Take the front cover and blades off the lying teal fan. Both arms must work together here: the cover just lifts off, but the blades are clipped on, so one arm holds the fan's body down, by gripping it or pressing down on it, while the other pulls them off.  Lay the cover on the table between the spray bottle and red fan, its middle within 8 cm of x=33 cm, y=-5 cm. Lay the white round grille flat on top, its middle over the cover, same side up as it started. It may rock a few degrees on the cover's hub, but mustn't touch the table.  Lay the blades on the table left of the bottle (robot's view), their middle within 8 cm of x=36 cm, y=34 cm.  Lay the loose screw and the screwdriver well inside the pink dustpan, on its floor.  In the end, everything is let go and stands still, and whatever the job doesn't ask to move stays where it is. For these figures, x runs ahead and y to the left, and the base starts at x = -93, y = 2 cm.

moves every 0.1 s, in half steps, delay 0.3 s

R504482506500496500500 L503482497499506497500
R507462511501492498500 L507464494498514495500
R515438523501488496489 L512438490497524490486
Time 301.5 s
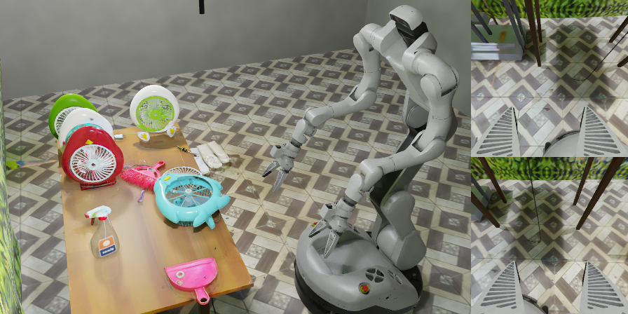C534 R544863729451586483464498593119e660760760 L589866623454588484466499594119e702759650 E500533

R518418526502484494489 L517420483497530486486
R518410532504482495488 L516410474494530487485
R516408536504482495493 L514408473494530487491
R519410535504482495489 L517412477495534492486
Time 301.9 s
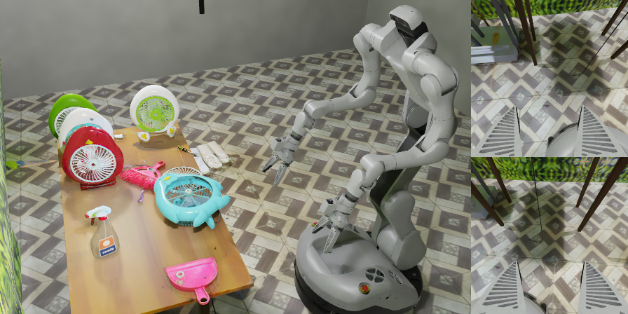C534 R545851732454587480457498590107e660760767 L592855623458590491480501598104e703756640 E500533

R510448523503490499493 L510446478493520489491
R511450521499488502500 L516440470489520483500e450378333
R513464511501492496500 L514452475492514486500e451396370
R513448522507490494492e417450640 L522424459491522484491e445368364
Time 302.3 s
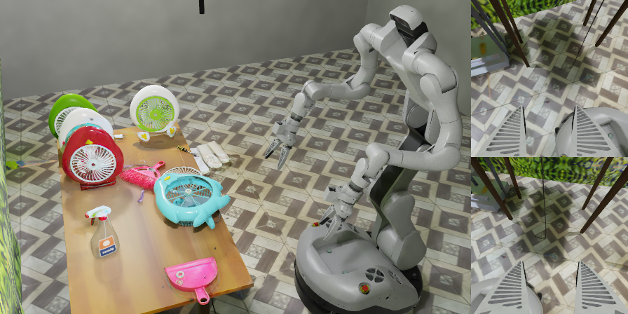C534 R547833737458588476446498584092e656758781 L593840622461592498500502600085e702745617 E500533

R516424532507486492492e393422665 L524402453490530481491e439342368
R513390550509480493489e382398676 L521386444487534482486e435326383
R515362557511476493493e384376672 L511382436486534486490e442328412
R519346556510472495489e390358660 L499388435486532492486
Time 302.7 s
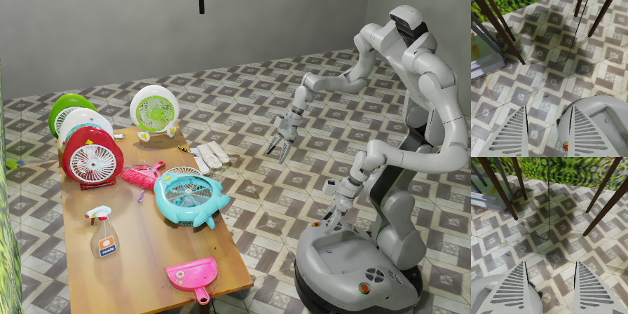C534 R550828738461588473442500582084e651754793 L598832623470595503513501599075e695729599 E500533

R524344554510470495493e406346642 L496392454490530492491
R528356549510470495489e424346615 L500394461493530491486
R527388540510472495493e452368576 L487382456493530495491
R528414532507478492489 L481374454491532496486
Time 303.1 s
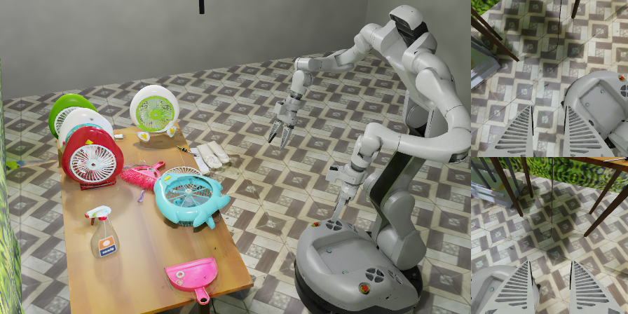C534 R551805745467589470433500574068e638738814 L604814618483598505538502592055e684700585 E500533

R531422531505480491493 L483370459491532495491e476370495
R529434530505482493491 L482368463493532495489e482376502
R529450530507484492495 L486366465493534495493e492392505
R528466523505488491495e503440516 L484376468493530497493e500412506
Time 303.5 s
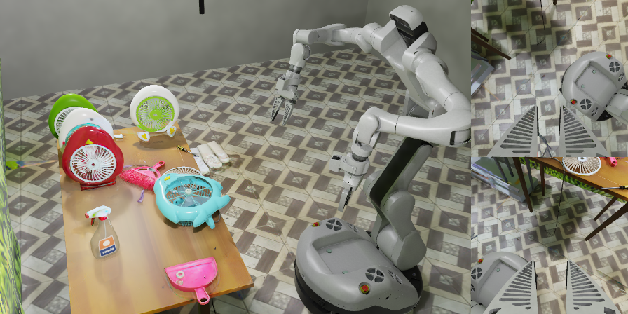C534 R554781752473591468421499562053e629714828 L608800614492599506554500584035e678680582 E500533

R523478519505492493500 L481396476494524500500e503434508
R515494510501496496500 L473438487496510505500
R508504507 L482478495
R503504503 L496496500
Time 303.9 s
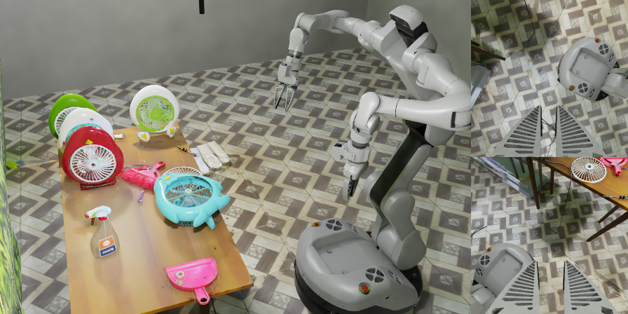C534 R557770756479592468416500555045e628702831 L609783610499600504569498573024e676667583 E500533

hold
hold
hold
hold
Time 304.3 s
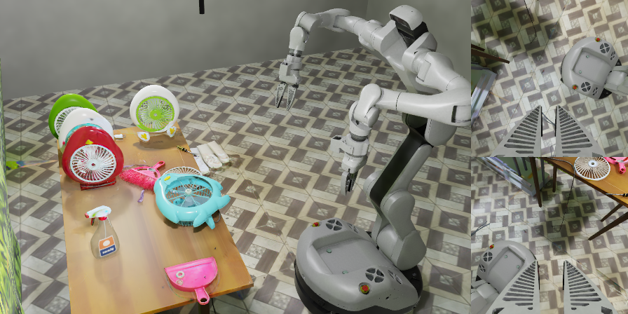C534 R558771757480593468416501554045e628701832 L607780609497600503569500572024e676664583 E500533

B505500501
B510500502
B515501502
B519501503
B521501503
B522502504
B522502504
B522503504
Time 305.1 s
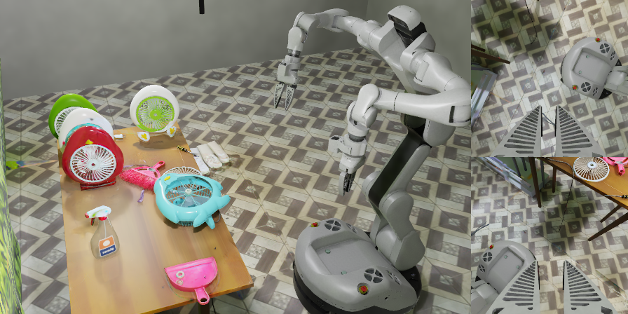C534 R554771755480593468416500554045e625701830 L603780608497600503569500572024e673664582 E500533

B522503504
B522503504
B522504504
B522504503
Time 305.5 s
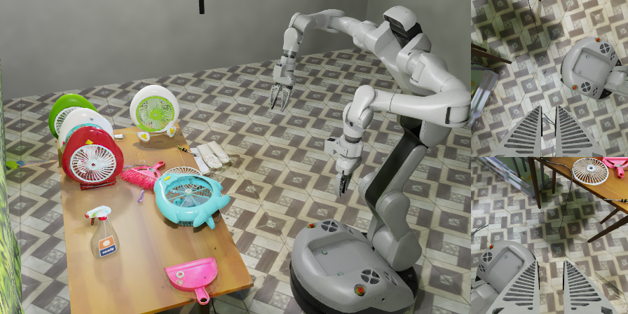C534 R550771753480593468415500553045e620701828 L600780606497600503569500573024e670664580 E500533

B522504503
B522504504
B522504504
B522504504
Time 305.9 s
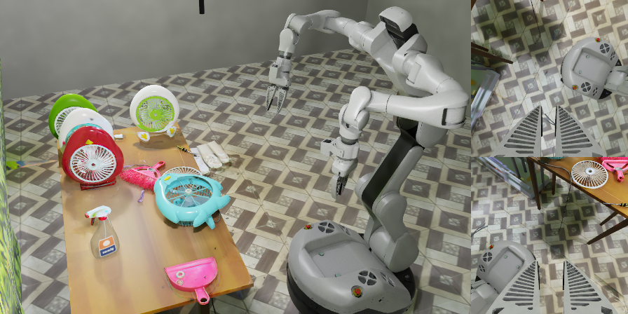C534 R545771750480593468415500553045e615701826 L596780603497600503568500573024e667664578 E500533

B522504504
B522504504
B522504504
B522504503
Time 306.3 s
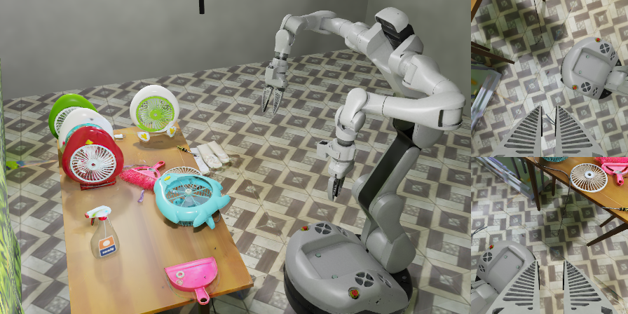C534 R540771747481593468415500552045e610701823 L593780600497600503568500574024e663664576 E500533

B522504504
B522504504
B522503504
B522503504
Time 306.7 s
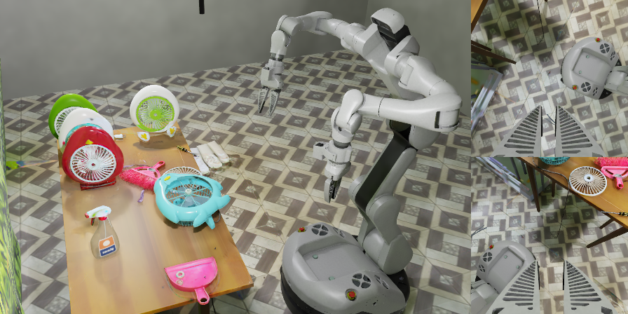C534 R536771743481593467414500551045e604701821 L589780598497600503567500574024e660664574 E500533

B522503504
B522504504
B522504504
B522504504
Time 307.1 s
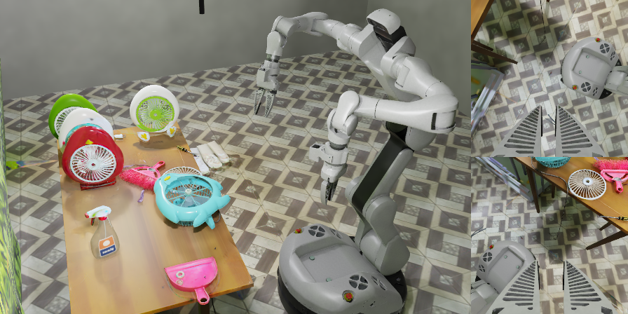C534 R531771740481593467414500551045e599701818 L585780595497600503567500575024e656664571 E500533

B522504504
B522504504
B522504503
B522504503
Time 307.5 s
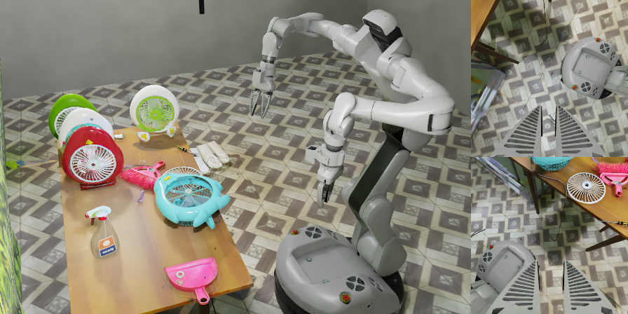C534 R526771737481593467413500550045e594701816 L582780592497600503566500575024e653664569 E500533

B522504504
B522504504
B522504504
B522504504
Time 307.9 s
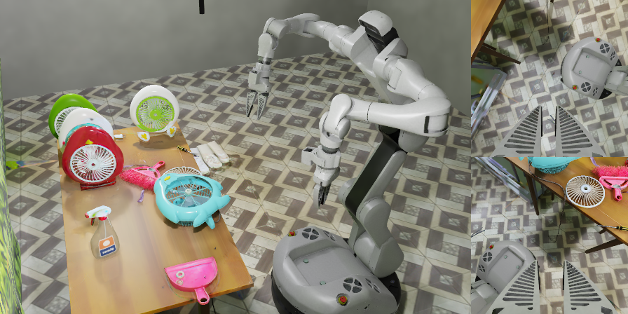C534 R522771734482593467413500550045e588701813 L578780590497600503565500576024e649664567 E500533

B522504504
B522504504
B522503504
B522503504
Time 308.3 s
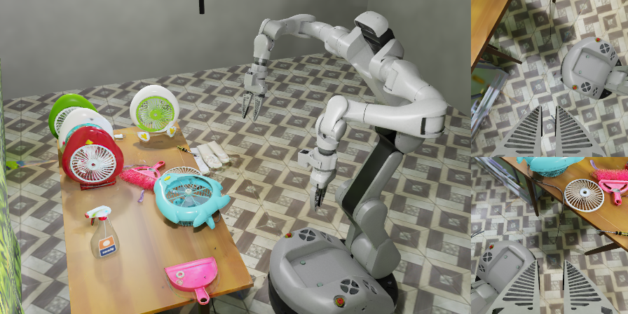C534 R517771731482593467413500549045e583701810 L574780587497600503565500576024e646664565 E500533

B522503503
B522504503
B522504504
B522504504
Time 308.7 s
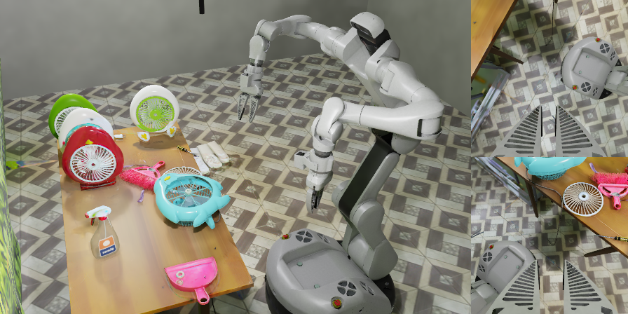C534 R512771728482593467412500548045e578701807 L571780584497600503564500577024e642664562 E500533

B522504504
B522504504
B522504504
B522504504
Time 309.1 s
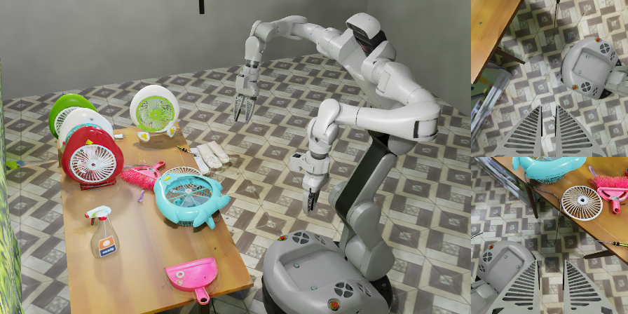C534 R508771724482593467412500548045e573701805 L567780581497600503564500577024e639664560 E500533

B522504504
B522504504
B522504504
B522503503
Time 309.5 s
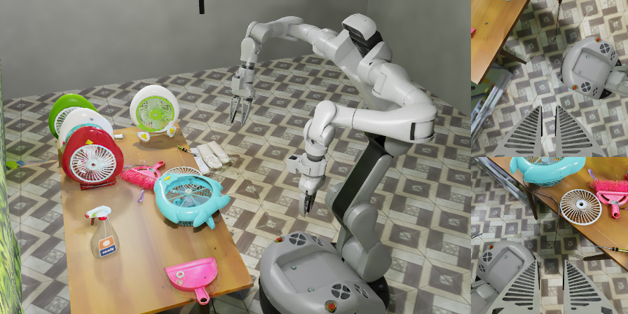C534 R503771721483593466412500547045e568701802 L564780578497600503563500578024e636664558 E500533

B522503503
B522503504
B523504504
B523504504
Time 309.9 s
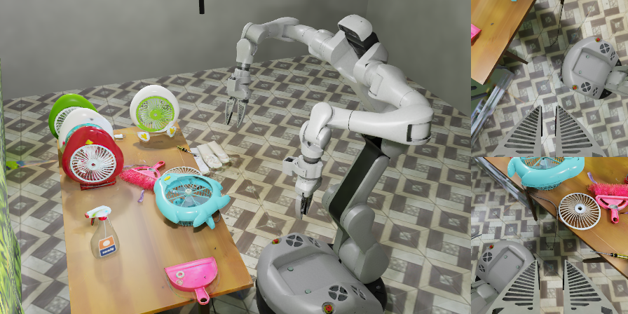C534 R499771718483593466411500546045e562701799 L560780575497600503563500578024e632664555 E500533

B523504504
B522504504
B522504504
B522504504
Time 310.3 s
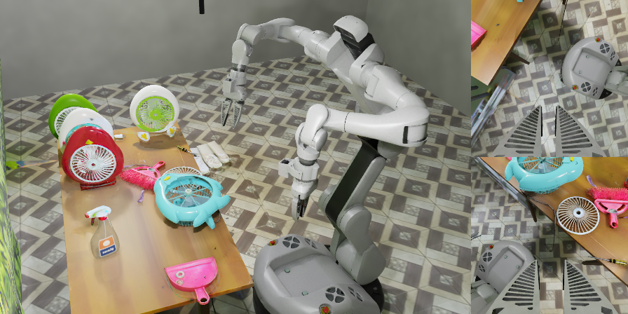C534 R493771714483593466411500546045e557701796 L556780572497600503562500579024e629664553 E500533

B522504504
B522504504
B522503503
B522503503
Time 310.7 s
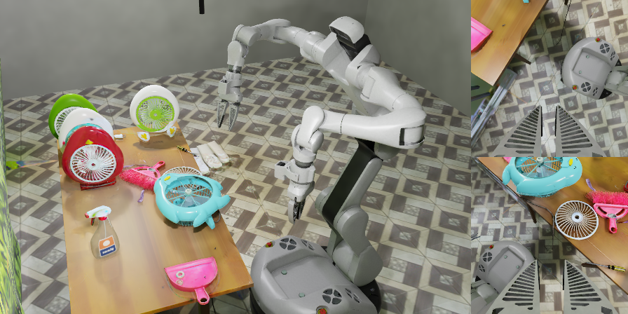C534 R489771711483593466411500545045e552701793 L553780569497600503561500579024e626664550 E500533

B522503504
B522504504
B522504504
B522504504
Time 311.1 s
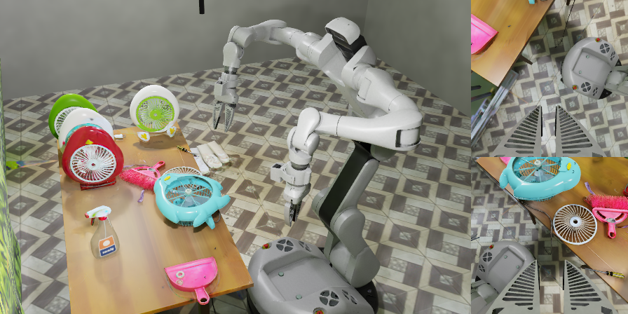C534 R485771707484593466410500544045e547701790 L550780566497600503561500579024e622664548 E500533

B522504504
B523504504
B523504504
B523504504
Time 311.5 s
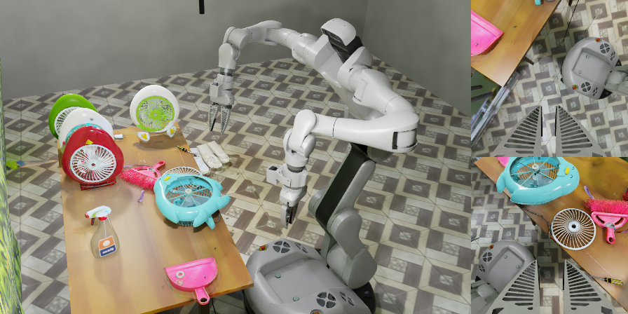C534 R481771704484593466410500544045e542701787 L546780563497600503560500580024e619664545 E500533

B522503504
B522503503
B522503503
B522504504
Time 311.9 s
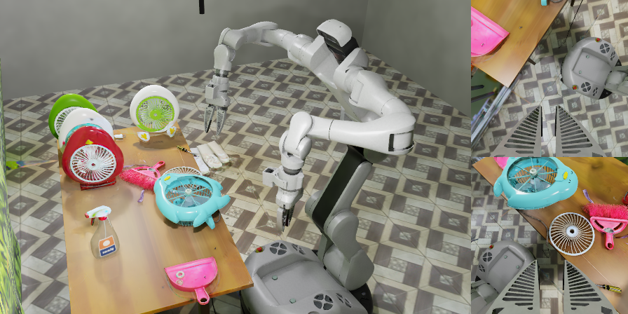C534 R476771700484593466410500543045e537701784 L543780560497600503560500580024e616664543 E500533

B522504504
B522504504
B522504504
B522504504
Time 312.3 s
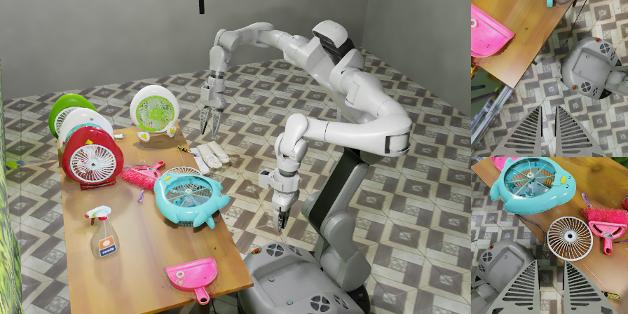C534 R472771697484593466409500542045e532701781 L540780557496600503559500581024e612664540 E500533

B522504504
B522503504
B523503504
B523503504
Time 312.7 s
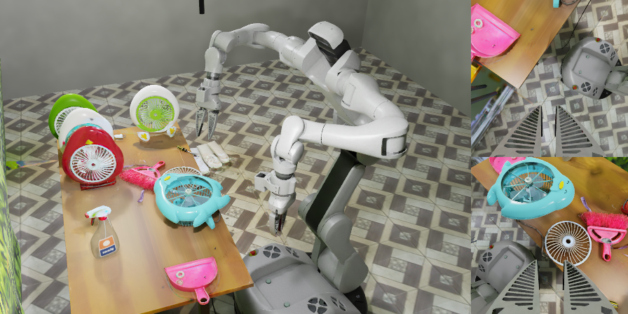C534 R467771693485593465409500542045e527701777 L536780554496600503558500581024e609664538 E500533

B523504503
B523504503
B522504504
B522504504
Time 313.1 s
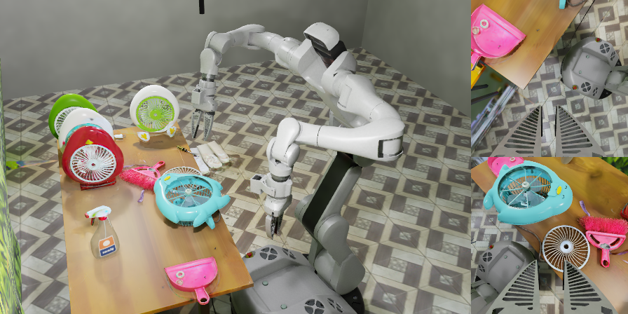C534 R463771689485593465409500541045e522701774 L533780551496600503558500582024e606664535 E500533

B522503504
B522503504
B522503504
B522504504
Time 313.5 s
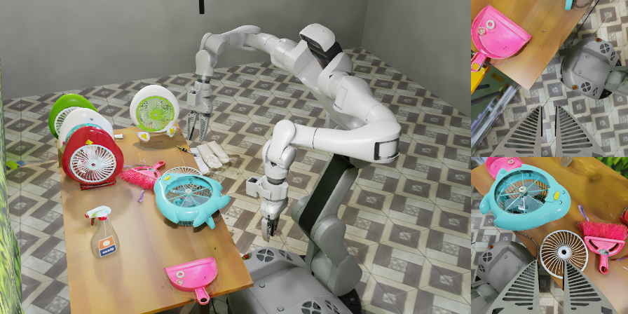C534 R459771686485593465408500540045e517701771 L530780548496600503557500582024e603664533 E500533

B522504504
B522504504
B522504504
B523504503
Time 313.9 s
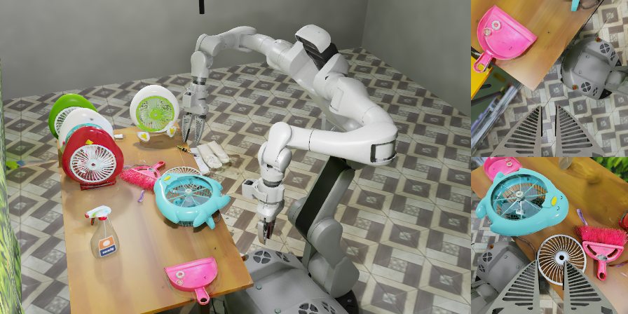C534 R454771682485593465408500540045e512701768 L526780544496600503557500582024e600664530 E500533

B523503503
B523503504
B523503504
B522504504
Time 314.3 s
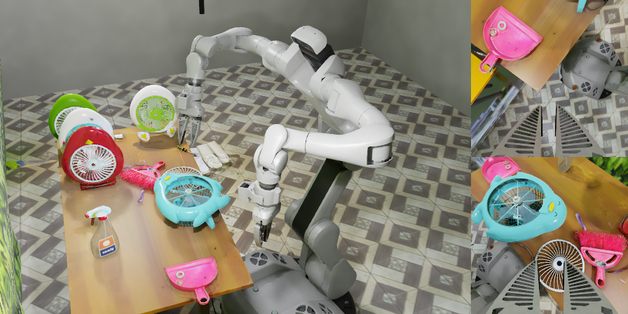C534 R450771678486593465408500539045e507701764 L523780541496600503556500583024e597664527 E500533

B522504504
B522504504
B522504504
B522503504
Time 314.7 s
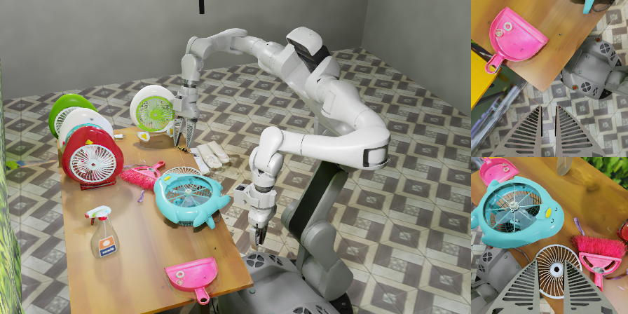C534 R445771674486593465408500538045e501701761 L519780538496600503555500583024e593664524 E500533

B522503504
B517503502
B513503501
B508503501
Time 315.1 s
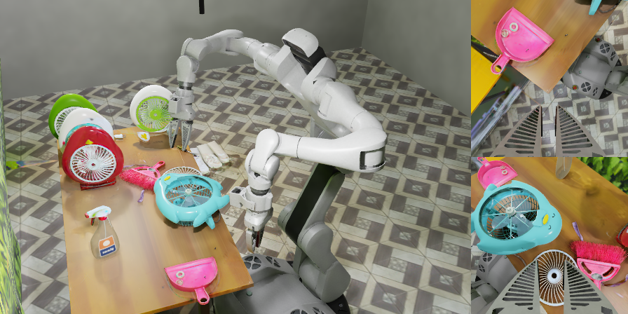C534 R442771670486593465407500538045e498701758 L517780535496600502555500584024e591664522 E500533

B505502501
hold
hold
hold
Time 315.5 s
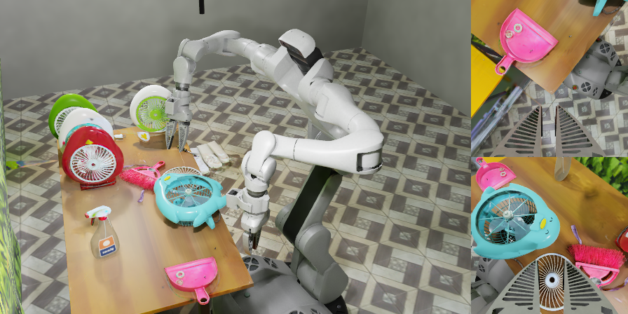C534 R439771669486593465407500537045e495701756 L515780533496600502555500584024e589664521 E500533

hold
B502497500
B501492500
B501488501
B500483501
B499480501
B499479501
B499478501
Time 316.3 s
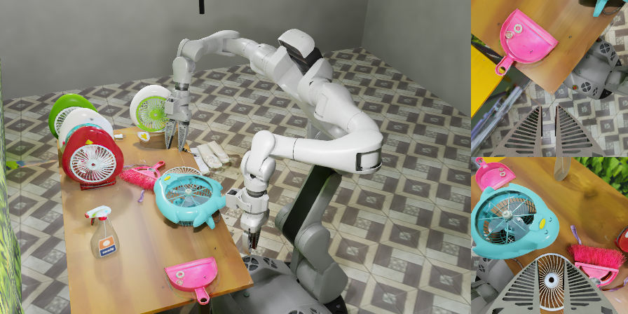C534 R439771670486593465407500537045e494701757 L514780534496600502555500584024e588664522 E500533

B499478501
B499478501
B499478501
B499478501
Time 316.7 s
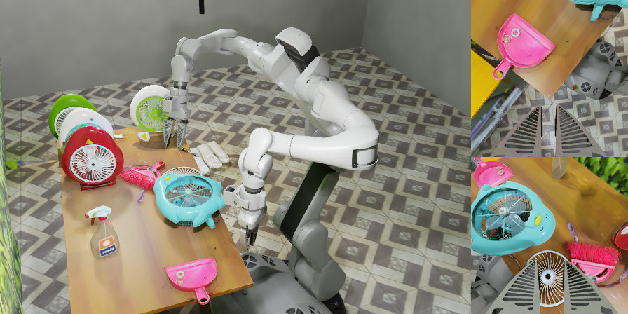C534 R437771674486593465407500537045e492701761 L512780538496600502554500584024e586664526 E500533

B499478500
B500478500
B500478501
B500477501
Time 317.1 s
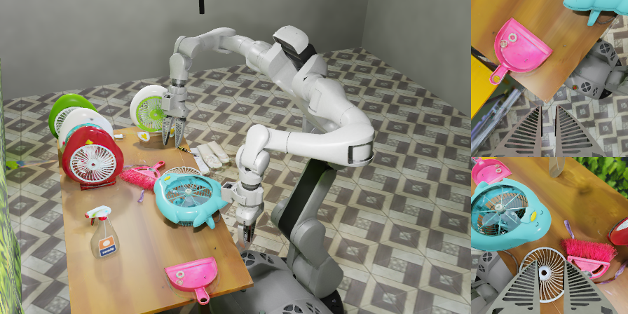C534 R435771678486593465407500537045e490701765 L510780543496600502554500584024e584664530 E500533

B499477501
B499477501
B499478501
B499478501
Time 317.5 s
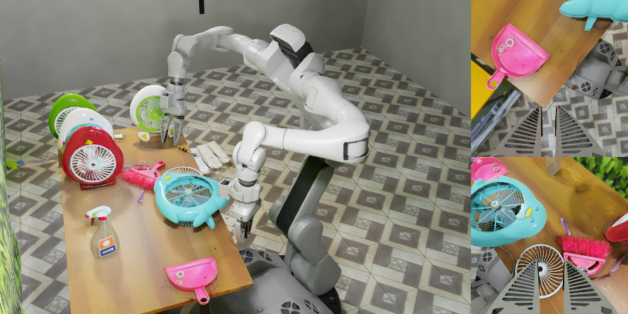C534 R432771682486593465407500537045e488701770 L508780547496600502554500584024e582664535 E500533

B499478500
B499478501
B500483501
B500487501
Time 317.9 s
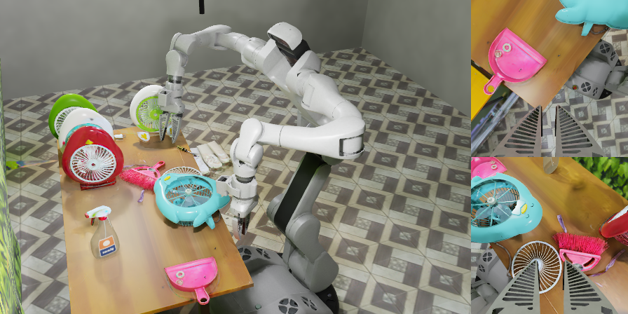C534 R430771687486593465407500537045e485701774 L506780551496600502554500584024e580664539 E500533

B501492500
B501495500
hold
hold
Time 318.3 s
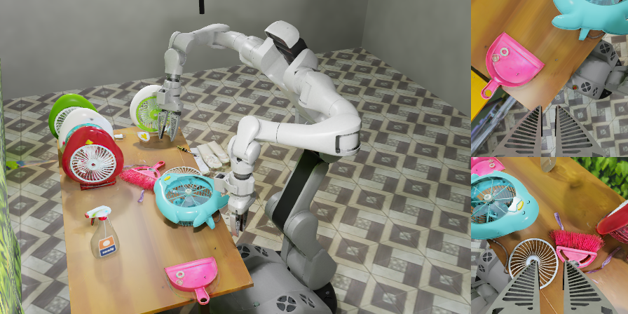C534 R428771690486593465407500537045e484701777 L505780555496600502554500584024e578664542 E500533

hold
L494504501500504500500e496500500
L475512503499512502500e482498498
L453524508499522506500e464498497
L433534517497534508500e448496496
L416538521495542508500e431494497
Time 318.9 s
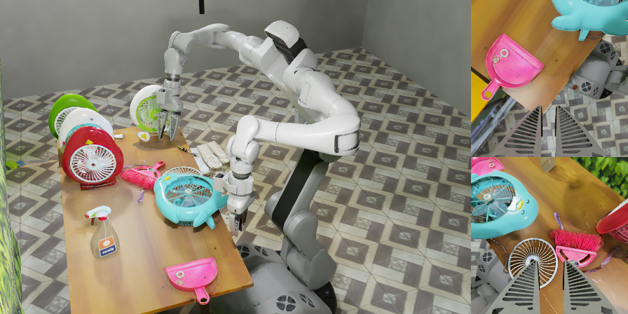C534 R428771690486593465407500537045e483701778 L503781555496600502557501582024e576663542 E500533

L413548533495550508500e419494501
L420558542496558507500e413494507
L430560548495564504500e409494514
L448562550494566501500e407494520
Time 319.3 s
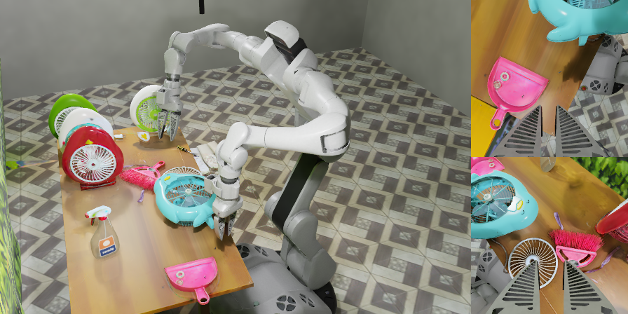C534 R428771690486593465407500537045e483701778 L488790559491600501577506563024e564663542 E500533

L468566551494568499500e411494525
L487562544495566497500e418494529
L504558538495562492500e424496531
L515550526495556490500e433498531
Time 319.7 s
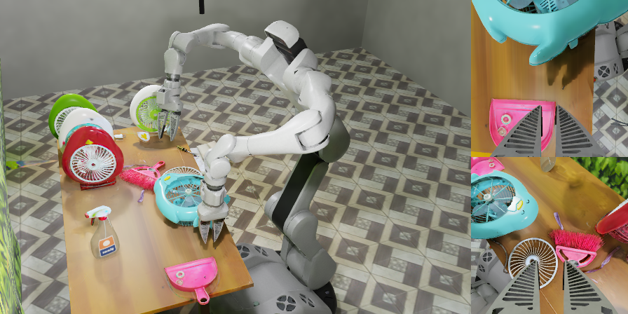C534 R428771690486593465407500537045e483701778 L478803568490600501597509522024e546662546 E500533

L525542516496546488500e447500528
L525530509496534491500e463498522
L517516503499522494500e478498512
L506506501499510497500e491498506
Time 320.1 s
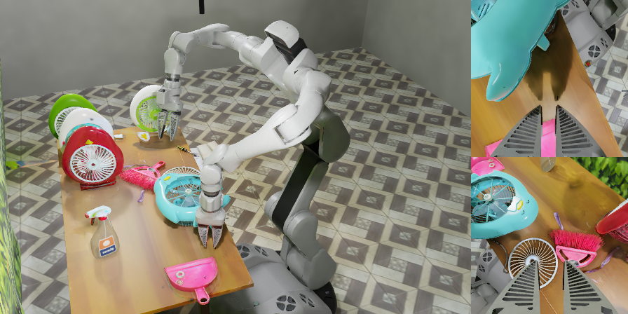C534 R428771690486593465407500537045e483701778 L481814573498600501599502483024e534662551 E500533

hold
hold
hold
hold
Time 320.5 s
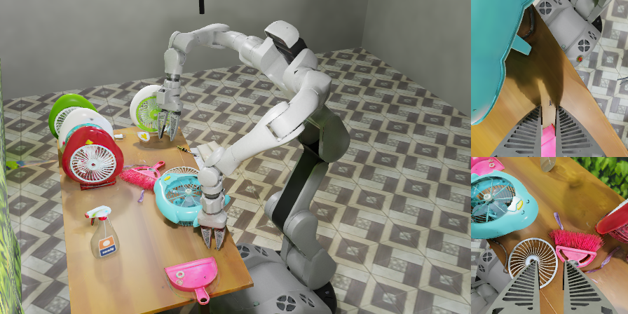C534 R428771690486593465407500537045e483701778 L483816573500600500597500474024e530662553 E500533

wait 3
L503502502
L503504502500498500500
L503504502
L504504505
L504504505502496501500
L504504505
L505504503
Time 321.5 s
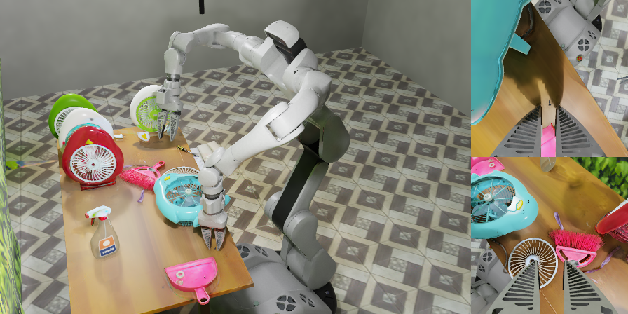C534 R428771690486593465407500537045e483701778 L483816573500600500597500474024e530662553 E500533

L506504506
L504504505
L504504505500496500495
L504504505500496500495
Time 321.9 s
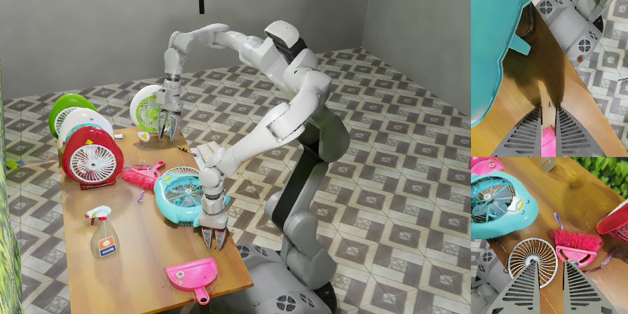C534 R428771690486593465407500537045e483701778 L483817574500600500597500475024e530662553 E500533

L504502505
L503502507501496498500
L503502507
L501502506
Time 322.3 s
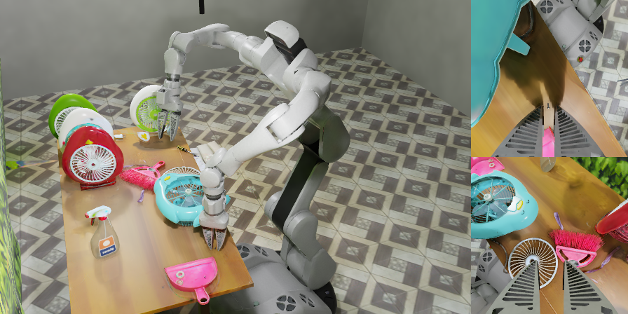C534 R428771690486593465407500537045e483701778 L484818574500600500597500476019e530663553 E500533

L500502504
L501502506502496501500
L499500506
L500500504
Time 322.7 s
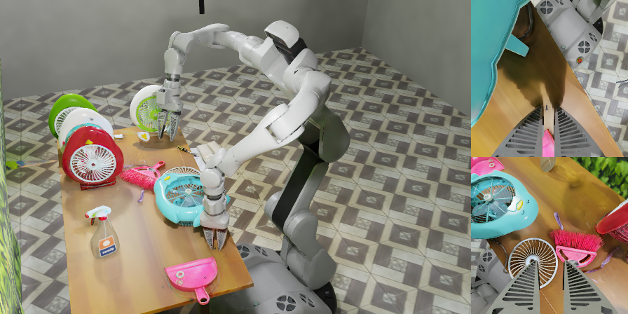C534 R428771690486593465407500537045e483701778 L485818574501600500597499478019e530663553 E500533

L500502504
L498502503
L498502503
L498502503
L497502501
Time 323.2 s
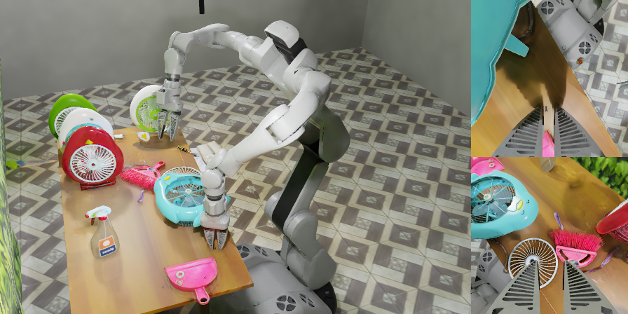C534 R428771690486593465407500537045e484701778 L485819575500600500598500479019e530664553 E500533

L500500500
hold
hold
hold
L500502500
L500504500
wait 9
L498504499
L498504499500500500495
L500504500500500500495
L497504501500500500494
L500502500500500500495
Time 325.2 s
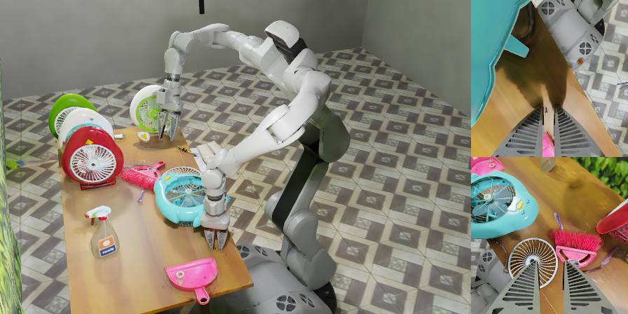C534 R429771690486593465407500537045e484701778 L485819575500600500598500479017e530664553 E500533

L500500500500500500495
L500500500500500500495
L500502500500500500495
hold
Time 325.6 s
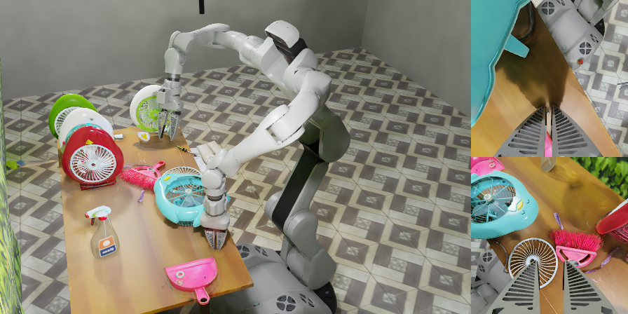C534 R429771690486593465407500537045e484701778 L485819575500600500598500479004e530664553 E500533

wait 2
L498488499500500500507
L498476499
L485462474
L473456453
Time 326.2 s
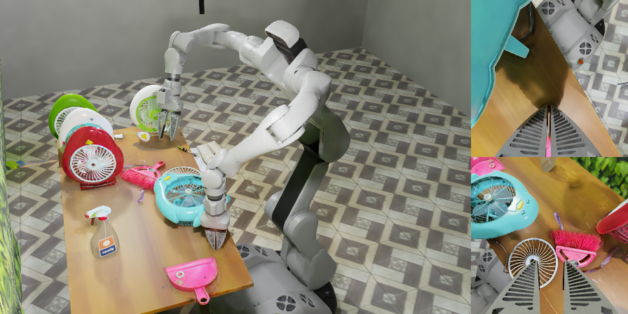C534 R429771690486593465407500537045e484701778 L485819575500600501598500479003e531663553 E500533

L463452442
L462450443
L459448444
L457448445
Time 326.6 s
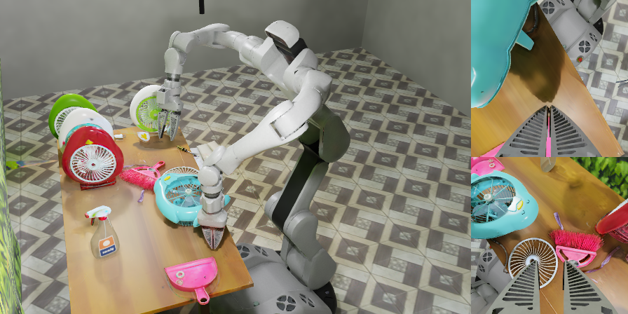C534 R429771690486593465407500537045e484701778 L481810566501600500598500479003e533658552 E500533

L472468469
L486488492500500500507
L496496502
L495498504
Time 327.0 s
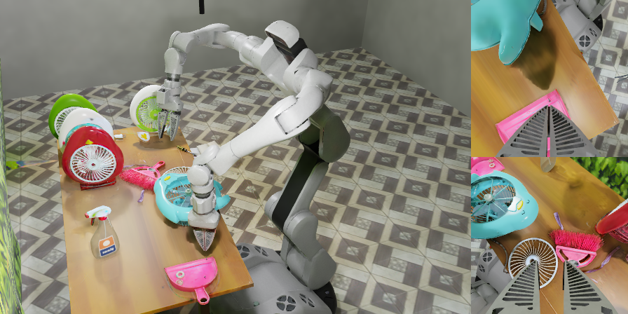C534 R428771690486593465407500537045e484701778 L475802558500600500598500479000e535656552 E500533

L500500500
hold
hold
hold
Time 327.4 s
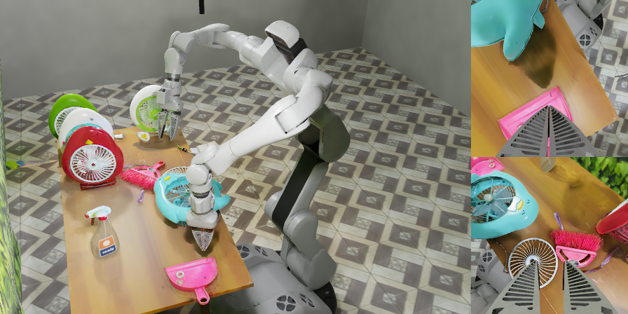C534 R428771690486593465407500537045e484701778 L475802558500600500598500479000e535655552 E500533

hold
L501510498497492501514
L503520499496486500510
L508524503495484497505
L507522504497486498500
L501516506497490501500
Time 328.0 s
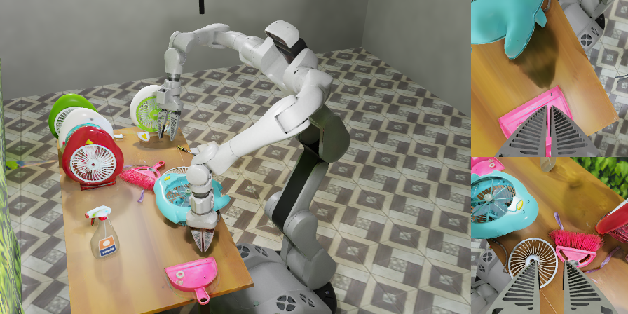C534 R428771690486593465407500537045e484701778 L475803557500600498599500484010e534656552 E500533

L502514504498492499508
L502514504498490499508
L501516503497490501505
L502516504497490501500
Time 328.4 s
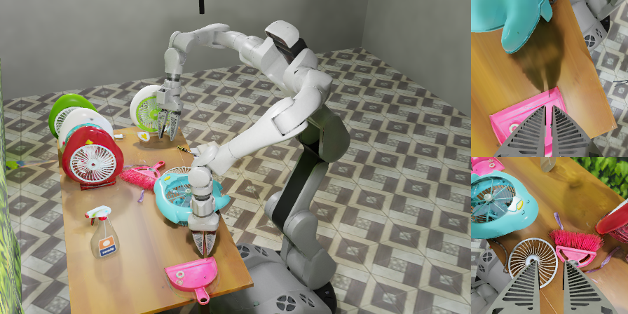C534 R428771690486593465407500537045e484701778 L476807557501600496600498492013e533658553 E500533

L504514505498492499500
L502512504498494499500
L500512504498494499500
L501510506498494499500
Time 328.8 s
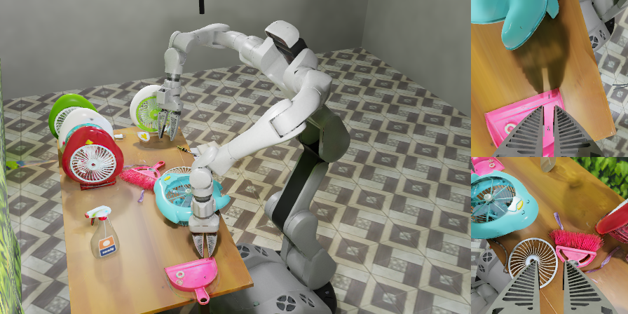C534 R428771690486593465407500537045e484701778 L477809557502600494600498499017e531659553 E500533

L501510503
L501508503
L498508503
L497508501
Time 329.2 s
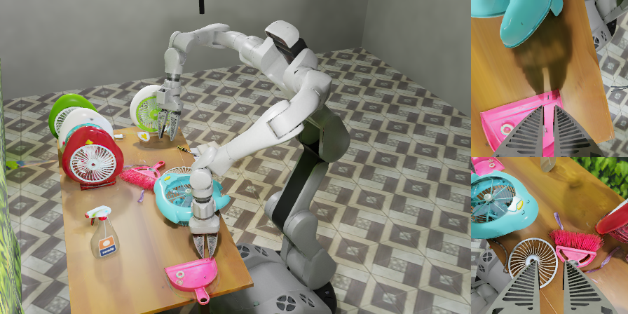C534 R428771690486593465407500537045e484701778 L477811557502600493600498503017e530660553 E500533

L499508502
L498508503
L499508502
L497506501
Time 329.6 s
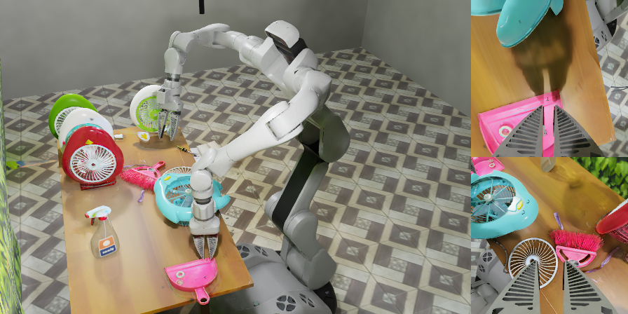C534 R428771690486593465407500537045e484701778 L477812557502600493600498503017e530661554 E500533

L497506501
L497506501
L497508501
L497508501
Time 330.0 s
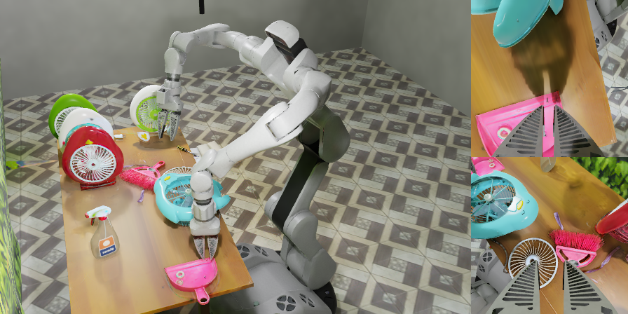C534 R428771690486593465407500537045e484701778 L477813557503600493600498503017e529662554 E500533

L496506502
L496504502
L496502500
hold
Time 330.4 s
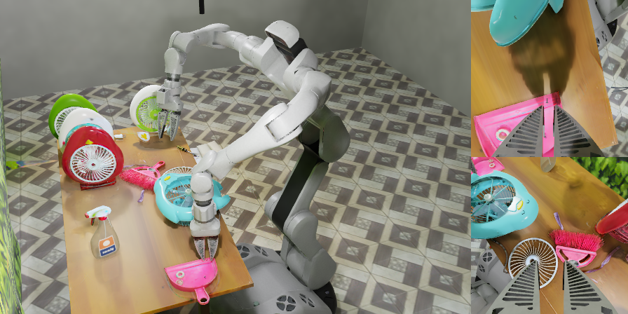C534 R428771690486593465407500537045e484701778 L478814557503600493600498503017e529663554 E500533

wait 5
L499502502
L498504503
hold
L501504503
L501504503
L501504503
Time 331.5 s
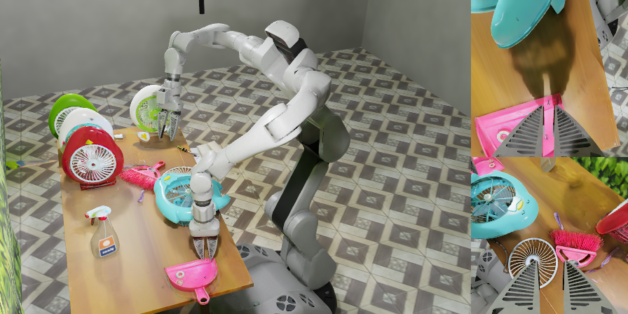C534 R428771690486593465407500537045e484701778 L477815558502600493600498503017e528663554 E500533

L501504506
L500504504
L501504506
L501504506
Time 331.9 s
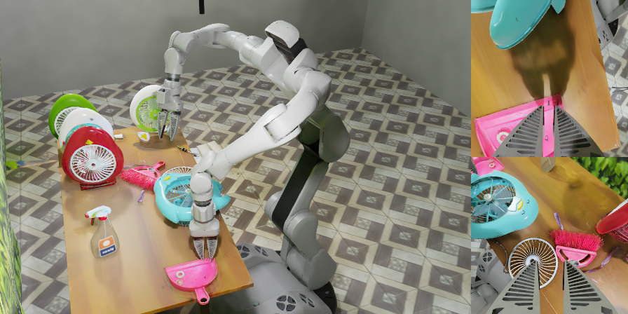C534 R428771690486593465407500537045e484701778 L477815558502600493600498503017e528663554 E500533

L501504506
L501506506
L501504506
L501504506
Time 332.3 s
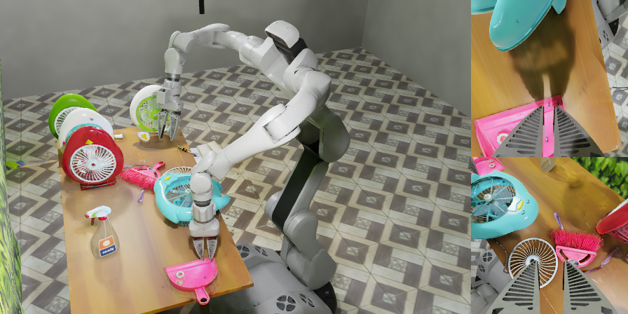C534 R428771690486593465407500537045e484701778 L476816558502600493600498503017e528664554 E500533

L501504506
L502504504
L501504506
L501504506
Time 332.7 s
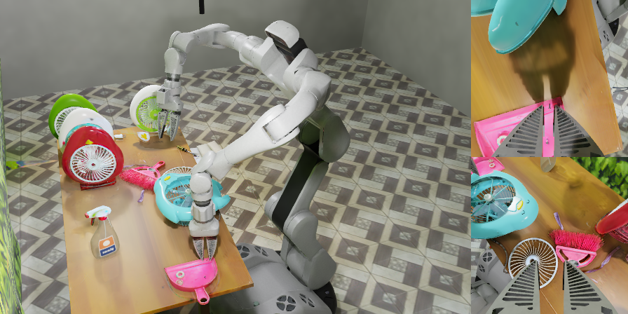C534 R428771690486593465407500537045e484701778 L476816559502600493600498502017e527664554 E500533

L502504504
L502504504
L502506504
L502506501
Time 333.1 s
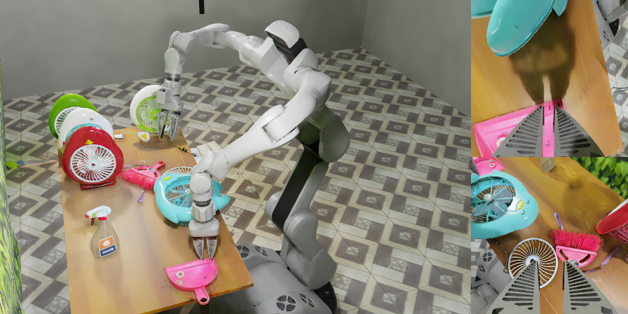C534 R428771690486593465407500537045e484701778 L476817560502600493600498502017e527665555 E500533

L500504500
L500504500
hold
L502504501
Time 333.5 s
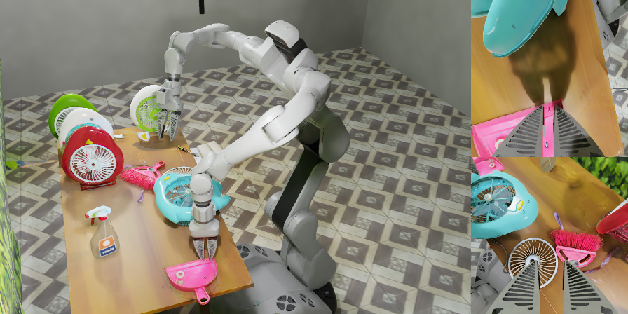C534 R428771690486593465407500537045e484701778 L476818560502600493600498503017e527665555 E500533

hold
L502504501
L500504500
L500504500
L501504503
L500500500
hold
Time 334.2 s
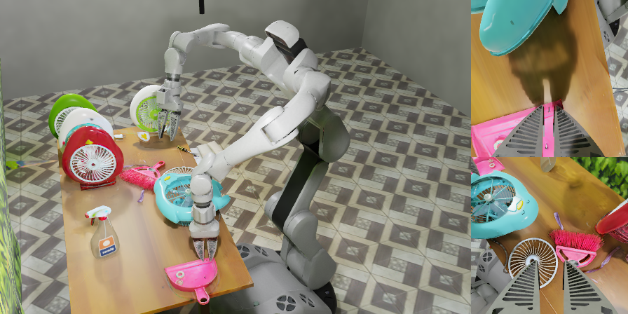C534 R428771690486593465407500537045e484701778 L476818560502600493600498503017e526666555 E500533

L500498500
hold
L502502501
L502504501
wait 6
L500504500500500500495
L500504500500500500495
L502504501500500500495
L504502500500500500495
L506502501501500498495
L507502500501500498495
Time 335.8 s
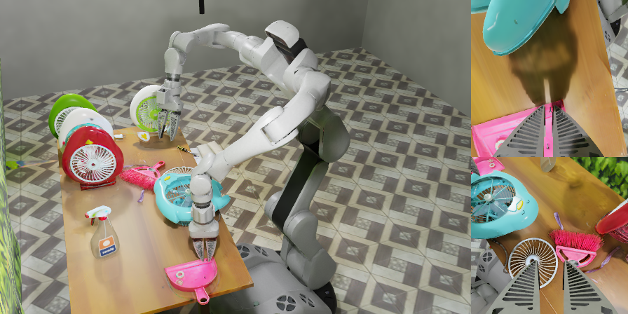C534 R428771690486593465407500537045e484701778 L476818560501600493600499503011e526666555 E500533

L503502499
hold
hold
L503498499500500500507
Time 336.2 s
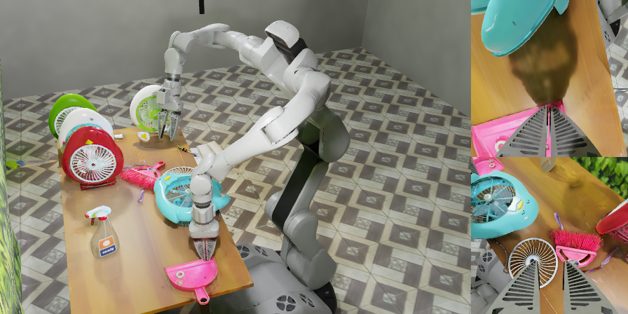C534 R428771690486593465407500537045e484701778 L476818560502600493600498503003e527666555 E500533

L503492499
L500484500
L497476498
L498484496
L498494496
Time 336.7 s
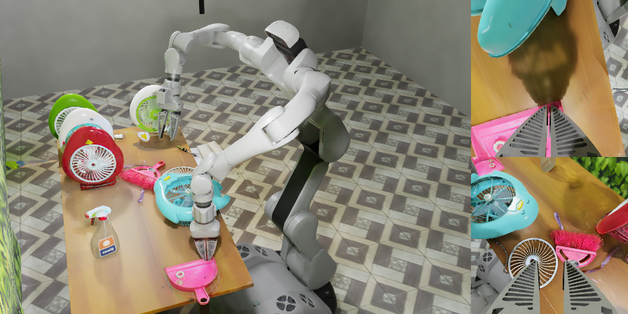C534 R428771690486593465407500537045e484701778 L477817560502600493600498503003e527665554 E500533

hold
hold
L492498490501502498500
L484498481503504499500
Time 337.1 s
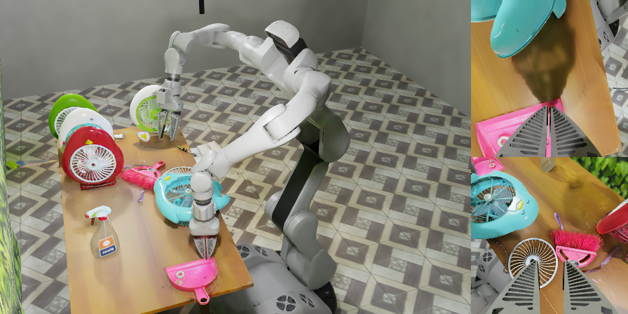C534 R428771690486593465407500537045e484701778 L476816560502600493600499502003e528664554 E500533

L477500476503506502500
L480502478503506502500
L482502477502506501500
L482500477503506499500
L479500480504506500500
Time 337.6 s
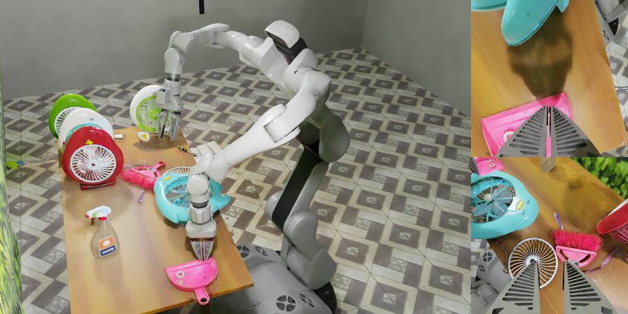C534 R428771690486593465407500537045e484701778 L473815555501600495600499499003e527665554 E500533

L477500483503506502500
L484500488
L486500489502504501500
L484500488502506501500
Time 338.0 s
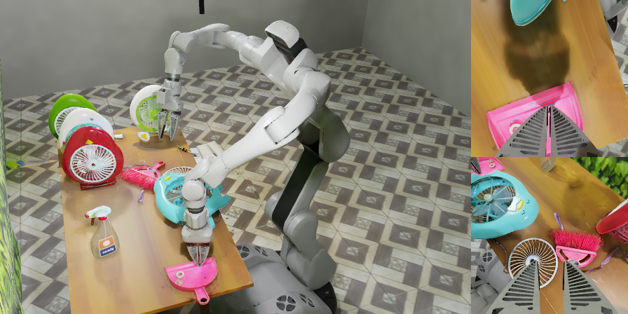C534 R428771690486593465407500537045e484701778 L470815551501600497600499496003e527666554 E500533

L484500488
L485500490502504501500
L486500492
L488498493502504501500
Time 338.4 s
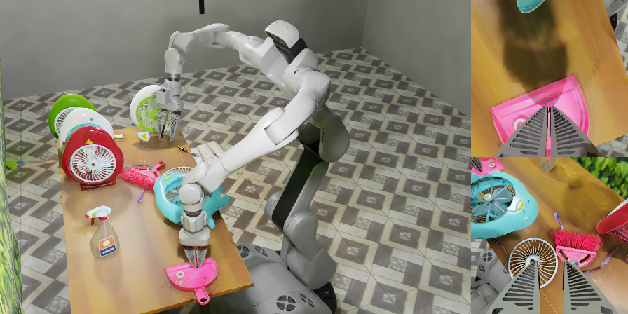C534 R428771690486593465407500537045e484701778 L468815548501600498600499493003e526667554 E500533

L487498494
L487500494502504501500
L490500496
L492502497
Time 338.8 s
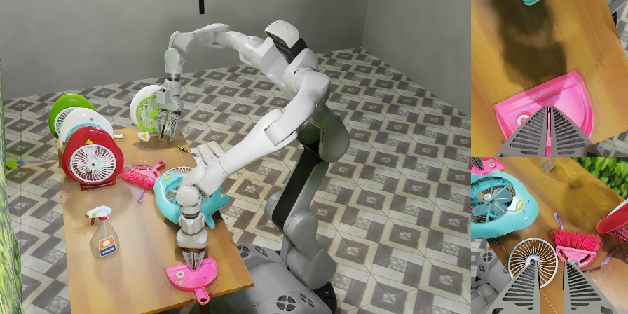C534 R428771690486593465407500537045e484701778 L466815547500600499600500492003e526668555 E500533

L492502497
L492504497
L492504497
L492502497
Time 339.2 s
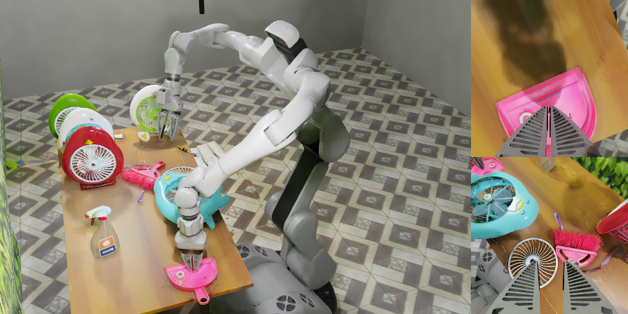C534 R428771690486593465407500537045e484701778 L465815546500600500600500491003e525669555 E500533

L492502497
L491502499
L491502499
L491502499
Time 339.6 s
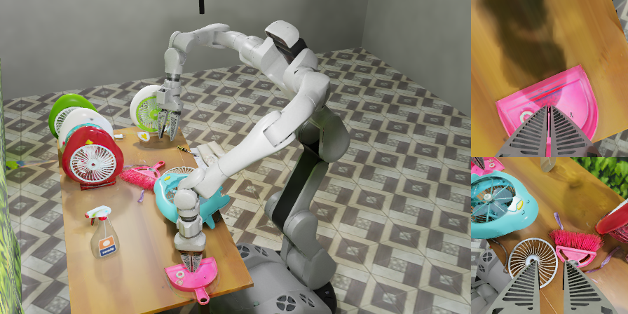C534 R428771690486593465407500537045e484701778 L465816545500600500600500491003e524670555 E500533

L492502497
L494502499
L494502499
L493504500
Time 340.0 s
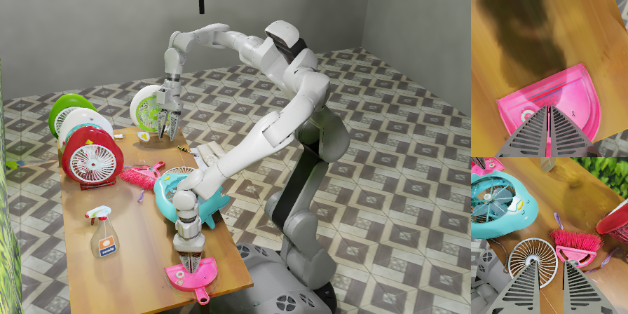C534 R428771690486593465407500537045e484701778 L464817544500600500600500491003e524671556 E500533

L494504501
L493504503
L493502503
L493500503
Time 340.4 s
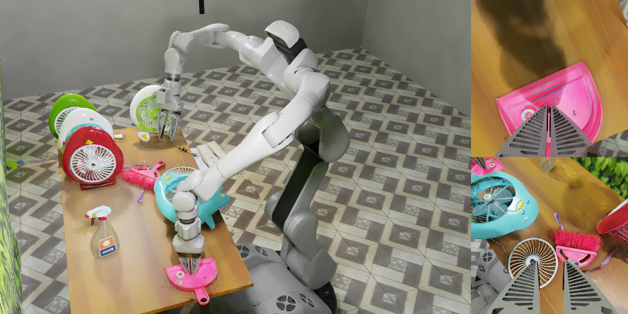C534 R428771690486593465407500537045e484701778 L464817544500600500600500491003e523672556 E500533

L494498501
L494498501
L496500502
hold
hold
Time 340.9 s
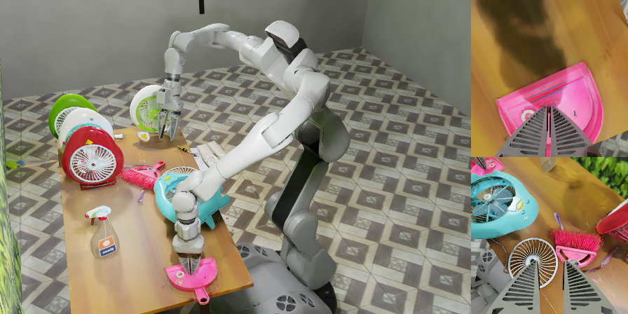C534 R428771690486593465407500537045e484701778 L464817544500600500600500490003e523672556 E500533

hold
L498502499500500500514
L498502499500500500510
L500500500500500500505
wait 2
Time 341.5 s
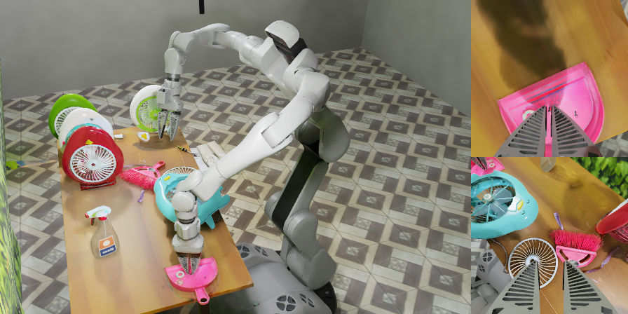C534 R428771690486593465407500537045e484701778 L463817544500600500600500490013e523672556 E500533

hold
L499488497
L499476497
L520450475500500500533
L540430452500498500533
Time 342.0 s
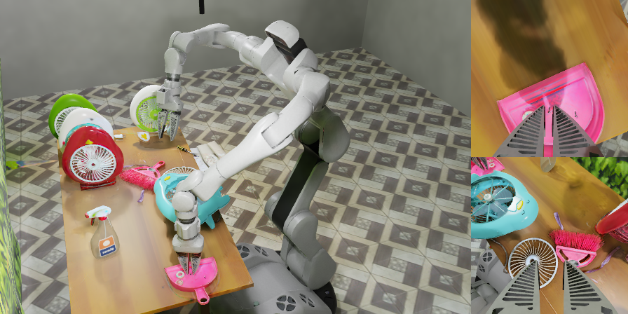C534 R428771690486593465407500537045e484701778 L463816544499600500599501490013e525670555 E500533

L548418438500498500517
L545416439
L546416441
L546418441
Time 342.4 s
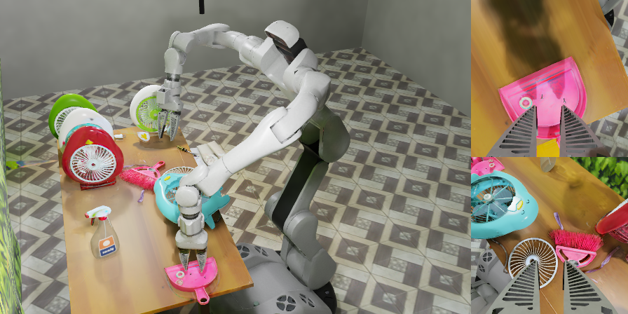C534 R428771690486593465407500537045e484701778 L469805537500600500600500490044e532663552 E500533

L546418441
L546418441
L545416439
L545418439
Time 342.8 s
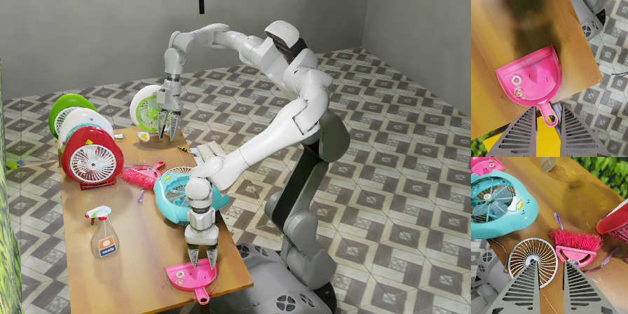C534 R428771690486593465407500537045e484701778 L479788525500600500599500490045e544655548 E500533

L547418440e532464506
L549418441e522462509
L537408441
L539412442
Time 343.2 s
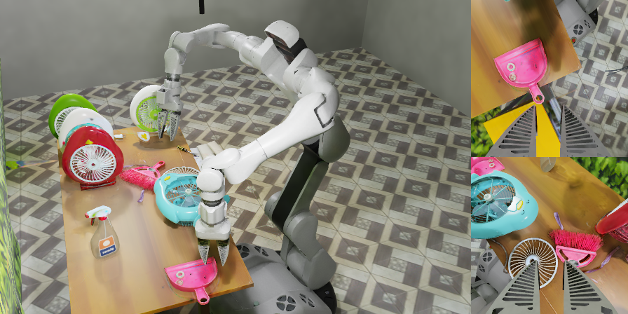C534 R428771690486593465407500537045e484701778 L490773513501600500600499490045e553649548 E500533

L527452465
L506486490e494492506
Le490494505
L497496501
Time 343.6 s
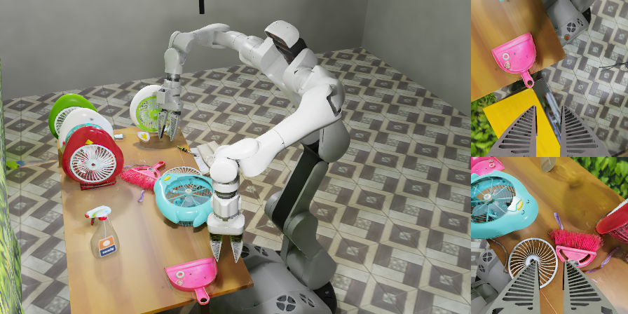C534 R428771690486593465407500537045e484701778 L497758503500600499600500490045e557644549 E500533

hold
hold
hold
hold
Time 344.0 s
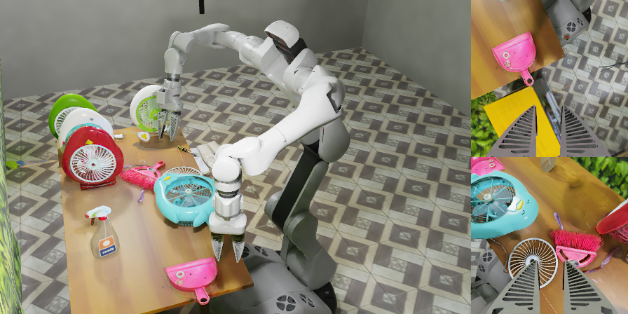C534 R428771690486593465407500537045e484701778 L497757503500600500600500490045e557643549 E500533

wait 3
R495500497e495498497
R484498492499500502500e497498498
R469498485494500506500e500498500
R453496480489500510500e505500503
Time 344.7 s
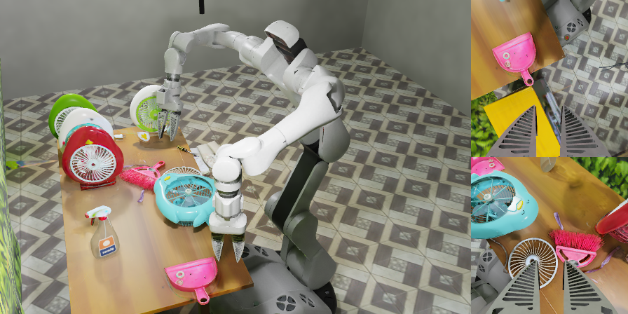C534 R428771690486593465407500537045e484701778 L497757503500600500600500490045e557643549 E500533

R444498479489500510500e507500504
R434496480490498513500e505498503
R430498480489494517500e508496505
R431500483489490517500e512496507
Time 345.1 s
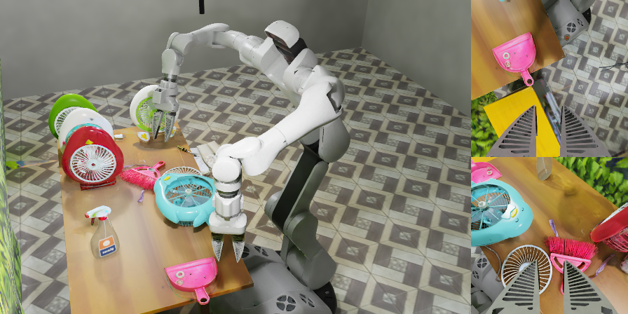C534 R419770686481589459407497537045e484701778 L497757503500600500600500490045e557643549 E500533

R434504489491486518500e512496507
R441508496494482520500e512496507
R454516502499476521500e512496507
R469526511503472518500e512496507
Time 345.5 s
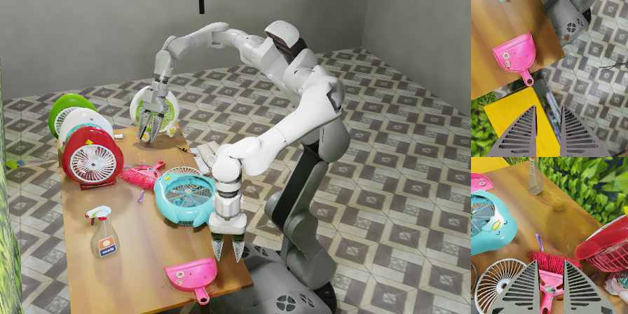C534 R404768683472583451406487531045e486700779 L497757503500600500600500490045e557643549 E500533

R486536519508466517500e512494507
R505548529512462515500e512492507
R526562538517458511500e512492507
R545574552522456507500e510492506
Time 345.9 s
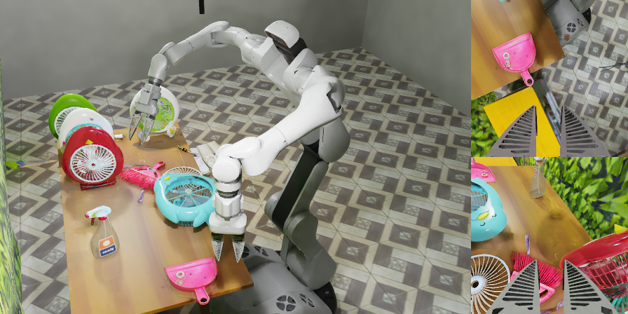C534 R396772685470579447405472511045e488699780 L497757503500600500600500490045e557643549 E500533

R561582564524454503500e512492507
R576588578529454499500e512492507
R584590592531454496500e510492506
R589586603530454493500e508490505
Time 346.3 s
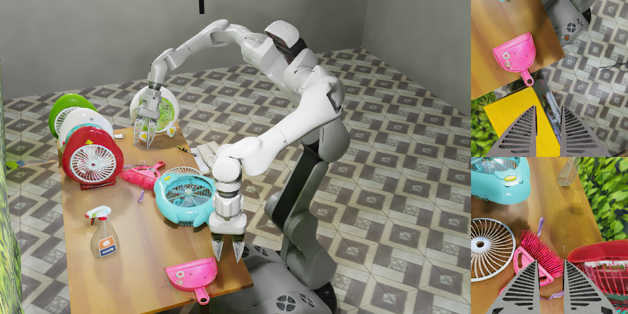C534 R403785694481585451409466476045e491697782 L497757503500600500600500490045e557643549 E500533

R594580610530456490500e508490505
R591570611529460487500e507492504
R583558608527466486500e505494503
R572544599525470487500e505494503
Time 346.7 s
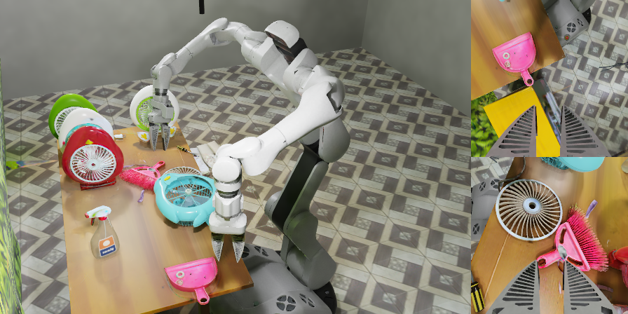C534 R420802715498595468422478442045e493696783 L497757503500600500600500490045e557643549 E500533

R560534585519476488500e505494503
R545524564514482492500e503496502
R528514541509490494500e503498502
R514506518504496498500e502498501
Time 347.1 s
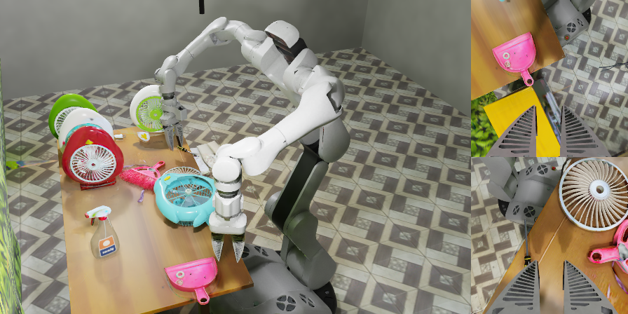C534 R435811735511598485435496424045e494695784 L497757503500600500600500490045e557643549 E500533

R504502505
hold
hold
hold
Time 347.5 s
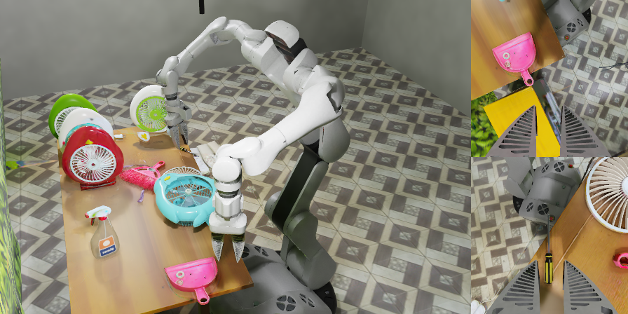C534 R439813739514598489439500421045e494694784 L497757503500600500600500490045e557643549 E500533

hold
hold
hold
hold
R499502502
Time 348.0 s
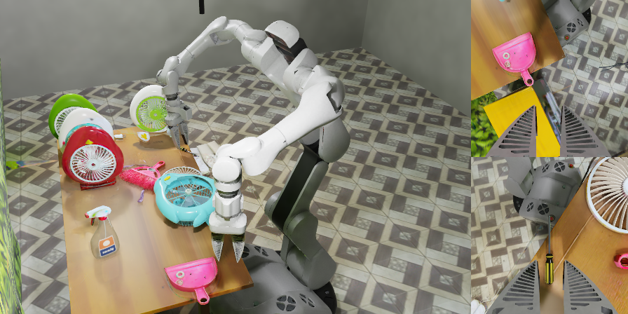C534 R438813740513599490439500421045e494694784 L497757503500600500600500490045e557643549 E500533

R499504502
R499504502
R502506501
R503508502
R503506502
R503506502
R503506502
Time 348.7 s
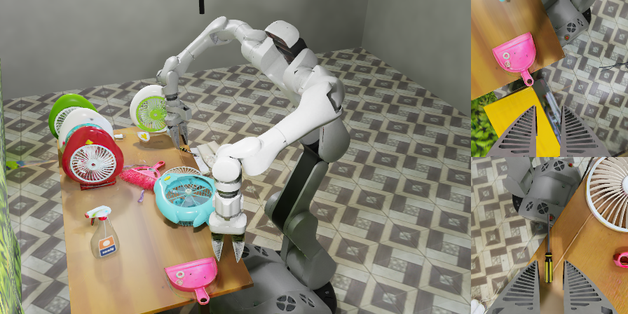C534 R438813740513599490439500421045e494694784 L497757503500600500600500490045e557643549 E500533

R503506502
R503506502499498497495
R503506502499498497495
R504504498
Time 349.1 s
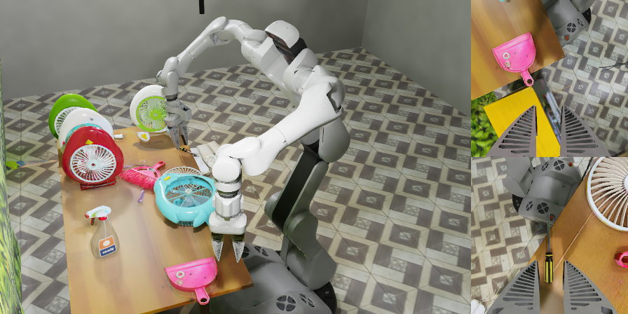C534 R438814740513599490439500421043e494694784 L497757503500600500600500490045e557643549 E500533

R504504498
R506506499
R506506499
R506506499
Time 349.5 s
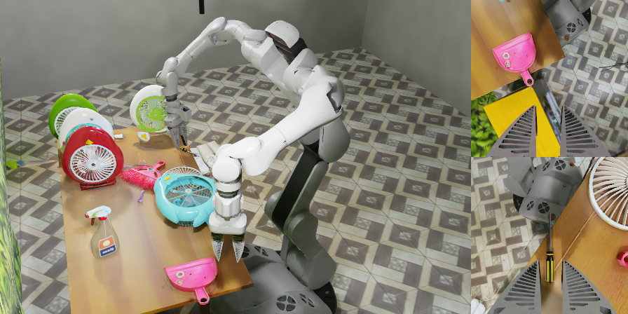C534 R437815741514599490439500421040e493694783 L497757503500600500600500490045e557643549 E500533

R504506500
R504504500
R504504500
R504506500e503512499
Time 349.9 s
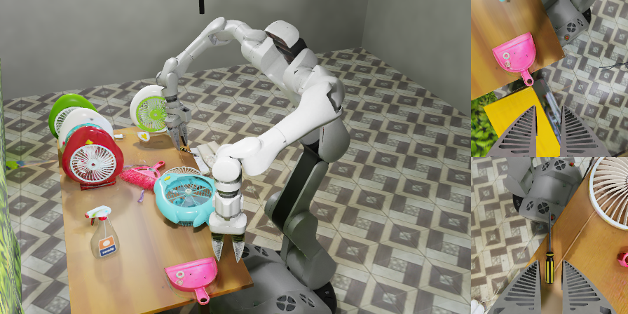C534 R438816741514599490439500421040e493695783 L497757503500600500600500490045e557643549 E500533

R504506500e504514500
R490498494
R495502497
hold
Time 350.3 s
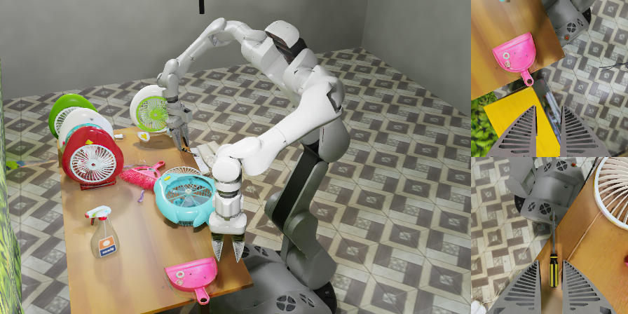C534 R439817741515598490439501421040e493695783 L497758503500600500600500490045e557643549 E500533

R498502499500500500494
R498504499500500500494
R498504499
hold
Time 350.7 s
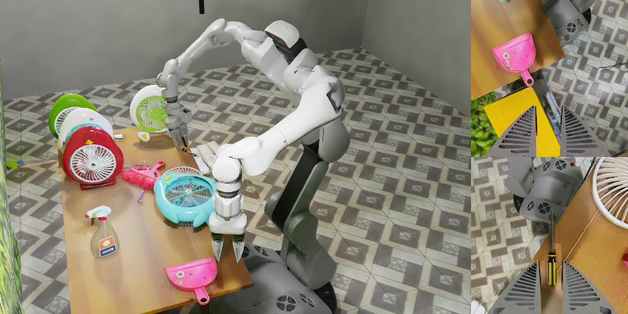C534 R438817741514598490439501421036e493696783 L497758503500600500600500490045e557643549 E500533

R498502499
R498504499
R497504498
hold
R500502500e504514500
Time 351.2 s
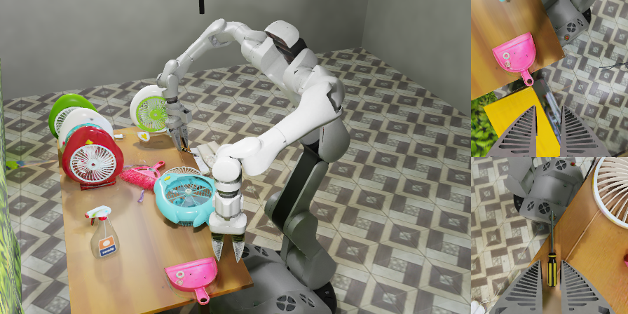C534 R438818741514598490439501421033e493696783 L497758503500600500600500490045e557643549 E500533

R500504500e506514501
R500500500
R500500500
hold
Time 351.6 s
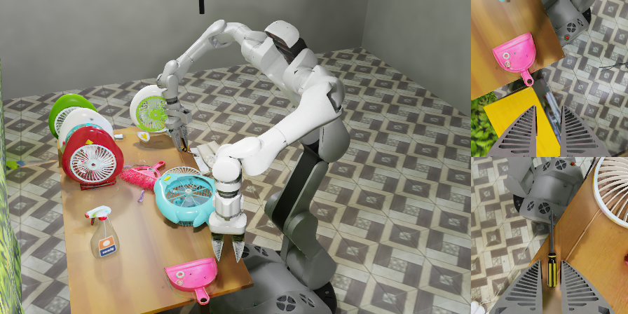C534 R438818741515598490439501421033e493697783 L497757503500600500600500490045e557643549 E500533

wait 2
R501500498
R499498497
R499498497500500500467
R499500497500500500467
R499500497500500500485
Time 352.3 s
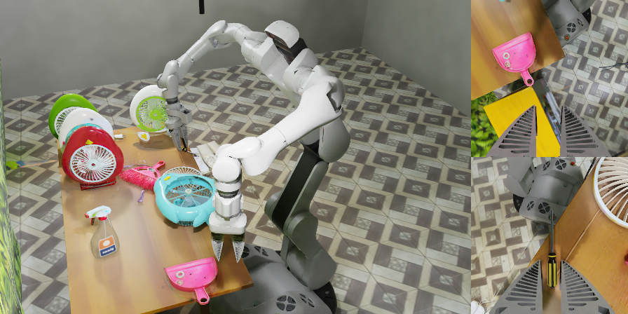C534 R439818741514598490439501421033e494698783 L497757503500600500600500490045e557643549 E500533

R498500499500500500485
R498500499500500500485
R499488497
R498476499
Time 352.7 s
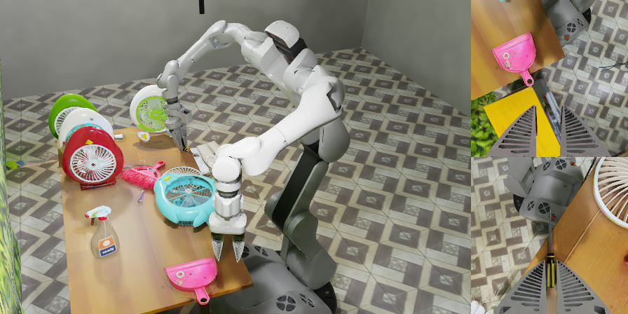C534 R439818741514598490439501421016e494698783 L497757503500600500600500490045e557643549 E500533

R501454484
R507436466
R508432460
R508432460
R506460475
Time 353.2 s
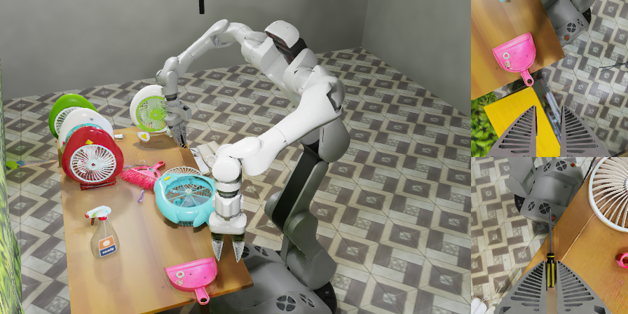C534 R438809738514599491439501421016e496697784 L497757503500600500600500490045e557643549 E500533

R504490490e497488501
Re496488500
R509504501
R506502499
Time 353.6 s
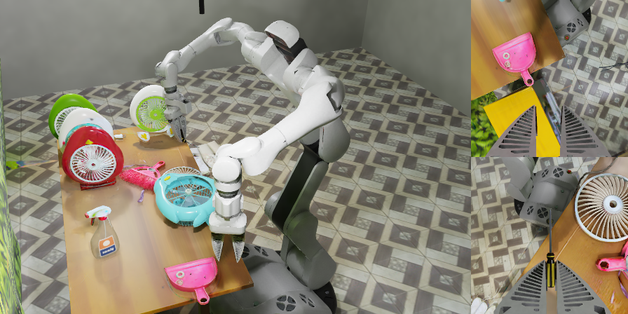C534 R438800733513599490439500421016e497697785 L497757503500600500600500490045e557643549 E500533

R504500498
hold
hold
hold
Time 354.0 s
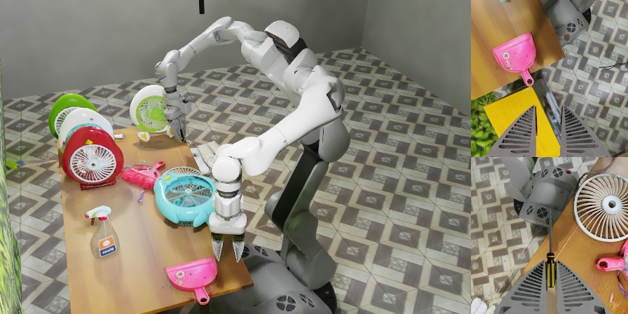C534 R439800734514599490439501421016e497696785 L497757503500600500600500490045e557643549 E500533

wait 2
R499502487496502500490e500502500
R497500451486512500490e507510500
R491496405470526503490e518524502
R475482359456538503490e527536503
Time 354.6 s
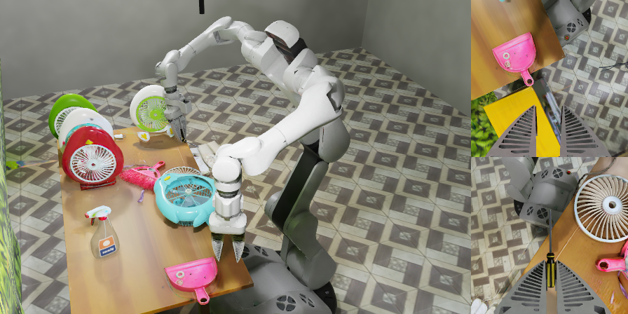C534 R439801733514598489438500421016e498696785 L497757503500600500600500490045e557643549 E500533

R458466330444548503490e529550499
R436444312436558500490e533564492
R422424308432564495490e531578484
R411408310430568492490e528588475
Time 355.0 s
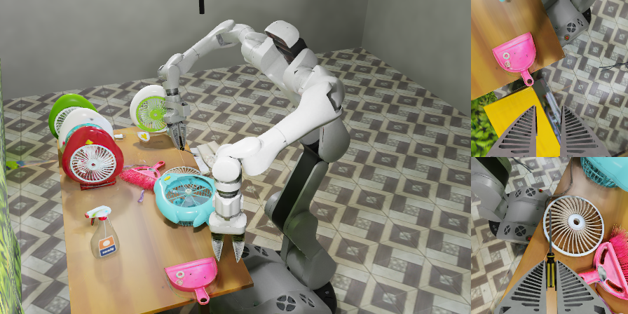C534 R437799706508590458420480443016e502703785 L497757503500600500600500490045e557643549 E500533

R411400322431566485490e521594463
R421402333437560477490e508600449
R441406338442552468490e497600437
R467414341448540465490e488596429
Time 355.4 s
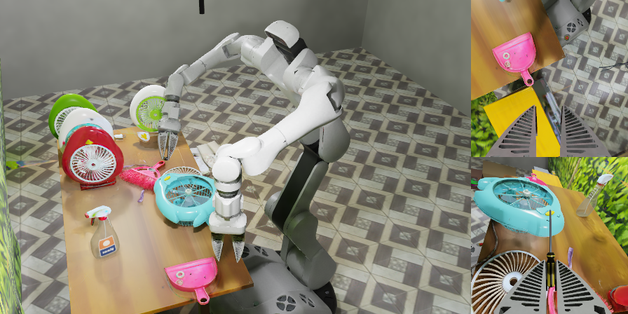C534 R424784668484560421403474500016e507719780 L497757503500600500600500490045e557643549 E500533

R498424345458528465490e482586423
R521426353467516465490e475574423
R542432364474506470490e471560425
R549440387480500478490e474546436
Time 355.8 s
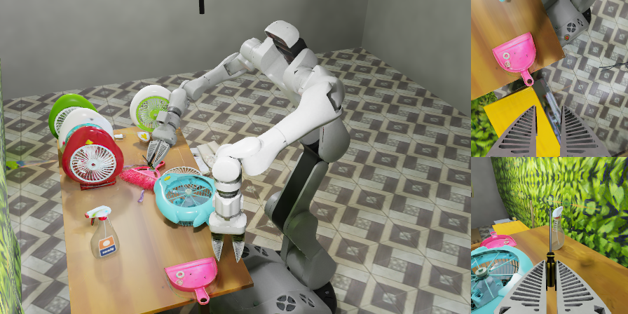C534 R419771636471536412406508534016e507736768 L497757503500600500600500490045e557643549 E500533

R544450414488496485490e477532450
R528466447493496493490e482518468
R508480476e491508485
R500490493
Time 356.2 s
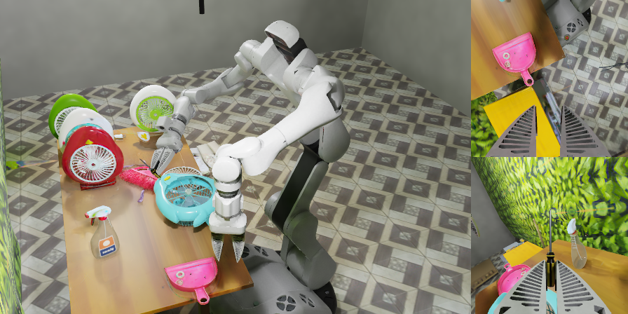C534 R429761613475530408411530534016e504746757 L497757503500600500600500490045e557643549 E500533

R500494496
R500496496
R499496497
R499496497
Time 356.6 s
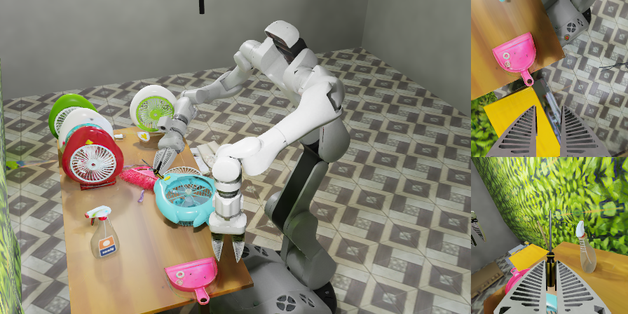C534 R431759611476528407411531532016e502748754 L497757503500600500600500490045e557643549 E500533

R499496497
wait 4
R498502496499500497490e496502495
R498508485498502492490e492508486
R496516469495502485490e488514474
R497520451492502479490e482520458
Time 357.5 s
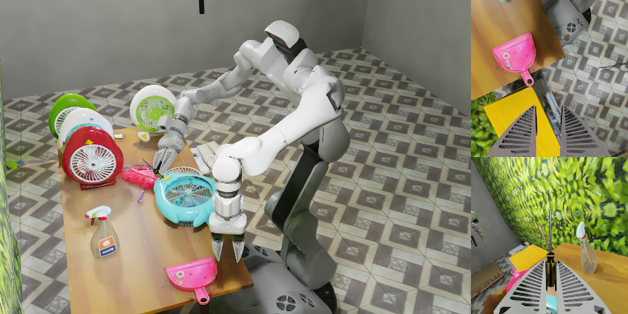C534 R431759610477528407411532532016e502748753 L497757503500600500600500490045e557643549 E500533

R498522431491502473490e474524444
R507522413491500469490e466524429
R518520396492498467490e459522418
R537522380494494464490e454518408
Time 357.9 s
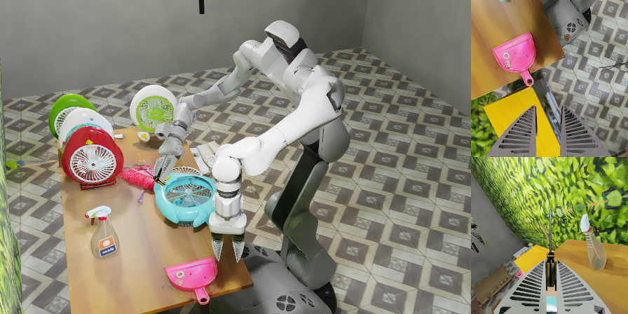C534 R433764600480528406417547531016e499751745 L497757503500600500600500490045e557643549 E500533

R556520368499488464490e448510399
R575520361504484467490e442502393
R592522364509480470490e439490389
R604524374515478476490e439480389
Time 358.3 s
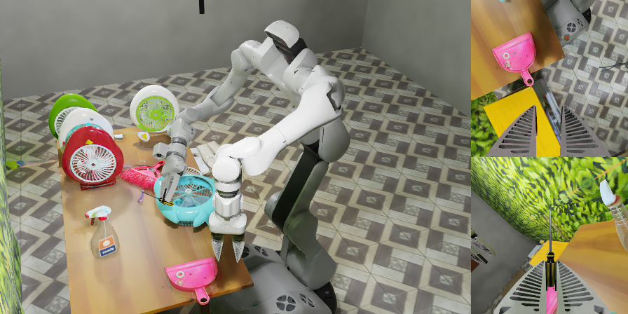C534 R444772576494529405432569526016e491755728 L497757503500600500600500490045e557643549 E500533

R608532391521476482490e438468391
R604540412526476488490e441458395
R590548436530478497490e443450399
R570556459533480504490e447442408
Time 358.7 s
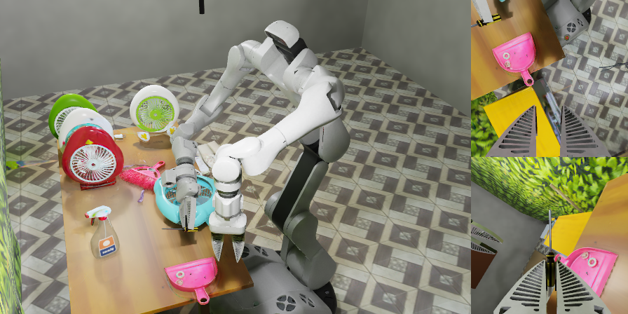C534 R470781552517540410443579524016e480752707 L497758503500600500600500490045e557643549 E500533

R539560479534484510490e451438415
R505560496534488517490e456434423
R479554508532490520490e463436435
R458546514529494521490e468438445
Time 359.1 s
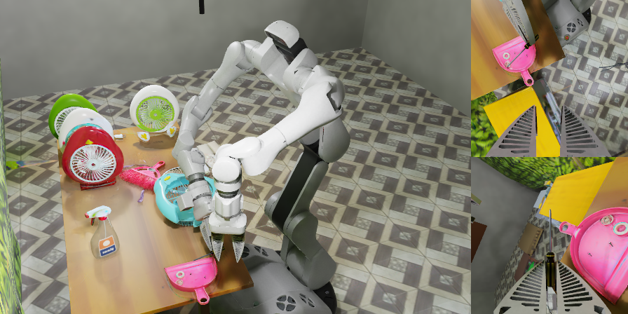C534 R488797545530561427439572535016e470742689 L497758503500600500600500490045e557643549 E500533

R446536516525498520490e474446455
R442522513519500519490e481456467
R451512510512500515490e485468479
R471506505506500509490e491480487
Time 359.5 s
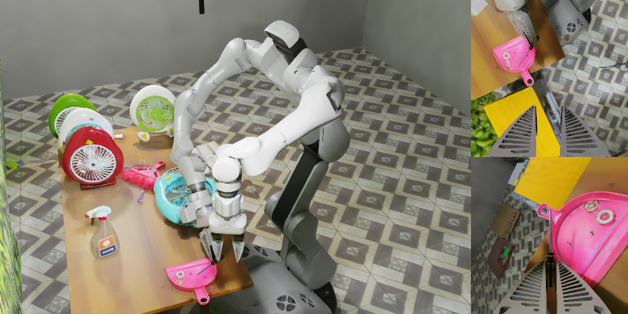C534 R483809549524580444429553546016e464731678 L497758503500600500600500490045e557643549 E500533

R486500500e496492495
R494498499
hold
hold
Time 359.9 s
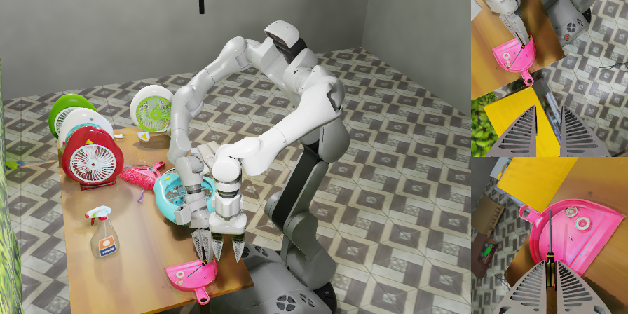C534 R477811551518584449425545549016e462726674 L497758503500600500600500490045e557643549 E500533

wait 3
R495506497
R494514494
R494518494
R493522496
R496514500502500501514
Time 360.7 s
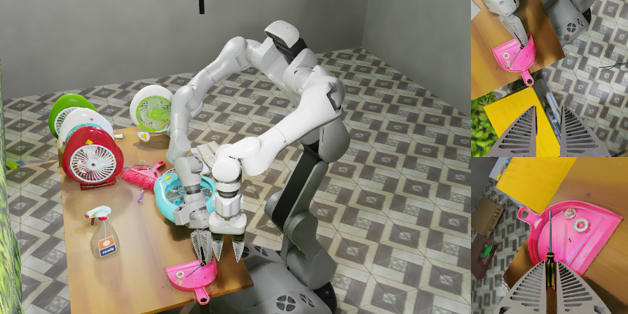C534 R476812550518584449426546549016e462726673 L497758503500600500600500490045e557643549 E500533

R499506502502500501509
R500502500500498500508
hold
hold
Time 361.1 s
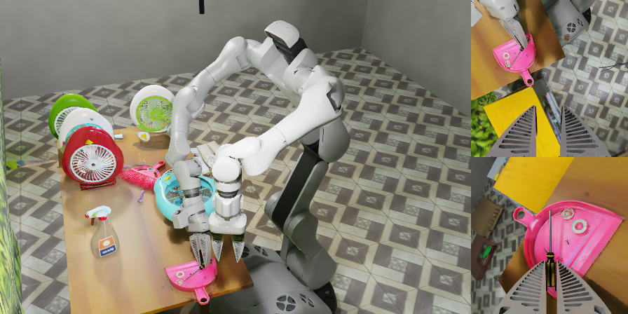C534 R475814549518584449426545550023e464726672 L497758503500600500600500490045e557643549 E500533

R499504502
R499486502
R502466501
R495440511500500500521
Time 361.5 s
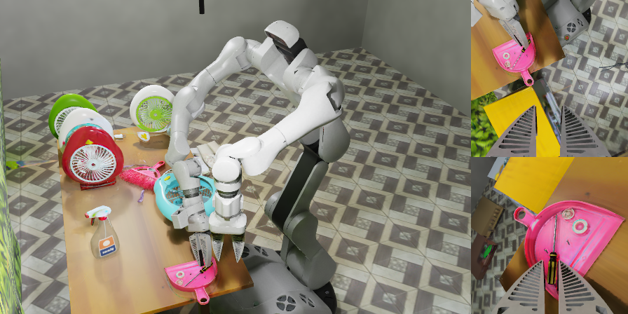C534 R475814549518584449426546549023e463725672 L497758503500600500600500490045e557643549 E500533

R490428524500500500521
R486424529498500499511
R485424531
R485424531
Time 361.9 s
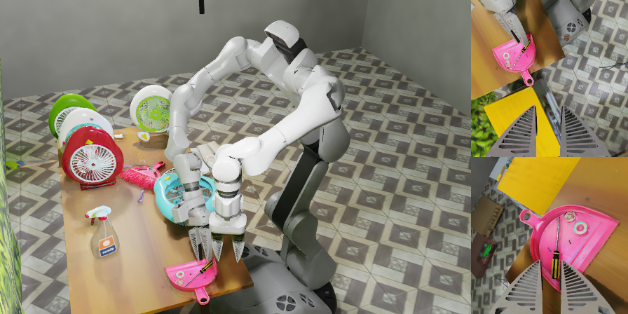C534 R475804552518585450425545549042e459723675 L497758503500600500600500490045e557643549 E500533

R485424531
R491454518
R494484506e485484509
Re491488504
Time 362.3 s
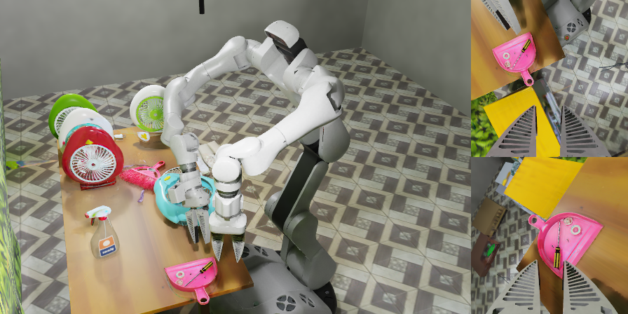C534 R473789558518584450425545549043e453720681 L497758503500600500600500490045e557643549 E500533

R498494496
R500496496
hold
hold
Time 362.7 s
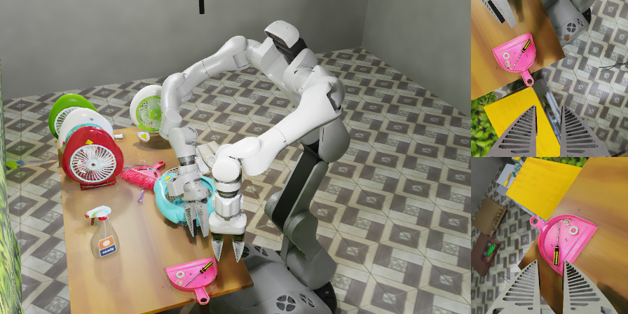C534 R472787560518585450425545549043e451718683 L497758503500600500600500490045e557643549 E500533

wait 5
R498500503497500501500e497504508
R492492509493496503500e491508525
R477486521486490508500e488514549
R470482540479484511500e483518577
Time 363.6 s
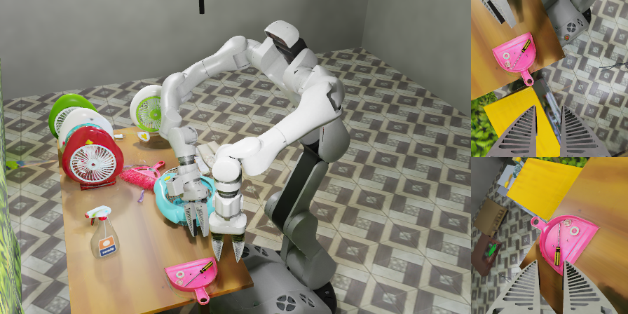C534 R472786559518584449425546548043e450718685 L497758503500600500600500490045e557643549 E500533

R465482563479480515500e482520600
R463484585480478521500e486518616
R466490608481476526500e493512632
R468500631488472530500e502502640
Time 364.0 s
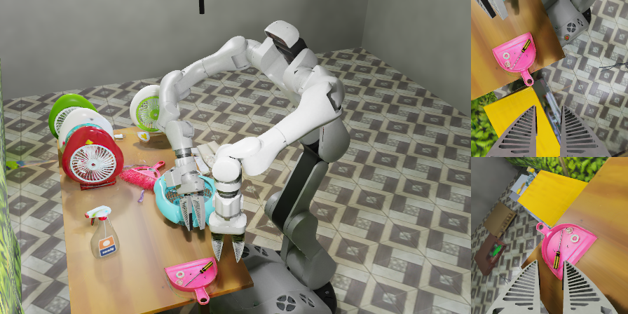C534 R467780564518577438418546533043e447719698 L497758503500600500600500490045e557643549 E500533

R473510646495472535500e510492638
R479522654503472537500e518482634
R489532658509474534500e525474622
R491534647513476532500e528468607
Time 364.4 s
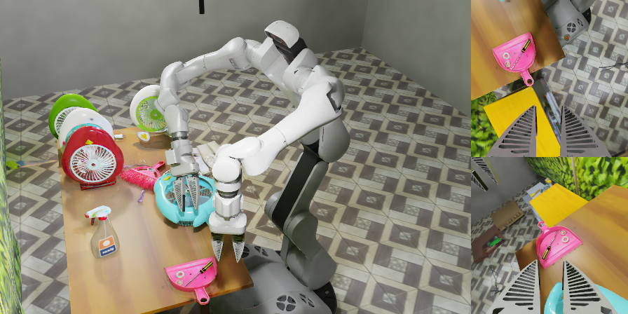C534 R460775586514572432405529511043e447719722 L497758503500600500600500490045e557643549 E500533

R494534631515480528500e527468585
R495528603514486523500e523474561
R498522567510492514500e514484537
R499514532507496504500e505492515
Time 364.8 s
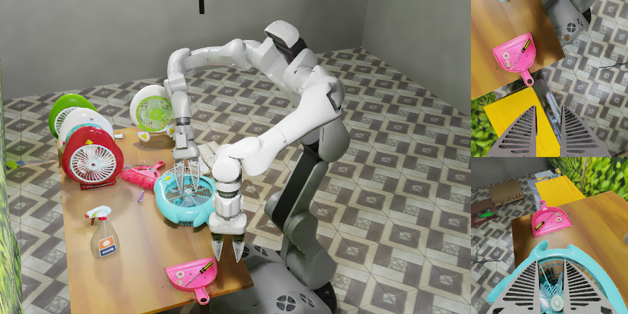C534 R458779614508579439400506494043e451714742 L497758503500600500600500490045e557643549 E500533

R497508512
R492504505
R492504505
R493504503
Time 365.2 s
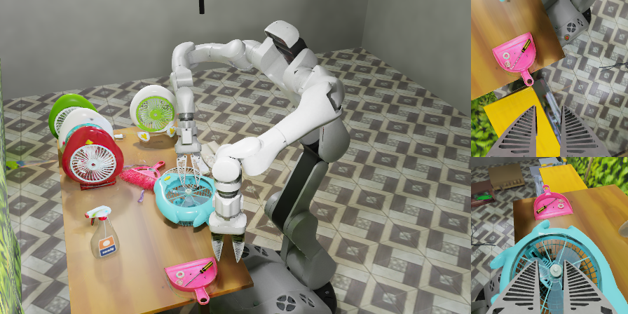C534 R459781622507582443401502490043e453712748 L497758503500600500600500490045e557643549 E500533

R496502502
hold
hold
hold
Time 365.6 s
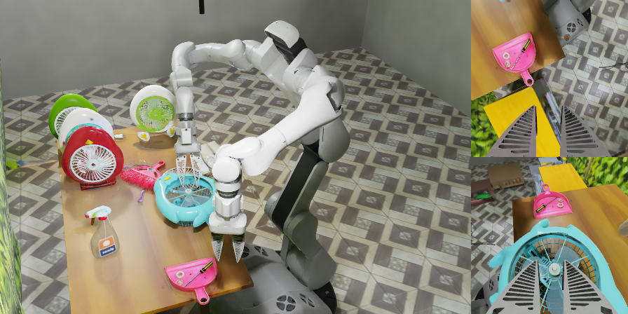C534 R458782622507582443401501490043e453712748 L497758503500600500600500490045e557643549 E500533

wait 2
R498510496
R496518495
R500522493
R503522492
R502522489
R502522489
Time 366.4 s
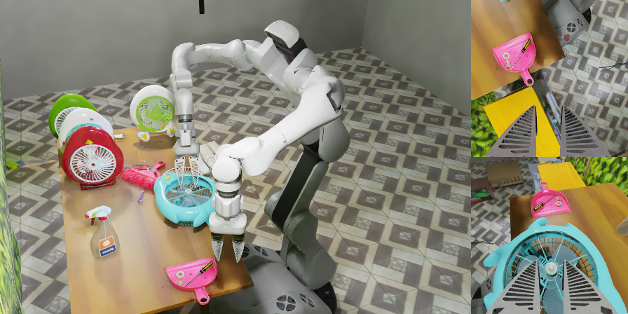C534 R456784622505582443400500490043e453713747 L497758503500600500600500490045e557643549 E500533

R504514493498500499460
R507506497498500499460
R506502499500500500478
R504502500501500498478
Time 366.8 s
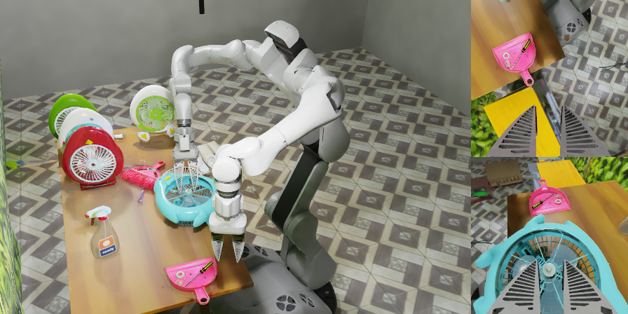C534 R456788620506582443400500490023e453715747 L497758503500600500600500490045e557643549 E500533

R504502500499500497478
R503492502
R503482502
R503470499
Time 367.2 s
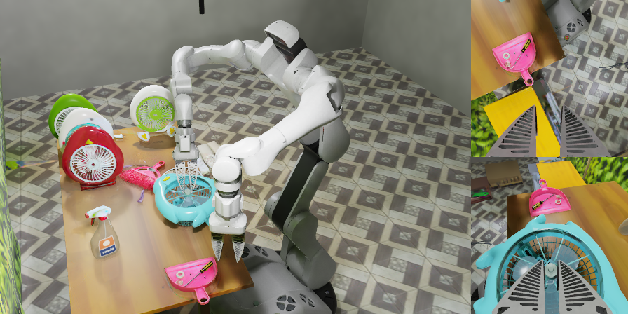C534 R456788620506582443400500490023e453715747 L497758503500600500600500490045e557643549 E500533

R499464497
R464450513
R429440531
R403436538
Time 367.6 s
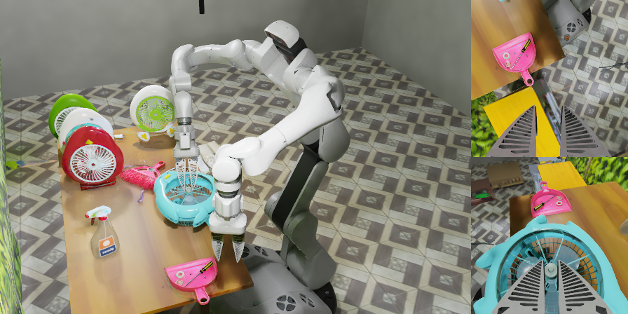C534 R457784620506582443400501490023e453712748 L497758503500600500600500490045e557643549 E500533

R402434536
R403434534
R405432535
R407432536
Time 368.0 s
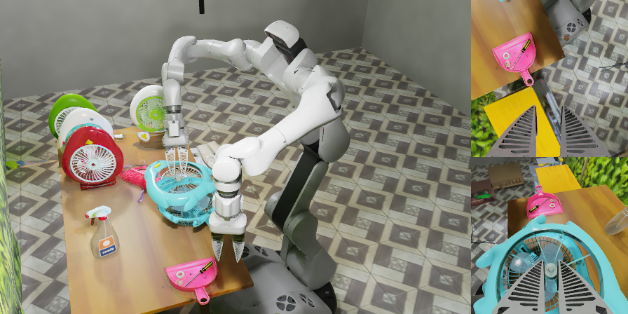C534 R440771629508582444401502489023e453703753 L497758503500600500600500490045e557643549 E500533

R406430533
R408430534
R409430533
R443454516e494498491
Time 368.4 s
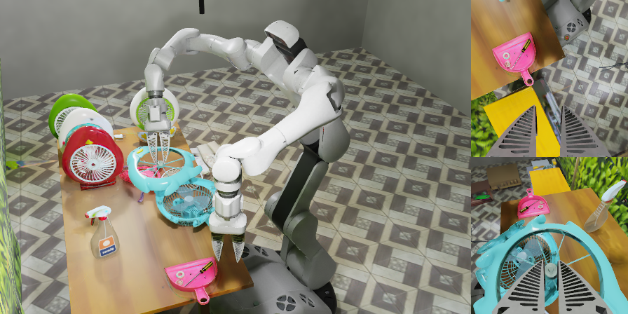C534 R423759637507582444401502490023e453697755 L497758503500600500600500490045e557643549 E500533

R481480500
R504506500
R502504501
hold
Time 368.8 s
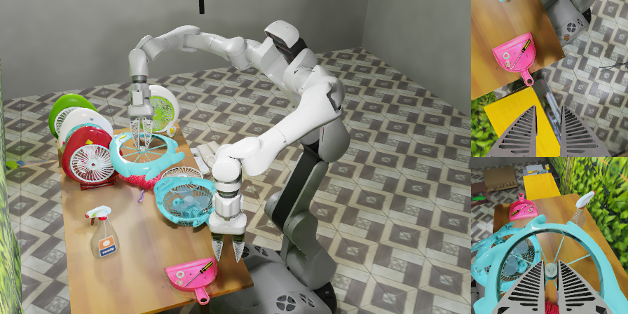C534 R413751640506582443400500490023e452695754 L497758503500600500600500490045e557643549 E500533

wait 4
R486502492499502502490e495506492
R451510469495510504490e487520475
R409522441490520505490e478542453
R378538419487528506490e473562429
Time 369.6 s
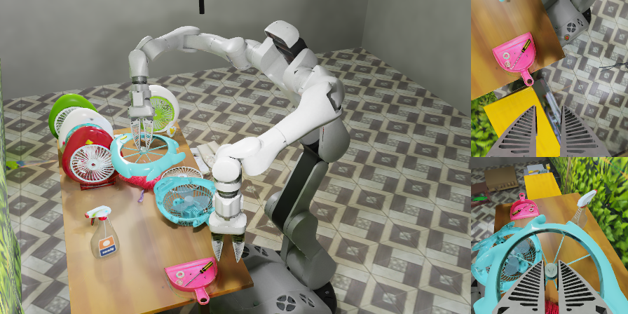C534 R411752639504581442400499492023e451699751 L497758503500600500600500490045e557643549 E500533

R368568413486534503490e476578410
R370596417489540498490e486590397
R389630428493542493490e501594390
R420658443497542489490e517592390
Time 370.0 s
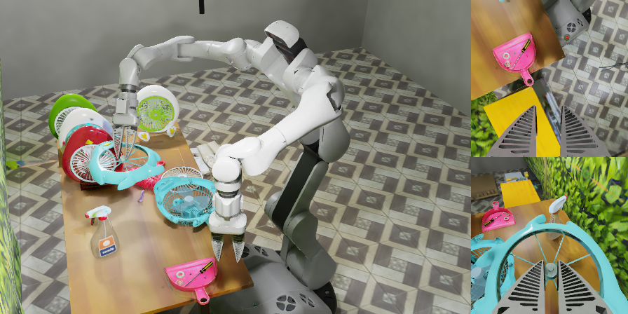C534 R387758627488576436401494511023e448708740 L497758503500600500600500490045e557643549 E500533

R457674464504540486490e529584398
R490666478508532484490e534568411
R512640489508524486490e533552431
R516588493505514492490e523532460
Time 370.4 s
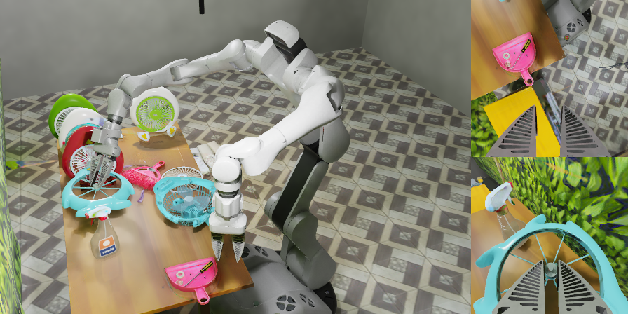C534 R366787617472576442409499542023e449724721 L497758503500600500600500490045e557643549 E500533

R513540494500504496490e511512483
R502508497
R498498496
R498496496
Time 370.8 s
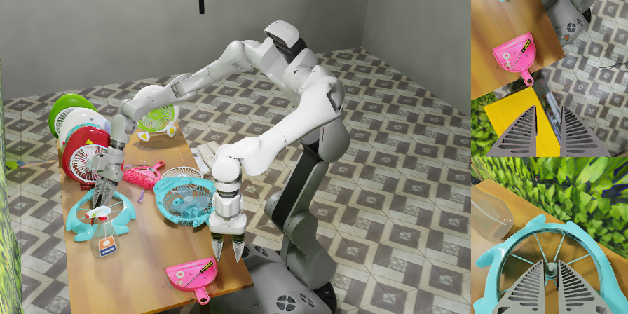C534 R368807616471581448415503552023e454732711 L497758503500600500600500490045e557643549 E500533

R498496496
R498498496
hold
hold
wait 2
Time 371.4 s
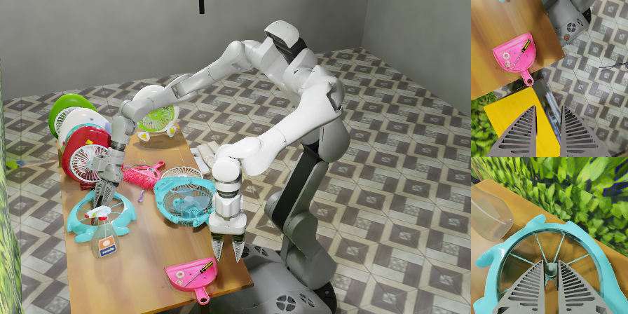C534 R368807616471580448415503552023e454732711 L497758503500600500600500490045e557643549 E500533

R499506502
R496514502
R498520503
R499520502
R500512500503500499518
R503506499503500499518
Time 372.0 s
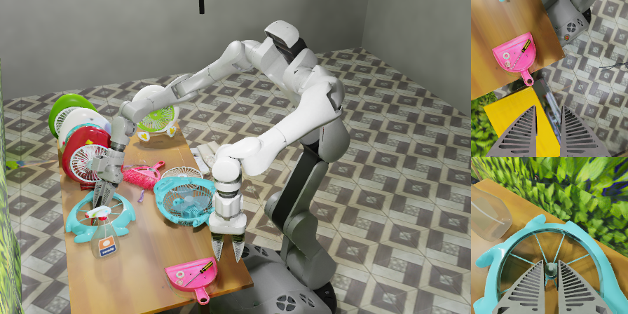C534 R367808616471580448415503552023e454733710 L497758503500600500600500490045e557643549 E500533

R501500498500500500516
hold
hold
hold
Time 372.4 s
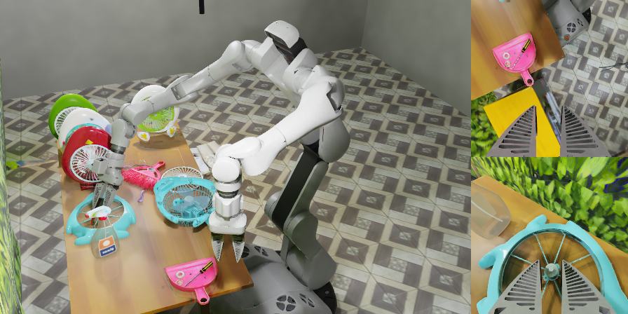C534 R367810616471580448415503552038e454733710 L497758503500600500600500490045e557643549 E500533

hold
R500484500
R500468500
R506446509500500500507
R510430518500500500507
R509460515
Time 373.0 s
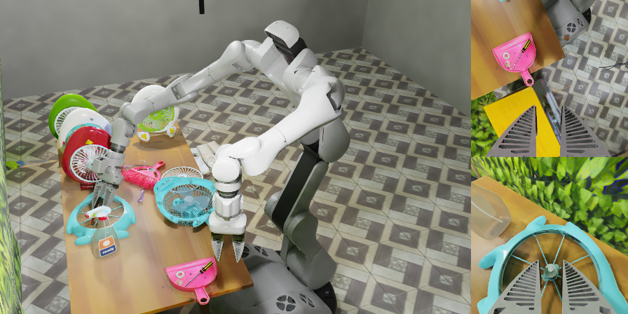C534 R367808616471581448415502552038e454732711 L497758503500600500600500490045e557643549 E500533

R506496509
R506504501
R504504500
R504504500
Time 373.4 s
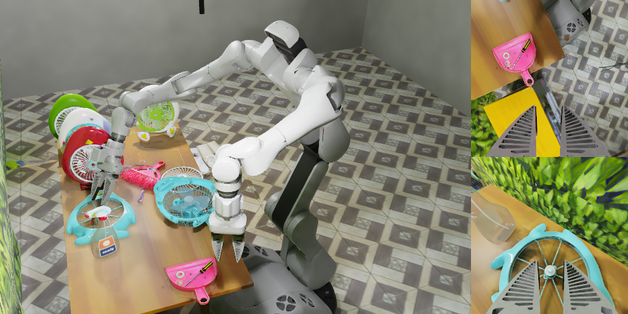C534 R368798618470580448415502552044e453731714 L497758503500600500600500490045e557643549 E500533

R504504500
R504504500
R503504502
R502502501
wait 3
R508496495497496501500e502502508
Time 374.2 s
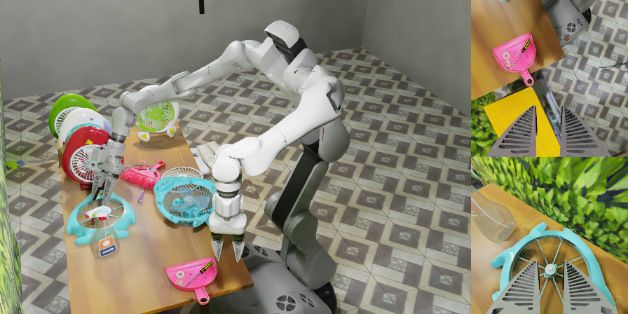C534 R368799619471580448415502552044e453731715 L497758503500600500600500490045e557643549 E500533

R532486487492484505500e508508533
R567474476487468509500e517512563
R609470476485454512500e526512587
R656470484486442510500e534506601
R696478500490436508500e536498600
R708486514494436506500e534492592
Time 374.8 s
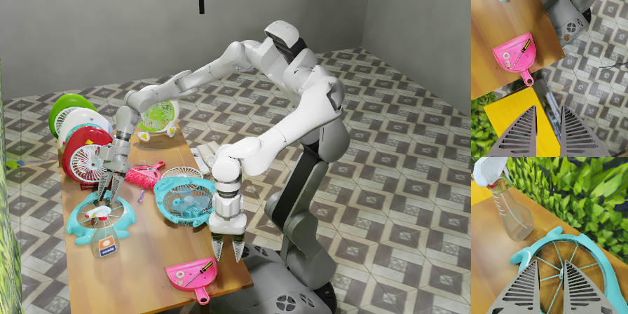C534 R388793612484574434404502527044e457732727 L497758503500600500600500490045e557643549 E500533

R687496525498446503500e528488572
R620500523501466503500e517488544
R548502514502486501500e507494519
R507500504
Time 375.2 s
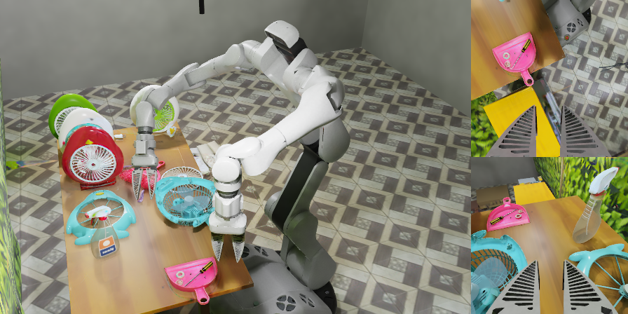C534 R424790614508570429401501489044e461732740 L497758503500600500600500490045e557643549 E500533

hold
R496500500
R496500500
hold
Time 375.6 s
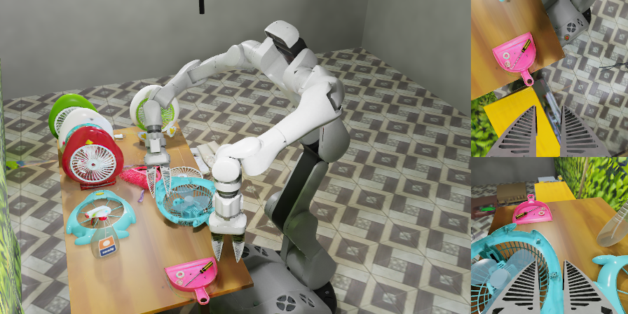C534 R430790615513571431401501483044e463731745 L497758503500600500600500490045e557643549 E500533

hold
hold
hold
R497506501
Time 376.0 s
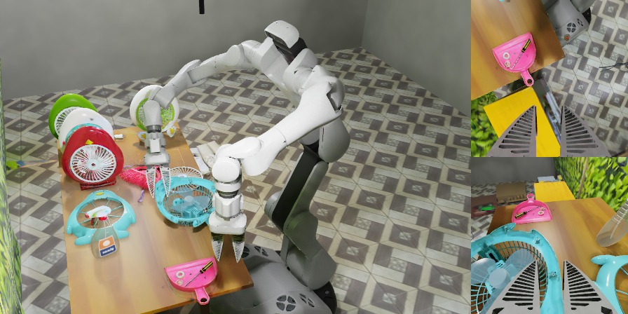C534 R430790615512571431401500483044e463731745 L497758503500600500600500490045e557643549 E500533

R495512504
R497516505499502502500
R498514503
R499512502
R497510501
R499512502
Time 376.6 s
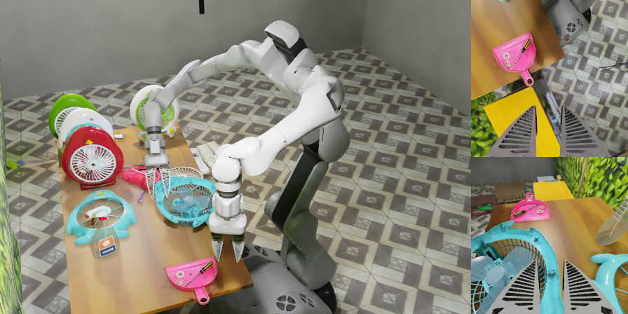C534 R429792616511571430401499483044e464731745 L497758503500600500600500490045e557643549 E500533

R500512500
R500510500
R500510500
R500508500
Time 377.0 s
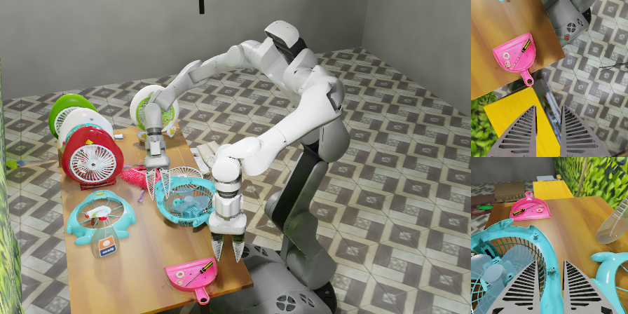C534 R429794616511571430401499483044e465732746 L497758503500600500600500490045e557643549 E500533

R500508500
R498508499
R498508499
R500508500
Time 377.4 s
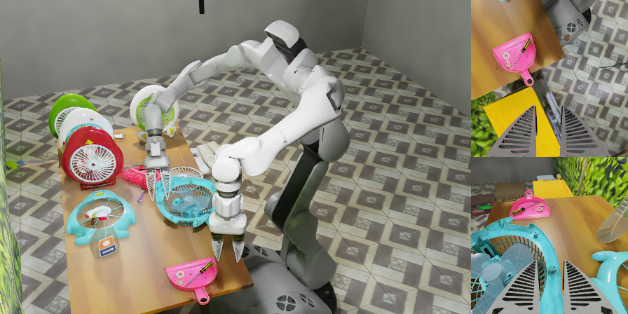C534 R429795616511571430401499483044e465732746 L497758503500600500600500490045e557643549 E500533

R500508500
R500508500
R500508500
R500508500
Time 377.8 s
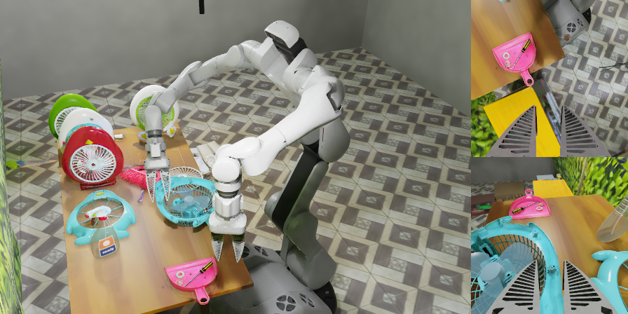C534 R429796616511571430401499483044e465732745 L497758503500600500600500490045e557643549 E500533

R500508500
R498508499
R498508499
R500504500
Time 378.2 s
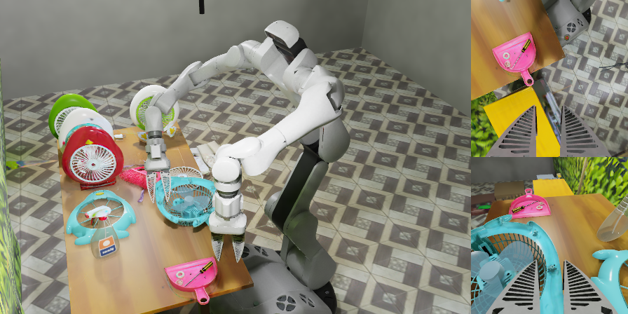C534 R429797616511571430401499483044e466733745 L497758503500600500600500490045e557643549 E500533

R500502500500500500460
R500502500500500500460
R500502500501500498469
R500502500501500498469
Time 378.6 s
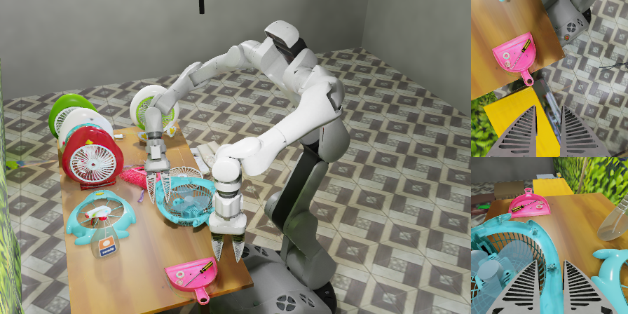C534 R429798616511571430401499483032e466733745 L497758503500600500600500490045e557643549 E500533

R500502500500500500469
hold
hold
hold
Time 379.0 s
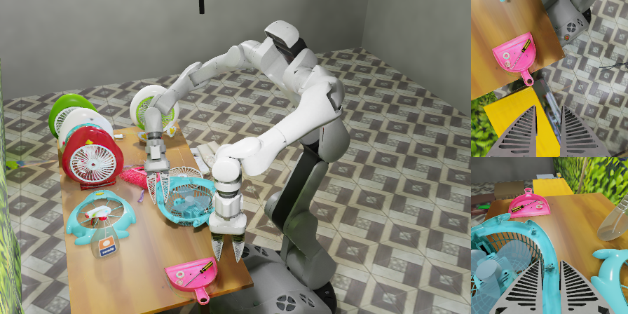C534 R429798616511571430401499483032e466733745 L497758503500600500600500490045e555643550 E500533

hold
L491504511503502499500e490502501
L464516543507504500500e469504504
L431534591516506501500e440510510
L404554638526508500500e414520517
L395572680533510497500e394536523
L394588719538510496500e383550533
L405596750542508493500e381564544
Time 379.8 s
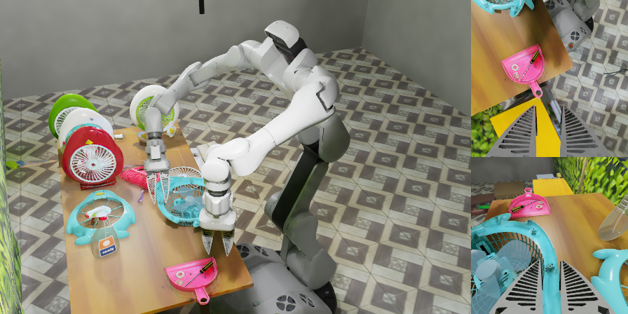C534 R429798616511571430401499483032e466733745 L484763520498599512599503487045e546646552 E500533

L423596770544506490500e384576553
L445588777546506486500e395584559
L468576763545504485500e412586561
L485560729537500486500e432576556
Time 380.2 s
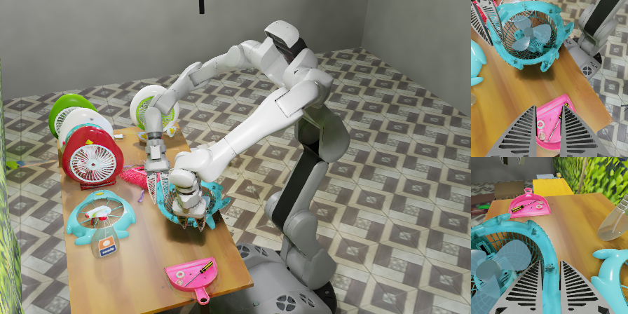C534 R429798616511571430401499483032e466733745 L462779569501591541599505484045e525656560 E500533

L498542678528500489500e453558546
L502524610517500492500e472536530
L505512548508500495500e490516513
L501504513
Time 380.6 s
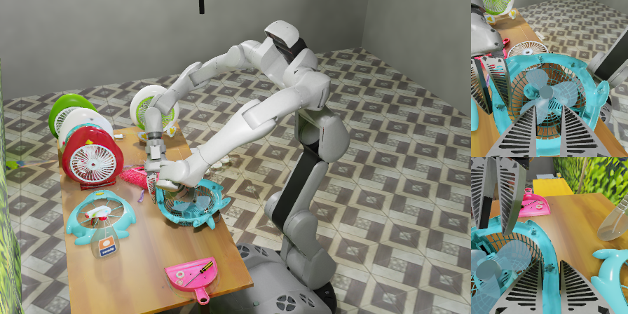C534 R429798616511571430401499483032e466733745 L457790615509577564599502485045e511669569 E500533

hold
hold
hold
L501506503
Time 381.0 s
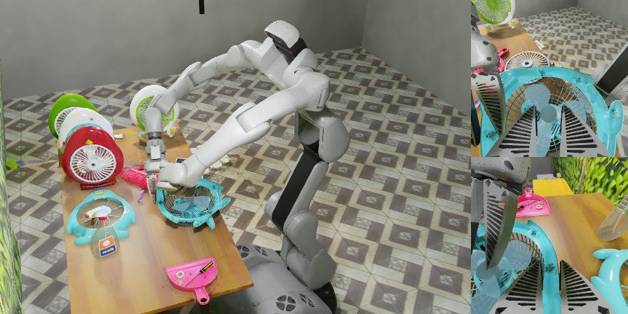C534 R429798616511571430401499483032e466733745 L458791621510574566599500485045e508672572 E500533

L500510504
L501510503
L499508502
L499508502
L500508500
L500508500
L500508500
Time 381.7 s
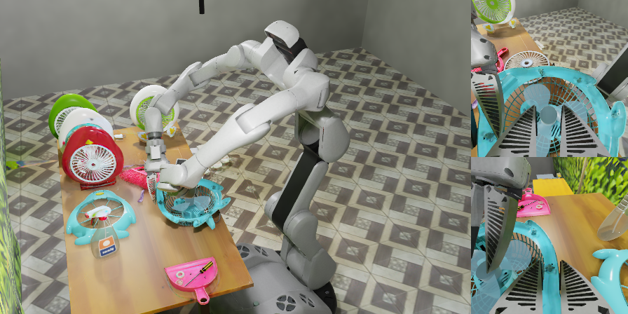C534 R429798616511571430401499483032e466733745 L458793622510574567599500485045e508674573 E500533

L500508500
L500508500
L500506500
L501506498
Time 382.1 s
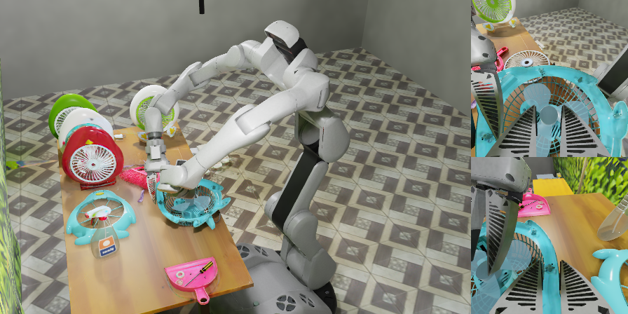C534 R429798616511571430401499483032e466733745 L458794623510574567599500486045e507675573 E500533

L501506498
L501508498
L500508500
L500508500
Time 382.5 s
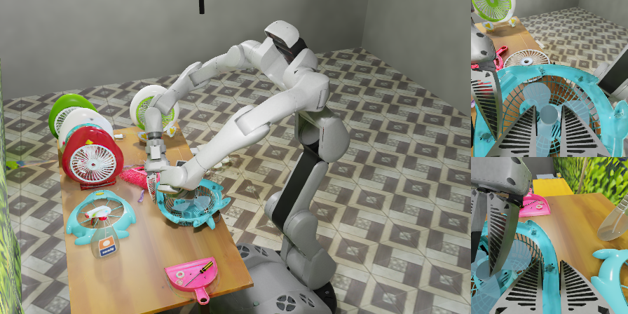C534 R429798616511571430401499483032e466733745 L458795623510574567599500486045e507675573 E500533

L500506500
L501504498
hold
Le495502508
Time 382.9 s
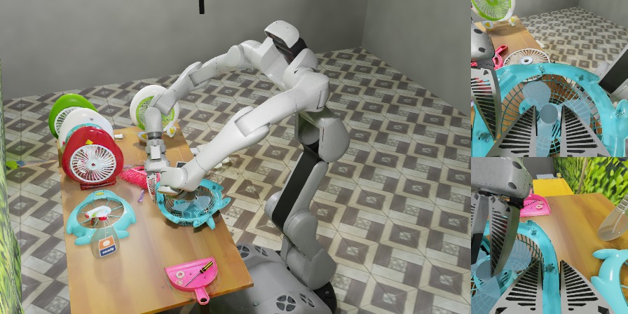C534 R429798616511571430401499483032e466733745 L458796623510574567599500486045e507676573 E500533

Le495502508
L496498500
L496500500
hold
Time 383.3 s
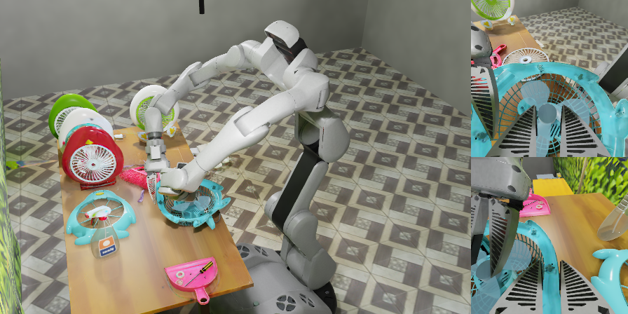C534 R429798616511571430401499483032e466733745 L458797623510574566599500485045e507677574 E500533

hold
hold
hold
hold
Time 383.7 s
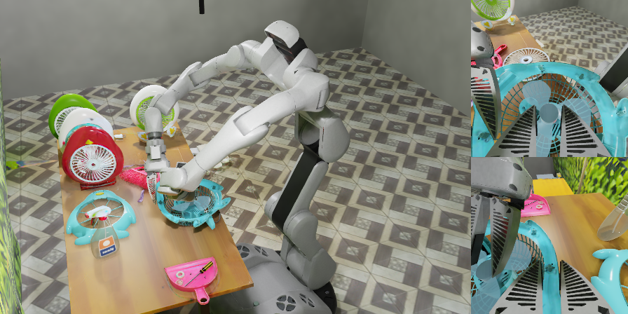C534 R429798616511571430401499483032e466733745 L457796623510574566599500485045e506677574 E500533

hold
L500504500
L500504500
L502506501
L500506500
L501506498
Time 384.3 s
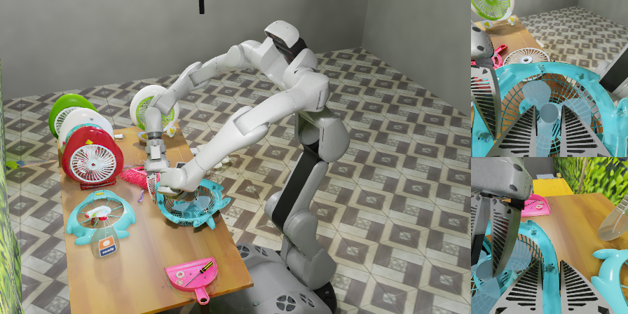C534 R429798616511571430401499483032e466733745 L458797622510574566599500485045e506677574 E500533

L501506498
L500504500
L502504501
L502504501
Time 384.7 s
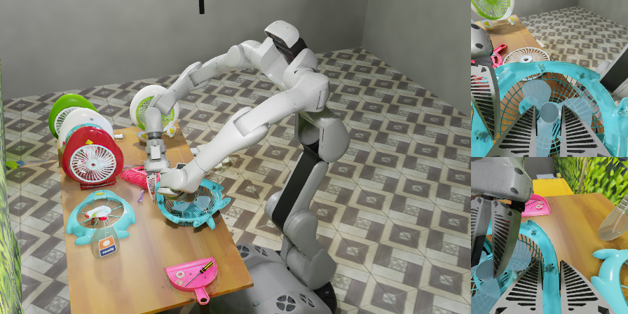C534 R429798616511571430401499483032e466733745 L457798622510574566599500485045e506678575 E500533

L503504499
L501504498
L500504500
L502504501
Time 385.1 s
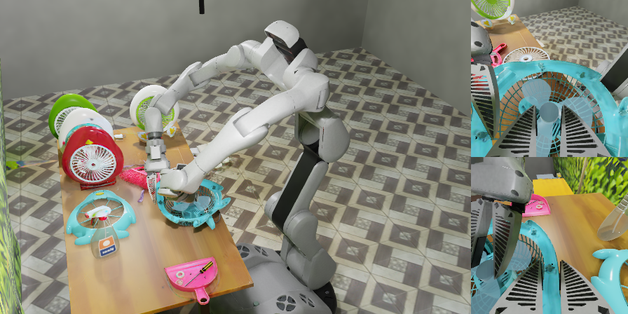C534 R429798616511571430401499483032e466733745 L457798622510574566599500485045e506678575 E500533

hold
hold
hold
hold
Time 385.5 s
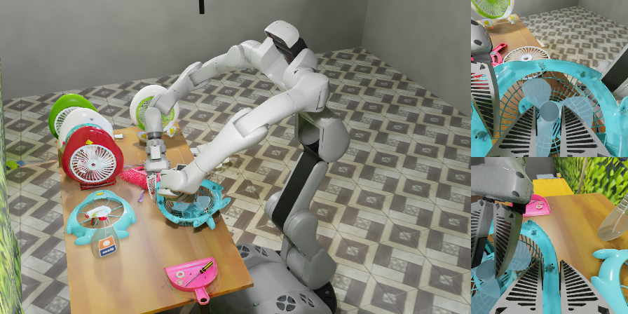C534 R429798616511571430401499483032e466733745 L457799622510574566599500485045e506679575 E500533

L500500500
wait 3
L500500500500500500460
L500500500500500500460
L500500500500500500468
L500500500500500500468
L500500500500500500468
hold
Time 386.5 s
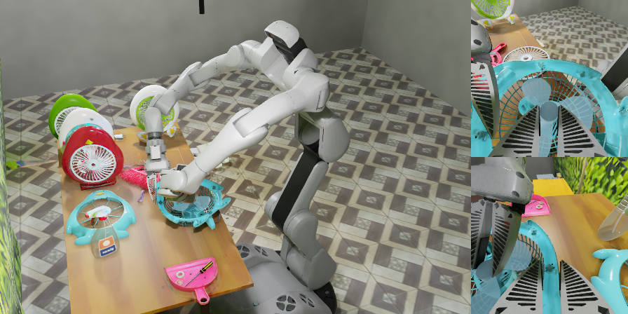C534 R429798616511571430401499483032e466733745 L457799622510574566599500485033e506678575 E500533

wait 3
L500496500
L500490500
L499482502
L499476502
L499468502
L497466498
L496466495
L498476496
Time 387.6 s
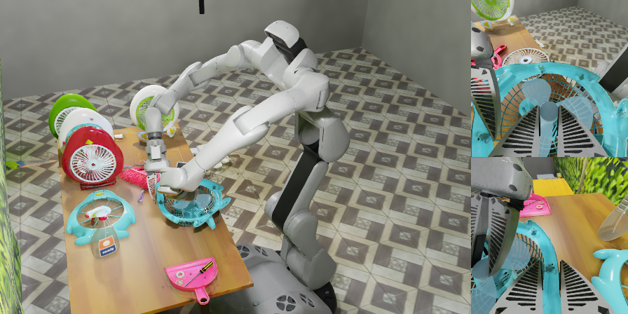C534 R429798616512571430401499483032e466733745 L458795623510574566599500485032e507675574 E500533

R500500500500500500515 L505480489
R500500500500500500515 L512482481
R500500500500502500514 L512482477
L509486482
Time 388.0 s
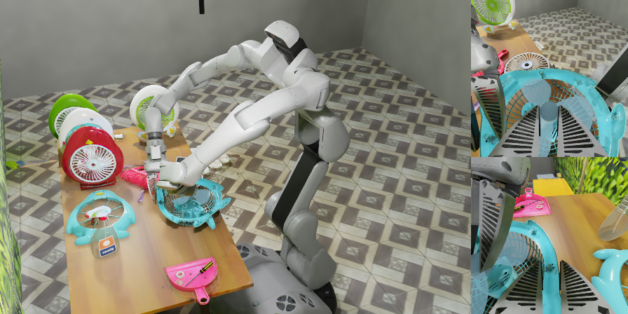C534 R429798616512571430401499483032e466733745 L458790622510574567599500485032e508671573 E500533

L512486481
L515484479
L517482477
L512486484
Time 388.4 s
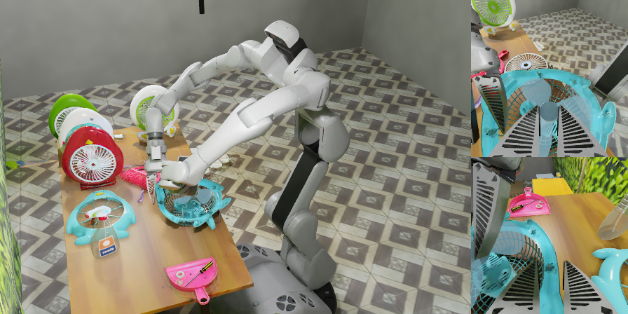C534 R429799616511571430401499484045e466733745 L460787619510574567599500485032e510668571 E500533

R500488500 L510488485
R500476500 L510488485
R498472499 L512488484
R497468498 L512488484
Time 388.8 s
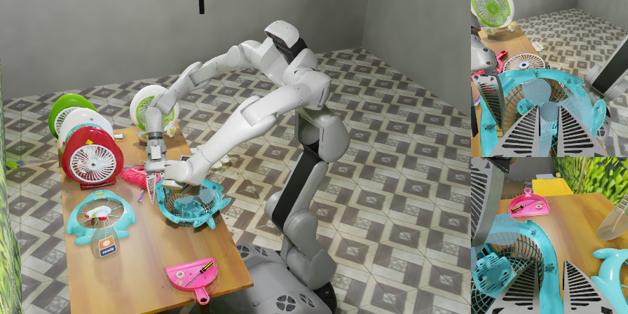C534 R429798616511571430401499484045e466733745 L463785616510574567599500485032e512665569 E500533

R497466498 L512488484
R503472507500498500460 L511488486
R508478514500498500460 L508490486
R509482520500500500476 L508490486
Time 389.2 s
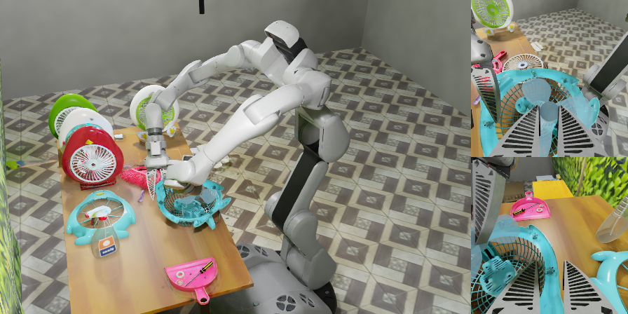C534 R429792616511571430401500484045e465731747 L465783614510574567599500485032e513663567 E500533

R514488523 L510490487
R516490524 L510490487
R516490524 L510490487
R513494520 L507492488
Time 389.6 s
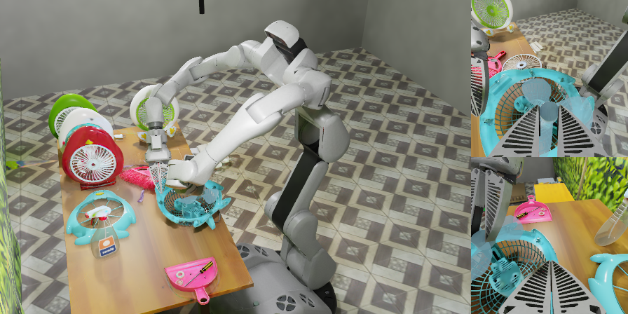C534 R431787619512570430401500484000e465728750 L467781612510574567599500485032e515662566 E500533

R513494520 L507492488
R513488520 L510492487
R515488521 L510490487
R515488521e518496521 L510490487
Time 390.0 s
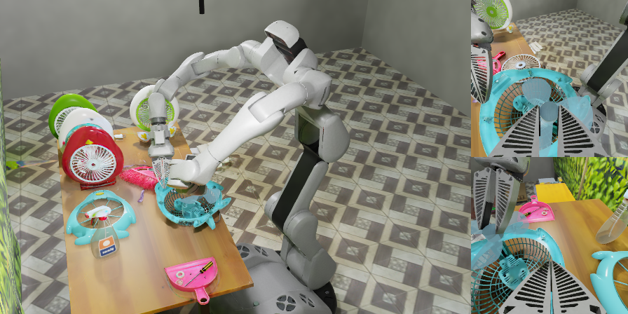C534 R434785624512571430401500484000e466725754 L468780610510574567599500485032e516660565 E500533

R517488522e521500520 L510490487
R523498524 L510490487
R520500522 L507492488
R515496521 L509492489e516496486
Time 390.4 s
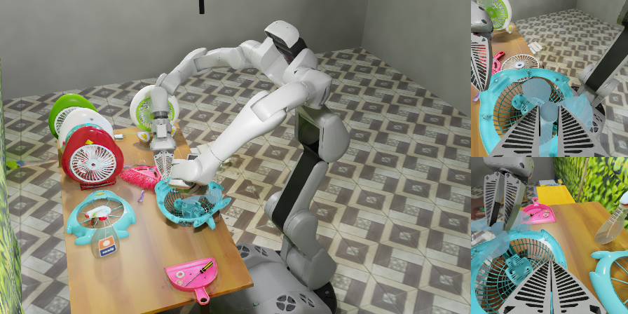C534 R435780627511570429401499484000e468722759 L470778608510574567599500485032e518659564 E500533

R518490521e524508515 L509490489e517494485
R520490522e529518511 L506490490
R526500523 L507490488
R520498524 L507490488
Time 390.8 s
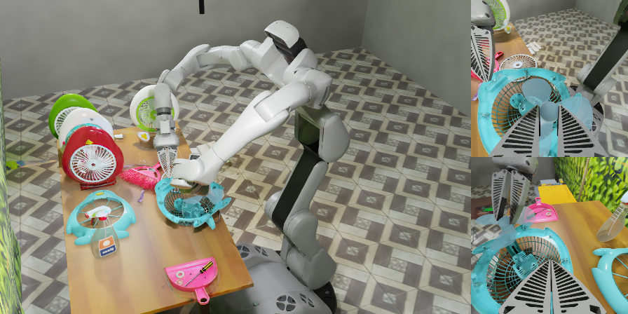C534 R438777631511570430401499484000e471720762 L472777606510574567599500485032e520658562 E500533

R520496524 L508490486
R522496521e525520506 L509492489
R521496520e527526503 L509492489
R516492519 L509490489
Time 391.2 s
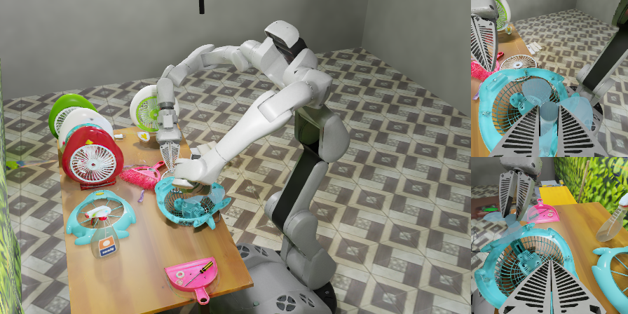C534 R441774636511570430401499484000e476722765 L473775604510574567599500485032e522657561 E500533

R518492521 L510490487
R517494522 L510490487
R516492524 L510490487
R516492524 L509490489
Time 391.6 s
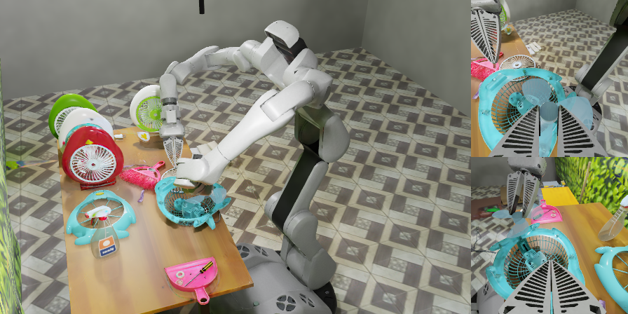C534 R444771639511570430401500484000e479723766 L474773603510574567599500485032e523656560 E500533

R514496518 L509492489
R514496518 L509492489
R512490522 L509492489
R514490523 L510490487
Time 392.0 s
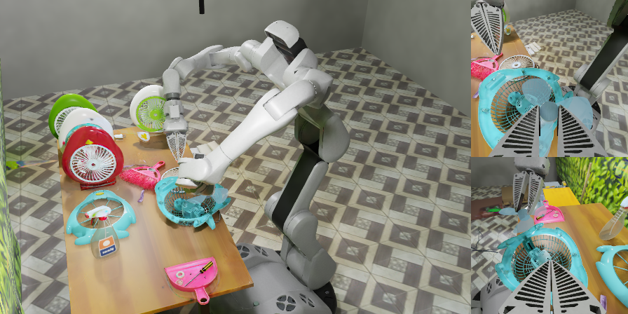C534 R447768643512570430401500483000e483723769 L476772601510574567599500485032e525655559 E500533

R514492523 L510490487
R512492522 L509490489
R513492520 L509492489
R512492519 L507492488
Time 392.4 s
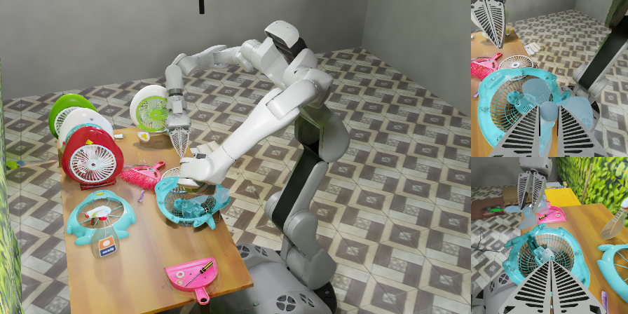C534 R450765647512570430401500483000e487724771 L478770599510574567599500485032e526654558 E500533

R507498511 L505494492
R505498510 L504494493
R503494514 L505494492e514498490
R505494515 L507494493e515498491
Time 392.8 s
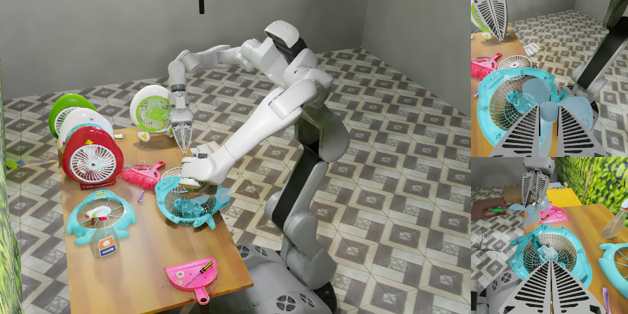C534 R452763651512570430401500483000e490724772 L479769597510574567599500485032e528653557 E500533

R504496512 L503496495
R505496510 L506496494
R503496511 L504496493
R501498510 L504496493
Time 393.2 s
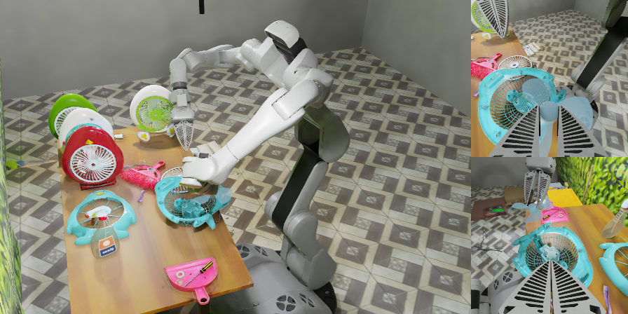C534 R454761653512570430401500483000e492724773 L480768596510574567599500485032e530653556 E500533

R502498508 L503496495
R502498508 L504496493
R500498507 L506496494
R500500507 L505498496
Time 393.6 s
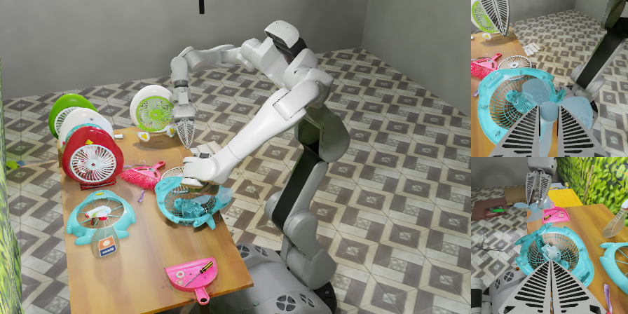C534 R455760654512570430401500483000e494724774 L480768596510574567599500485032e530653556 E500533

R500500507 L505498496
R499498506e507488511 L505498496
R499498506e505486510 L503496495
R505500503 L503496495
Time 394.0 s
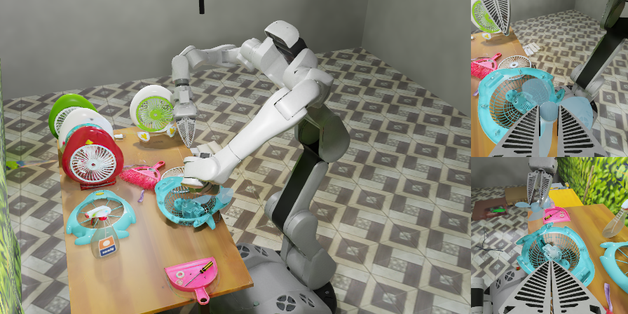C534 R456759655512570430401500483000e495724774 L481767595510574567599500485032e531652556 E500533

R503498502 L502498497
R503498502 L502498497
R503498502 L503496495
R502496504 L502498497
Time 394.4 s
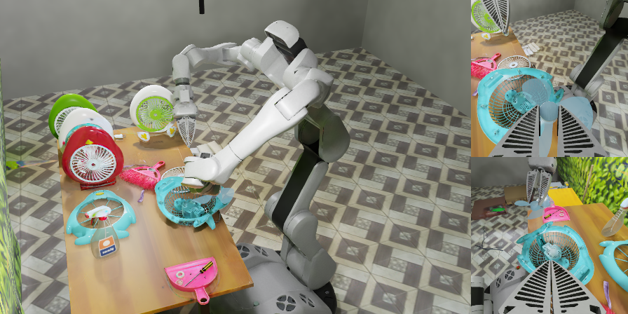C534 R456759657511571430401500484000e495722775 L481767595510574567599500485032e531652556 E500533

R501496503 L504498498
R501498503e506488509 L504498498
R502498504e507486511 L504498498
R505500503
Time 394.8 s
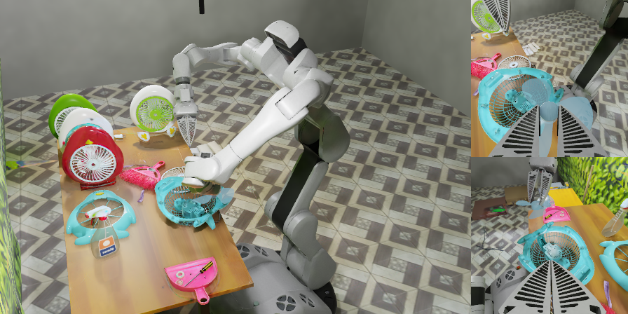C534 R456758657512571430401500484000e496722776 L481767594510574567599500485032e531652555 E500533

hold
hold
hold
hold
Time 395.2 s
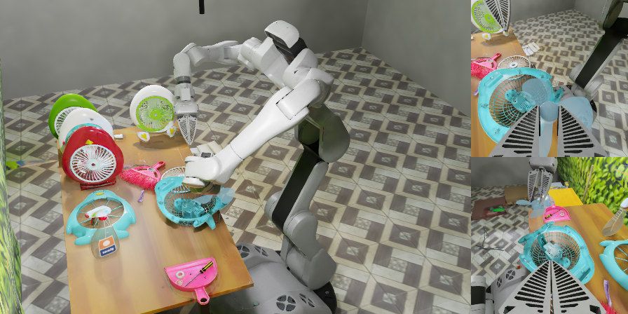C534 R456758658512571430401500484000e497721777 L482766594510574566599500485032e532651555 E500533

L483496501502492501490e503498499
L436486505507470507490e509494496
L377472496511444512490e516490493
L342462470513426513490e523486493
L329460431514414511490e526484493
L345466394514412508490e526484493
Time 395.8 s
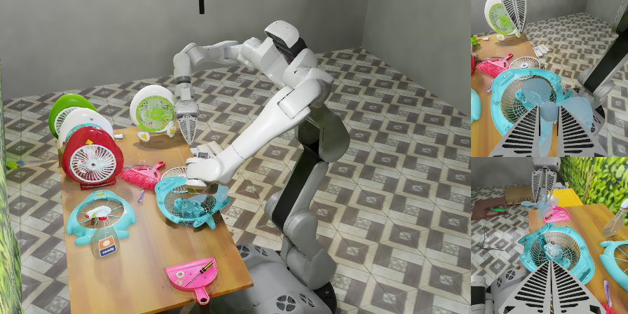C534 R457758658512571430401500484000e497721777 L469764595492571570600505506032e534650555 E500533

L380478375508420505490e526486493
L419488384506436501490e522486495
L457494421504460500490e514492497
L485498467500482500490e507496500
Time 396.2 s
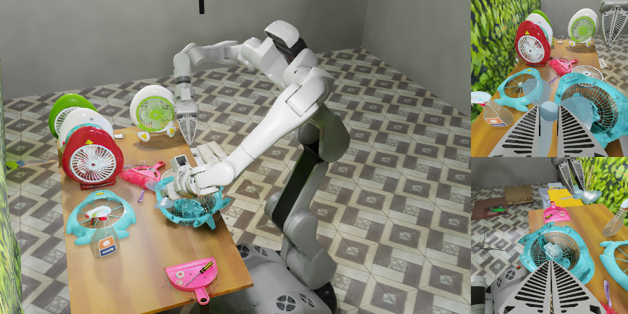C534 R457758658512571430401500484000e497721777 L437757576447563557577508563032e538648553 E500533

L497500493
hold
L498502496
L498500496
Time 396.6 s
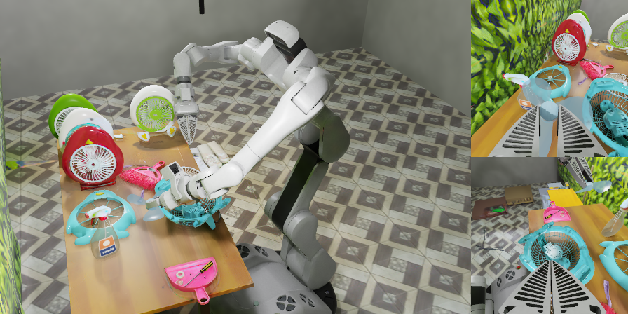C534 R457758658512571430401500484000e497721777 L432756566437562548565508575032e541647553 E500533

L498502496
hold
hold
hold
hold
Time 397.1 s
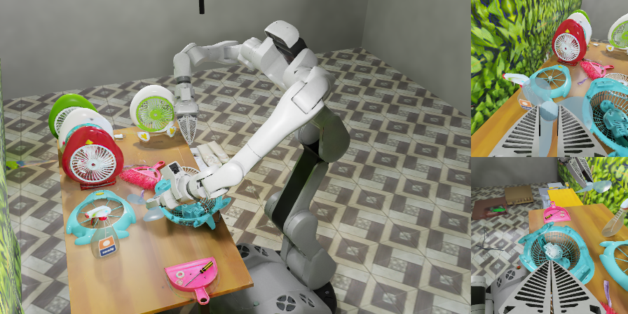C534 R457758658512571430401500484000e497721777 L432756566437562547565508576032e541646553 E500533

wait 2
L489504491501496498490e493506500
L462522462501484498490e475518503
L432550427499468497490e453534508
L412580403497456493490e434552515
L407604395499448490490e422568522
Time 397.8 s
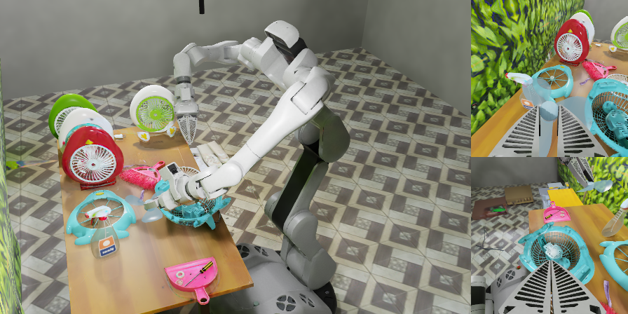C534 R457758658512571430401500484000e497721777 L428757562435562544560507579032e537649554 E500533

L418628397500444488490e418584529
L436644413501444487490e421596536
L457652440502446485490e430600541
L481652467506452483490e441596546
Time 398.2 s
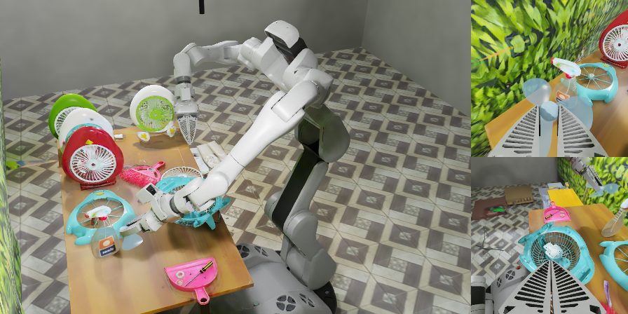C534 R457758658512571430401500484000e497721777 L407774539425565516526506596032e525661558 E500533

L501638491508460484490e455586542
L508610505506470487490e469568535
L510572514505484492490e482544524
L506532509502496497490e494520510
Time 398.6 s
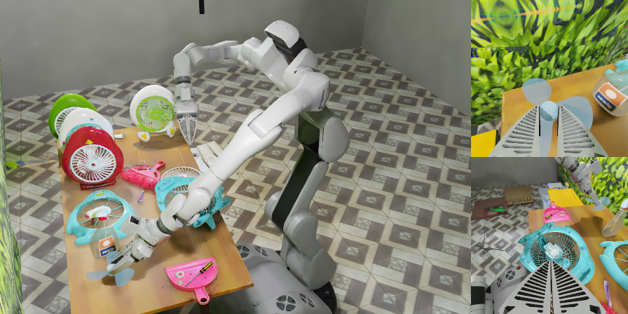C534 R457758658512571430401500484000e497721777 L401803528432572490487501599032e513678566 E500533

L502510501
L501502498
hold
hold
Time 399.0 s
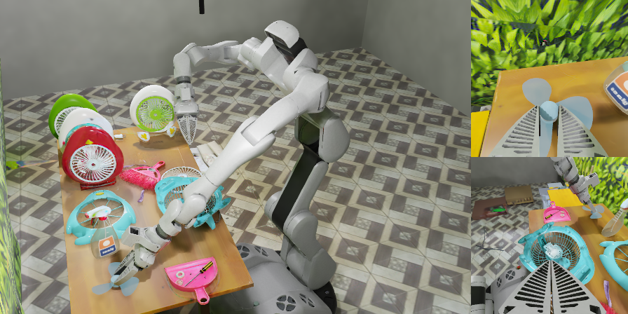C534 R457758658512571430401500484000e497721777 L402810530434574488482500598032e510684569 E500533

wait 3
L501506498
L501514498
L500520500
L502522501
L501514503501500498515
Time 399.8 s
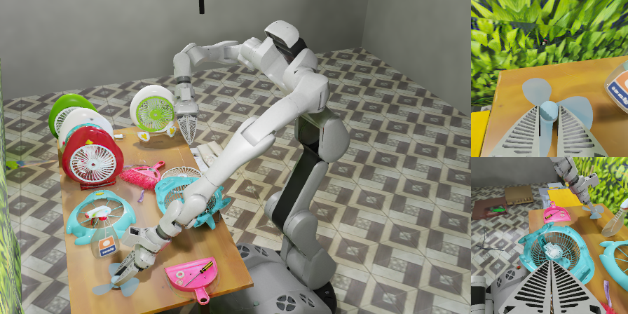C534 R457758658512571430401500484000e497721777 L402811529434574488482500598032e510685569 E500533

L499506502500500500515
L499502502502498501514
hold
hold
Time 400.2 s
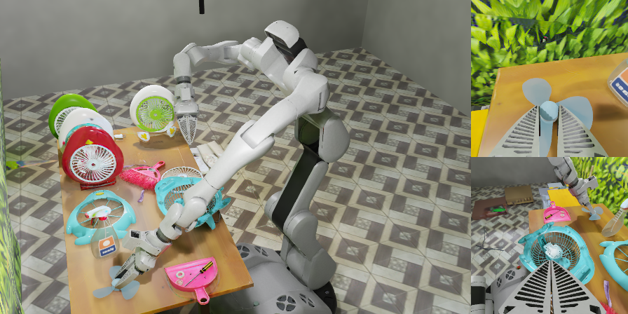C534 R457758658512571430401500484000e497721777 L402813529434574488483501598044e510688570 E500533

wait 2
L500484500
L500468500
L512442500
L528430501
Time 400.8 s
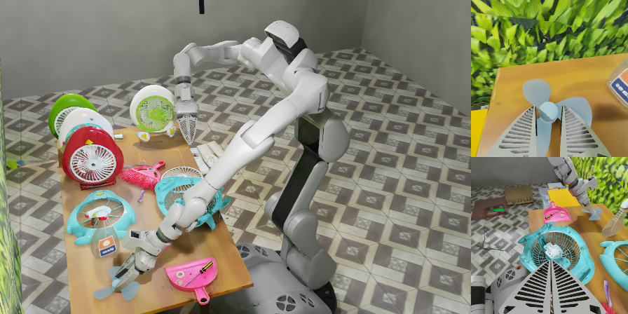C534 R457758658512571430401500484000e497721777 L403813530434574488482500598045e510685569 E500533

L532420498
L530418497
L532418498
L532420498
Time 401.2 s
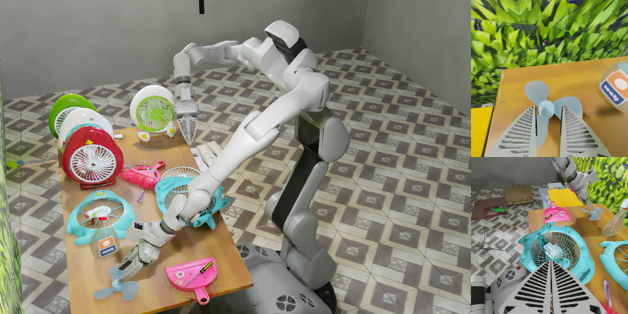C534 R457758658512571430401500484000e497721777 L407802531434575488482499598045e515673564 E500533

L517448496e536458480
L501476494e520486487
L504498498
L504502500
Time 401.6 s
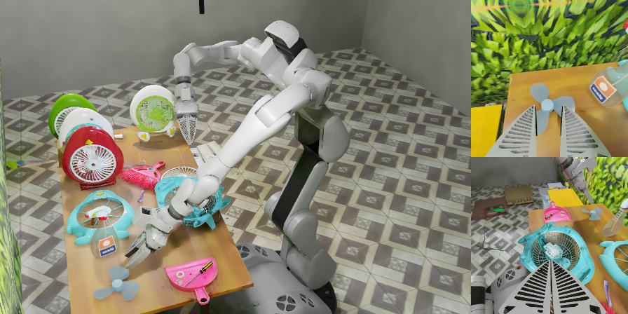C534 R457758658512571430401500484000e497721777 L413789532434574488482500598045e521661560 E500533

hold
hold
hold
hold
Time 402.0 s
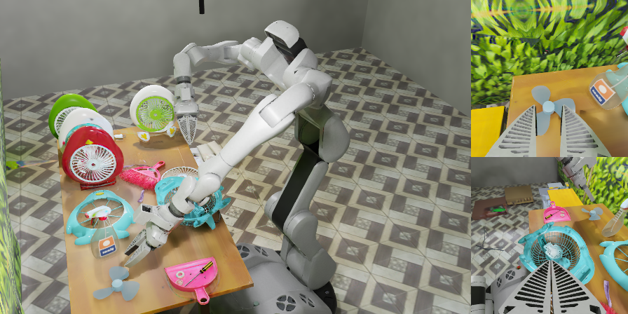C534 R457758658512571430401500484000e497721777 L413788532434574488482500598045e523659559 E500533

hold
R487508501499504502500e507508500
R458528507499514502500e520524494
R425556514499526502500e536546485
R397580521496536502500e550564472
R393604525497542501500e563576459
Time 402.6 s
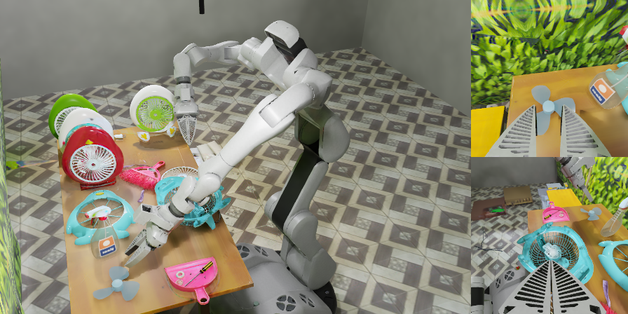C534 R452762659507570429401500490000e501725775 L413788532434574488482500598045e523659559 E500533

R405620521497542501500e567582443
R424630509500540500500e568582429
R450628493501534498500e561574420
R473616476501528498500e554564418
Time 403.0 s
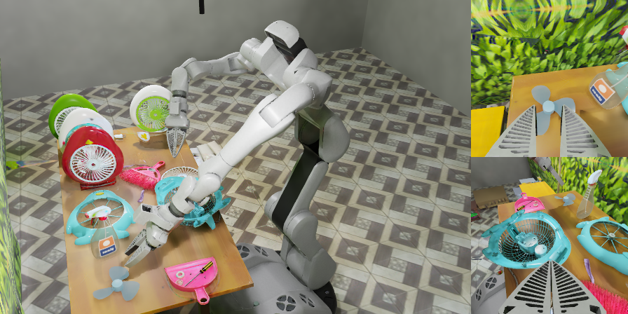C534 R435783663489570430401499514000e510736768 L413788532434574488482500598045e523659559 E500533

R487598464499520497500e543550423
R497570460499512497500e530536436
R496536472500508500500e515522457
R494510487e504510482
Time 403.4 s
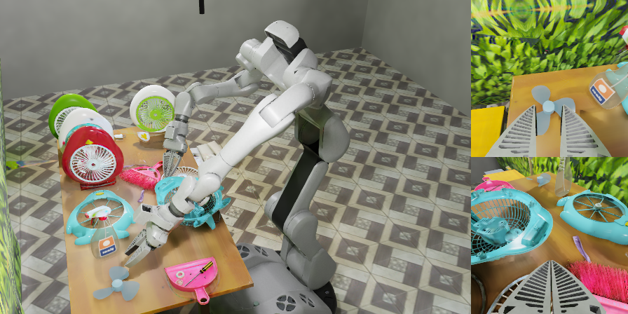C534 R430808660477572434406500533000e522749755 L413788532434574488482500598045e523659559 E500533

R495504497
R496502500
R496502500
R496502502
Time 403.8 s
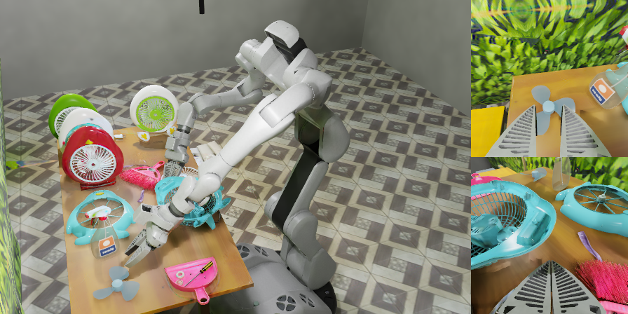C534 R430813656475572435407501536000e525752749 L413788532434574488482500598045e523659559 E500533

R496502502
hold
hold
hold
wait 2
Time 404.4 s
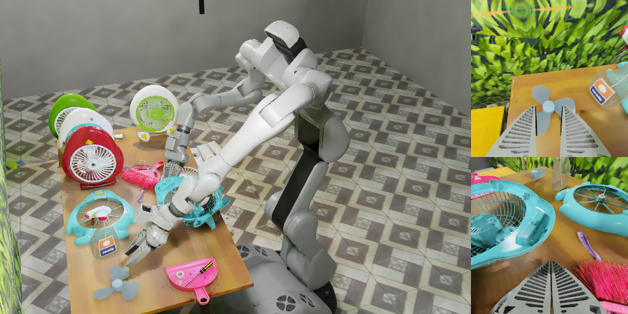C534 R429813656475572435407500536000e525752748 L413788532434574488482500598045e523659559 E500533

R497506501
R494512501
R496512500
R497510498
R499510497
R499510497
R505506503
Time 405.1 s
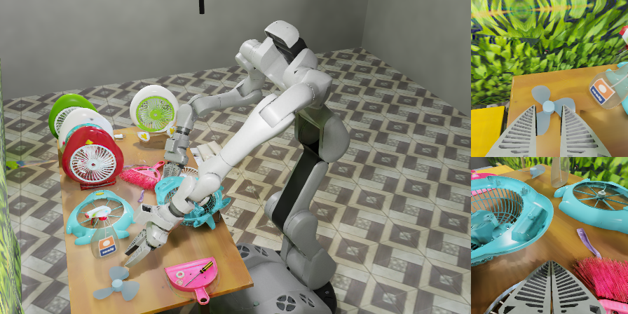C534 R429816657475572435407501537000e525752748 L413788532434574488482500598045e523659559 E500533

R510500511
R514500518
R519500519
R523500517
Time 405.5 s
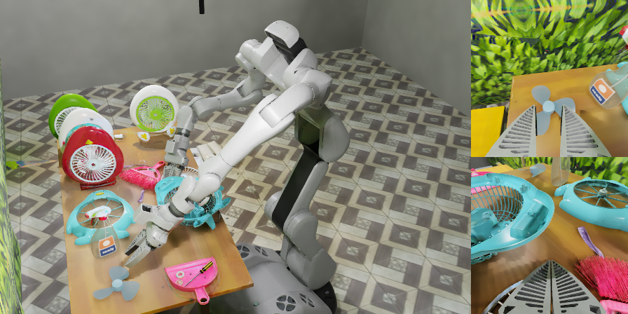C534 R429817658475572435407500537000e527752749 L413788532434574488482500598045e523659559 E500533

R523500517
R521502515
R521502515
R523502517
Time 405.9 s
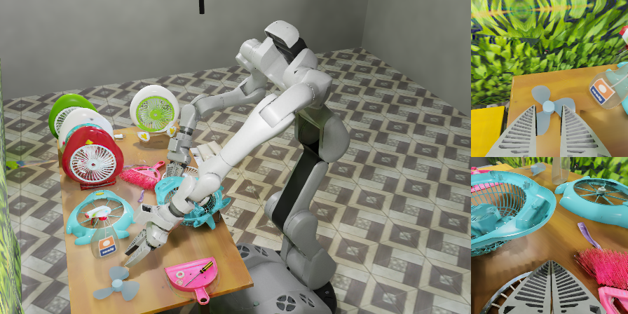C534 R432817661474572435407500537000e530750750 L413788532434574488482500598045e523659559 E500533

R525502516
R525502516
R524502518
R517486511
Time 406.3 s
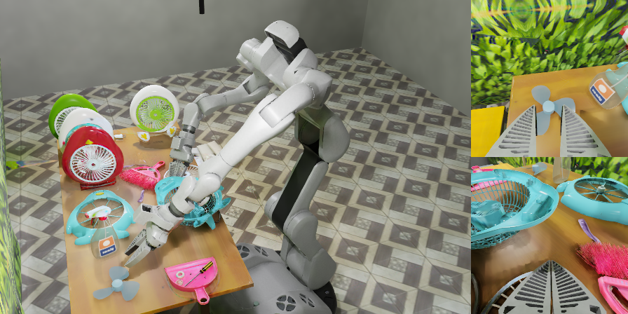C534 R435817664474572435407499537000e533749752 L413788532434574488482500598045e523659559 E500533

R512470503
R539452510501498498536
R567442521501498498536
R587440523499500497523
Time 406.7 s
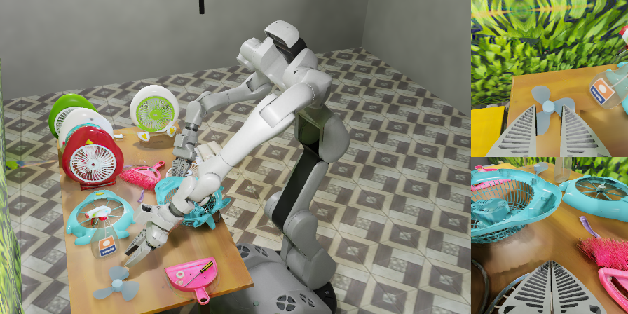C534 R437814666474572435407499537000e538746755 L413788532434574488482500598045e523659559 E500533

R590442526
R590442526
R590442526
R590440526
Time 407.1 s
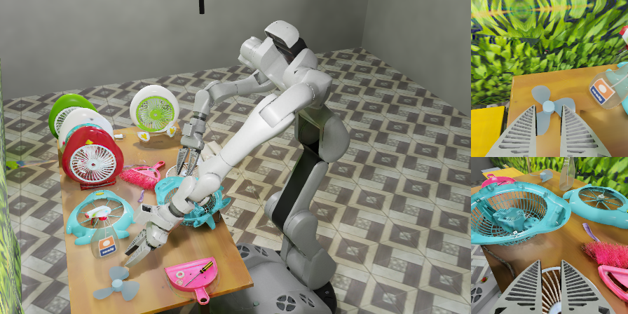C534 R449801670473572436407498536034e549738759 L413788532434574488482500598045e523659559 E500533

R588440525
R557466514
R526490504
R508496498
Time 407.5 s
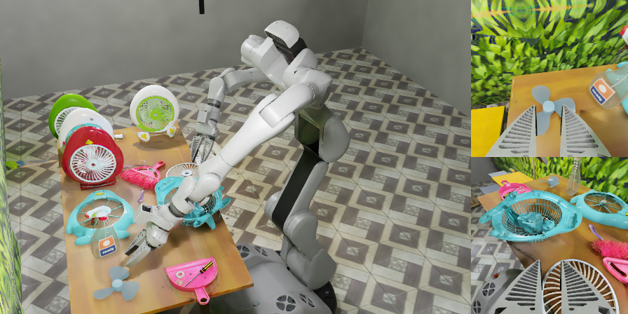C534 R465788676474572436407499537034e563726761 L413788532434574488482500598045e523659559 E500533

R507496497
R506498499
R504498498
R504498498
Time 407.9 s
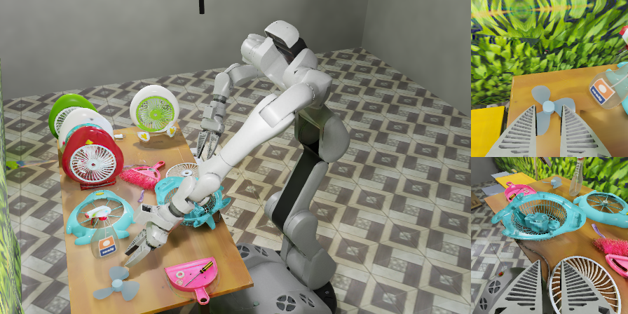C534 R468787677474572436407499537034e569720760 L413788532434574488482500598045e523659559 E500533

hold
hold
hold
hold
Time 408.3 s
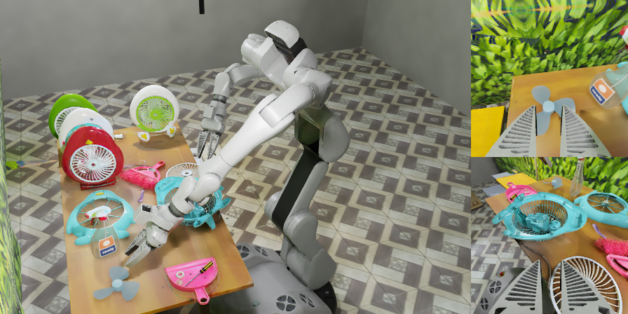C534 R469787676475572436407500536034e569720761 L413788532434574488482500598045e523659559 E500533

R504504498498500496500e498502499
R514512492492502490500e503502495
R527522486485506483500e510502487
R538526477478512475500e515502479
R547528473472516466500e519502474
R548524469462522462500e522502469
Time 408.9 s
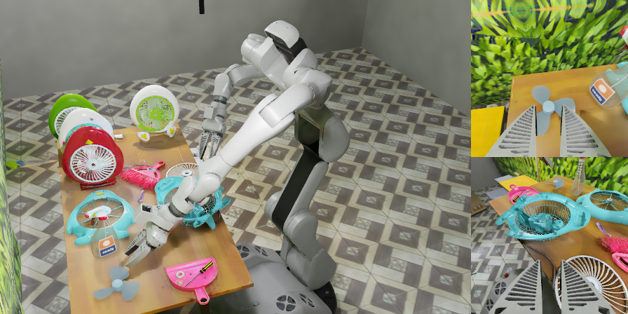C534 R473790674480569430408512538034e570720759 L413788532434574488482500598045e523659559 E500533

R538514465456528461500e526502462
R529506469453534459500e526502458
R515500476449540457500e526502455
R496496491448546458500e525502452
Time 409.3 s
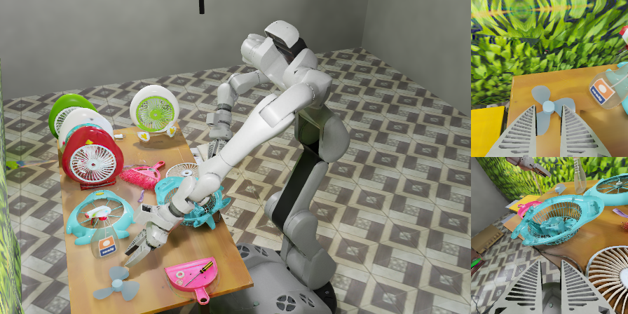C534 R483793667484551416424548544034e575720752 L413788532434574488482500598045e523659559 E500533

R477498507449552461500e525500449
R464504527450558464500e523498448
R460516548455562467500e521498447
R465532568461562468500e518496448
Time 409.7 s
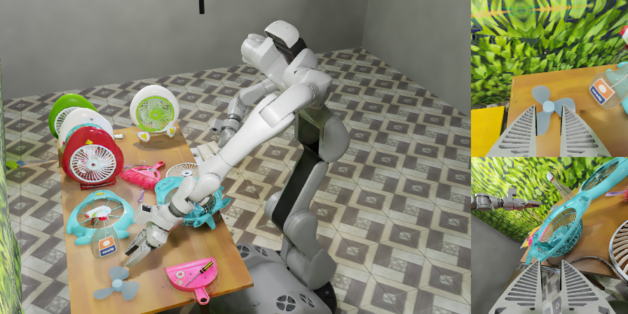C534 R481791666464524410458582538034e580719743 L413788532434574488482500598045e523659559 E500533

R472544582464560471500e515498453
R484556589470558472500e511498455
R495562587476554474500e509498459
R508560578482546479500e509498463
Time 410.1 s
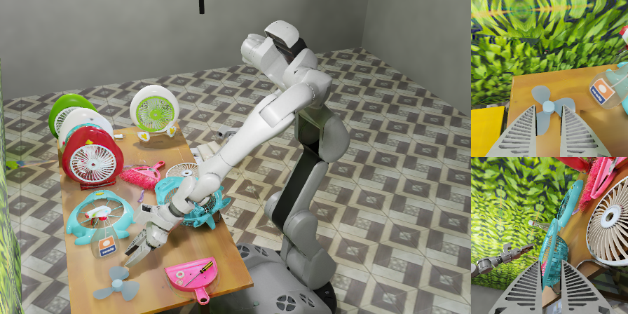C534 R475795678434512425489596525034e583719735 L413788532434574488482500598045e523659559 E500533

R515554566487538483500e505498470
R515542547491528487500e504498479
R510526525495516492500e501500487
R503512507498506496500e500502493
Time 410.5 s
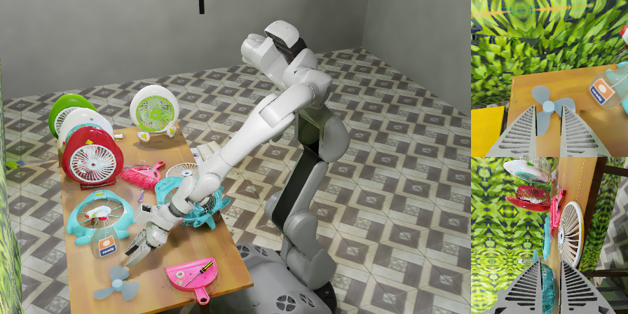C534 R476807695415515450511599511034e585718728 L413788532434574488482500598045e523659559 E500533

R500504496
R501502494
R500502493
R500502493
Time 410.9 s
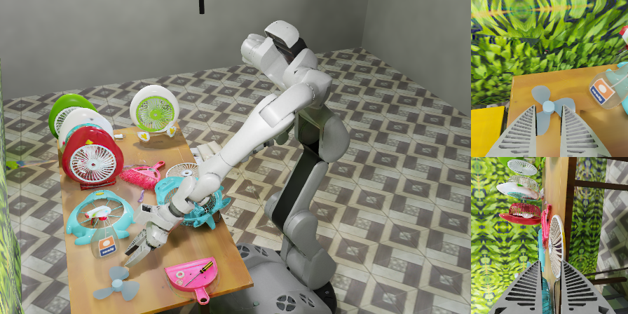C534 R477810699412517456515599508034e585718726 L413788532434574488482500598045e523659559 E500533

R500502493
R500502496
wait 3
R493506496
R490512494
R490510496e493506531
R491510499e492504540
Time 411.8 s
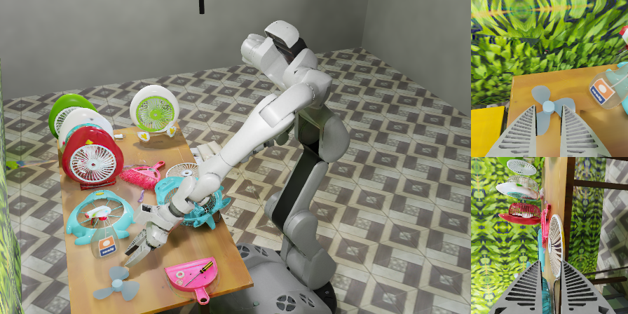C534 R477811698412517456515599508034e585718727 L413788532434574488482500598045e523659559 E500533

R492514505
R492512502
R489510498e490508524
R490510501e491506530
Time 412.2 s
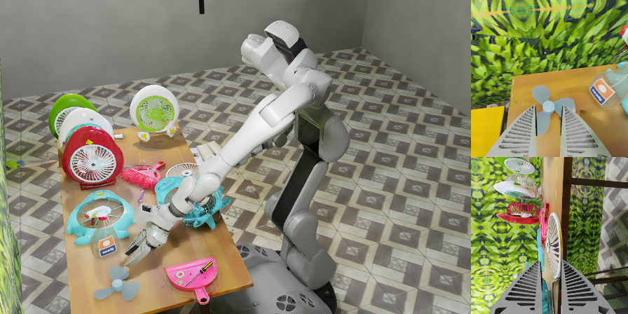C534 R475813697412517456515599507034e583720731 L413788532434574488482500598045e523659559 E500533

R491510504
R492508502
R493506500
R493506500e492506516
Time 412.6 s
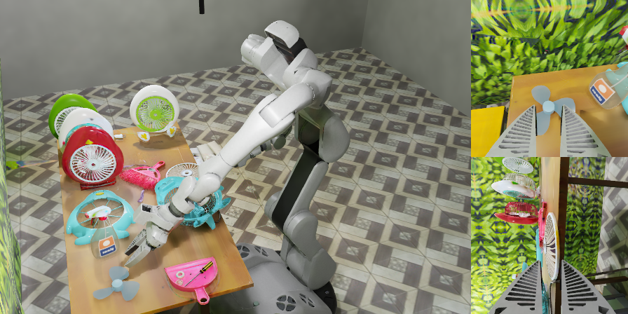C534 R474815697412517456515599507034e582721734 L413788532434574488482500598045e523659559 E500533

R492506502e492506521
R492506505
R493506503
R496506502
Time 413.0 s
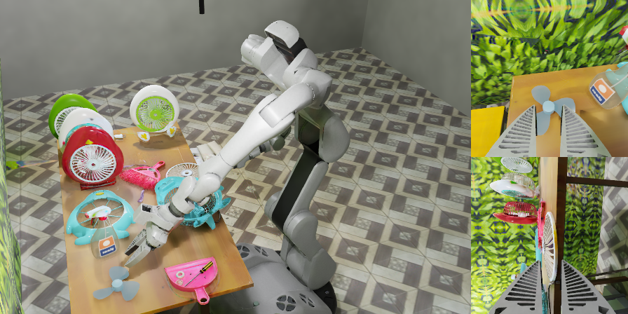C534 R472816696412517456515599507034e581722735 L413788532434574488482500598045e523659559 E500533

R496504502
R496504502
R494504501e494504513
R494504501e493504515
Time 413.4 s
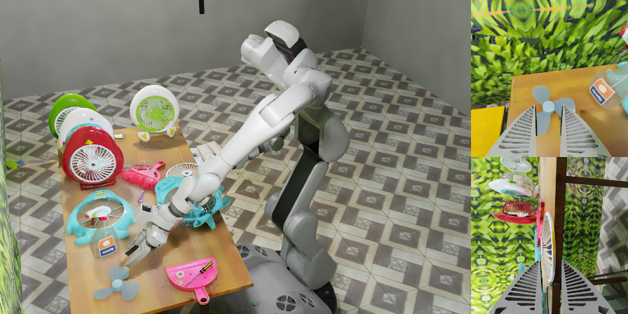C534 R472817696412517456515599507034e580723736 L413788532434574488482500598045e523659559 E500533

R495504504
R495504504
R493504503
R493506503
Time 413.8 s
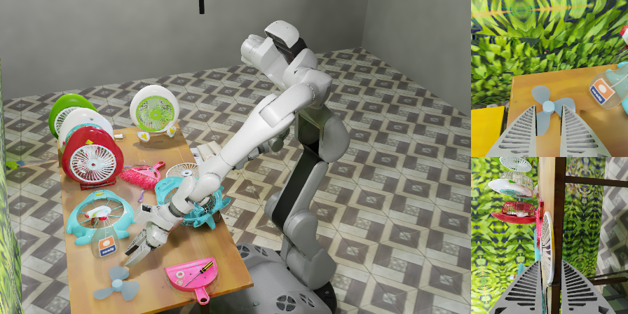C534 R471818695412517456515599507034e579724737 L413788532434574488482500598045e523659559 E500533

R493506503
R495504504
R497502505
R497500505
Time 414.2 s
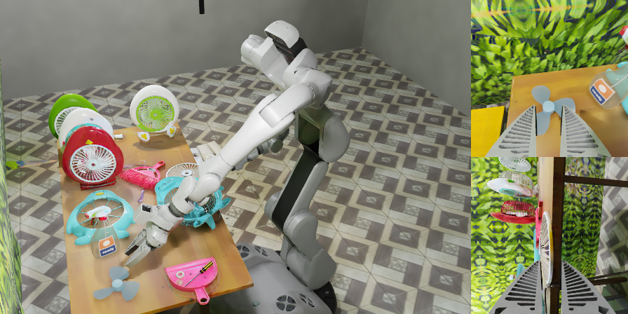C534 R471819695412517456515599507034e578725737 L413788532434574488482500598045e523659559 E500533

R497500505
R497500505
R498500503
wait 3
R497500501
R496500500
R494500499
R494500499
R494500499
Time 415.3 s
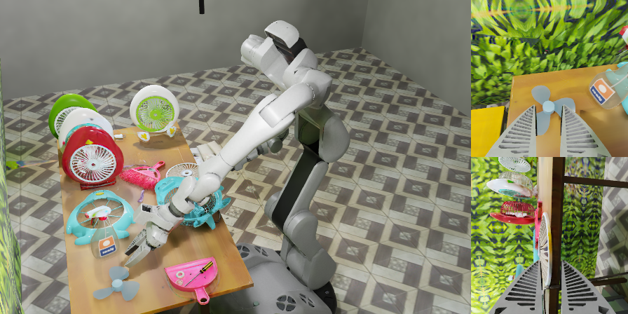C534 R470819695412517456515599508034e578725737 L413788532434574488482500598045e523659559 E500533

R494498499
R495498497
R495500497
R495500497
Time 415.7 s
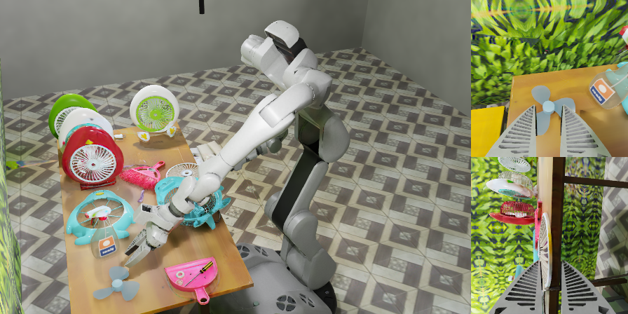C534 R469819695412517456515599508034e578725737 L413788532434574488482500598045e523659559 E500533

R495500497
R494500499
R494500499
R495498497
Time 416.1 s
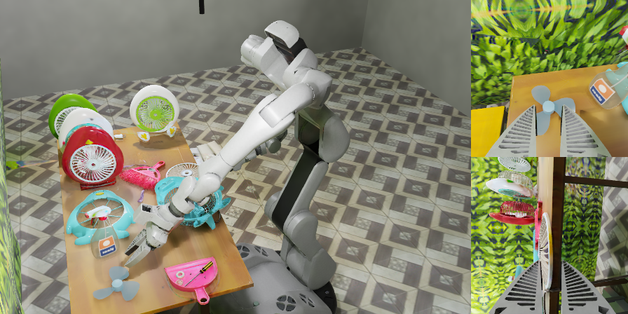C534 R468819695412517456515599508034e578726737 L413788532434574488482500598045e523659559 E500533

R495498497
R495500497
R495500497
R495500497
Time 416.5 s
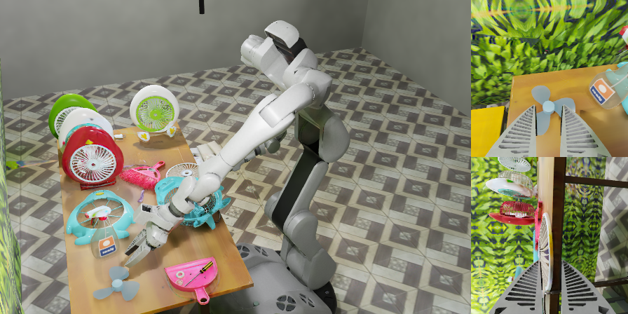C534 R467819695412517456515599508034e577726737 L413788532434574488482500598045e523659559 E500533

R495500497
R497498498
R498498496
R498500496
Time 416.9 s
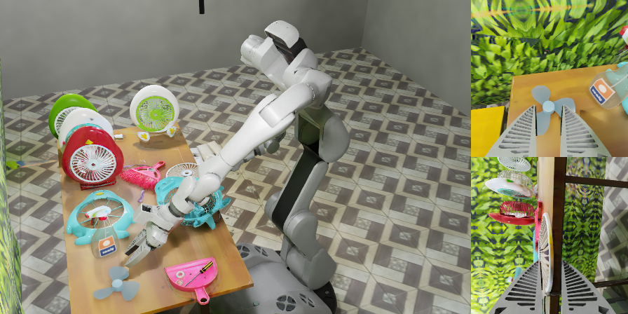C534 R466819694412517456515599508034e577727737 L413788532434574488482500598045e523659559 E500533

hold
R498500496
R498500496
R498498496
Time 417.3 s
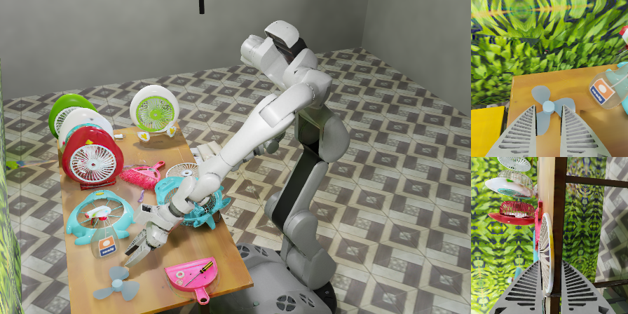C534 R465819694412517456515599508034e577727737 L413788532434574488482500598045e523659559 E500533

R498498496
R498500496
R498500496
hold
hold
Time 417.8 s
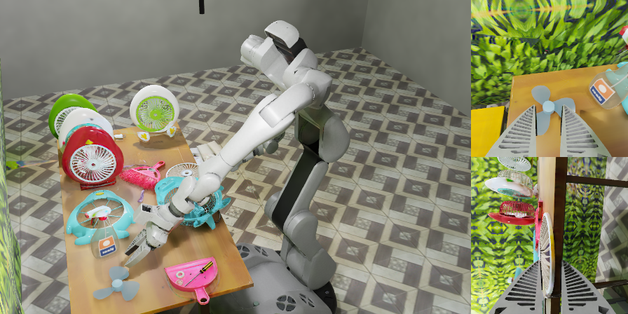C534 R465819694412517456515599508034e577727737 L413788532434574488482500598045e523659559 E500533

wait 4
R500500500502500501465
R500500500502500501465
R500498500500500500484
R504500500500500500486
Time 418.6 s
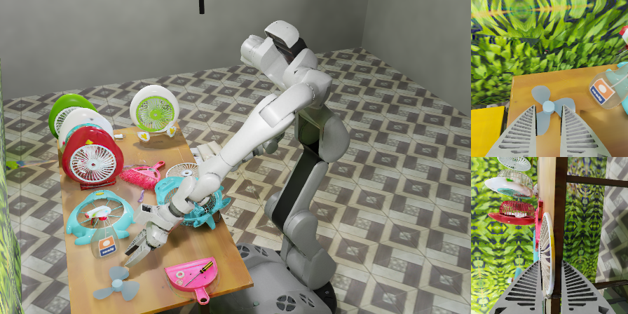C534 R465819694412517456515599508017e577727737 L413788532434574488482500598045e523659559 E500533

R504500500500500500486
R504500500500500500486
R504490500
R504478500
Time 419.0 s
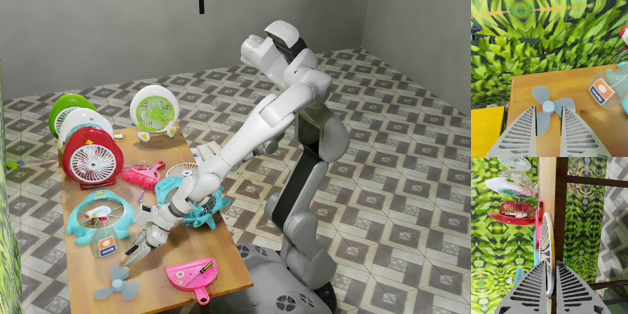C534 R465819694412517456515599508015e577726737 L413788532434574488482500598045e523659559 E500533

R504458500
R504448500501500498487
R483442497502500497490
R458432492502500497492
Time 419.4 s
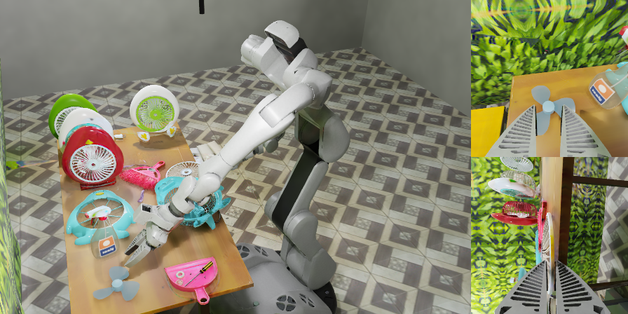C534 R464813693411515456513599507011e579724738 L413788532434574488482500598046e523659559 E500533

R441418489500500500492
R439418488500498500492
R440420486
R441420485
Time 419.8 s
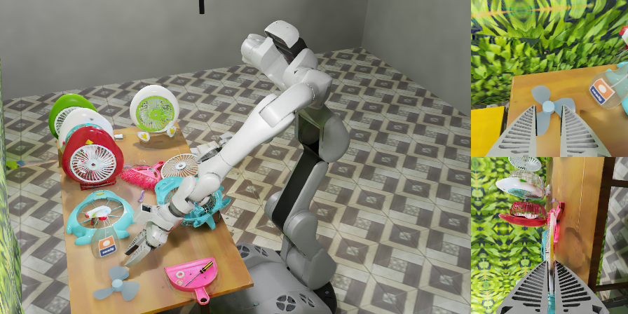C534 R455799692411517457515599508009e582717741 L413788532434574488482500598046e523659559 E500533

R439418485
R439418485
R440418484
R438418482
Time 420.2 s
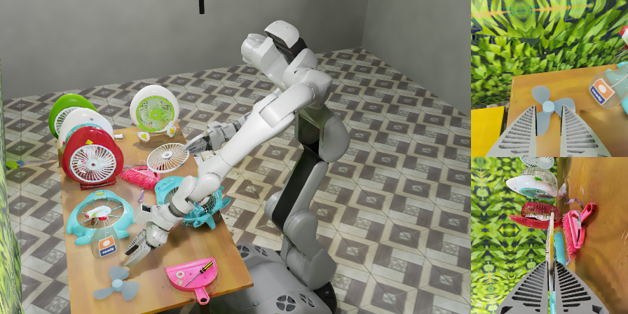C534 R442783689412517456515598508009e582715744 L413788532434574488482500598046e523659559 E500533

R462448486
R488480493
hold
hold
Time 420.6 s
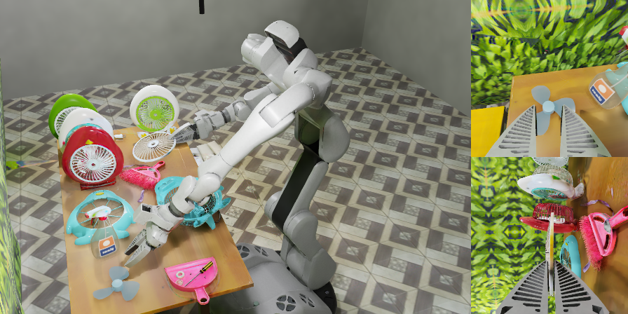C534 R431769686412517456515598508009e581716746 L413788532434574488482500598046e523659559 E500533

hold
R496504495e497506498
R490514482498498499492e489522495
R479530461496496495492e474542496
R470542439494494494492e459562493
R458546420492492495492e443578490
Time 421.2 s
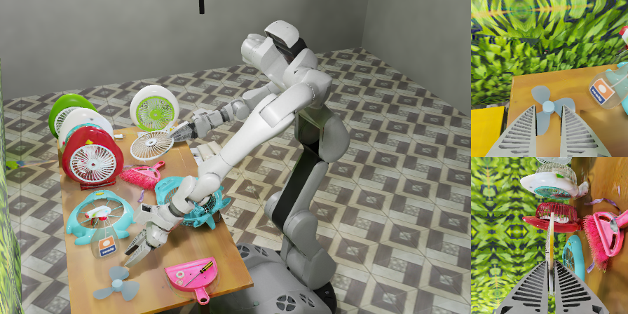C534 R430770685412517456515598508009e578720745 L413788532434574488482500598046e523659559 E500533

R446548405493488493492e427590485
R436544392494486494492e411594480
R428538377496484495492e398594474
R419530376499484497492e385588469
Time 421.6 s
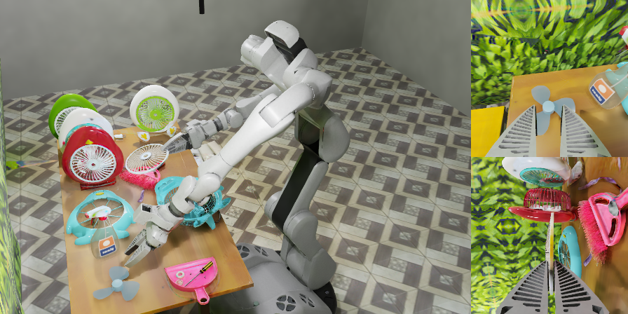C534 R423781671416521450521598505009e568733743 L413788532434574488482500598046e523659559 E500533

R413520379503484499492e376580465
R408512386506484499492e371568462
R404502397507486500492e368554458
R403490409509488501492e373540458
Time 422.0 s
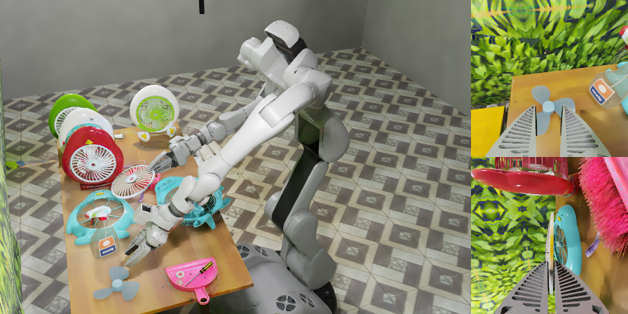C534 R409790646424524440525597507009e547749738 L413788532434574488482500598046e523659559 E500533

R407484426511490502492e382526462
R413480443510494504492e396516466
R425480458510496504492e414508472
R443482471508498503492e436502479
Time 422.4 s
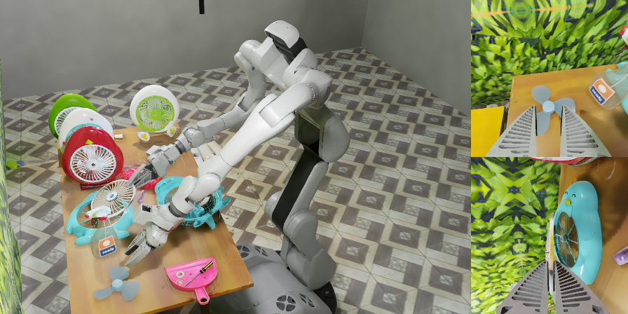C534 R391791628430530435526595516009e524758731 L413788532434574488482500598046e523659559 E500533

R466486483e461500487
R485494493e484500495
R497500498
hold
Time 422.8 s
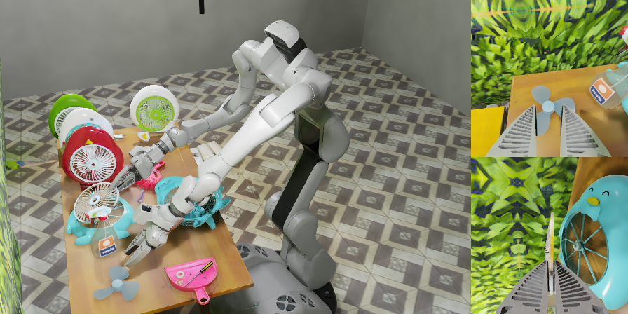C534 R380788622430532436524595522009e511760726 L413788532434574488482500598046e523659559 E500533

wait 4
R497512501
R495524504
R493526503
R496526500
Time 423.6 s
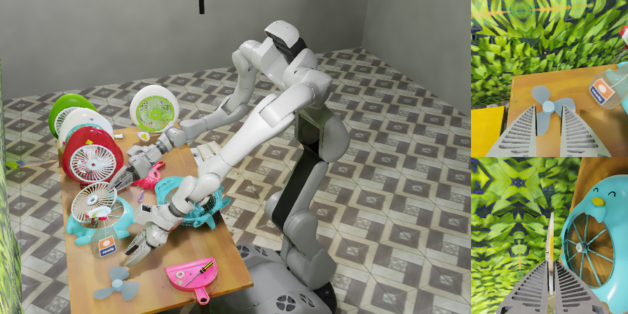C534 R379788622430532436524595522009e509760726 L413788532434574488482500598046e523659559 E500533

R497524498
R497526501
R498514499500498500516
R502504497500498500516
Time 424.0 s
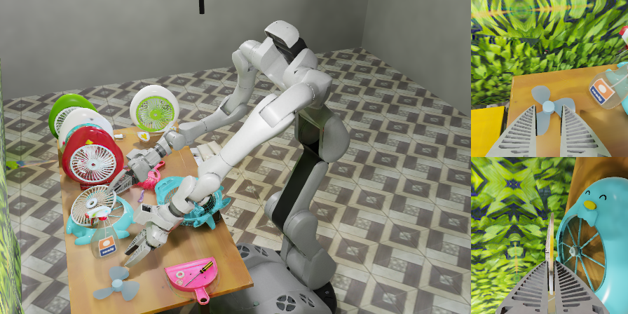C534 R377794623430532436524595522009e508760725 L413788532434574488482500598046e523659559 E500533

R502502497500498500513
R502502497
hold
hold
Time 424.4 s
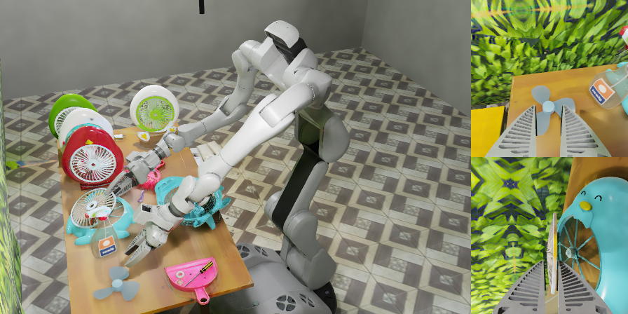C534 R377796623430532436524595522023e508760725 L413788532434574488482500598046e523659559 E500533

hold
R502508501
R505518503
R507524504
R507528504
R508532505
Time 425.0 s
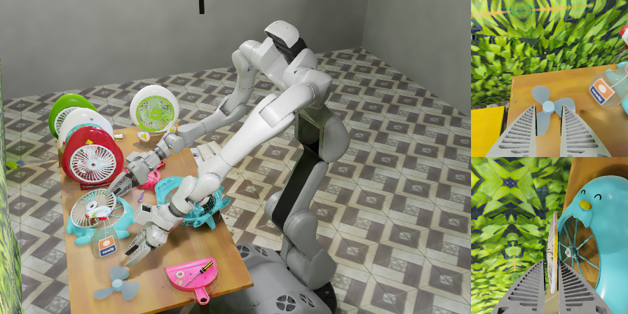C534 R377796623431532435523595521023e508760725 L413788532434574488482500598046e523659559 E500533

R510532506
R510530506
R510530506
R514522511
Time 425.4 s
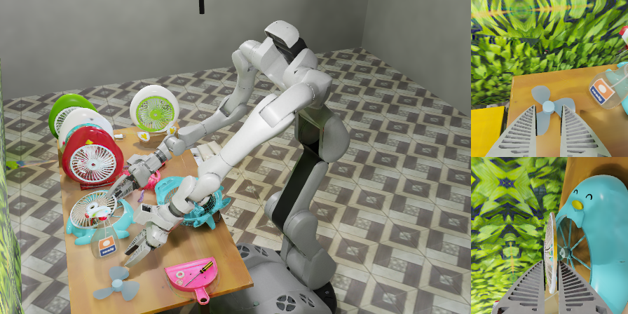C534 R378800623431531435523595521023e508760725 L413788532434574488482500598046e523659559 E500533

R521514515
R522508518
R520506522
R518506523
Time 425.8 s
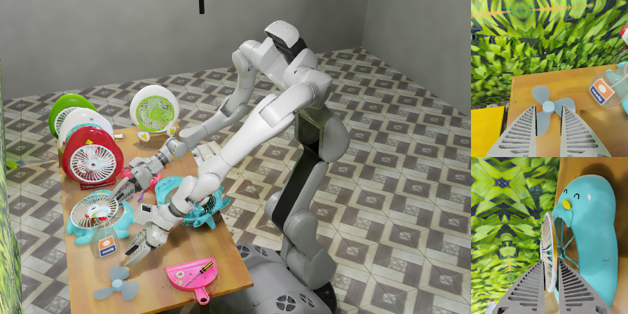C534 R380804625431532435524595521023e510760726 L413788532434574488482500598046e523659559 E500533

R518506523
R518506523
R520508522
R524470526
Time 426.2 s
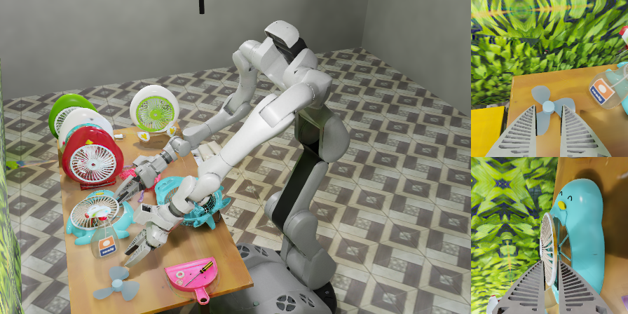C534 R384803628431532435524595521023e513759730 L413788532434574488482500598046e523659559 E500533

R529432532
R533420535502502501521
R535422534503502499521
R535420534501500498526
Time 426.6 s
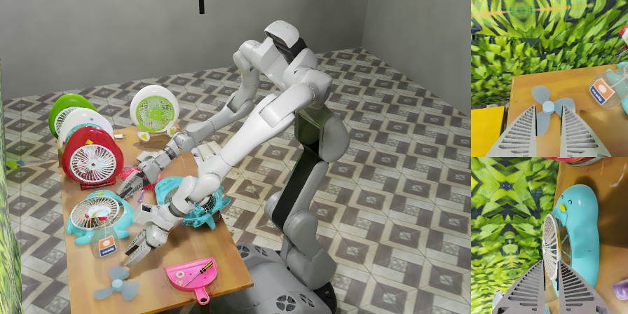C534 R388796632431532435523595521023e518758735 L413788532434574488482500598046e523659559 E500533

R534418533500500500518
R522458521501500498509
R511494509
R500506507
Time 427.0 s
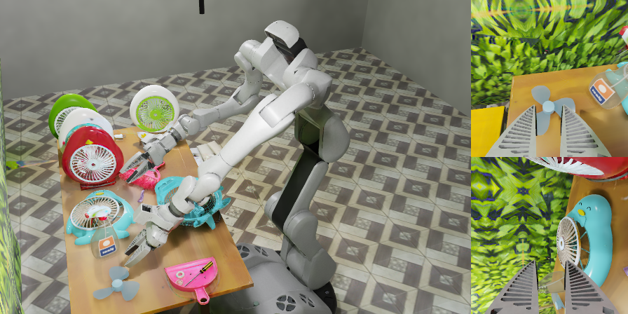C534 R394778638431531435522595522058e523755742 L413788532434574488482500598046e523659559 E500533

R499504506
R500504507
R500504504
hold
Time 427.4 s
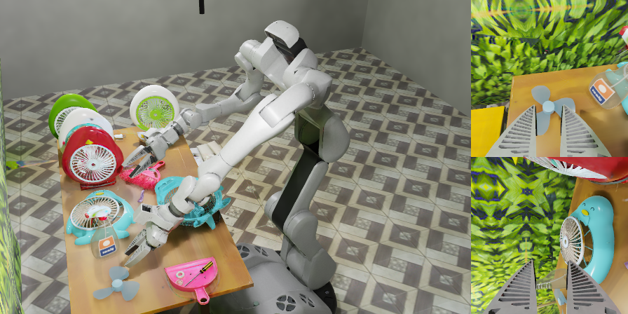C534 R395776638431532435523595522059e524755744 L413788532434574488482500598046e523659559 E500533

hold
hold
hold
hold
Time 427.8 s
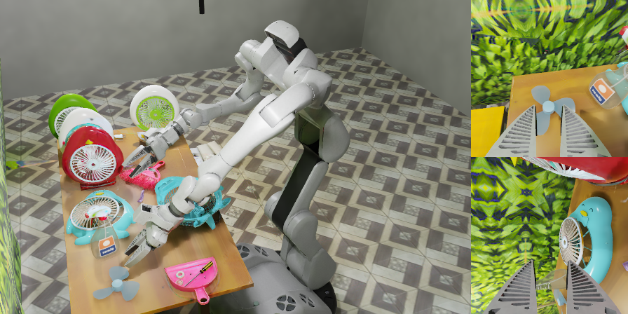C534 R395777639431532435524595522059e524754744 L413788532434574488482500598046e523659559 E500533

hold
hold
hold
hold
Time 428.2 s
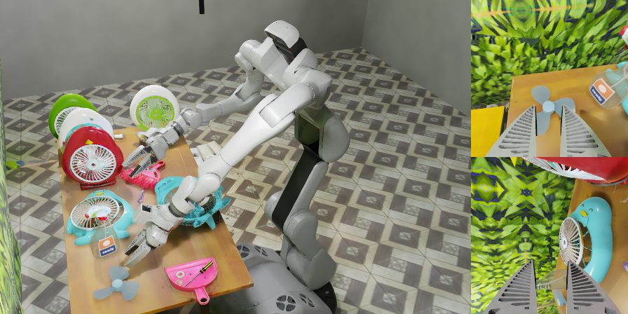C534 R395777639431532435524595522059e524754744 L413788532434574488482500598046e523659559 E500533

hold
hold
hold
hold
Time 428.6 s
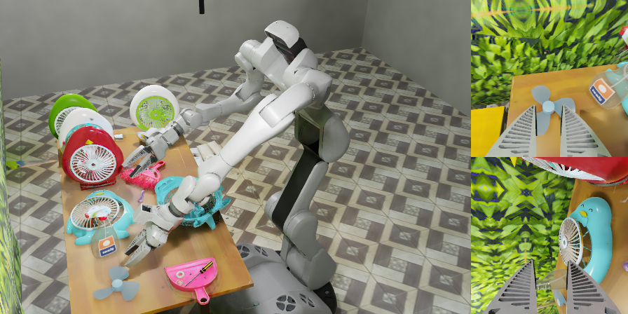C534 R395777639431532435524595522059e524754744 L413788532434574488482500598046e523659559 E500533

done
